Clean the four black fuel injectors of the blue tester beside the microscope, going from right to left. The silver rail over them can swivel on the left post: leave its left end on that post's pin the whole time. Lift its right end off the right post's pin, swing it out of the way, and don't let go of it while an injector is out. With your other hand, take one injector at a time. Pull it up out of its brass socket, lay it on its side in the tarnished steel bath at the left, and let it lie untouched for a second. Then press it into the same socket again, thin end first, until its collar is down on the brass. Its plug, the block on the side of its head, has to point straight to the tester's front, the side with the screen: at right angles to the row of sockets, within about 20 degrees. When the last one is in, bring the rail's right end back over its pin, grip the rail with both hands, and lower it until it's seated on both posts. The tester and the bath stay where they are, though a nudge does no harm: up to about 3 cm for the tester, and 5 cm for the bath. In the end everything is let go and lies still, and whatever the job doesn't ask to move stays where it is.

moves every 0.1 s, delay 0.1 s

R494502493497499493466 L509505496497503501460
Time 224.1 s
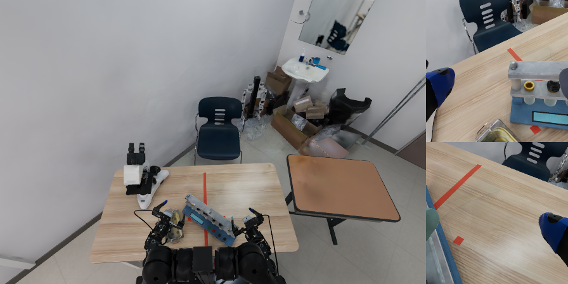C551 R541754341465526590589481541099e566720242 L456741345536517592590520461100e438732243

R488505487495497487466 L518510492493507501460
R483504484494495485479 L524512490492509501461
R483504483494495485495 L525512490492509501480
R482503483494496486500 L525512490492509501492
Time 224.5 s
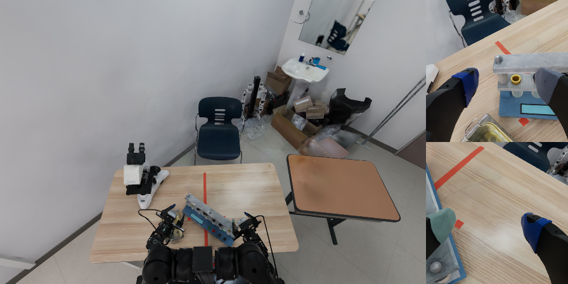C551 R537756336468538587583467545066e566717240 L462745342543525587586518452051e437732244

R482504483493496486500 L524511490492509501500
R482504483494495485500 L524511490492509501500e490499507
R483504483494496485500 L525510490493509501500e489500509
R485506486493496486500 L524511490493508501500
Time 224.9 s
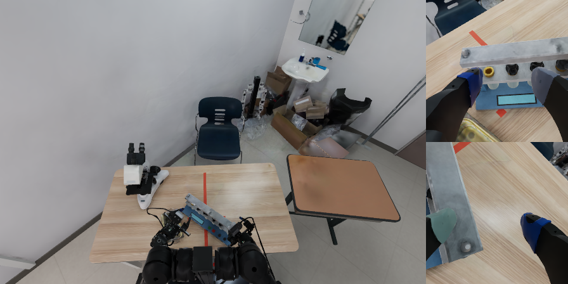C551 R532758329475553581571453552065e566715238 L472750339552536577579513440047e435732246

R486506490494496487500 L524511490492508500500
R489506495495496487500 L522510492492508500500
R490506497495496490500 L519508493494507501500
R492504499497497492500 L515507494495505501500
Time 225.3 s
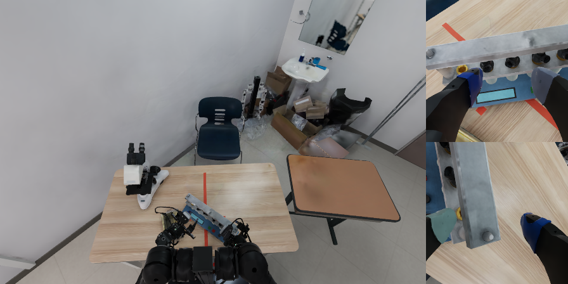C551 R528762324484564575558445560065e565717238 L481754336559544567572507431047e434733249

R495502500499498495500 L510504496497503499500e495500506
R496502500499498496500 L508503497498503499500e494500506
R498503500498498495500 L507505497497503501500
R497503500498499496500 L508505497497502500500
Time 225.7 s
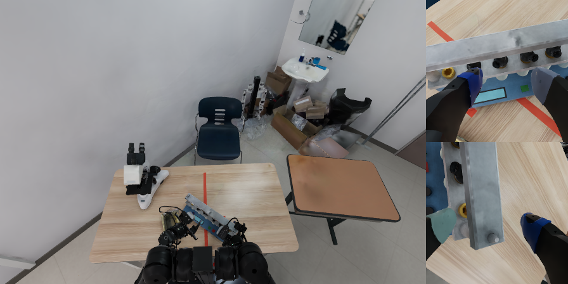C551 R527763324488567573552442563065e563720240 L485755334563547563569505428047e433734251

R497503501498499496500 L507504497497502500500
R497504500498498495500 L507505497497502500500
R497503501499498495500 L507503497497502499500
R497503500499498496500 L507503497497502499500e497501506
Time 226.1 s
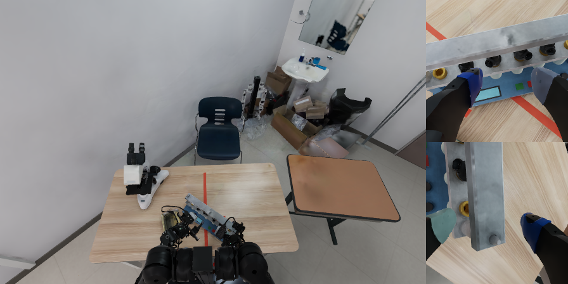C551 R526764324491570571547440564065e562723241 L487757333564549559567503426047e433735253

R498502500 L504502499e496500505
L501502500
hold
hold
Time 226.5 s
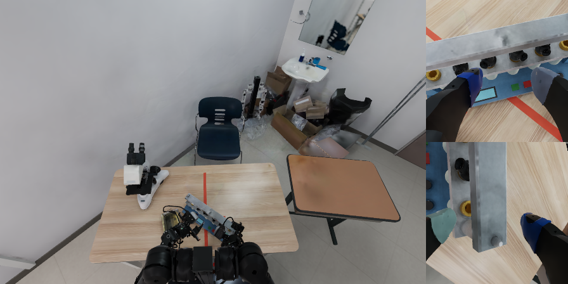C551 R526764324492570571545439565065e562724242 L489757333565550558566502425047e433735254

hold
hold
hold
hold
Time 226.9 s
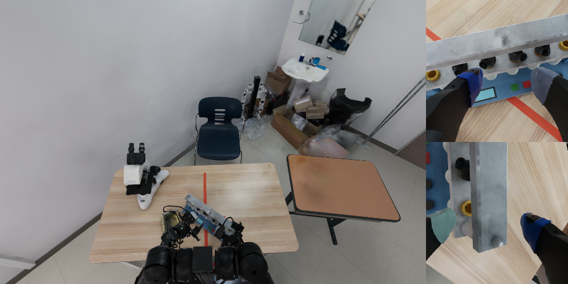C551 R526765324492570571545439565065e561724242 L489757333565550557566501425047e433735254

hold
R500505504
R500508508
R499508509
R499504506
R499504504
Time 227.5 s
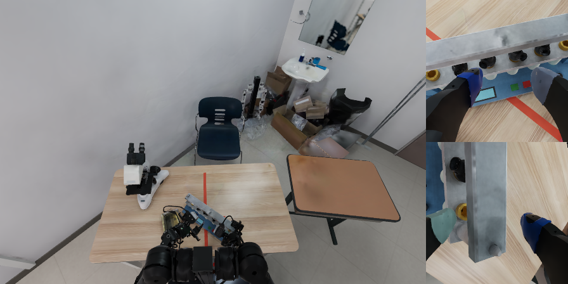C551 R526767327493570571544438565065e561726244 L489757333565550557566501425047e433735254

R499505504
R499505505
R499505506
R498505506
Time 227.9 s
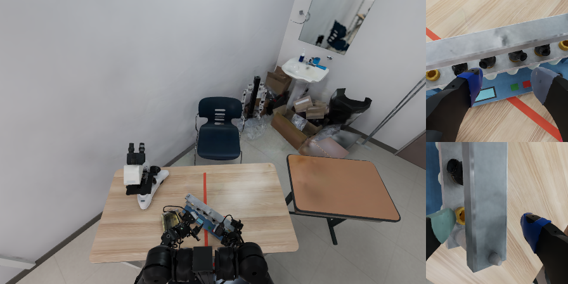C551 R526769328493570571544438565065e560727245 L489757333565550557566501425047e433735254

R499503504
R498501501500500501460
R499500500500500501460
R499500500500500501460
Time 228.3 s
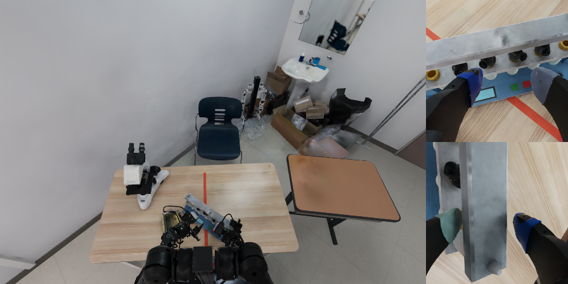C551 R526770329493570571544438565046e559729246 L489757333565550557566501425047e433735254

R499500500500500501460
R499500500500500501460
R499500500500500501460
hold
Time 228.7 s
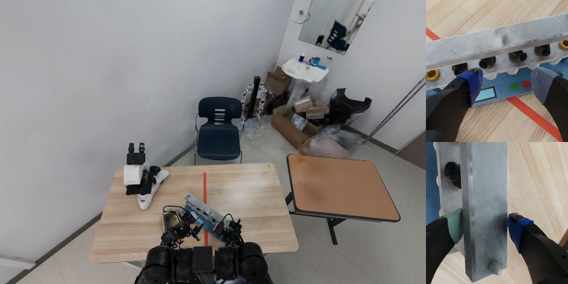C551 R526770329493570571544438565040e559729246 L489757333565550557566501425047e433735254

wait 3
R499496500499500499490
R499492500498500498490
R499486501497500496490
R500483502497499494490
R500483502498499494490
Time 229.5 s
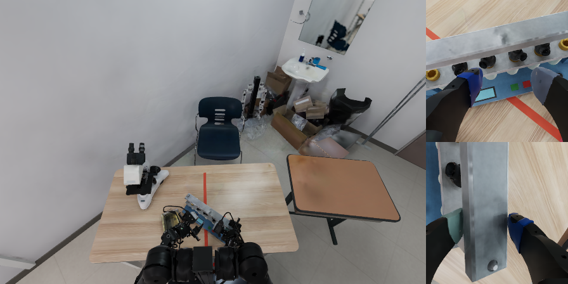C551 R526768329495574568543440568040e558730247 L489757333565550557566501425047e433735254

R499483502499499495490
R499487502499500496490
R500490502e507504512
R503494505501498498490e516500514
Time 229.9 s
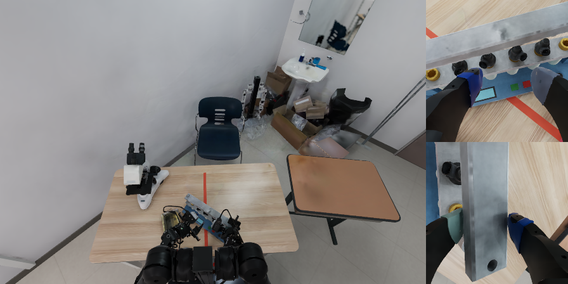C551 R525764329499576565540441570040e555733250 L489757333565550557566501425047e433735254

R506494509502496498490
R508496514501494499490
R511496518502492499490
R515496526502488498490e536489528 L508505498499500502490
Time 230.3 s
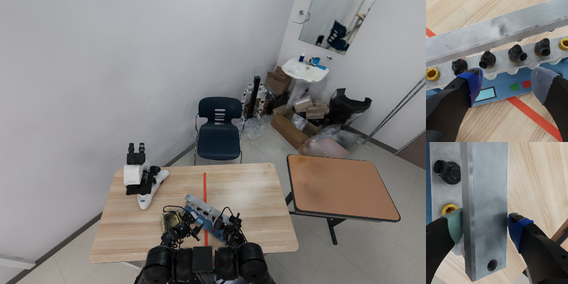C551 R527763332496577564536441573040e561733256 L489757333565550557566501425047e433735254

R517496532502485499490e542483535 L517509496498500503490
R513494526503489498490 L516506497499500501494
R510495525502489498490 L516506497499500501500
R511496532502487499490e524482530 L518509497498500502500
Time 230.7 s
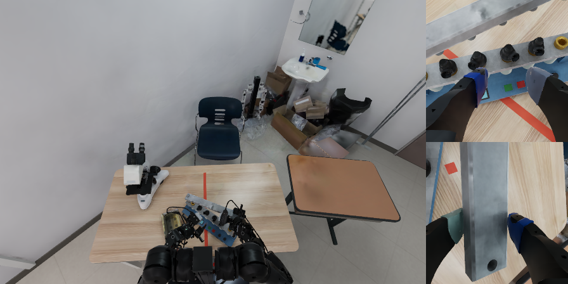C551 R532763342486576563524441577040e572728266 L494760332564553556565501424037e436737255

R509495526502490499490e524480527 L516505497
R507495526502489499490 L515506498499500502500
R507496532502486499490 L518509498498499503500
R505495526502490500490 L517505497
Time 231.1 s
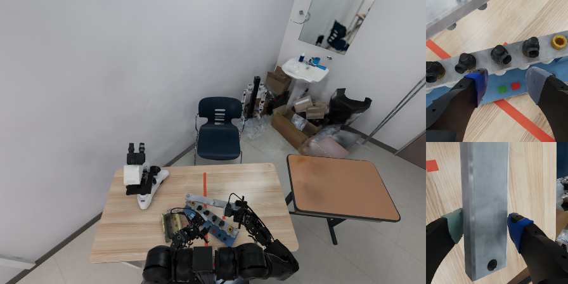C551 R535763353476576560511440580040e578723276 L500764331562557554565501424036e440739256

R503496524501491500490e508486524 L515505498499500501500
R502496527502489500490e508484527 L515507499499500503500
R502496526502489500490 L516506498
R501496516501494500490 L509503499499499500500
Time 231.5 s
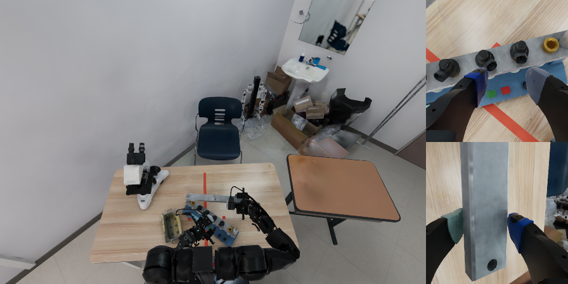C551 R536763363467576556499440580040e580719285 L506767330560560553565501424036e445741257

R499496513501495499490 L507503499
R499496515502495499490e502489516 L508502500499500501500
R499496514501495500490e503487516 L509503499
R499496512501495500490 L508501500
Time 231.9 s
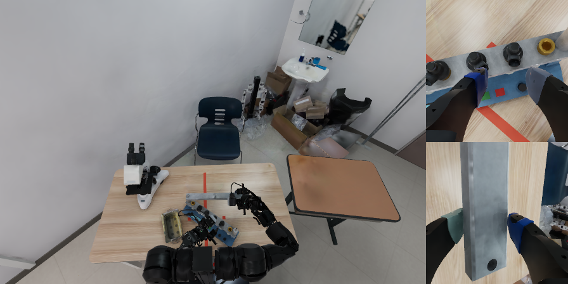C551 R537763368464576554494441580040e580717291 L509769329559562552565500424036e447742258

R498496510502495500490 L506501499
R498496510502496500490 L506500500500499500500e499501505
R498496510501497500490e501490511 L506501500e499501507
R498496510501497500490e502487512 L505501500500501501500
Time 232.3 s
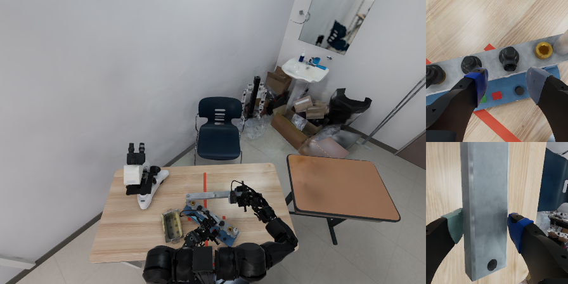C551 R536764371461576552490441580040e580715295 L511769329559562552566500425036e448742259

R499495508502497499490 L503502500
R499495505502498499490
R498496503
R498496502
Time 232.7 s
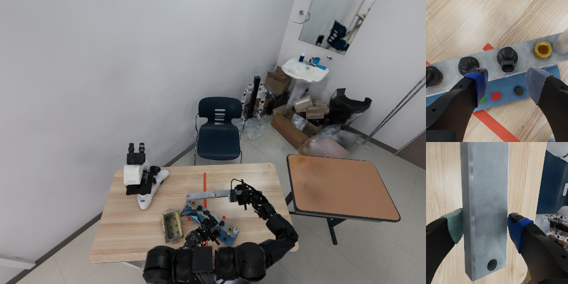C551 R536763373460576551488441580040e580712297 L512770329558563551565501424036e448742260

R498496502
R498496502
R498497502
R499498502
R499498501
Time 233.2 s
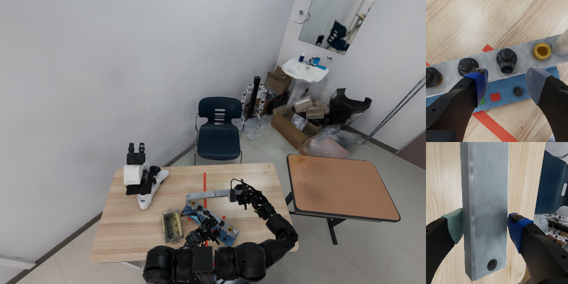C551 R536763373460576551487440579040e580712298 L512770329559563551565501424036e449742260

hold
hold
L504505503500499500494
L508511506500499500494
L509513507
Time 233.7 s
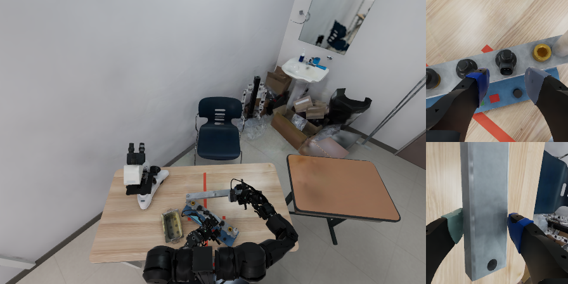C551 R536763373460576551487440579040e580712298 L513771330559563551566500425033e449743261

L507511507
L505508506
L502504503e496501509
L502504503e495501510
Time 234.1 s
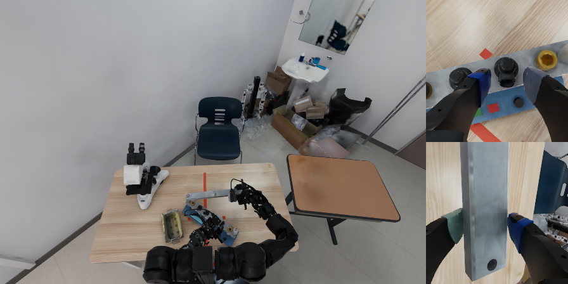C551 R536763373460576551487440579040e580712298 L516775332558563551566500425031e452744264

L502506503
L502507503500499501500
L503507503
L505505504
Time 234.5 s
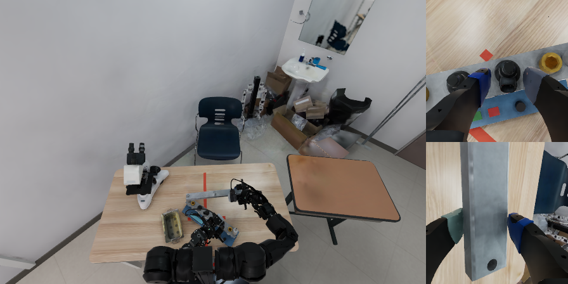C551 R536763373460576551487440579040e580712298 L517777333558563552566501425031e451744266

L501503503e496500509
Le494500507
L498501500
L498501500500499500469
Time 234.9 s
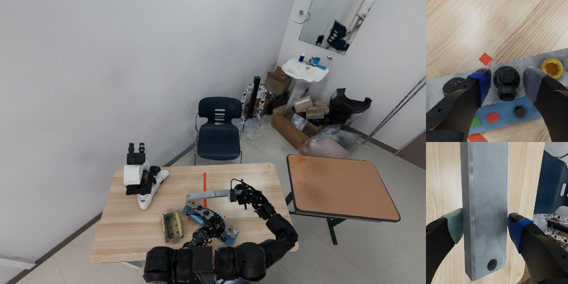C551 R536763373460576551487440579040e580712298 L519778334558563552566501425031e451744268

L498501500500499500469
L498501500500499501483
L498501501500499501483
L498501500500500500483
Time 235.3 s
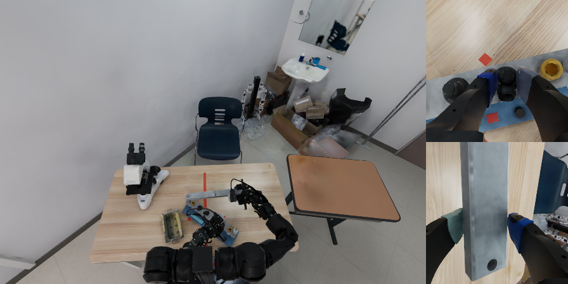C551 R536763373460576551487440579040e580712298 L519777334558563552567501425018e451744268

hold
L498501500
hold
hold
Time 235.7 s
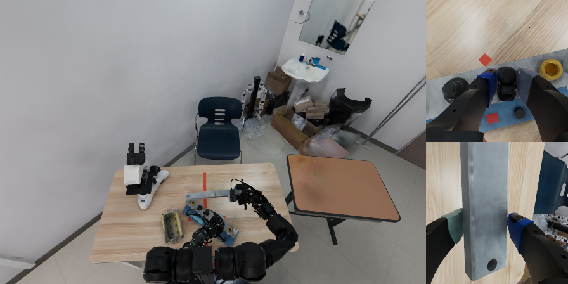C551 R536763373460576551487440579040e580712298 L519777334558562552567501425018e451744268

L499493500
L499486500
L500480500
L500479500
L493476500497498501490
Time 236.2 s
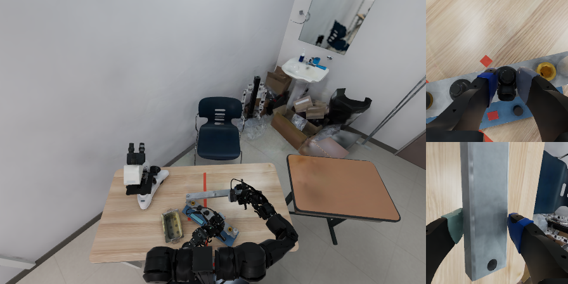C551 R536763373460576551487440579040e580712298 L518772334557563552567501425018e451744269

L487473502495496502490e496500509
L477483504491492503490e493499510
L470493504489491504490
L466500503487490505490
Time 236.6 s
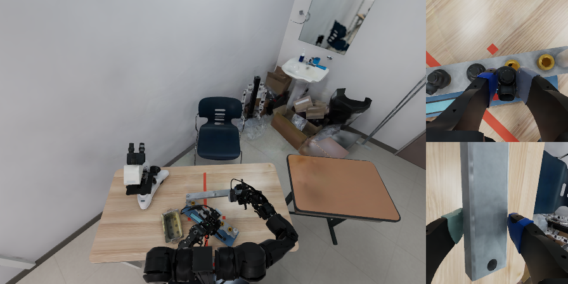C551 R536763373460576551487440579040e580712298 L511766333550572548572495431018e449744271

L466500505487490505490
L466501505487489504490
L465501505487489505490
L465502504486490505490e487496516
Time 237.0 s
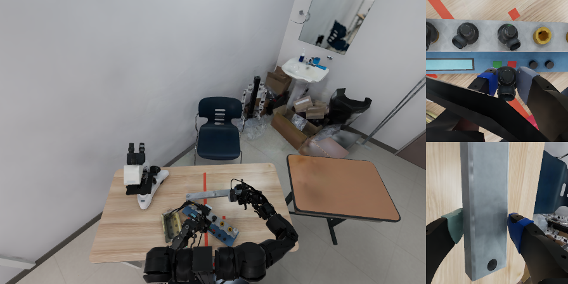C551 R536763373460576551487440579040e580712298 L496768332538585537582488444018e446743273

L466501505487490505490e483495519
L464504506487489507490
L465505505487489506490
L464508507487490506490
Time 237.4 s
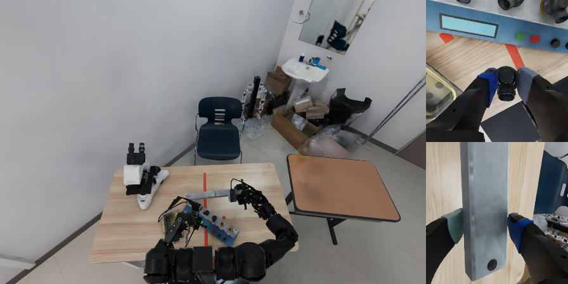C551 R536763373460576551487440579040e580712298 L482770332527594522591483461018e439741280

L464510506486491507490
L479506504492495504490e479482517
L478507505492495505490
L474511504488493505490
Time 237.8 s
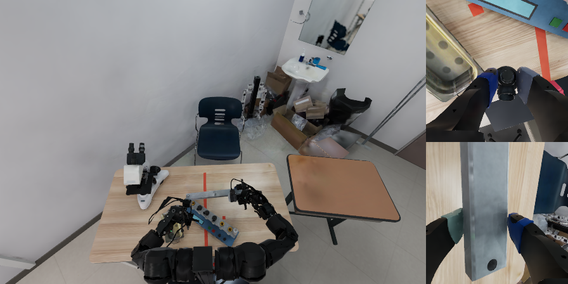C551 R536763373460576551487440579040e580712298 L470773333519598508595484474018e427733287

L478509505492493504490
L478509505491493504490
L474511503487492504490e491485515
L476508506492494505490
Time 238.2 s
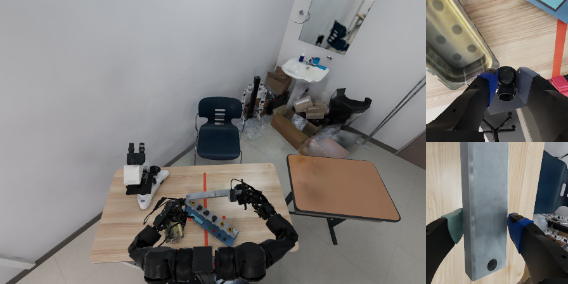C551 R536763373460576551487440579040e580712298 L461777333514599494598485486018e424729291

L477508505492494505490
L477510504489493504490
L479509505492495504490
L483509504492495504490
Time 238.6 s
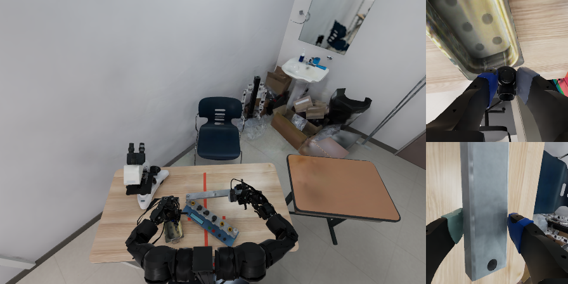C551 R536763373460576551487440579040e580712298 L450781334509598482600490499018e422725296

L487511502490494503490e504492515
L487511503491495503490
L493507503495498502490
L499508502496498501490
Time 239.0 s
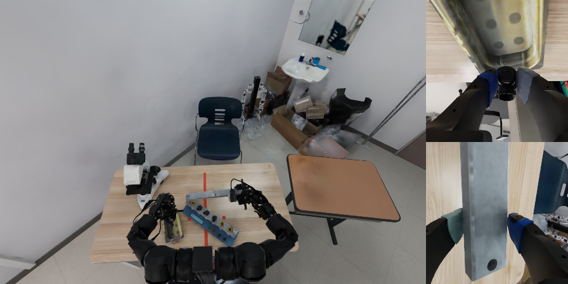C551 R536763373460576551487440579040e580712298 L443785335506595471600496508018e423722301

L501509501495498501490
L501508501495498501490e507495512
L501507501496498501490e506494512
L499507503497499502490
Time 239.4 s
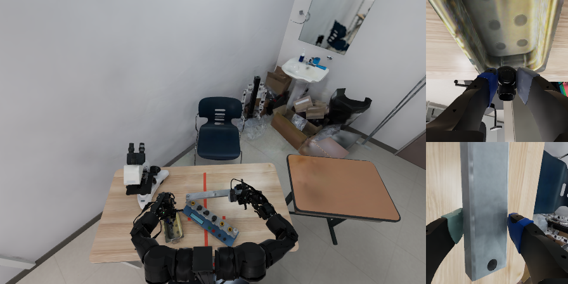C551 R536763373460576551487440579040e580712298 L443788334507593464599498513018e426722304

L501507502497499501490
L501507502497499501490
L502504501
L503501501
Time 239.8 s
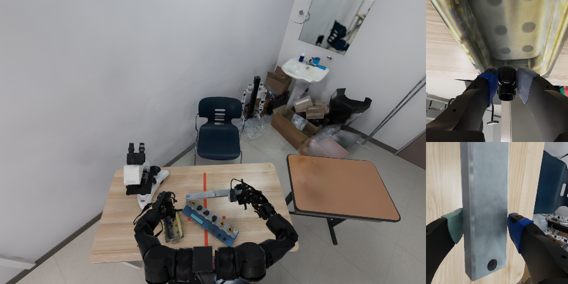C551 R536763373460576551487440579040e580712298 L442791334506591460599501516018e429722307

L503500502
L503500502
L503500502
L503500501
hold
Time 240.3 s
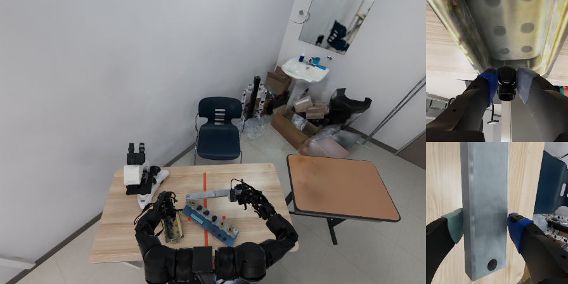C551 R536763373460576551487440579040e580712298 L442791335506591460599501515018e429722307

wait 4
L500503501
L500506501
L500506500
L499506499
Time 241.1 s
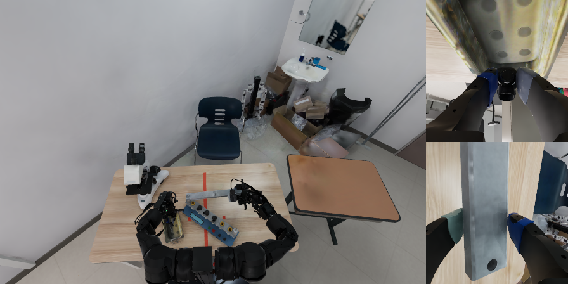C551 R536763373460576551487440579040e580712298 L443792335506592460599500514018e431722308

L499507498
L500507498
L500508498
L500509498
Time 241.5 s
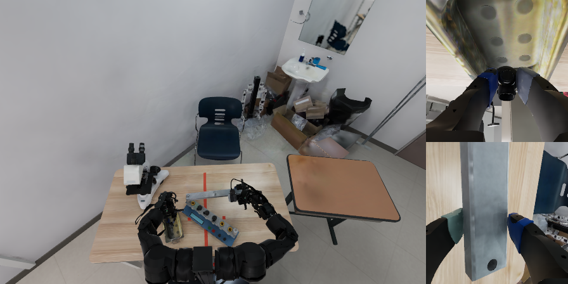C551 R536763373460576551487440579040e580712298 L443794336506592461599500515018e432723308

L499507497
L499507497
L499509497
L500508496
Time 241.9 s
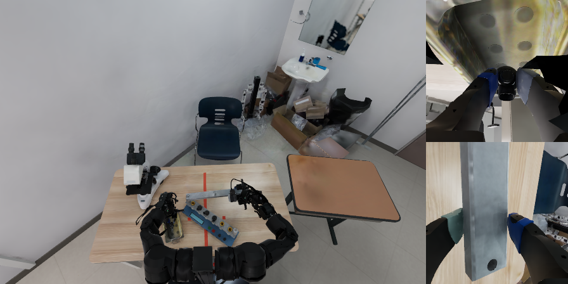C551 R536763373460576551487440579040e580712298 L443797336506592461599500514018e434723309

L499507496
L499508496
L499507497
L499505496
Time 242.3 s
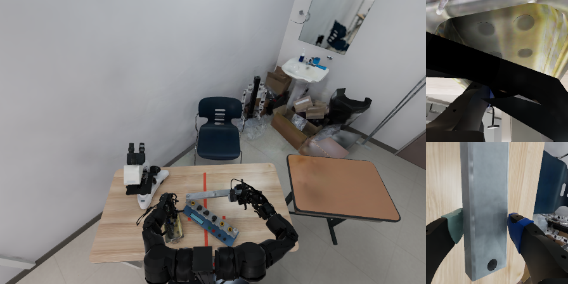C551 R536763373460576551487440579040e580712298 L443799336506592461599500515018e437724310

L499504497
L499504498
L500504498
L499503498
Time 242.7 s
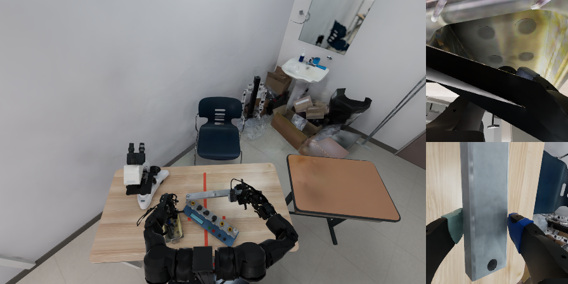C551 R536763373460576551487440579040e580712298 L443800336506592460599500515018e438725310

L499503497
L499504498
L500504498
L500503498
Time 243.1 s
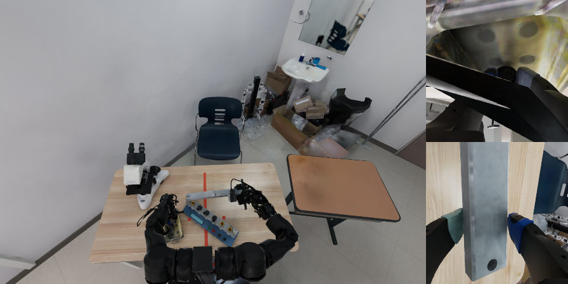C551 R536763373460576551487440579040e580712298 L443802335506592460599500515018e439725311

L499503499
L499503499
L500500500
hold
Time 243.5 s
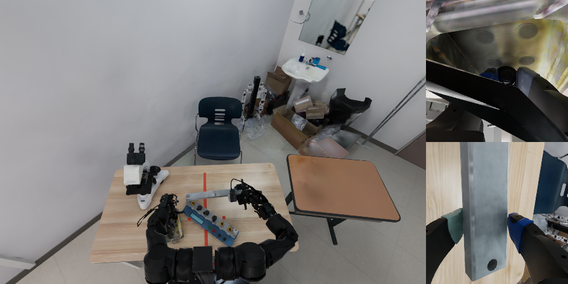C551 R536763373460576551487440579040e580712298 L443802335506591460599500515018e441725311

hold
L497501498
L498501498499499500526
L498501498499499500525
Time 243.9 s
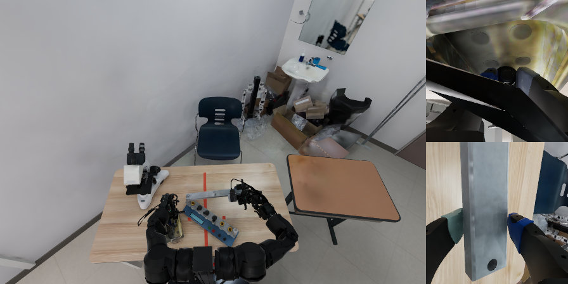C551 R536763373460576551487440579040e580712298 L444802336506591460599500514020e441725311

L499501498499500500519
hold
hold
hold
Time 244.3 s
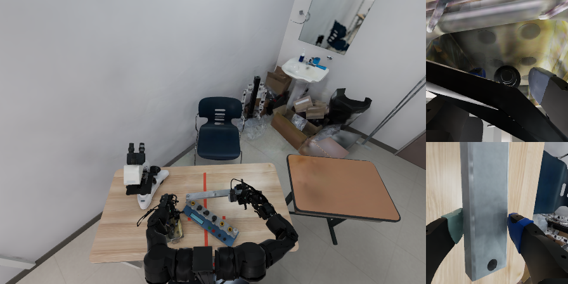C551 R536763373460576551487440579040e580712298 L443802335506591459599500515041e441725311

hold
hold
hold
hold
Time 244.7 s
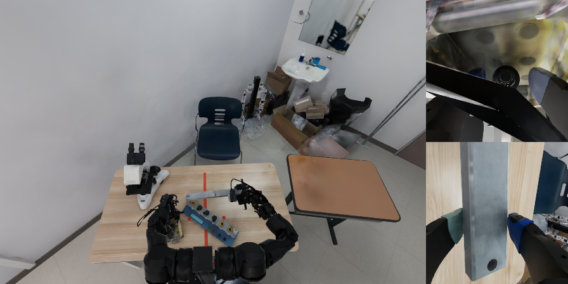C551 R536763373460576551487440579040e580712298 L443802335506591459599500515041e441725312

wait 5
L500500501500500500460
L500500501500500500460
L499499500501500500474
L499500500501500500484
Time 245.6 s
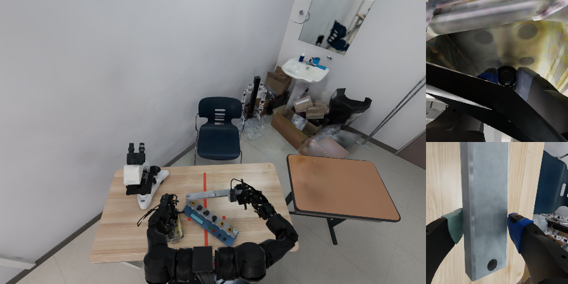C551 R536763373460576551487440579040e580712298 L443802336506591459599499514017e441725312

L498501499500499501484
L498501497499499501484
hold
hold
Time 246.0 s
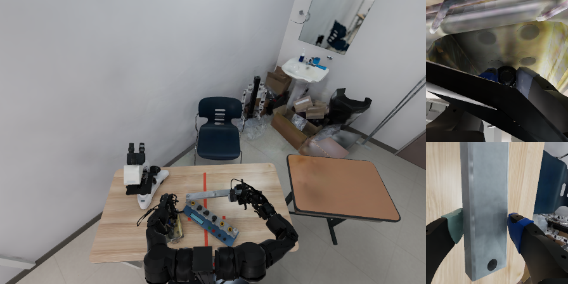C551 R536763373460576551487440579040e580712298 L443802336506591460599500514017e440724311

L500488500
L500476500
L501468501505503498490
L504464501508505497490
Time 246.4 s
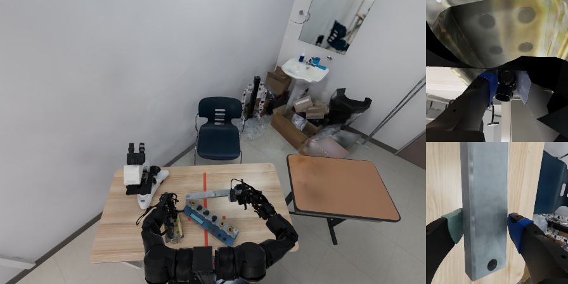C551 R536763373460576551487440579040e580712298 L443796335505592461599500514017e434723309

L512466499512507496490
L518471500516509495490
L527478497516510494490
L532482496515508495490
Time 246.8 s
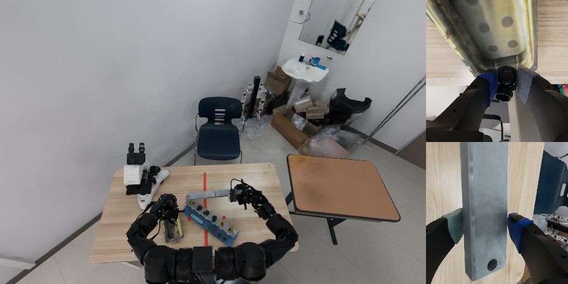C551 R536763373460576551487440579040e580712298 L448784335506597476600494504018e422720301

L524488496510506497490
L523488496511506497490
L526486498514506497490
L524488496510506496490
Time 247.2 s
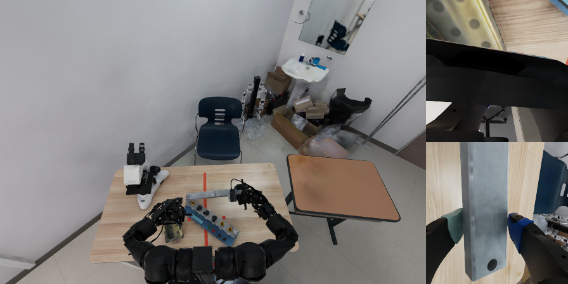C551 R536763373460576551487440579040e580712298 L459779334509599493599490494018e419720298

L524488497510506497490
L528487497513506497490
L525489496510506496490
L528489494510506495490
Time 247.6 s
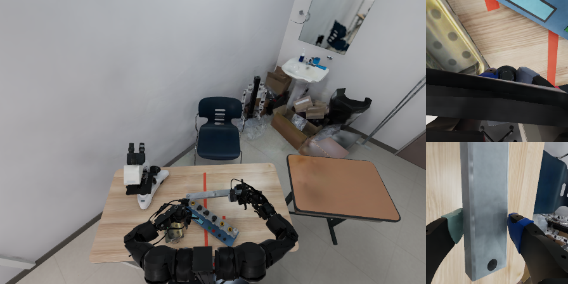C551 R536763373460576551487440579040e580712298 L469774333513599508598489484018e420723296

L530487498514506496490
L530490493508506495490
L528491494509505496490
L531490498513506496490
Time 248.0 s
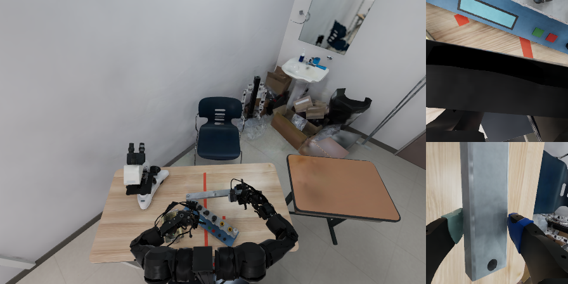C551 R536763373460576551487440579040e580712298 L479771333517596523596489474018e426730292

L529492493508506495490
L527494495509506496490
L532494496513506496490
L529495494509506496490e521515486
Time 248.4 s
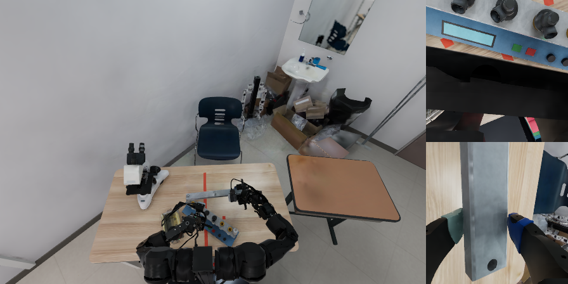C551 R536763373460576551487440579040e580712298 L490768333523590536593491465018e432735290

L529496493508506496490e521515484
L532494496512506496490
L527495495509506497490
L524498495508506498490e517509484
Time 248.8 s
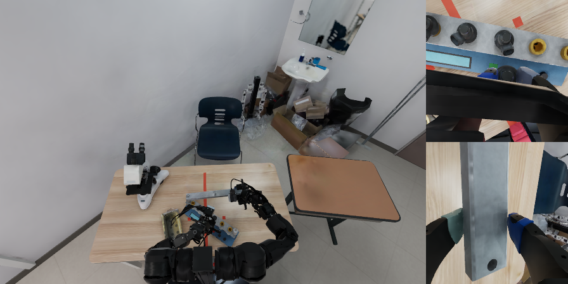C551 R536763373460576551487440579040e580712298 L502766331531583547589492456018e440740285

L523497499510505497490e519510479
L523499495507504496490
L515499499506503498490
L512502500505504499490
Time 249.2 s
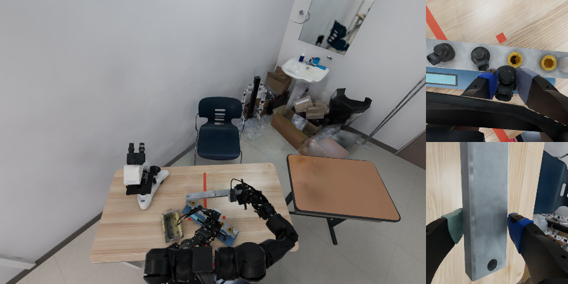C551 R536763373460576551487440579040e580712298 L511765331536575555586495449018e446743280

L509504503506503499490e510504483
L507506503505502499490e510504480
L506506502502501499490
L504504504503501499490
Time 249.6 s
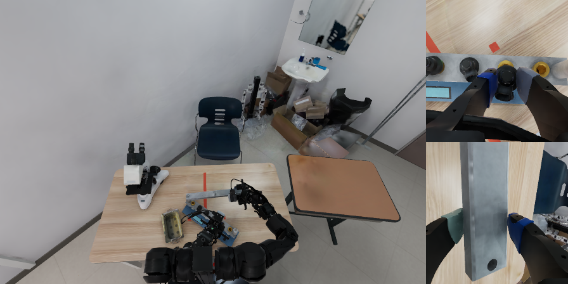C551 R536763373460576551487440579040e580712298 L515767331540571558584498445018e449744276

L505503505504502499490
L505504503504502499490
L503503502e504501494
L502502499e504501494
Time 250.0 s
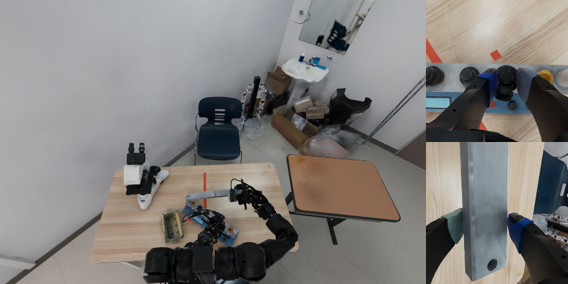C551 R536763373460576551487440579040e580712298 L517768333542567561582500443018e449744275

hold
L500499503
L500499503
L500498502
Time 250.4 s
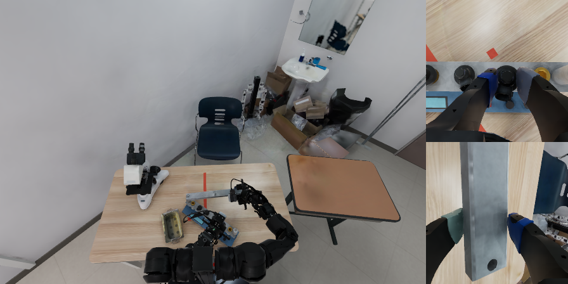C551 R536763373460576551487440579040e580712298 L517769332542567561582500443018e450744274

L499498501
L500499501
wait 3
L499501500
L498503499
L498504499
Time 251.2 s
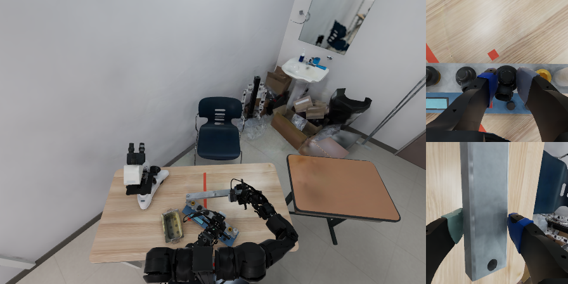C551 R536763373460576551487440579040e580712298 L517768333542567561582500443018e450744274

L499506499
L498508500
L498510499
L498508499
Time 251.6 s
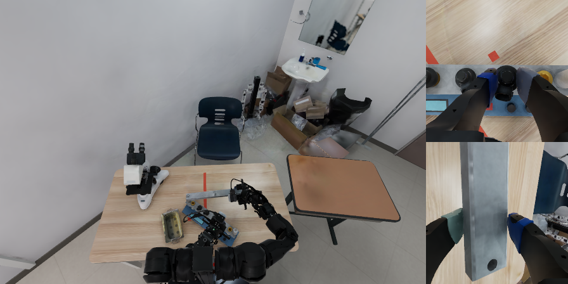C551 R536763373460576551487440579040e580712298 L517769333542566562582500443018e450744273

L498508499499500502490
L499508501499499503490
L501509501498499504490
L501511499497500504490
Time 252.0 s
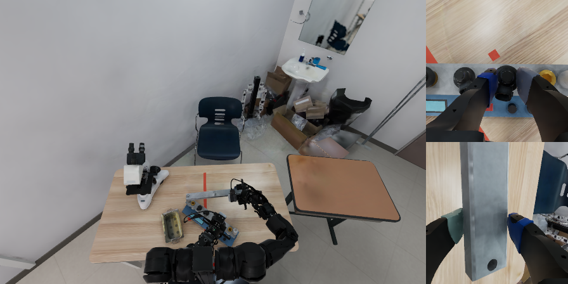C551 R536763373460576551487440579040e580712298 L518771334541567562583501444018e451744273

L500511499497499504490
L500511499497499504490
L500511498498500503490
L499511498
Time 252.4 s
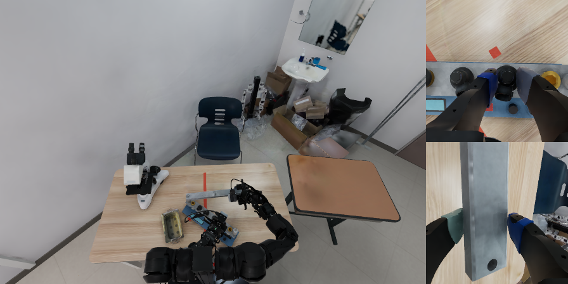C551 R536763373460576551487440579040e580712298 L518774334538570561583503445018e453744274

L499510498
L498509498
L498509498
L498509498
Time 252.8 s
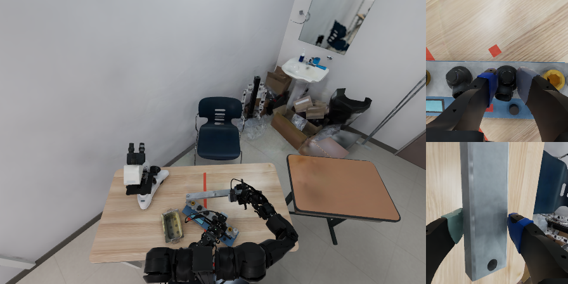C551 R536763373460576551487440579040e580712298 L518776334538570561583503444018e453744275

L499509498
L499509498
L498507498
L500500500500500500490
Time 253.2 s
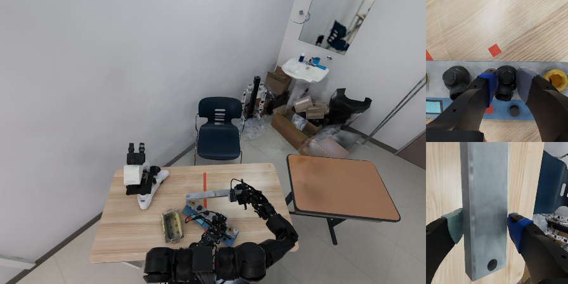C551 R536763373460576551487440579040e580712298 L518778335538570561583504444018e453744274

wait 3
L500501499500500500520
L500501499500500500520
L500501500500500500515
hold
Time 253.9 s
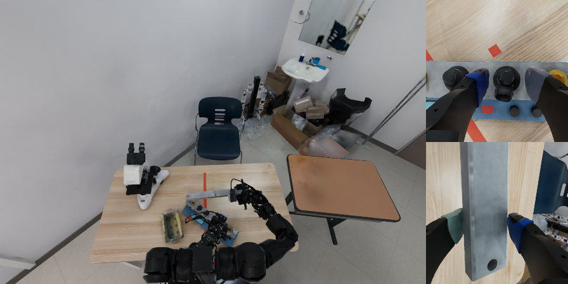C551 R536763373460576551487440579040e580712298 L518778335538570561583504444035e453744274

hold
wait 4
L497492495
L493483490
L491478489
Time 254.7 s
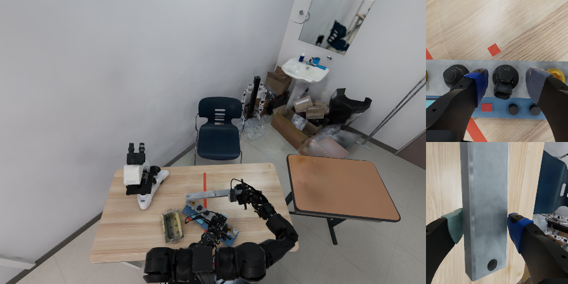C551 R536763373460576551487440579040e580712298 L518776333538570561583503444036e453744274

L490479489500499500500
L485487498502494498500
L482495504503491497500e495498480
L480501506502491498500e498498478
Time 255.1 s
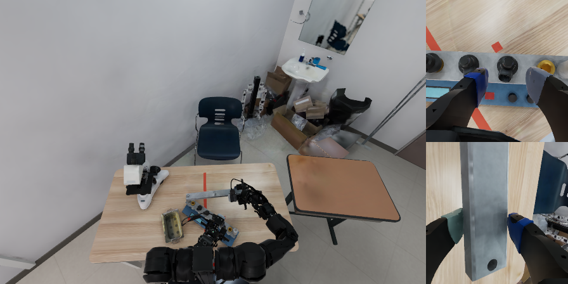C551 R536763373460576551487440579040e580712298 L514769331537568564586502448036e450744271

L488500504501495498500
L491499504502496499500
L490500505502495499500
L489501504501495500500
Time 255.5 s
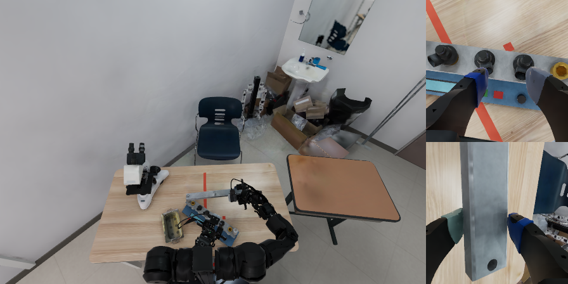C551 R536763373460576551487440579040e580712298 L509769332533565568589501455036e449744266

L489501504501495500500e504498487
L490501504501495499500e505498485
L492501503501496498500
L492500504501496499500
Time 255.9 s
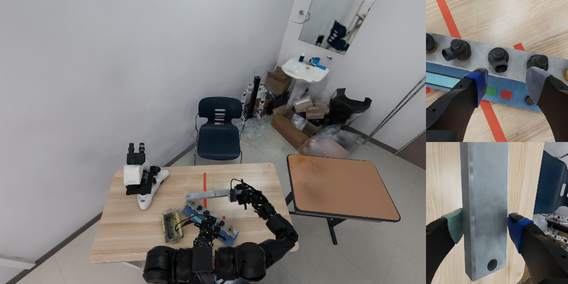C551 R536763373460576551487440579040e580712298 L505770333529564571592501461036e450743262

L494500503
L496500502
L497500501e503499495
L498500501e503499495
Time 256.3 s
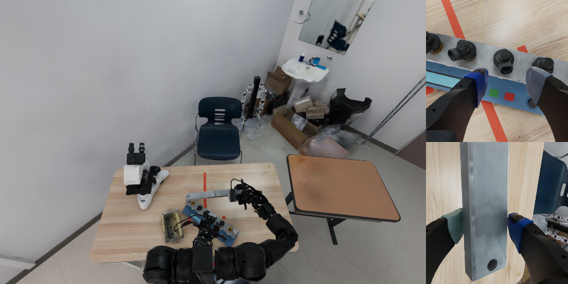C551 R536763373460576551487440579040e580712298 L504770334528563572593501463036e450743261

hold
L499498502
L499499502
hold
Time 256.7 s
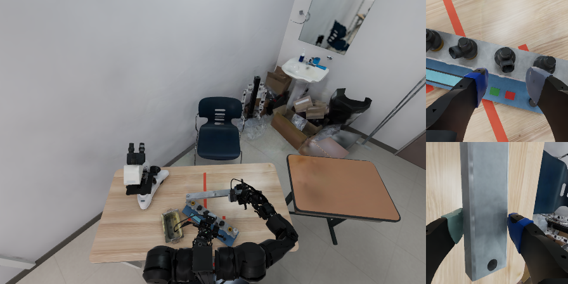C551 R536763373460576551487440579040e580712298 L504770334528564572593500464036e450743260

hold
hold
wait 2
L502505504500498500494
L504510509500496500494
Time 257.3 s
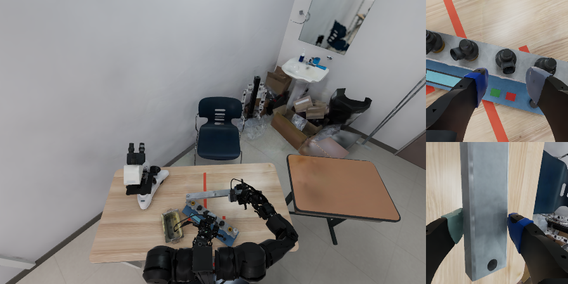C551 R536763373460576551487440579040e580712298 L504770335527563572593500464035e451743260

L504513510500495500500
L502511511500496500500
L502509509500497500500
L500504506
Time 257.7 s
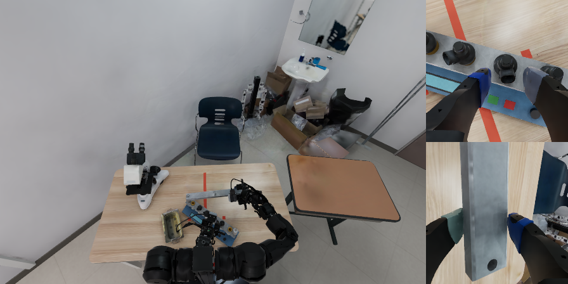C551 R536763373460576551487440579040e580712298 L505775338524563574595501469031e455743262

L501504505500498500500
L501505506
L501505506500497500500
L501505506500497500500
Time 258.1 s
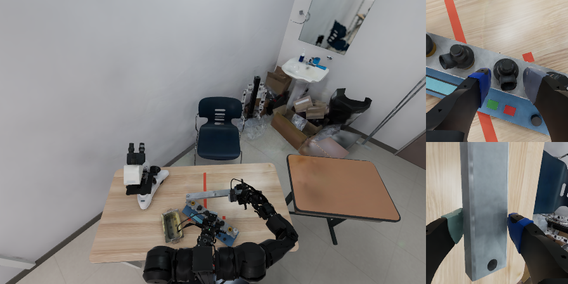C551 R536763373460576551487440579040e580712298 L506777339522563574596501471031e457744263

L502505507
L500503505
L499501503
L500499502500499500469
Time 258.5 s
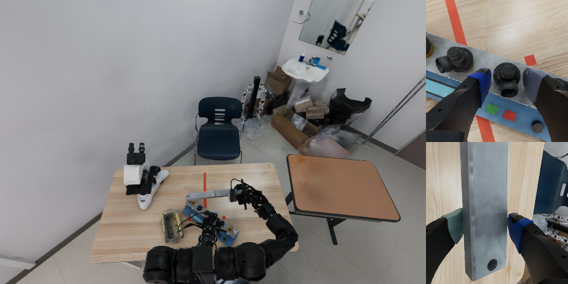C551 R536763373460576551487440579040e580712298 L506778341521563575596501473031e458744264

L500499501500499500469
L500499502500499500483
L500499501500499500483
L500499501500499500483
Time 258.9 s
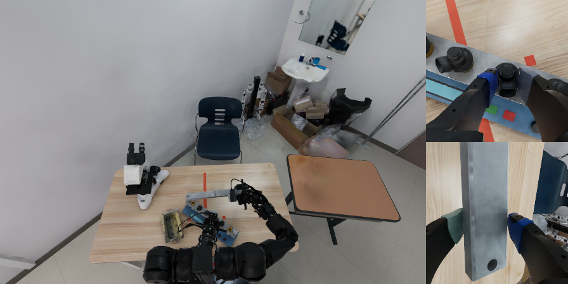C551 R536763373460576551487440579040e580712298 L506778341520563575596501473018e458744264

hold
hold
hold
hold
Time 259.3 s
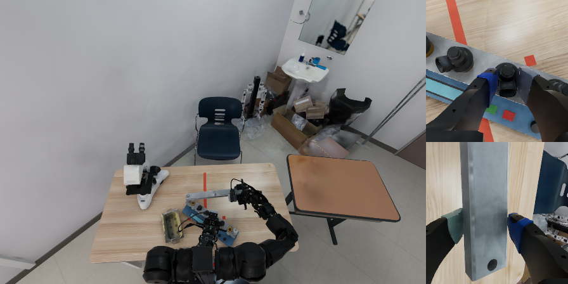C551 R536763373460576551487440579040e580712298 L506778341520564575597500474018e459744264

L499492501
L499484501
L499478501
L500476501
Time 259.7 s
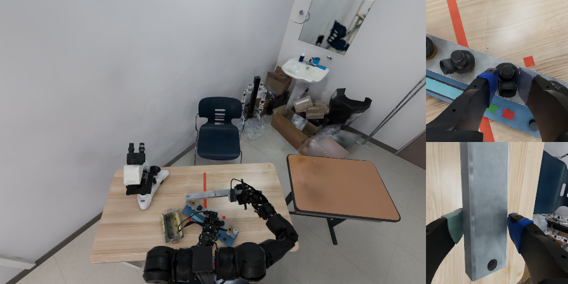C551 R536763373460576551487440579040e580712298 L506775341520564574597500474018e458744265

L491476500497499500490
L484476498493499500490
L472487500490497501490
L464500501486496502490
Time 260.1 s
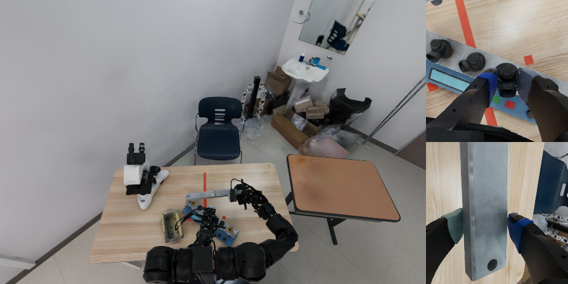C551 R536763373460576551487440579040e580712298 L502767340518570569597498476018e458744266

L472504500489497502490
L473502501490497501490
L468506498486497501490
L471503502491497502490
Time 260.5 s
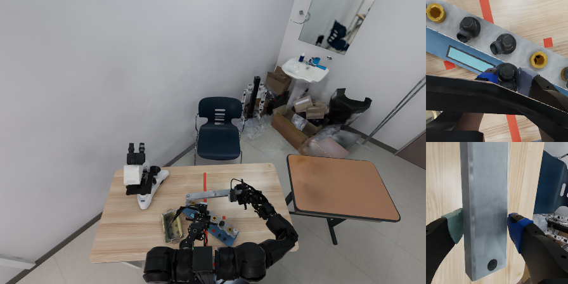C551 R536763373460576551487440579040e580712298 L491769339515582555598495482018e454744269

L472504500490497502490
L468507497485497502490
L471505501490496503490e484498514
L472506501489497502490e467492522
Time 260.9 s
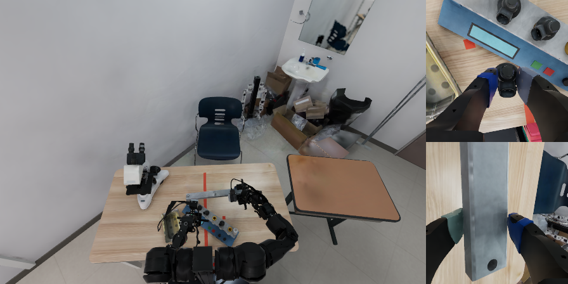C551 R536763373460576551487440579040e580712298 L479770339511591541599493488018e449743274

L467510498484497502490
L470507502490497505490
L469508503490497506490
L472513497484497501490
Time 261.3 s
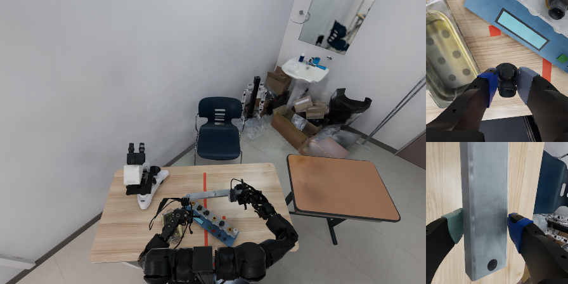C551 R536763373460576551487440579040e580712298 L469773338509597525600492494018e433738284

L471510501489497504490
L473510500489497503490
L471513497484497502490
L471510499489497504490
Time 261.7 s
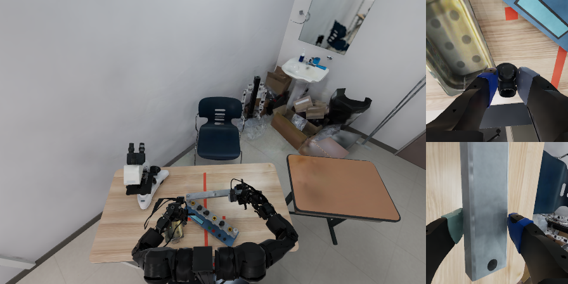C551 R536763373460576551487440579040e580712298 L460778337508599506600492500018e427732289

L473509500489498503490
L475511496486498501490
L472510499488497503490
L480512498488497503490
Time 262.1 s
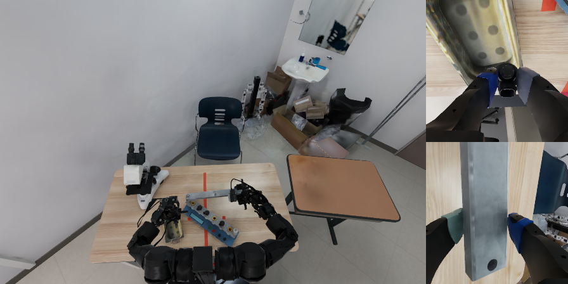C551 R536763373460576551487440579040e580712298 L450781337506599489600494506018e424727294

L486513497487497502490
L489513496488498502490
L494508498493500501490
L497507497494500500490
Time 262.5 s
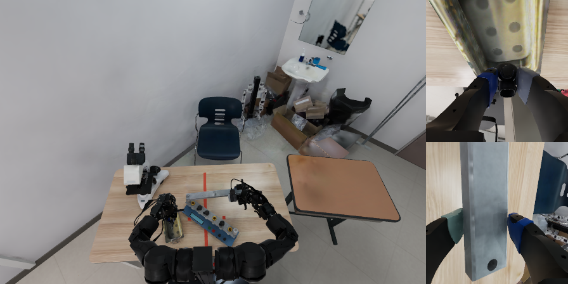C551 R536763373460576551487440579040e580712298 L444786336505596474599498511018e425724300

L498507497493499500490
L498508496493499501490e506494513
L498508497493499501490
L496508498493500501490
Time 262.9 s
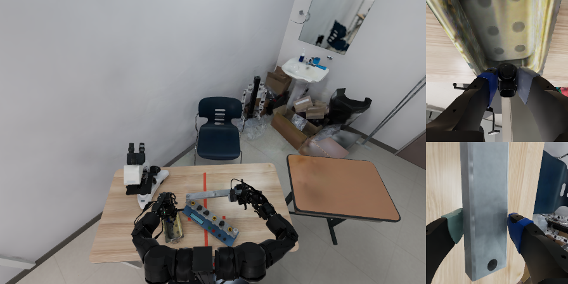C551 R536763373460576551487440579040e580712298 L443789336506594466599499514018e427723304

L498508497493499500490
L499505496495500500490
L500502497
L500500498e497496502
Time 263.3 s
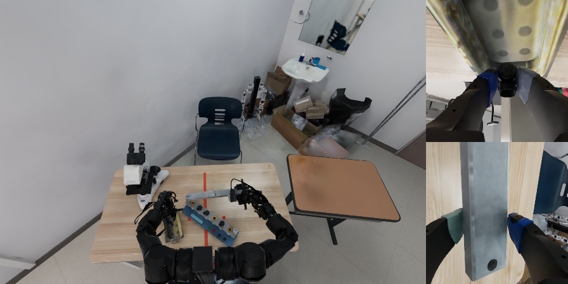C551 R536763373460576551487440579040e580712298 L442791336505592460599501515018e431723307

L500500498e497496501
L497500498
L497501498
L499501498
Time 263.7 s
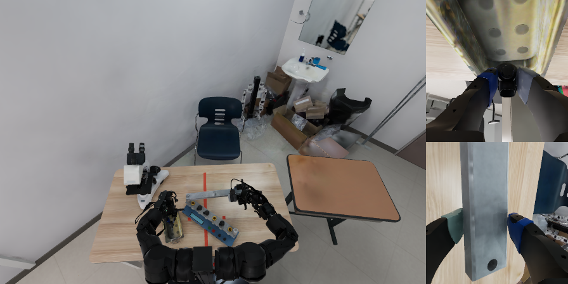C551 R536763373460576551487440579040e580712298 L443791335506591460599500514018e431722308

hold
hold
hold
hold
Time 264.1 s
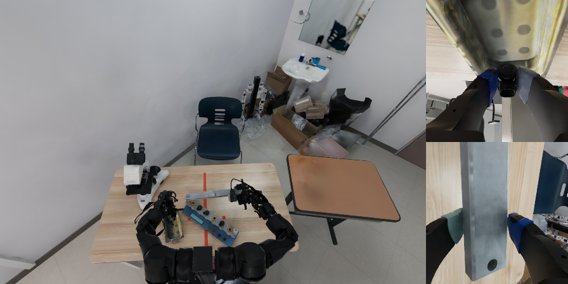C551 R536763373460576551487440579040e580712298 L443791335506591460599500514018e430722308

hold
hold
hold
L500503500
L500506500
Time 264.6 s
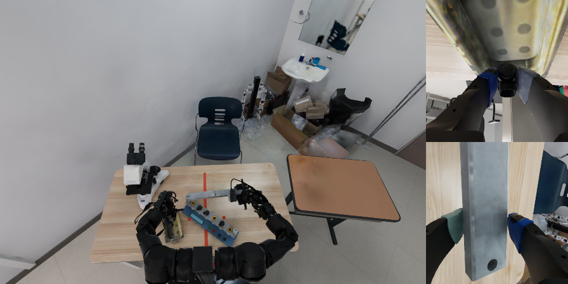C551 R536763373460576551487440579040e580712298 L443791335506591459599500514018e431722308

L500506500
L503506500
L502507500
L502506500
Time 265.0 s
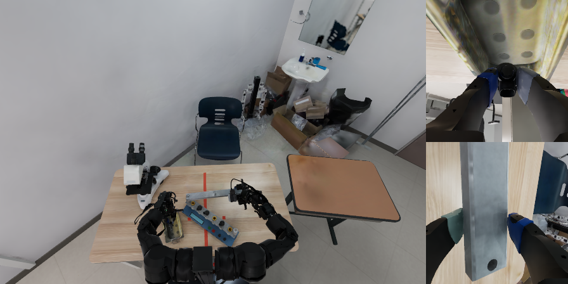C551 R536763373460576551487440579040e580712298 L442793335505591460599500514018e432723308

L502506499
L503507500500500500490
L503506500
L502506500
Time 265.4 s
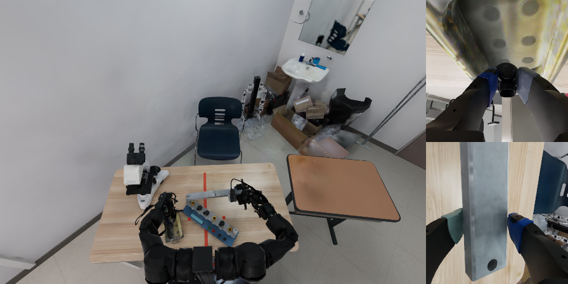C551 R536763373460576551487440579040e580712298 L442795335506591459599501515018e433723309

L502507500
L502506500
L502506500
L501507500
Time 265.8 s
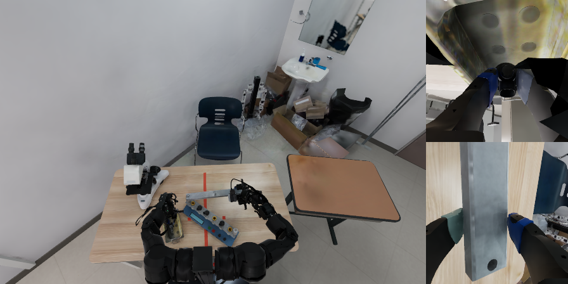C551 R536763373460576551487440579040e580712298 L442798335506591459599501515018e435724309

L502506500
L502505500
L502506501
L502505501
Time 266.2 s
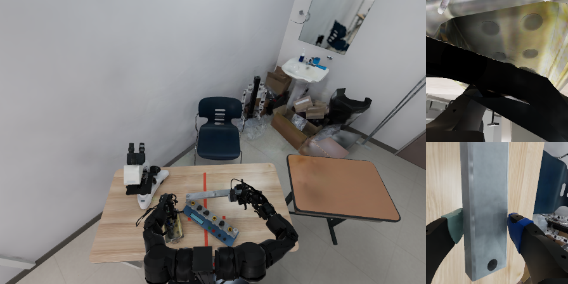C551 R536763373460576551487440579040e580712298 L442800335506591459599500515018e437725310

L502503501
L502502501
L500500500
L500500500500500500490
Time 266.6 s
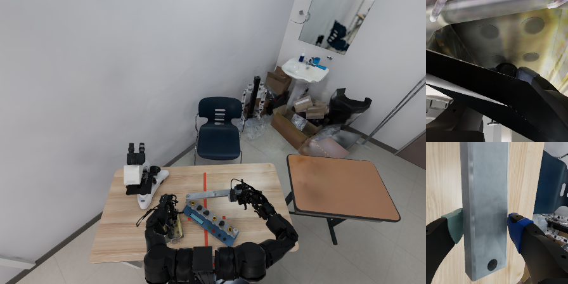C551 R536763373460576551487440579040e580712298 L442801334506591459599500515018e439725311

hold
hold
L502500501500500500525
L502500501500500500525
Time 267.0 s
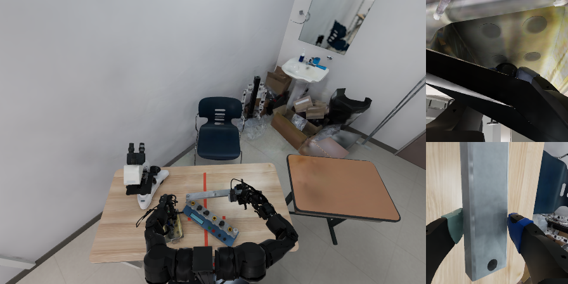C551 R536763373460576551487440579040e580712298 L442801334506591458599500516020e439725310

L502500501500501500519
hold
hold
hold
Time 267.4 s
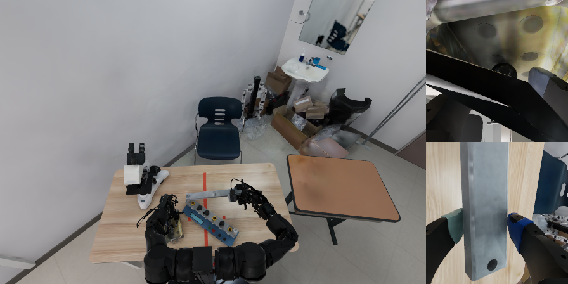C551 R536763373460576551487440579040e580712298 L443801334506590458599500515041e439725311

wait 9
L500500500500500500460
L500500500500500500460
L500500500500499500474
L500500500500499500483
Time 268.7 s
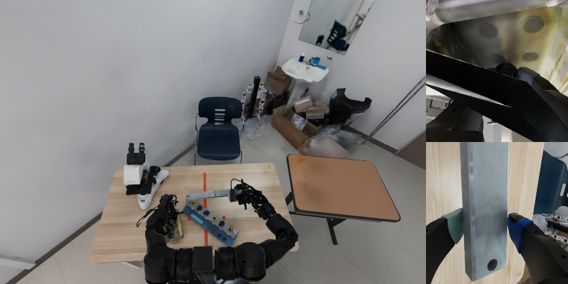C551 R536763373460576551487440579040e580712298 L443801334506590458599500515018e439725311

L500500500500500500483
L500500500500500500483
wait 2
L500488500
L500476500
L500468500505502498490
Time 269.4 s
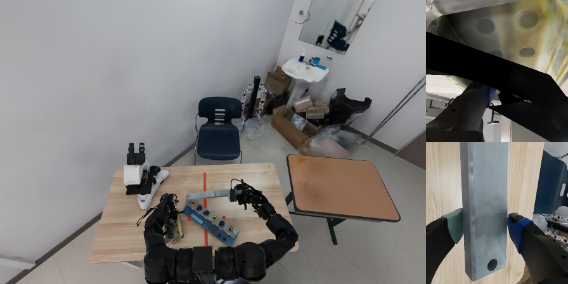C551 R536763373460576551487440579040e580712298 L443798334506591458599501515018e436724309

L503464500509504497490
L510467498512507496490
L517472498515509495490
L526478498516510495490
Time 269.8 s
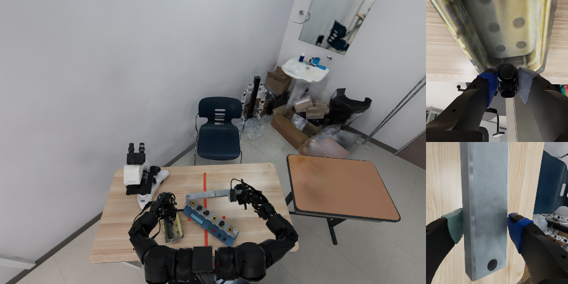C551 R536763373460576551487440579040e580712298 L444785335505596471600497508018e423720303

L530482498516509495490
L534484498516510495490
L532484498516509495490
L533483498517509495490
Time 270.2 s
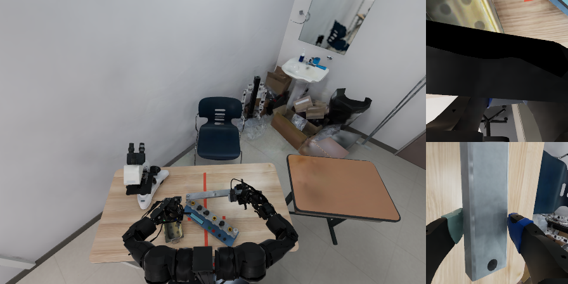C551 R536763373460576551487440579040e580712298 L457778336509599493599490494018e419720298

L532483498517508495490
L533485497516509495490
L533487498516509496490
L536489497515509495490
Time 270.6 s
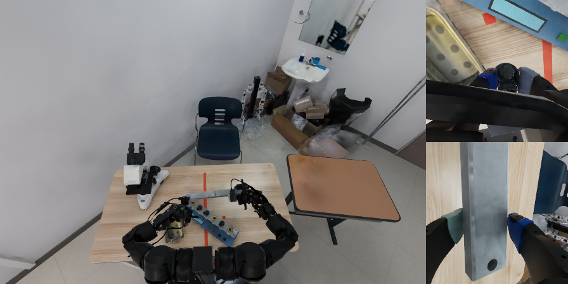C551 R536763373460576551487440579040e580712298 L470771337515597518597489480018e419722296

L538490496515510495490
L538492496515509495490
L539492498515508494490
L539493497515508494490
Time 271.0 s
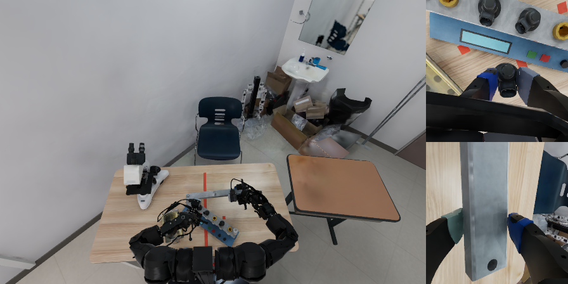C551 R536763373460576551487440579040e580712298 L484767338523590538593492464018e425728294

L537494496514509495490
L523497495508506497490e515516487
L519498497507505498490e515516483
L520499499508504497490
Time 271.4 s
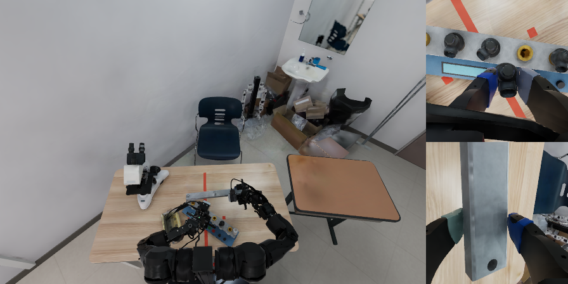C551 R536763373460576551487440579040e580712298 L496765339531580551589495454018e432734292

L521499499508505496490
L513501498505504498490
L509505499504503499490e511510483
L508506502505503499490e512512479
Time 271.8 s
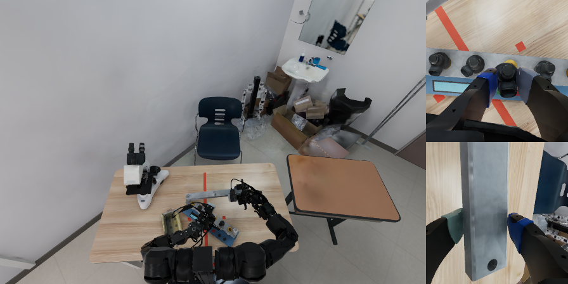C551 R536763373460576551487440579040e580712298 L503764340537573558586498448018e436737289

L506508501502501498490
L504506503503501499490
L504505503504501499490
L505505502503502499490e507505488
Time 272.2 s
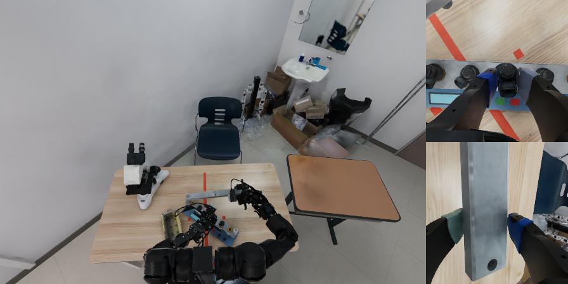C551 R536763373460576551487440579040e580712298 L505766341540569561584500446018e439740284

L506506500503502499490e508505487
L503504501
L500503500
hold
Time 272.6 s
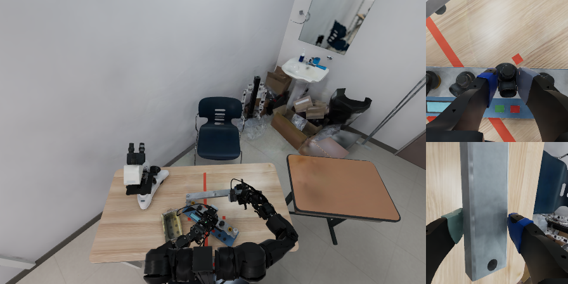C551 R536763373460576551487440579040e580712298 L507768342541566563583501444018e441741281

hold
hold
L500503499
L500505498
L500506498
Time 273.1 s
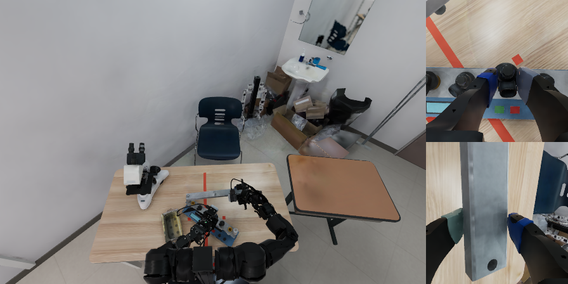C551 R536763373460576551487440579040e580712298 L507768342541566563583501444018e441741281

L500505499
L500505499
L501506498
L501508498e504502492
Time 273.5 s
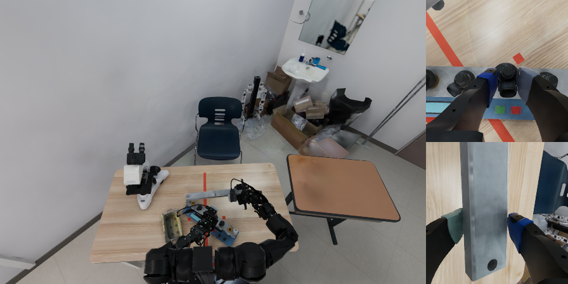C551 R536763373460576551487440579040e580712298 L507770342541566563583501445018e441741280

L501506498e504502492
L499506499500501499490
L499506501
L498508500500501499490
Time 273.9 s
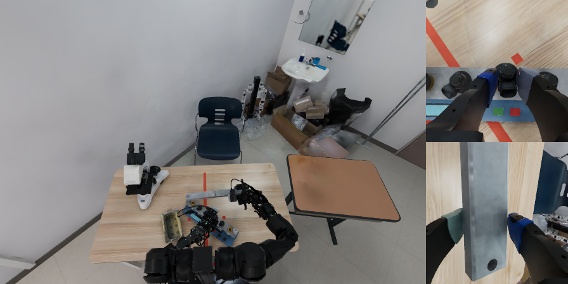C551 R536763373460576551487440579040e580712298 L508772342543565563582501443018e442742278

L499508500500502498490
L499508501501502498490
L500500500500500500490
L500500500
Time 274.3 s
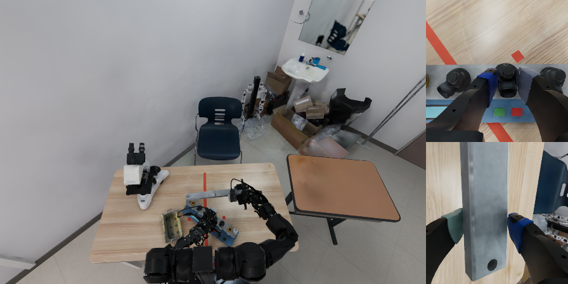C551 R536763373460576551487440579040e580712298 L507775341545564563581500442018e441742277

hold
hold
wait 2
L500502500501501498490
L499504500
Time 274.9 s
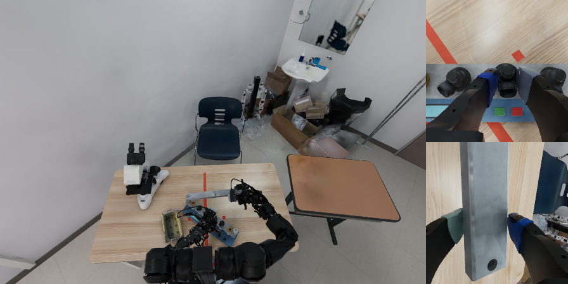C551 R536763373460576551487440579040e580712298 L507775341544564563582500442018e441742277

L499506500501501498490
L500506500501500497490
L500506500
L500506500
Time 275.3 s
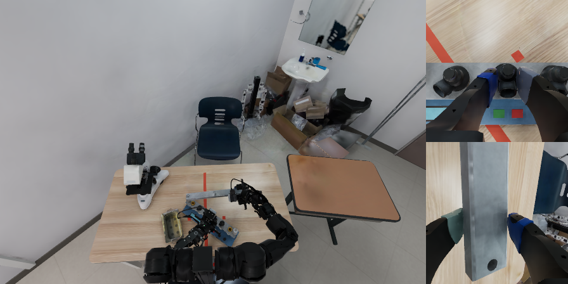C551 R536763373460576551487440579040e580712298 L507777341546562564582499442018e440742276

L500505500
L500504500
L500500500
hold
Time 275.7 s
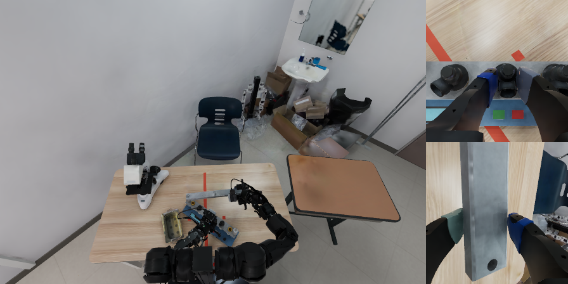C551 R536763373460576551487440579040e580712298 L507778341547561564582498442018e440742275

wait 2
L500500500500500500520
L500500500500500500520
L500500500500500500515
hold
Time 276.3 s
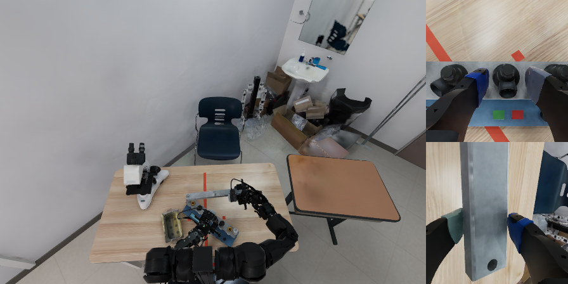C551 R536763373460576551487440579040e580712298 L507778341547561564582498442036e440742275

hold
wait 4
L496492495
L492484490
L487480489500502500500
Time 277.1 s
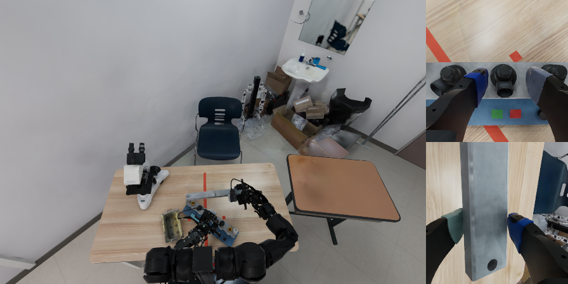C551 R536763373460576551487440579040e580712298 L507776340548560564581497442036e439741275

L484481490500503501500
L483488500501509501500
L484495506500515501500
L479499514502515503500
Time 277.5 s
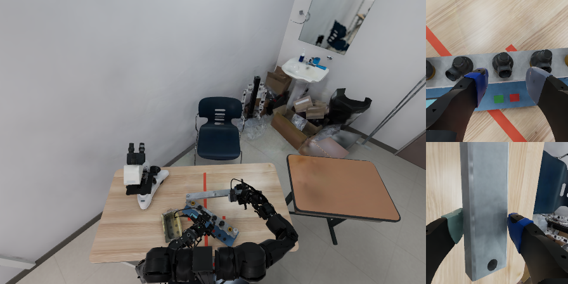C551 R536763373460576551487440579040e580712298 L502770336554561557574497433036e432738274

L479498517503515502500
L481500514501514502500
L482500514501511503500
L486500511501509502500
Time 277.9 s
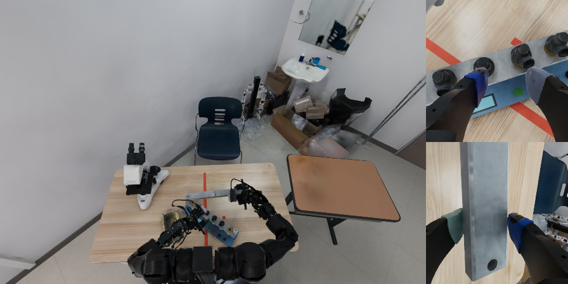C551 R536763373460576551487440579040e580712298 L496770341565562545558499418036e425733280

L491500508501504501500
L492500507501503501500
L492499505501506501500
L490500507501506502500
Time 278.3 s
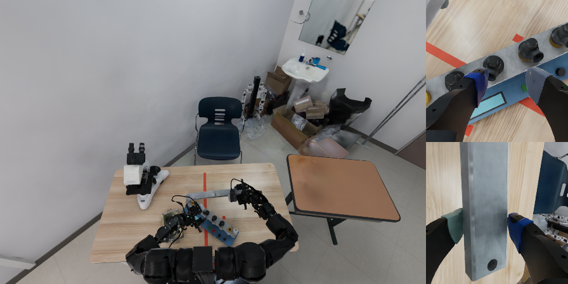C551 R536763373460576551487440579040e580712298 L493770343568562539550500413036e423731283

L490500507501505501500
L491499507500505501500
L492500506500503501500
L495500504
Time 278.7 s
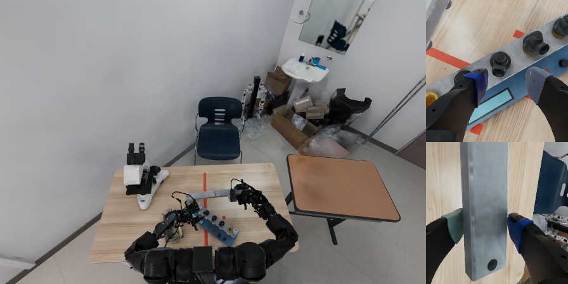C551 R536763373460576551487440579040e580712298 L491770344571563533542500409036e422729285

L496501501
L497500501
L497501501
L497501501
L498500501
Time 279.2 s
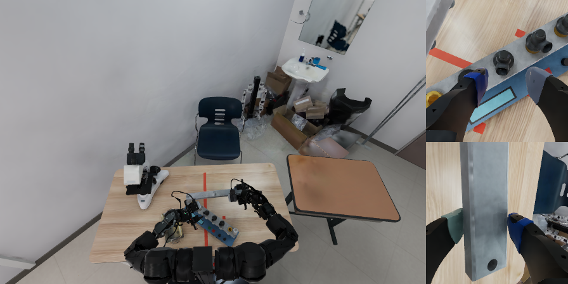C551 R536763373460576551487440579040e580712298 L490770345571563533542501409036e421729285

hold
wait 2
L504505502500501500494
L509511505500501500494
L510508503
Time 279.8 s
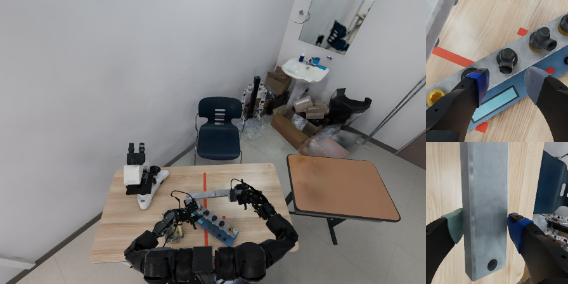C551 R536763373460576551487440579040e580712298 L490771346570563534542501409033e422729286

L510507500
L509508502
L511509501
L507505500
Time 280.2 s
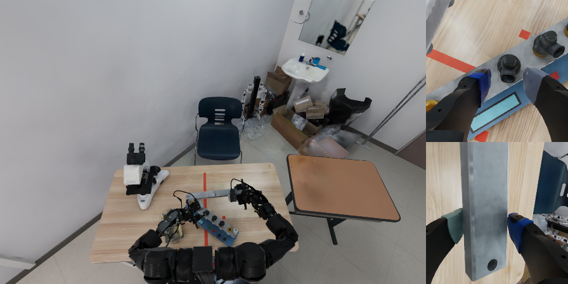C551 R536763373460576551487440579040e580712298 L493774348570563533542501409031e425731288

L506504500e501498507
L507505501500501500500e502498508
L506506501
L506506502
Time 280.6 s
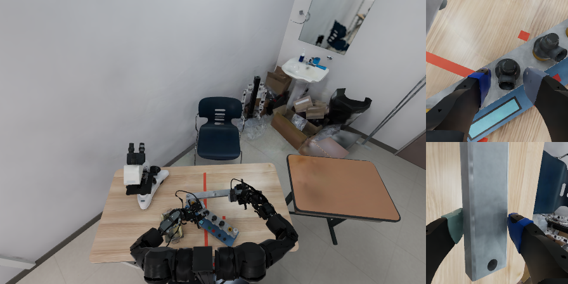C551 R536763373460576551487440579040e580712298 L495776348570563532541501409031e426731290

L508505501
L506504500
L504502500
L503501499500501500469
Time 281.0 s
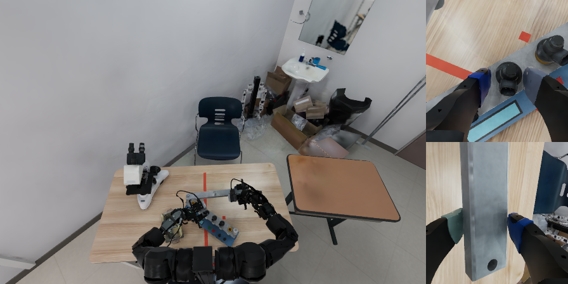C551 R536763373460576551487440579040e580712298 L496778349571563532541501409031e427732291

L503500499500501500469
L502500501500500500483
L502500501500500500483
L502500501500500500483
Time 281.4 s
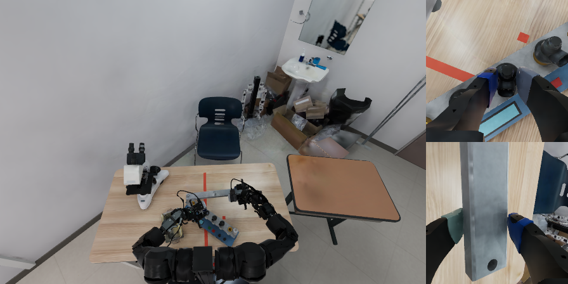C551 R536763373460576551487440579040e580712298 L496778348571563531540500408018e427732291

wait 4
L501492500
L501484500
L502478500
L501476501
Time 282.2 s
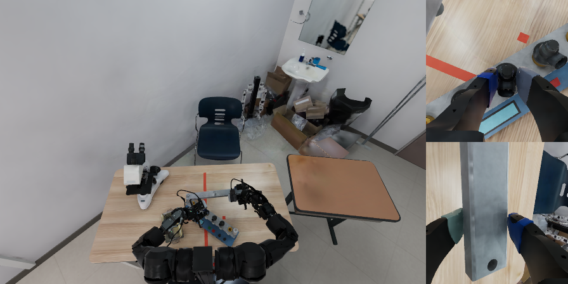C551 R536763373460576551487440579040e580712298 L496775348570564532541501409018e427731291

L496474500498497500490
L489474498495494503490
L482484497492492505490
L479494496490490506490
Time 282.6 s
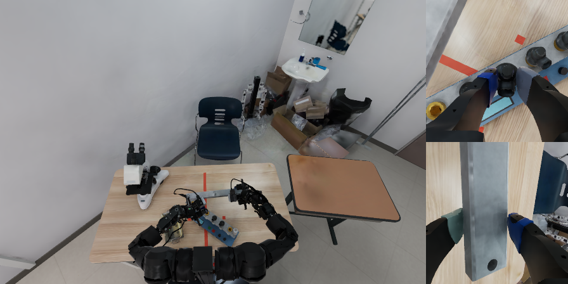C551 R536763373460576551487440579040e580712298 L494767347566568531546496411018e424729291

L476501495488488508490
L477501495488488507490
L477502495488488507490
L476502495488488507490
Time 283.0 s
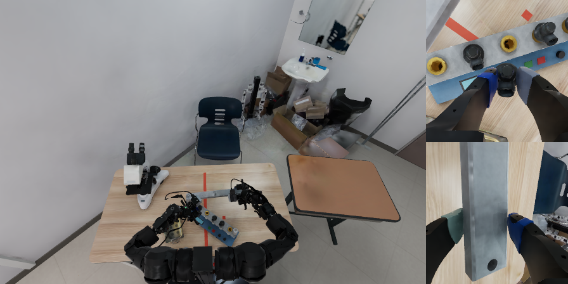C551 R536763373460576551487440579040e580712298 L484767345553580528561486422018e421727290

L477502495488489507490
L476502496488489507490
L476503496488488507490
L475504497488487508490
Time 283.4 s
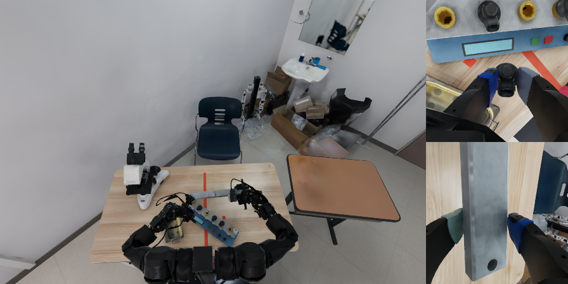C551 R536763373460576551487440579040e580712298 L475769342541589519575479437018e419725290

L476506497488488508490
L476507497488488507490
L476509497487487507490
L476509497487487508490
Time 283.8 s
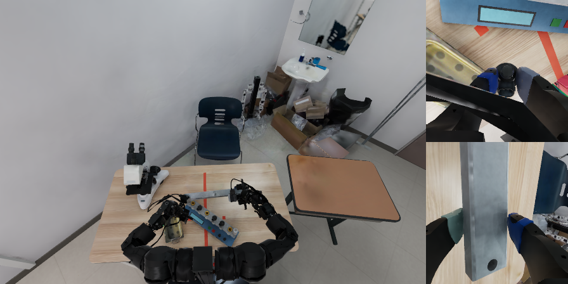C551 R536763373460576551487440579040e580712298 L465772339528596508587478456018e419724292

L477510498487488508490
L479512497487489507490e499491512
L480513496486488507490e499490513
L476513497487488509490
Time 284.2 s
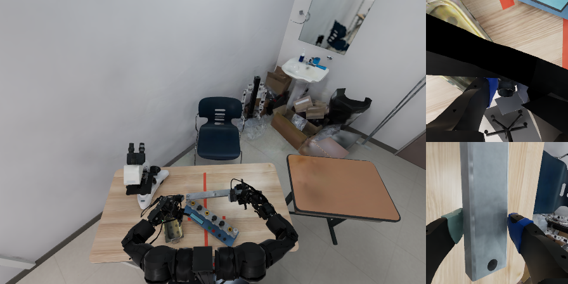C551 R536763373460576551487440579040e580712298 L456776338518598494595481476018e419722295

L476512497487488508490
L479513496486488507490
L483515497487488507490
L488515498489490506490e509497514
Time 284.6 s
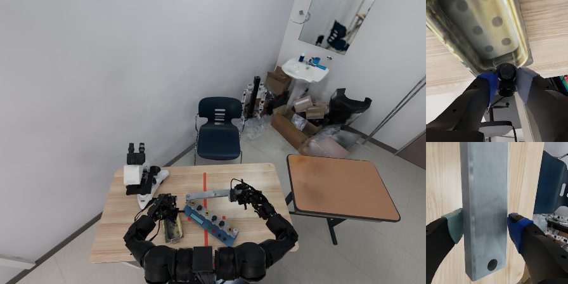C551 R536763373460576551487440579040e580712298 L447782336511597477599488497018e421721299

L492512498492493505490e508496513
L493510500494495505490
L498509499495496503490
L499509499495496502490
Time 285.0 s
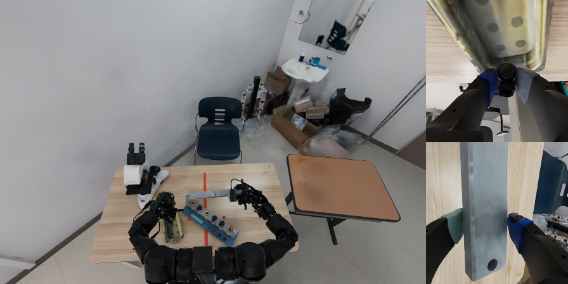C551 R536763373460576551487440579040e580712298 L443786336507594467600496508018e424720304

L498508499496496502490
L499507499496497502490
L500507499496498501490
L500506499496498501490
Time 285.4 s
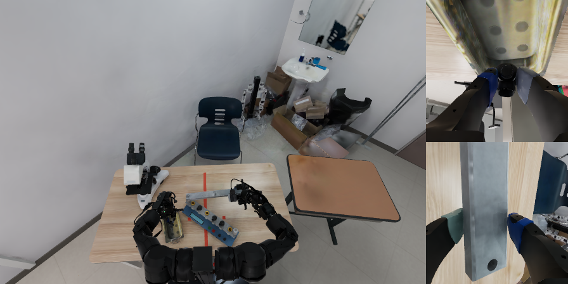C551 R536763373460576551487440579040e580712298 L443790335506592462599499514018e428721306

L499503499
hold
hold
hold
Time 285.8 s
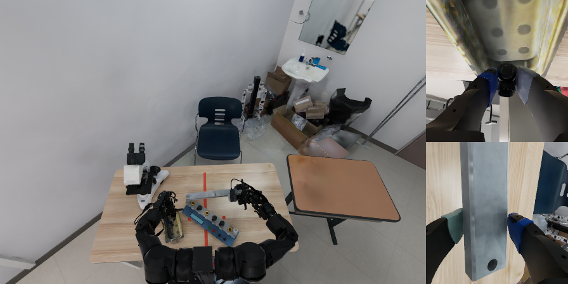C551 R536763373460576551487440579040e580712298 L443791335506591460599500516018e430722307

hold
hold
hold
L500503500
L500506500
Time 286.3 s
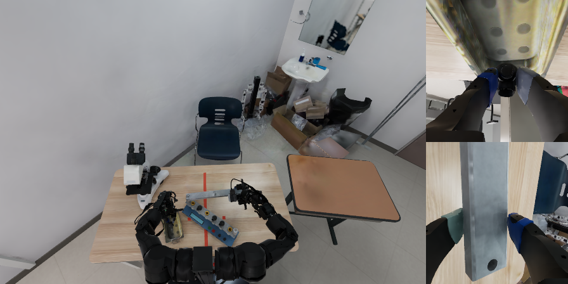C551 R536763373460576551487440579040e580712298 L443791335506591460599500515018e430722308

L500506500
L500506499
L500508498
L500507499
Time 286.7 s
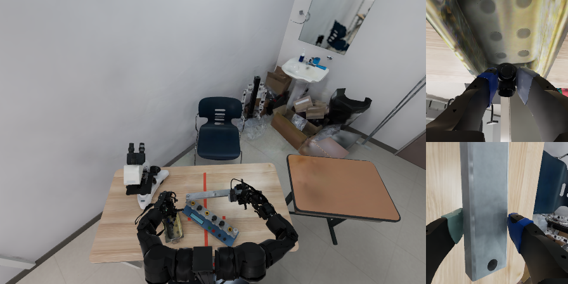C551 R536763373460576551487440579040e580712298 L443792335507591460599500515018e431722308

L500507498
L500508498
L500507498
L499508497
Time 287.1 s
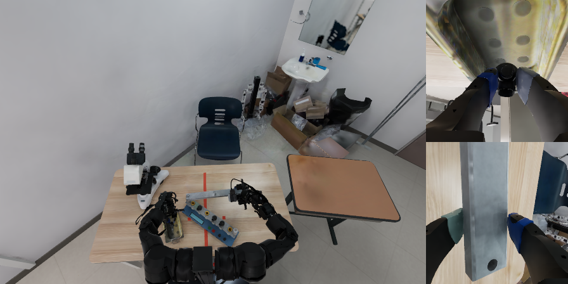C551 R536763373460576551487440579040e580712298 L443795336507591460599500515018e433723309

L499509497
L500508497
L500508497
L499508498
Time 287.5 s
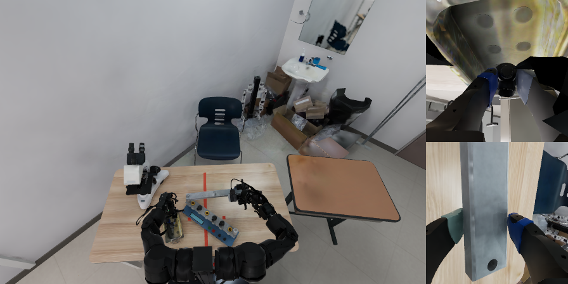C551 R536763373460576551487440579040e580712298 L443797336507591460599499515018e435724310

L499507497
L499507498
L499508498
L500506498
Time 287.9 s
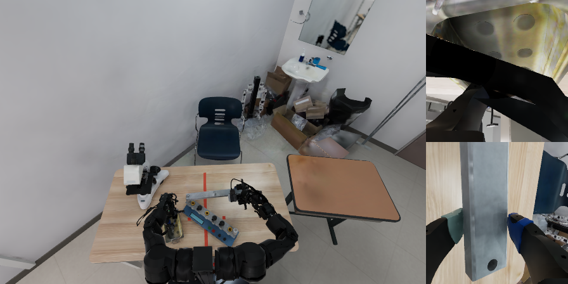C551 R536763373460576551487440579040e580712298 L443799336507591460599499515018e437724310

L499504498
L499504499
L499504499
L500504499
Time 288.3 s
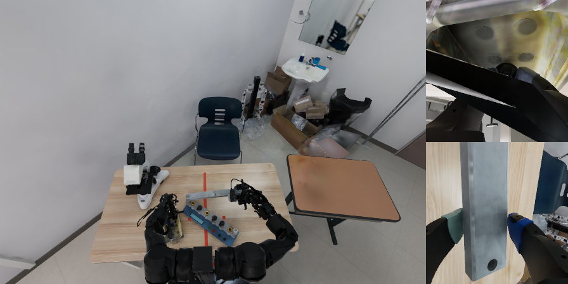C551 R536763373460576551487440579040e580712298 L443801335507591459599499515018e439725311

L500500500
hold
hold
L497501499
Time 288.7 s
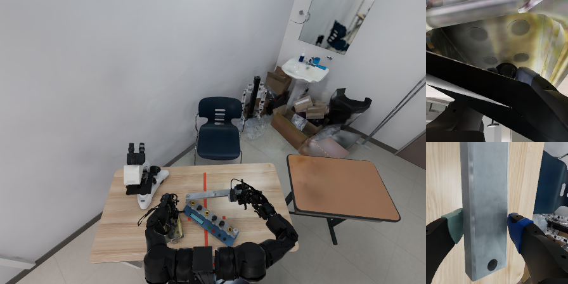C551 R536763373460576551487440579040e580712298 L444801336507591460599499514018e440725311

L497501499
L498501499499499500526
L498501499499500500526
L500501499500500500519
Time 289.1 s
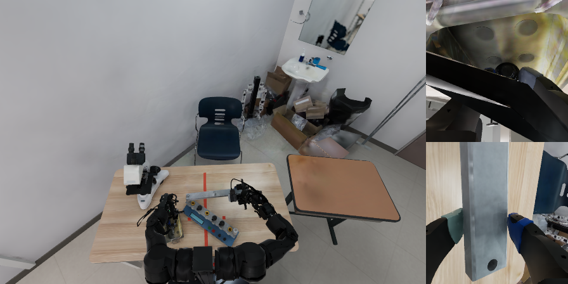C551 R536763373460576551487440579040e580712298 L443801335507591459599500516031e440725311

L503500501
hold
hold
hold
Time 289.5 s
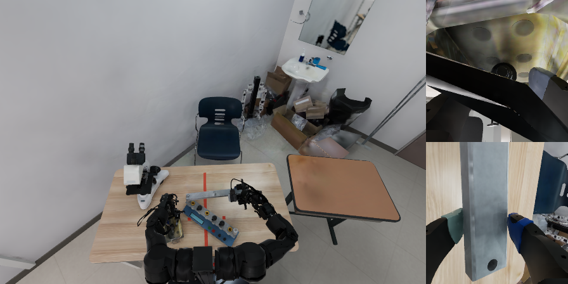C551 R536763373460576551487440579040e580712298 L443801335507591459599499515042e440725311

hold
hold
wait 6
L501500500500500500460
L501500500500500500460
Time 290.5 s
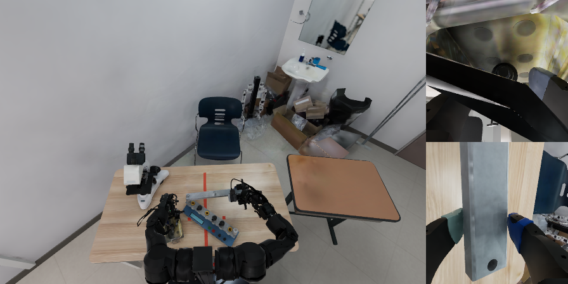C551 R536763373460576551487440579040e580712298 L443801335507591459599499515034e440725311

L500500500500500500474
L500500500500500500484
L500500500500500500484
L500500500500500500484
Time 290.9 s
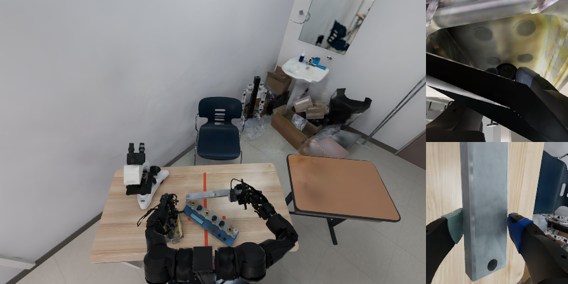C551 R536763373460576551487440579040e580712298 L443801335507591459599499515017e439724311

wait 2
L500488500
L500476500
L501467501504502499490
L504464501508505497490
L510467501512508495490
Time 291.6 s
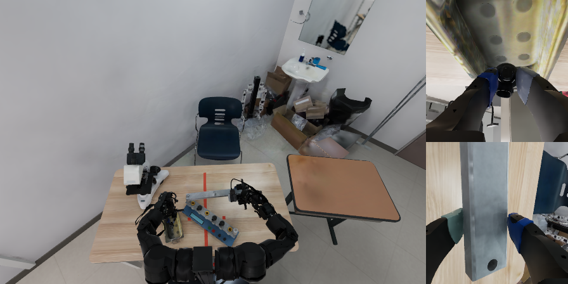C551 R536763373460576551487440579040e580712298 L443791336506593463599499514017e430722307

L514472501515509495490
L521478502517509495490
L524481502517509495490
L527483502516509495490
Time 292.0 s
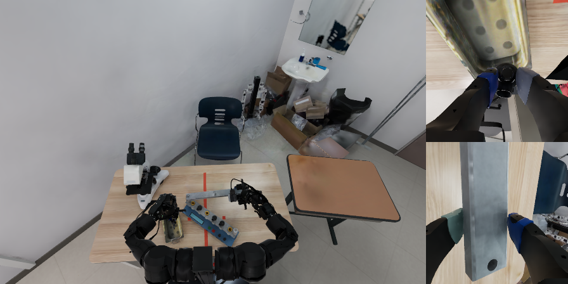C551 R536763373460576551487440579040e580712298 L449781337508598483600492502017e420719300

L526484502516509496490
L526484503517509496490
L526484503517509495490
L526485503516508495490
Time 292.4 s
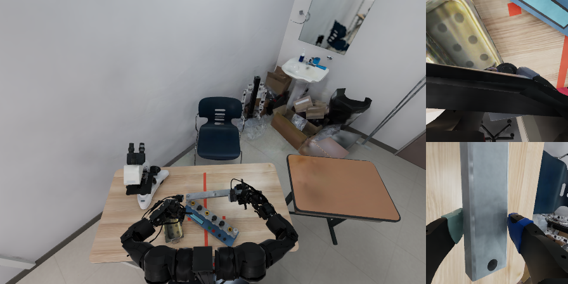C551 R536763373460576551487440579040e580712298 L460775339513599505598488486017e418719296

L526486503516508496490
L527488503516509496490
L529490502516509495490
L531492501515509495490
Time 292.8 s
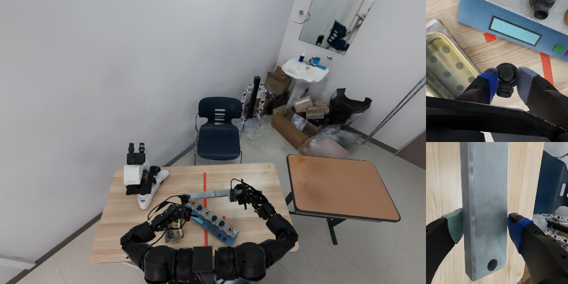C551 R536763373460576551487440579040e580712298 L470769342519594528596489473017e418721294

L532493501515509495490e511517493
L532493501516509495490e513519491
L532493501515509495490
L520495501509506497490
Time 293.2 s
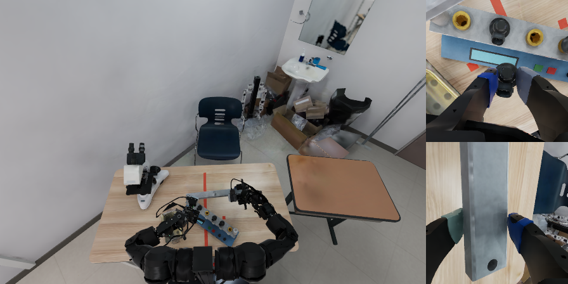C551 R536763373460576551487440579040e580712298 L481766344528584546591492459017e421726292

L518498500507505497490
L518498502510506497490e511514490
L520499500509506497490e512516488
L511501500504502498490
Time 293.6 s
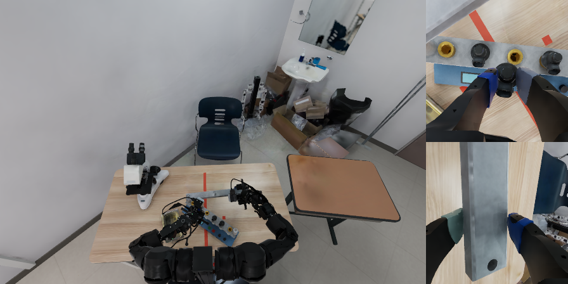C551 R536763373460576551487440579040e580712298 L489765345535576555587496451017e424730290

L507502503504502498490
L506504505505503498490
L507506503504503499490
L506505503504502500490e508508492
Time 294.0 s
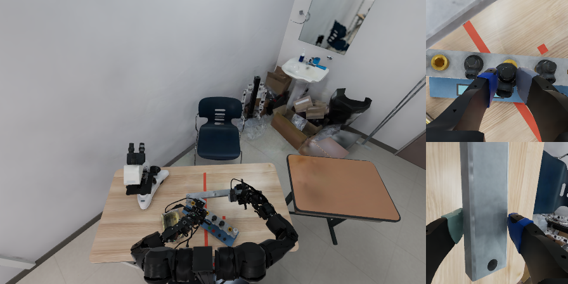C551 R536763373460576551487440579040e580712298 L492765347538571559585497448017e426732288

L507505501504502499490e508509491
L506505502503501498490
L505505504503502499490
L504503502
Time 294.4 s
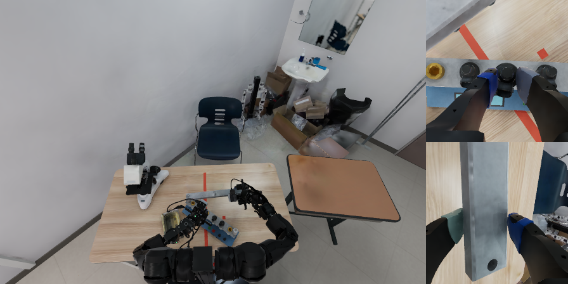C551 R536763373460576551487440579040e580712298 L494767348540568562584500445017e428734286

L502501500
L502500499
L502500499
L502500499
L502500499
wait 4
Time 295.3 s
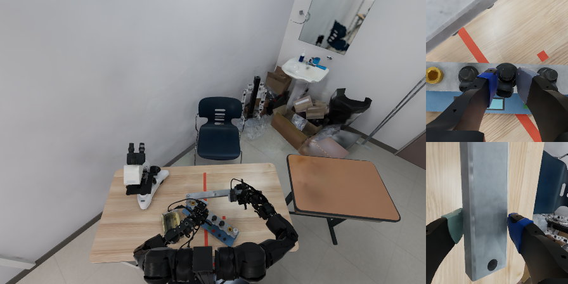C551 R536763373460576551487440579040e580712298 L495768348541567562583500445017e429734286

hold
L499501499
L498503497
L498503497
L499502498
L498503500
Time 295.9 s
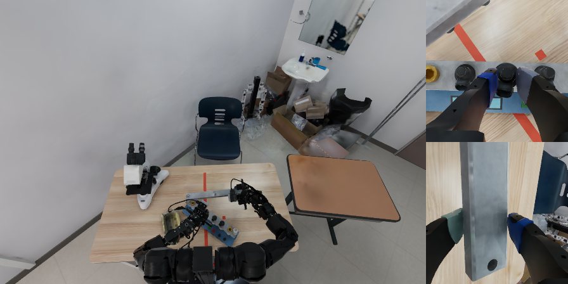C551 R536763373460576551487440579040e580712298 L495769347542567562583499444017e429735285

L498504499
L498507499
L498508500
L498506500
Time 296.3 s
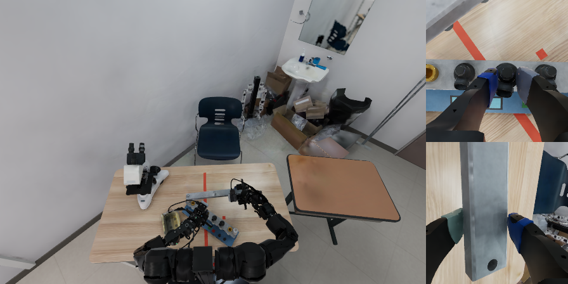C551 R536763373460576551487440579040e580712298 L495770347542566562583500444017e429735285

L499507500498497501490e507505495
L500509500497495502490e511507496
L499510500496494502490
L498509501497494503490
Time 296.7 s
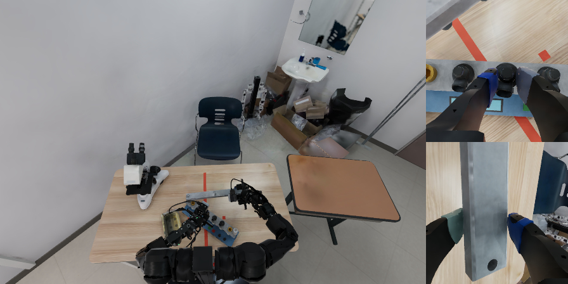C551 R536763373460576551487440579040e580712298 L496772348539567564585501447017e432737284

L499510501497494503490
L499510501496494503490
L498510500497497502490e510506494
L498510499e507505491
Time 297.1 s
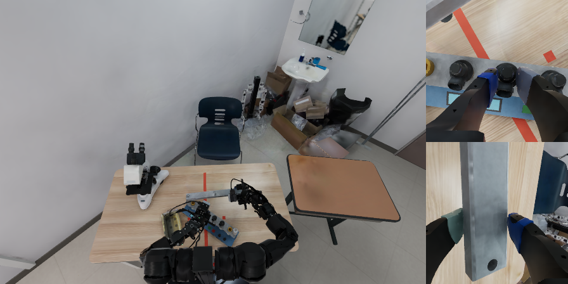C551 R536763373460576551487440579040e580712298 L496774349533569564588502453017e435738284

L497509499
L497509499
L497509499
L497508500
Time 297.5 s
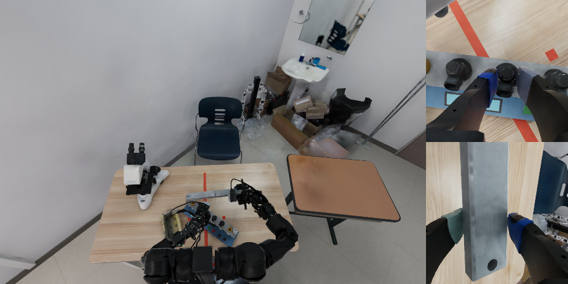C551 R536763373460576551487440579040e580712298 L496777349532569564588502453017e437740282

L497508500
L497508500e505503493
L500500500500500500490
L500500500
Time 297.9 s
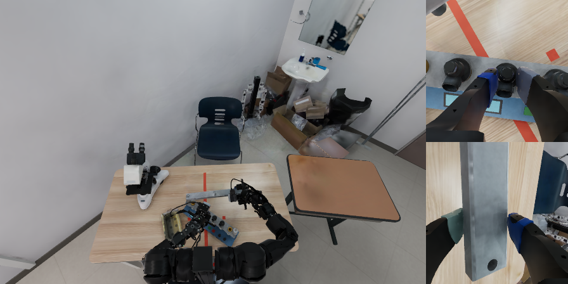C551 R536763373460576551487440579040e580712298 L496777349532569565588502453017e438740281

hold
hold
L500500501500500500521
L499500501500500500521
L499500500500500500515
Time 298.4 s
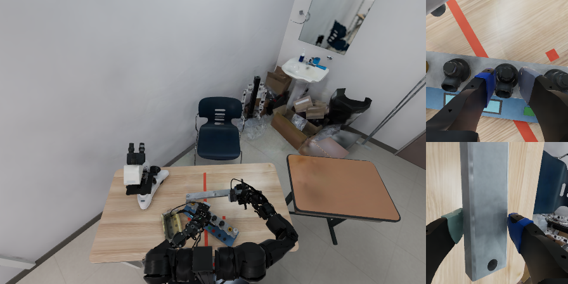C551 R536763373460576551487440579040e580712298 L496777349533569565588502453028e438740281

L498500501
hold
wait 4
L497491495
L494482490
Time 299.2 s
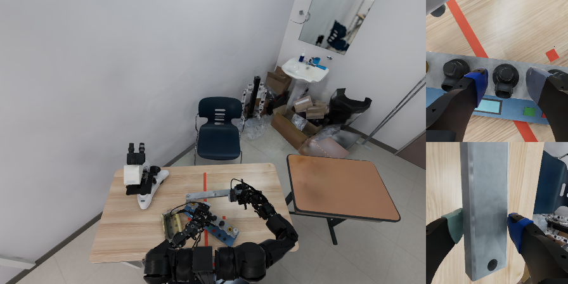C551 R536763373460576551487440579040e580712298 L496777348533569564588502453037e437740280

L490477489
L487477491502501499500
L483487501503502498500
L481496508503503498500e486493491
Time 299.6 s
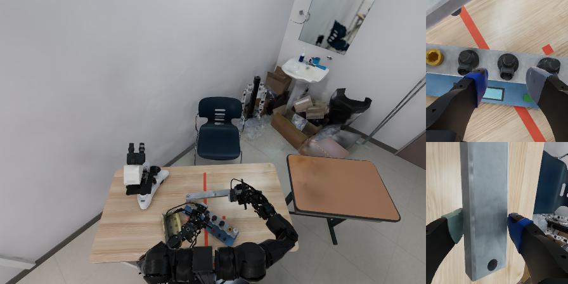C551 R536763373460576551487440579040e580712298 L492769345534568565588502452037e432738278

L481501510502503499500e489494493
L488502505
L490502504501501500500
L492501504501502499500
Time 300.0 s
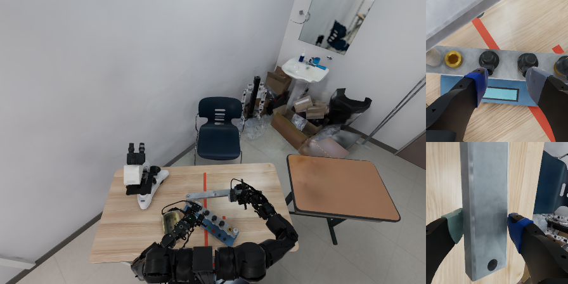C551 R536763373460576551487440579040e580712298 L486769347538565566586502449037e428736276

L490502505501501499500
L491501505501501499500
L492502503501501500500
L492501504501501500500
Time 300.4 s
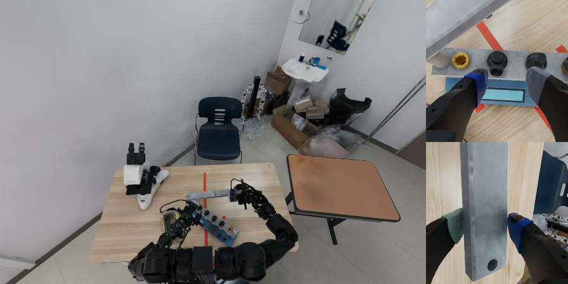C551 R536763373460576551487440579040e580712298 L483769349540564566585501447037e426735275

L493502503501502499500
L493501503
L496502501
hold
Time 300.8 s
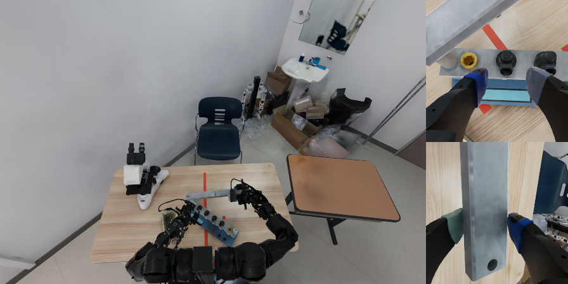C551 R536763373460576551487440579040e580712298 L481769350542562566584502446037e424733275

hold
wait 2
L503505504500500500494
L506511508500500500494
L506507507
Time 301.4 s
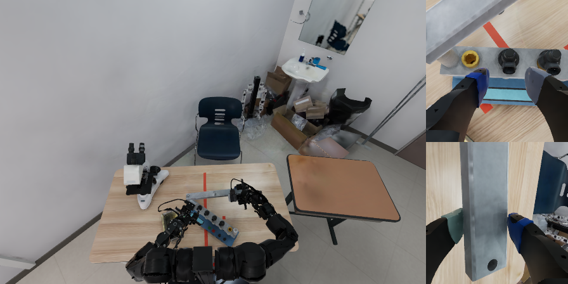C551 R536763373460576551487440579040e580712298 L480771351541563566584501446033e425734275

L507506506
L507506507
L508507507
L505503505
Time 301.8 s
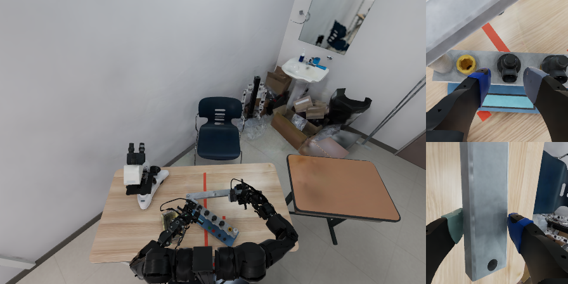C551 R536763373460576551487440579040e580712298 L482775353541563566584501446031e428735277

L505502504
L506503504
L506504505
L506504505
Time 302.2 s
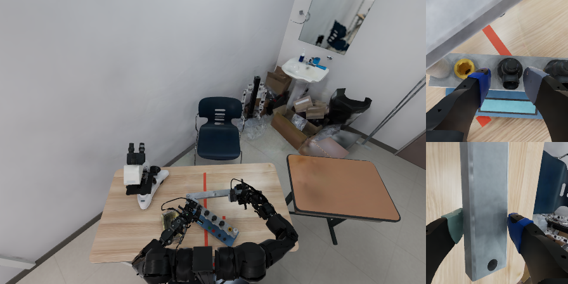C551 R536763373460576551487440579040e580712298 L483776355541563566585501447031e429736279

L506504505
L505502503
L503500502
L503498501501500500469
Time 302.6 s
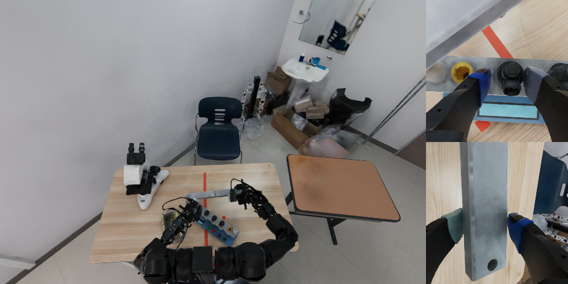C551 R536763373460576551487440579040e580712298 L484778356541563566585501447031e431737280

L503498501501500500469
L500498502501499500483
L500498502501499500483
L500498502501499500483
L500498502
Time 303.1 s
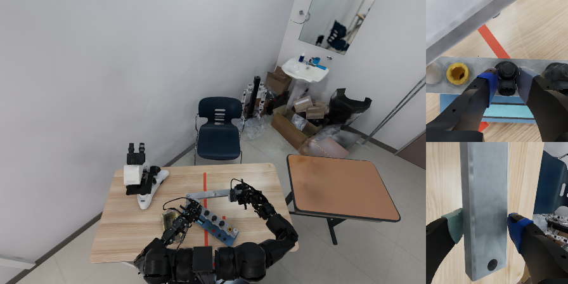C551 R536763373460576551487440579040e580712298 L485778356542563565584500446018e431737280

L500499502
L500499502
L501498502
L501498502
L500498502
L500499501
L500498502
L500498502
L501491501
L500483501
L500478501
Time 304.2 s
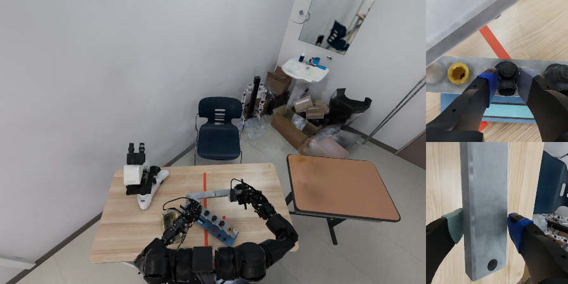C551 R536763373460576551487440579040e580712298 L485777356541564565585501447018e431737280

L501476501
L495475499496499501490
L490476494492497502490
L483485492488495503490
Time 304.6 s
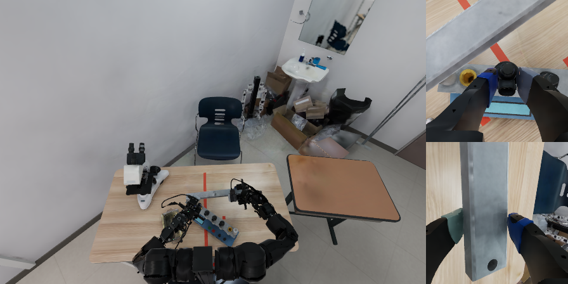C551 R536763373460576551487440579040e580712298 L483768356539566565586500449018e429736281

L480498488484494503490
L476504487483493504490
L477505487483494504490
L477505487483494505490
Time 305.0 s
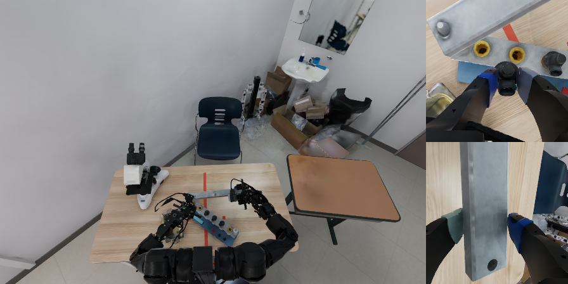C551 R536763373460576551487440579040e580712298 L476767352530580553591493458018e427734283

L476505488483493505490
L476507488482492504490
L476508488482492504490
L476510488482493505490
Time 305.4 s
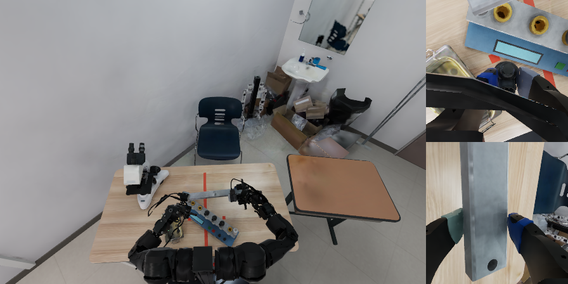C551 R536763373460576551487440579040e580712298 L467769347521591535595489471018e425732286

L476510488482493505490
L476512488482492504490
L476513488482492504490e491486513
L476514488481493504490e491484515
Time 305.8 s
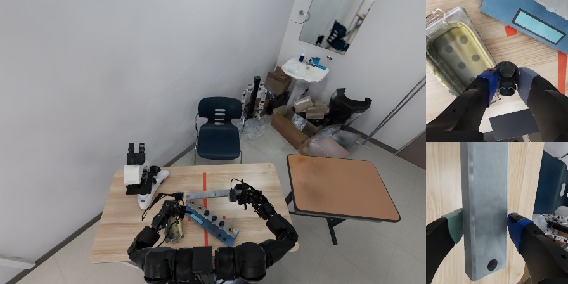C551 R536763373460576551487440579040e580712298 L458773343514598514598488485018e424730290

L475515489481493506490
L477516488481493505490
L479516488481493504490
L482517488481493504490
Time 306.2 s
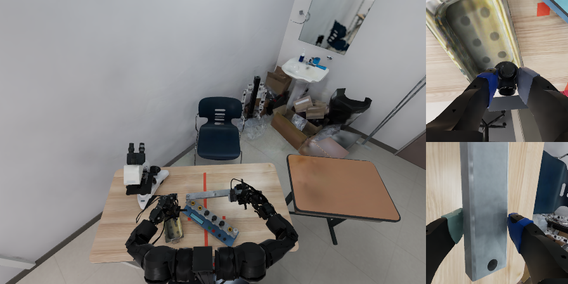C551 R536763373460576551487440579040e580712298 L449779339508599491600492500018e422725295

L484516490483494504490
L490512492487496502490
L494511493490498501490
L497510494491498501490
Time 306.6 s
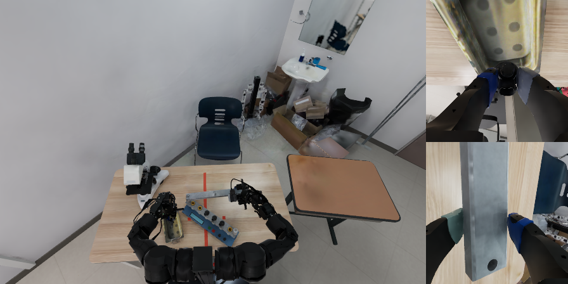C551 R536763373460576551487440579040e580712298 L444785337505596473599498510018e424722302

L499509494492499500490e506496510
L499508495494499500490e505495509
L497507495494499501490
L499507494494499500490
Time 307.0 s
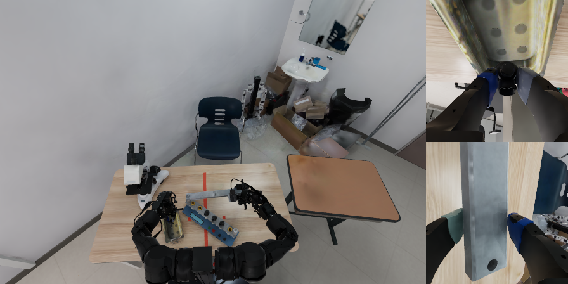C551 R536763373460576551487440579040e580712298 L443788336505594466599500514018e427721305

L500507495494499499490
L500505495495500499490
L501502496497500499490
L501500496
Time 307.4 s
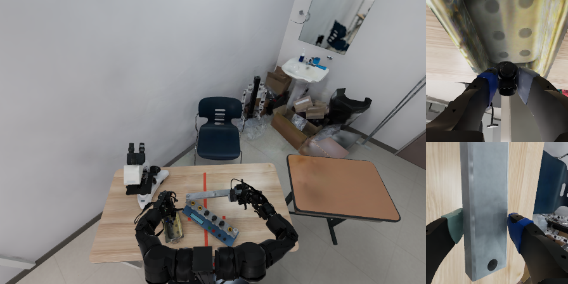C551 R536763373460576551487440579040e580712298 L442791336505592462599502516018e430722307

L501500496
L501500496
L501500496498501499490
L501500497
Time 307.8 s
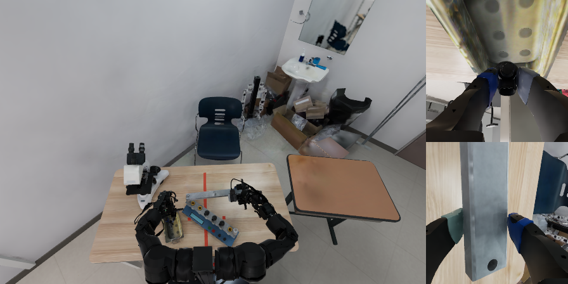C551 R536763373460576551487440579040e580712298 L442791336505592462599501516018e430722307

L501500498
hold
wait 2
L500503499
L500506500
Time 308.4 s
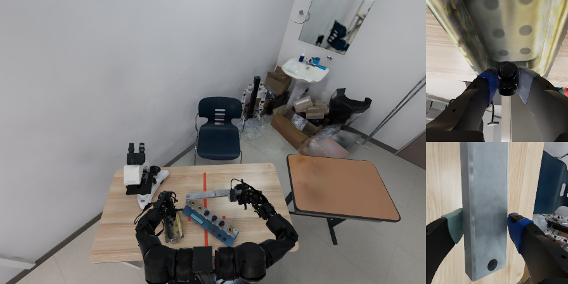C551 R536763373460576551487440579040e580712298 L442791335505592460599501515018e430722307

L500505499
L500506499
L500507500
L500506499
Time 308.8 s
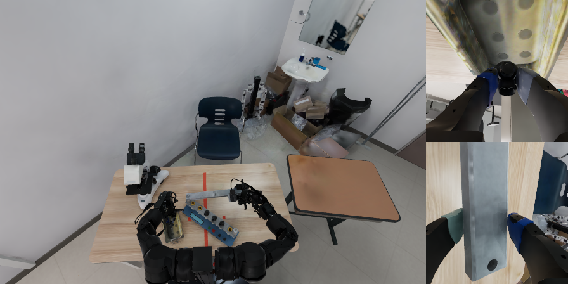C551 R536763373460576551487440579040e580712298 L442792336505592461599501515018e431722308

L499507498
L499508498
L500507498
L500507498
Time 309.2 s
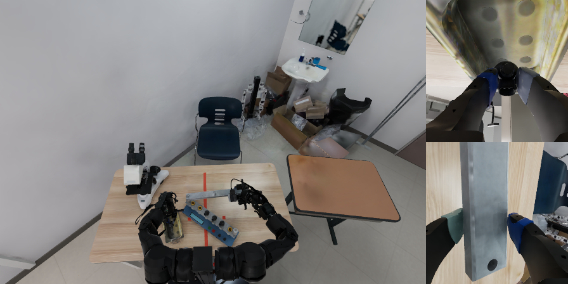C551 R536763373460576551487440579040e580712298 L442795336505592461599501515018e433723308

L499508498
L499506498
L500507498
L500508499
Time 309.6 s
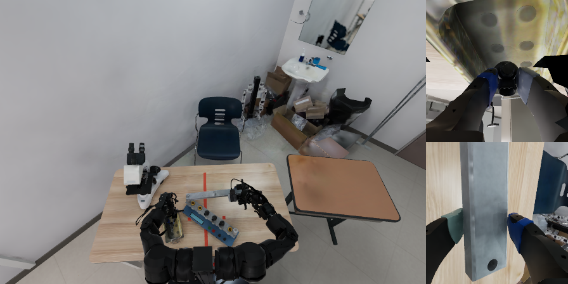C551 R536763373460576551487440579040e580712298 L442797336505592461599501515018e434724309

L500506498
L499506498
L499507499
L499506498
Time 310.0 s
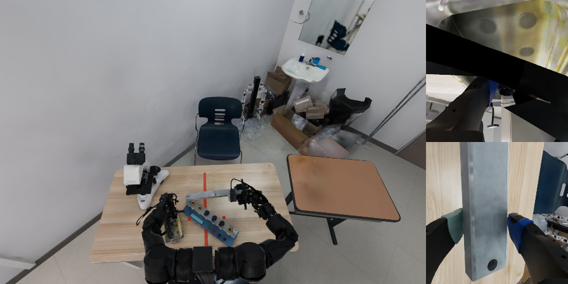C551 R536763373460576551487440579040e580712298 L443799336505592461599501515018e436724310

L499504499
L499504499
L500504500
L499504500
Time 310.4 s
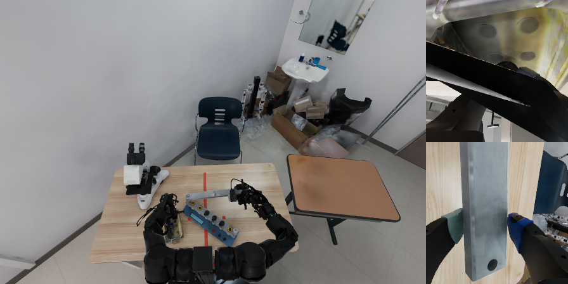C551 R536763373460576551487440579040e580712298 L443800335505592460599501515018e438725310

L499504499
L499504500
L500500500
L500500500500500500490
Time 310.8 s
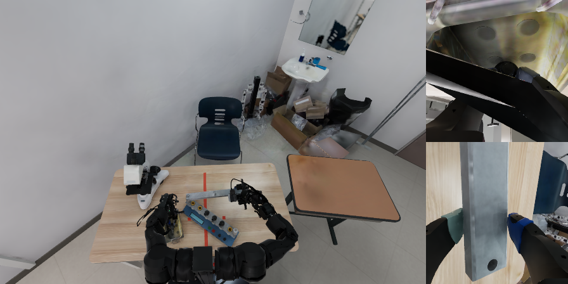C551 R536763373460576551487440579040e580712298 L443801335506591460599500515018e439725311

hold
L497501499
hold
L499501499500500501525
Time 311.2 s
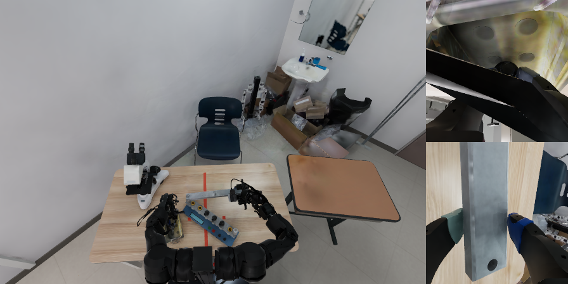C551 R536763373460576551487440579040e580712298 L443801335506591459599500515018e439725311

L499501500500500500525
L499500500500500500519
hold
hold
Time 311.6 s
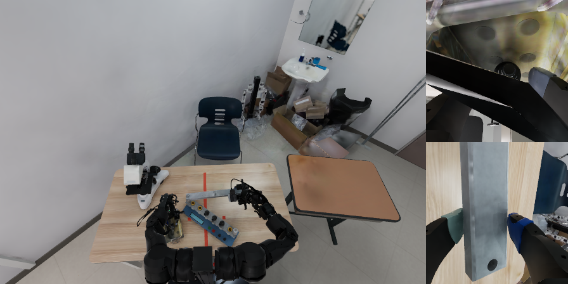C551 R536763373460576551487440579040e580712298 L443801335506591459599500515041e439725311

hold
hold
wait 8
L500500500500500500460
L500500500500500500460
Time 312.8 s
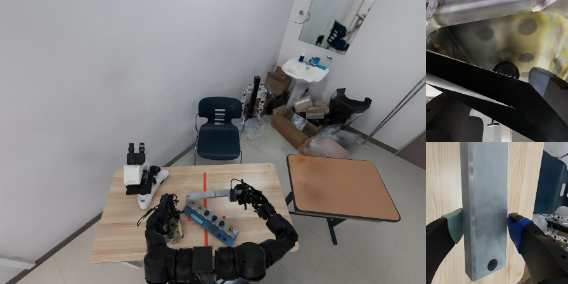C551 R536763373460576551487440579040e580712298 L443801335506591459599500515034e439725311

L500500500500500500474
L500500500500500500483
L500500500500500500483
L500500500500500500483
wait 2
L500489500
L500477500
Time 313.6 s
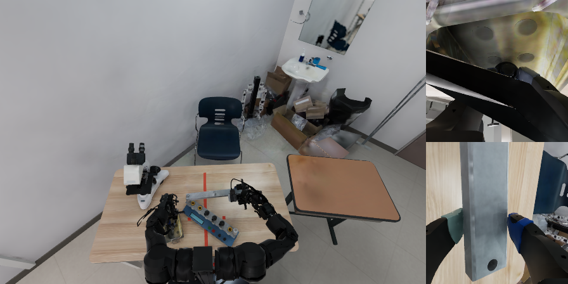C551 R536763373460576551487440579040e580712298 L443800335506591459599500515018e438724310

L501468501504503499490
L504464502508505497490
L509467503513507495490
L513471504516509495490
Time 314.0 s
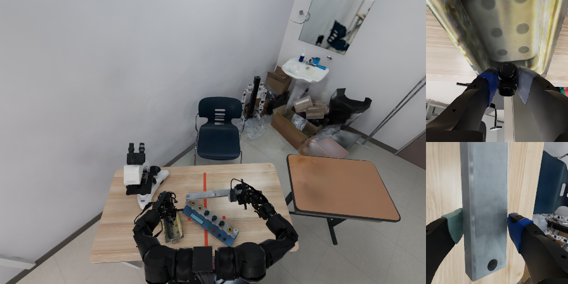C551 R536763373460576551487440579040e580712298 L443788336505594466599499511018e427721305

L518478504517510495490
L521482506517510495490
L522484506516509495490
L521484507516509495490
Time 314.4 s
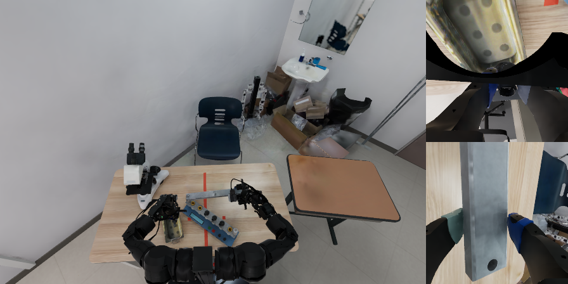C551 R536763373460576551487440579040e580712298 L450779338508599488600492497018e419719299

L521485508517509495490
L521485507517508495490
L521486507516508495490
L521486508517509496490
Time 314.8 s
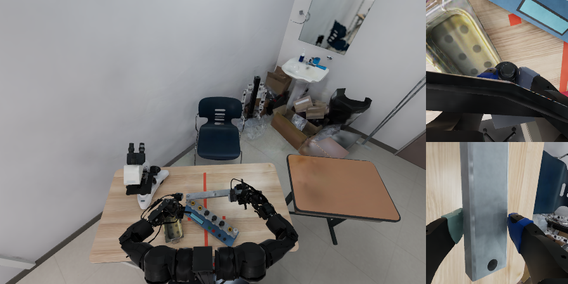C551 R536763373460576551487440579040e580712298 L459773342514598511598488483018e417719295

L522488508517509496490
L523489508516509495490
L523491508516508495490
L523491508517509495490
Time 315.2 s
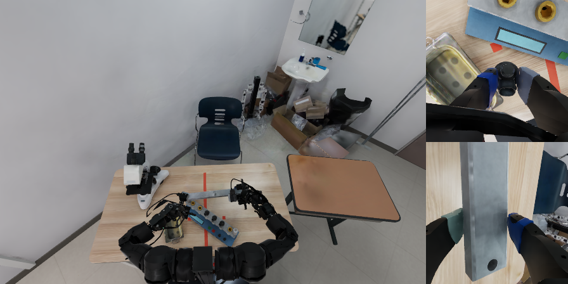C551 R536763373460576551487440579040e580712298 L467769346521592532594489469018e416720293

L525492507516510495490
L526493507515509496490
L526496506514509496490e509514494
L523498505513508496490e508513493
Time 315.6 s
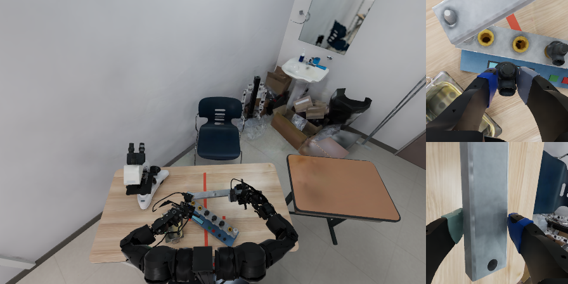C551 R536763373460576551487440579040e580712298 L475765351529581550590495456018e418722292

L517499505509506496490
L511502505507504497490
L509506504506503498490
L508508501504503499490
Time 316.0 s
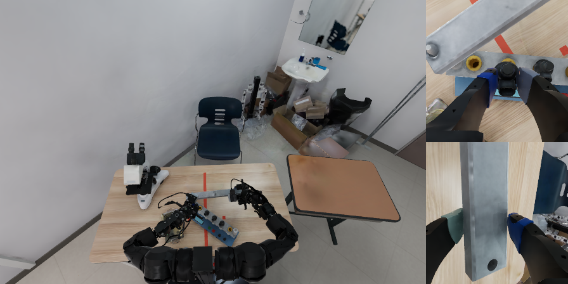C551 R536763373460576551487440579040e580712298 L481765353537572559586498449018e420725290

L507506502503503499490
L507505502504503499490
L507505503504503499490
L507506501503503499490
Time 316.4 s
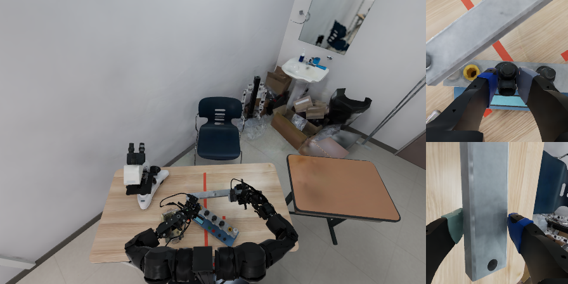C551 R536763373460576551487440579040e580712298 L483767355539568562584500446018e421727290

L504504501
L503503499
L503501499
L503500499
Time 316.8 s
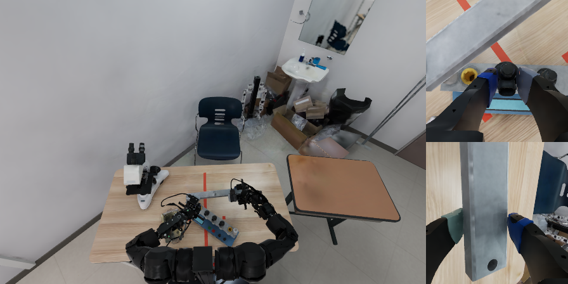C551 R536763373460576551487440579040e580712298 L484768356540566563584501445018e421727290

L503500499
L503500499
L502501499
hold
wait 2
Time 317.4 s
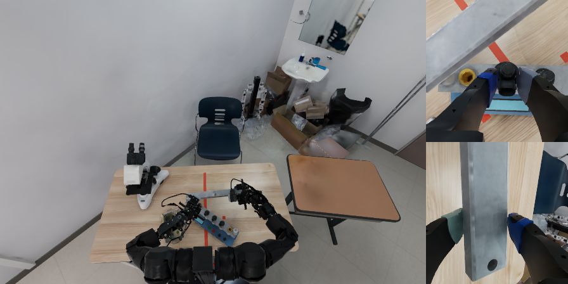C551 R536763373460576551487440579040e580712298 L485768355541566563583501445018e422728290

hold
L500503500
L500506500
L500507499
L500505499
L500504500
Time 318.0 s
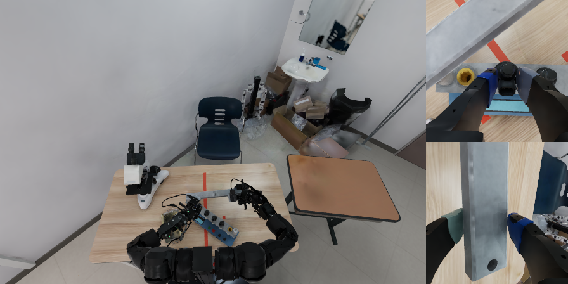C551 R536763373460576551487440579040e580712298 L485770355541566563583501445018e422728290

L500506500
L500508500
L500505499
L499505500500499499490
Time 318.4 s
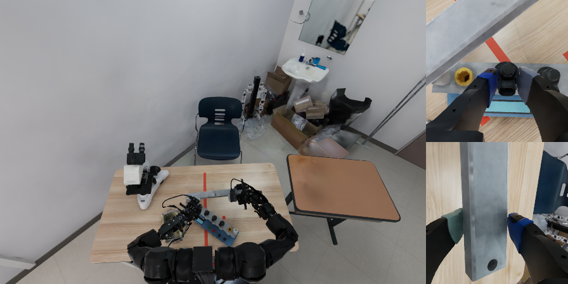C551 R536763373460576551487440579040e580712298 L485772355541566563583501445018e423729289

L499507500501499498490
L499508500
L499507500500499499490
L499508500501498498490
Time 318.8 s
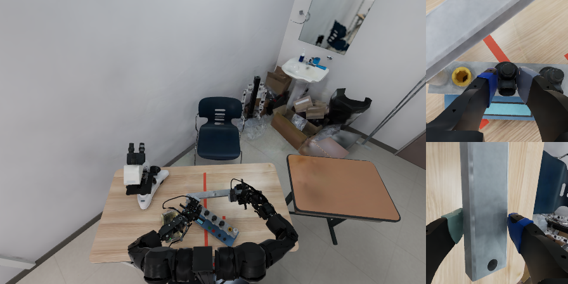C551 R536763373460576551487440579040e580712298 L485774356542564564584500445018e423730288

L499508500
L500507500
L500507500
L500507500
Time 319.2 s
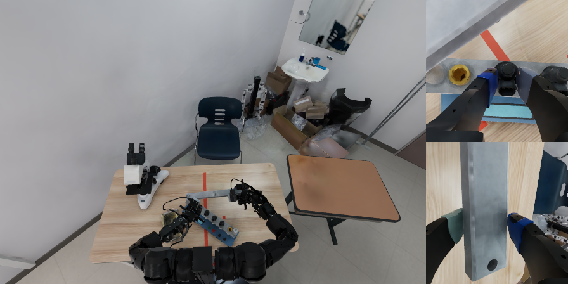C551 R536763373460576551487440579040e580712298 L485777356542563565585499447018e424730288

L500507500
L500506500
L500506500
L500500500
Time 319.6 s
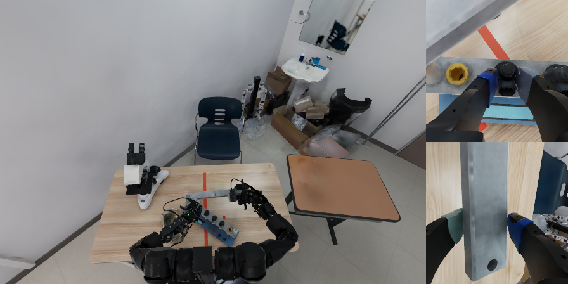C551 R536763373460576551487440579040e580712298 L485778356542562566584500446018e425731287

L500500500500500500490
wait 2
L500501500500500500529
L500501500500500500529
L500501500500500500522
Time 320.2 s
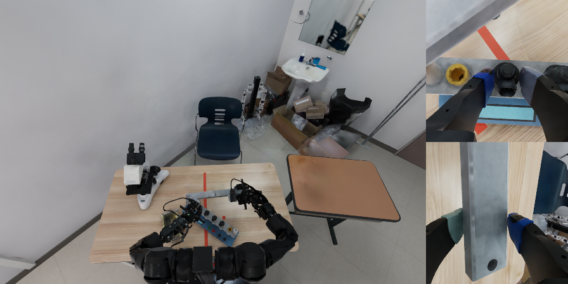C551 R536763373460576551487440579040e580712298 L485778356542562566584500446033e425731287

hold
hold
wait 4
L495490493
L491481487
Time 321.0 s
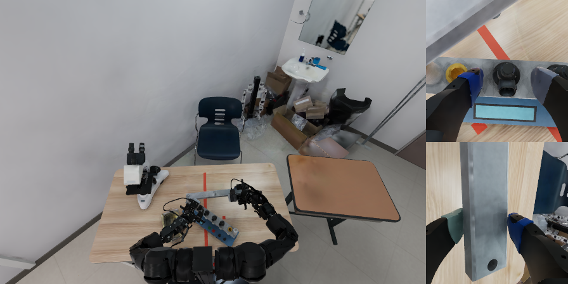C551 R536763373460576551487440579040e580712298 L485778355543562566584500446046e424730287

L485475487500501501520
Re503490504 L483471489502503501520
Re504488504 L480474499505509501510
L478480506507515502500
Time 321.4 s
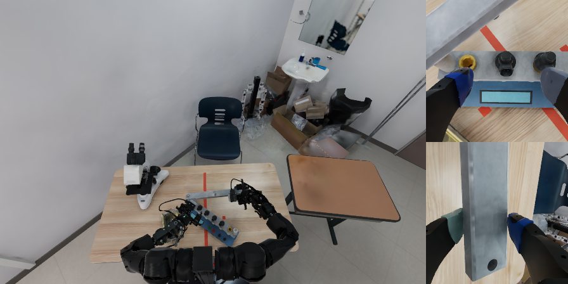C551 R536763373460576551487440579040e580710298 L481769350546561564581501441064e417725284

L474482514509515504500
L473482517509515504500
L477484515509516504500
Re503489504 L478485515509515504500
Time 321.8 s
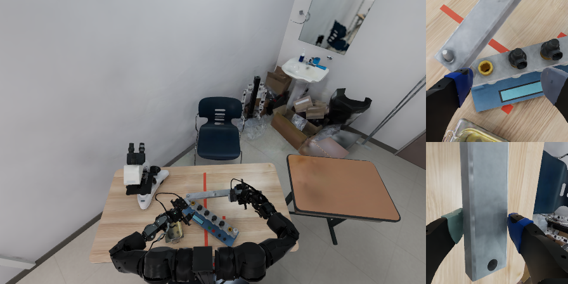C551 R536762373460576551487440579040e581709298 L473763352559557557563510423065e411716283

R500500493500503501490e506488498 L486490512509515503500
R500499486500506500490 L491493510509515503500
R499499475500510500490 L495496507509515504500
R498499467501513500490 L499497506509516503500
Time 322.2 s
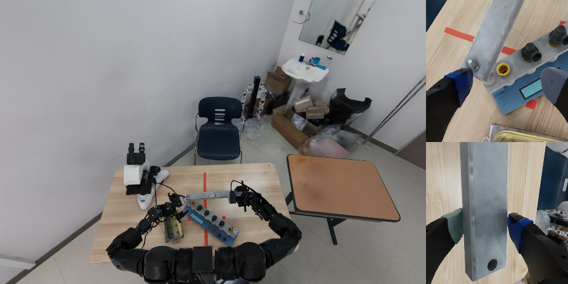C551 R536763369463576553492440580040e583706297 L469760355569554548543523413065e410714285

R496499464501514500490 L501499505508517503500
R494498464500514500490 L500499506508516503500
R492498464500514500490 L501498506508516502500
R490499464500514500490 L501499505508516502500
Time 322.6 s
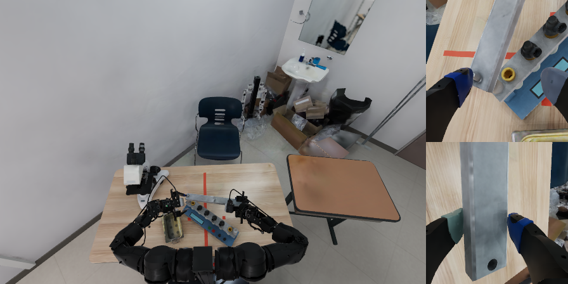C551 R536763355475576560508440580040e586704289 L470760356577552535518535408065e412714290

R488499465500514501490 L502499505508516503500
R487499466501513501490 L502499505507515503500e506491521
R491499480501507500490 L501498505505509501500e503491515
R491499483500506500490 L499499505505508502500
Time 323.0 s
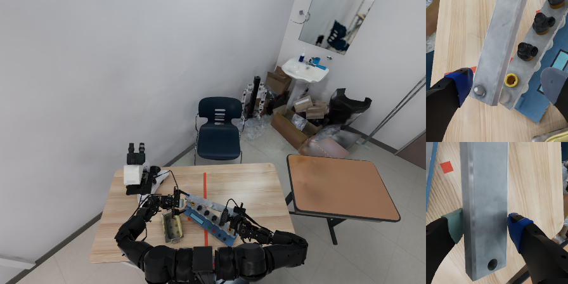C551 R532763342487576563524441577040e586706287 L471760356582552522496544410065e414713297

R491498483501507499490 L500499503506509502500
R490500481500507500490 L502498505506509502500
R493500487501505500490e493516495 L501498504504506501500
R494499490501504499490e493516494 L501498504504506501500
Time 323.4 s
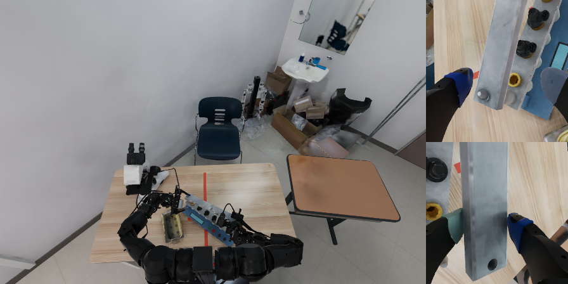C551 R529763335493577564532441574040e584711287 L471760357583554514484548414065e416712301

R495499491501503499490 L500499504505508502500
R495499493501503499490 L501498504505507501500
R496499493 L501497504505506501500e506504504
R496499495501502499490 L500499503504505501500e506505503
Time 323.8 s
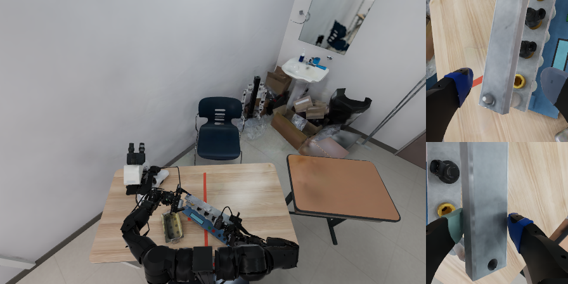C551 R527763332497577564536441572040e582716285 L472761357583555508473552419065e418712304

R496499495501502499490 L503496504504507499500
R496500494501502500490 L502500503506512501500
R497499496e495509493 L502498505506510502500
R499499498e497506494 L500498505504504501500
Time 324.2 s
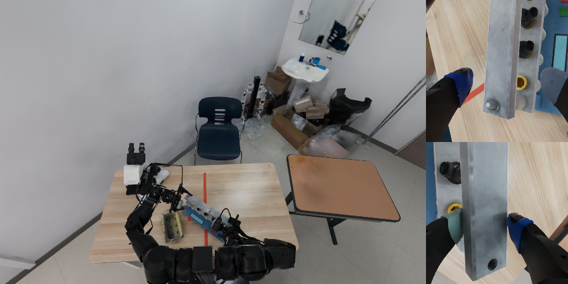C551 R526763330499577564539441571040e580719285 L473761357583556500462556426065e421712307

L499498503e502503500
L499499502
L502497502
L500498501
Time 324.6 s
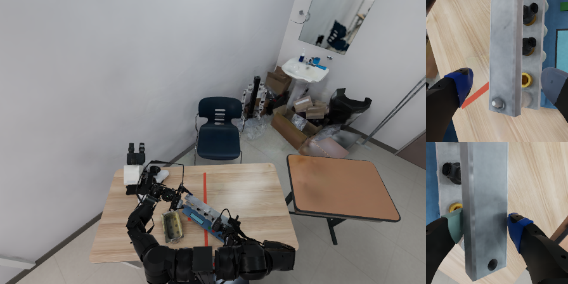C551 R525763329499576564540441570040e579720283 L473761358582557500460558429065e422713308

hold
hold
hold
hold
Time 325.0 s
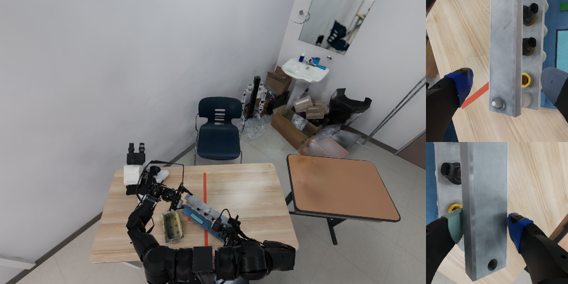C551 R525762329499576565539440570040e579720283 L473761358582557500460558429065e422713308

hold
hold
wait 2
L507505499
L513510499
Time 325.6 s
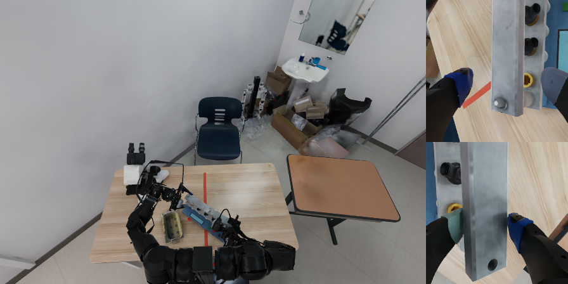C551 R526762329499576565539440570040e579720283 L473760359582557500460558429065e423713308

L516510498
L514508499
L510507500
L507504500
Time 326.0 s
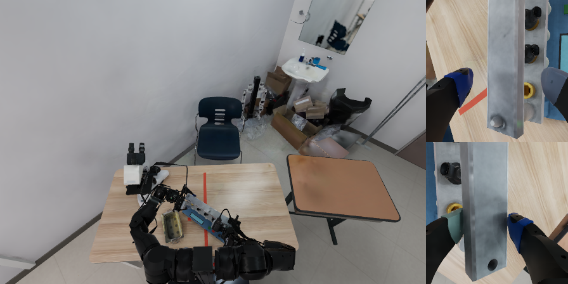C551 R526762329499576565539440570040e579720283 L478764358582557499459557429065e425715309

L505503500
L506503501
L508504500
L508504500e507508499
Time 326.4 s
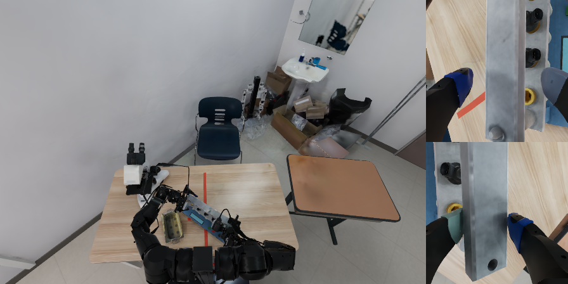C551 R526762329499576565539440570040e579720283 L480766358582557499459557429065e426716309

L507504501e506508499
L505502500
Re498503496 L502501500499500500469
Re498503496 L501501500500500500469
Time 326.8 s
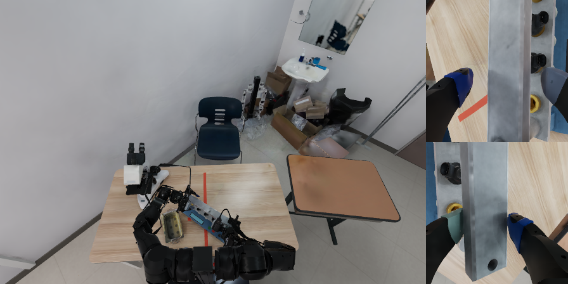C551 R526762330499576566538440570040e579720283 L482767358583556500460558429058e428718309

L501500500500500500483
L501500500500500500494
L501500500500500500494
L501500500500500500494
L501500500500500500504
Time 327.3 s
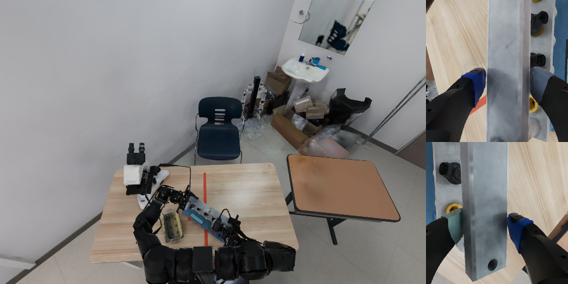C551 R526762330499575566538440570040e579721283 L482767358582557500460558429040e428718309

hold
hold
hold
R500503500 L500501500501500501500
R500505499501501502490 L500502500502500502500
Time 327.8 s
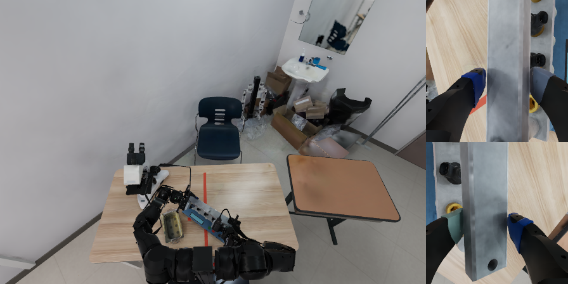C551 R526762330499576566538440570040e579721282 L482767358582557500460558429040e428718309

R500507499 L500502500502500502500
R501507500502500502490 L500503500502500502500
R501508500502499502490 L500503500502500502500
R502508500502499502490 L500503500502500503500
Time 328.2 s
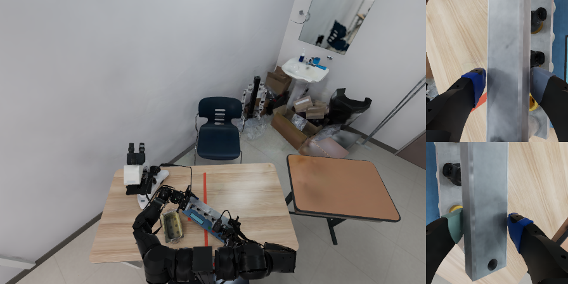C551 R526765329498575566541440569040e580720281 L482768358580560501458558430040e427718309

R501507499502499502490 L500502499501500503500
R501506500502500502490 L500502499502500502500
R502506500502500502490 L500502500502500502500
R501507500502499502490 L499502500
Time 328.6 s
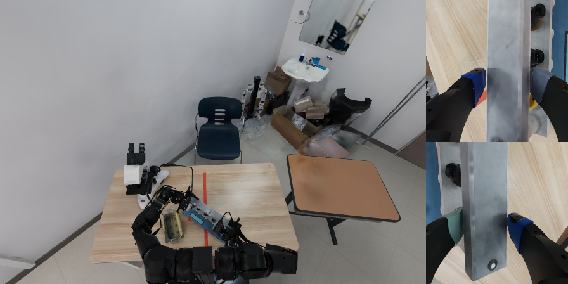C551 R526768329495573568543440568040e581719280 L482768358578563502456558431040e427718308

R501507500502499501490 L500502499502500502500
R502507500503499501490 L500502499502500502500
R502505501 L500502499
R502504500
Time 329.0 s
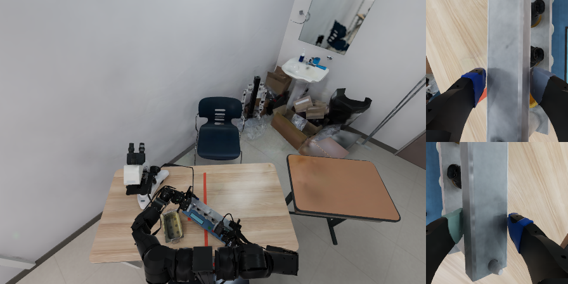C551 R525770329492571570545440566040e581719279 L482769358576565504454558433040e426718308

R501504499 L500501499
R502503499 L500501498
R502503500
R502503500
R502502500
R502502500
R502503500
R502503500
R502502500500500500529 L500501499500500501528
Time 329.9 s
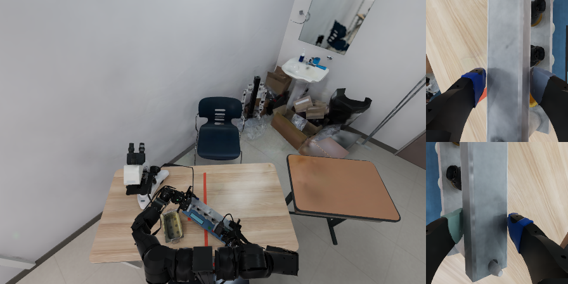C551 R525770329492570571545439565040e581719278 L482769358576565504454558433040e426718308

R502503500500500500529 L500501499500500501528
R504503500499501498524 L499499501500500501518
R508504499499502497506 L498499502
R506503499 L499499502
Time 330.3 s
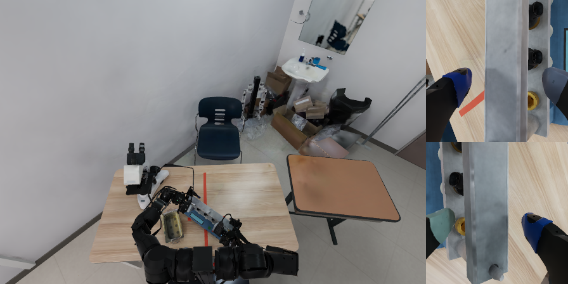C551 R524770330490570571545440566067e581719278 L483769358576565503454558433067e426718308

R505503499
R504502499
R502501500
hold
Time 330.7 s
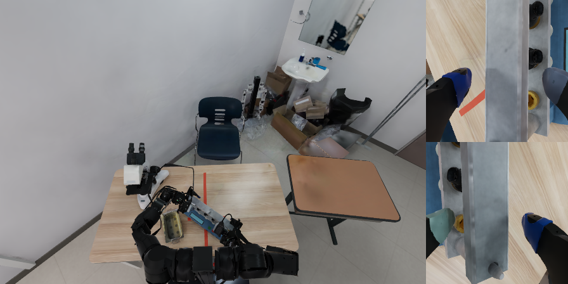C551 R525770330491570571545439565067e581719278 L482769358576565503454558433068e426718308

R501494494 L493495500
R501488488 L487489500
R504484487501500504500 L482486501500496497500
R508483489502501507500 L482485501499492495500
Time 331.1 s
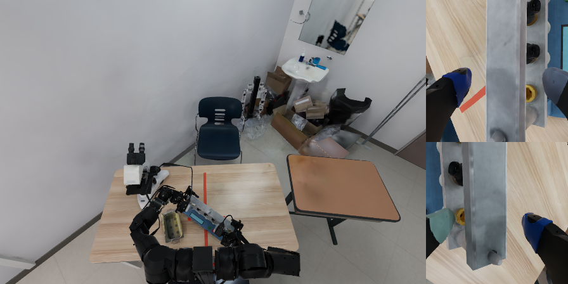C551 R526768327491569572546439565067e583716278 L479767358576565504454558433068e424717307

R512485494503501508500 L487489500498490494500
R510489498503501508500 L491494499498491495500
R510491500503502506500e507479493 L494496498499493495500
R507493500502501505500e505484493 L495496500499494496500
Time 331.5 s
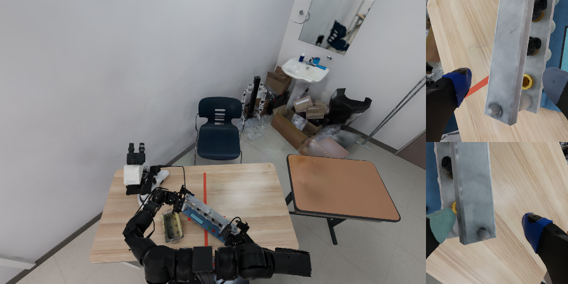C551 R530763325486566574553442562067e588706276 L475763358580559512467560427068e420716302

R505495500501501504500 L496498500499496497500e494494498
R502497500 L496496500499495497500e493492497
R500498500 L492497500500494498500
R499498500 L493495500500494496500
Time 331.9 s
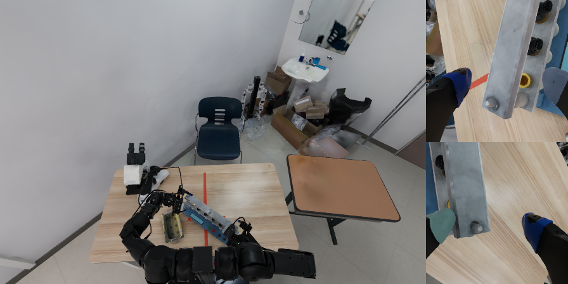C551 R532761325484564575556444561067e589702275 L473761358581556517475560424068e417715300

R499498501 L493496499499493495500
R499498501 L495497500499495497500
Re499502493 L497499500
Re499502493
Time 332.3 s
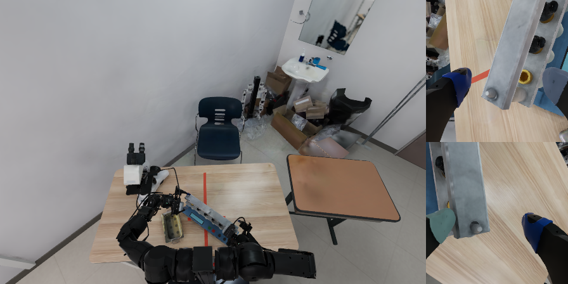C551 R533761325484564575556444560067e589702275 L471760358582553522483560422068e415715297

hold
hold
hold
hold
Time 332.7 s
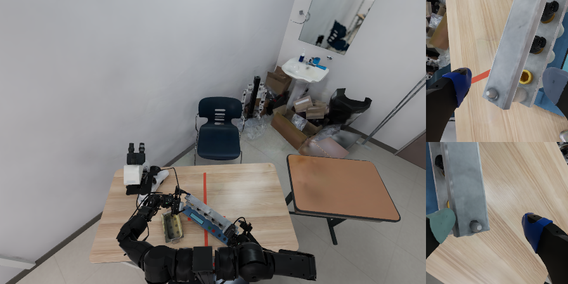C551 R533761325484564575557444560067e589702273 L471760358582552522483560422068e415715297

hold
hold
hold
hold
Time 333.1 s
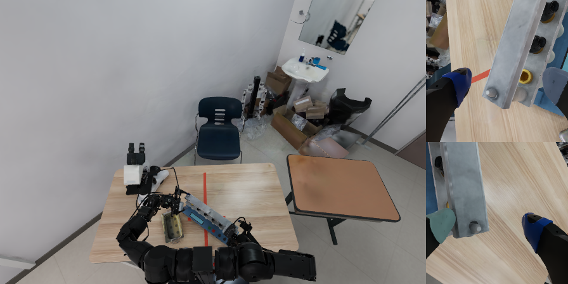C551 R533761325484564575557444560067e589702273 L471760358582552523484560422068e415715297

R500494500503501506522
R499487500505502513522
R503486499505503514512
R503485500506503513500
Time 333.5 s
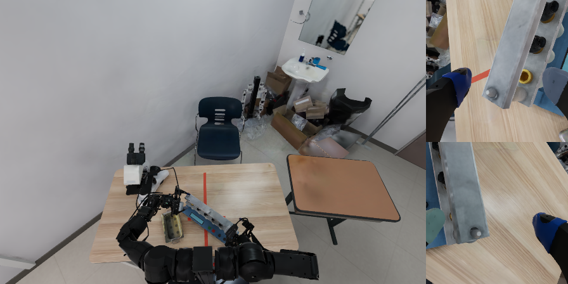C551 R531757326477558578565449557088e590698273 L471760358582552523484560422068e415715297

R503492499503503507500
R503499498500502502500
R501501499e499501494
Re499501495
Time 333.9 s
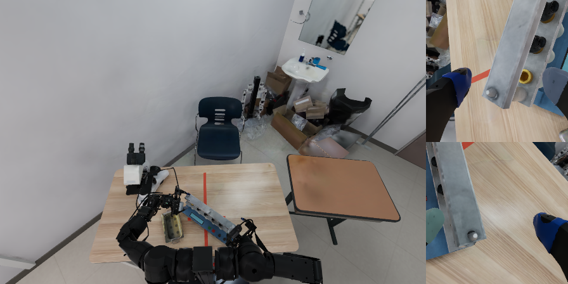C551 R532754326474553581570453553089e590695269 L471760358582552523484560422068e415715297

hold
hold
hold
hold
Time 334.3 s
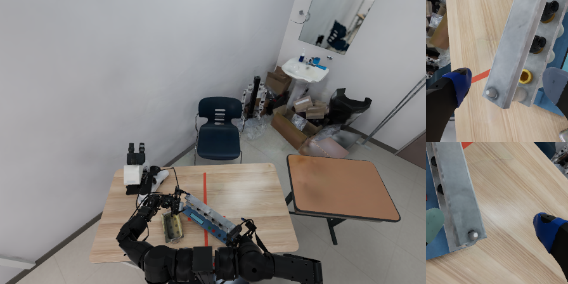C551 R532754325474553581571454553089e590695268 L471760358582552523484560422068e415715297

hold
hold
hold
hold
hold
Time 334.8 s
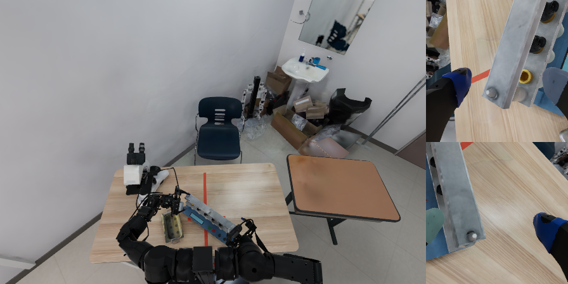C551 R532754326474553581571453553089e590695268 L471760358582552523484560422068e415715297

hold
hold
hold
hold
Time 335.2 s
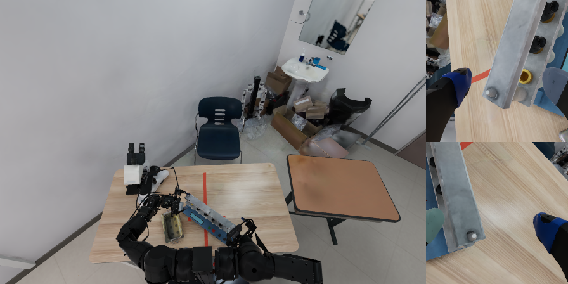C551 R532754326474553581571453553089e590695268 L471760358582552523484560422068e415715297

hold
hold
hold
hold
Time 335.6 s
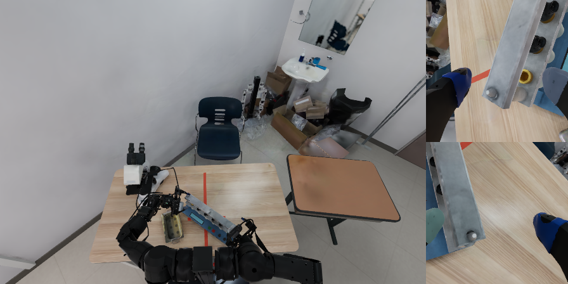C551 R532754326474553581571453553089e590695268 L471760358582552523484560422068e415715297

done
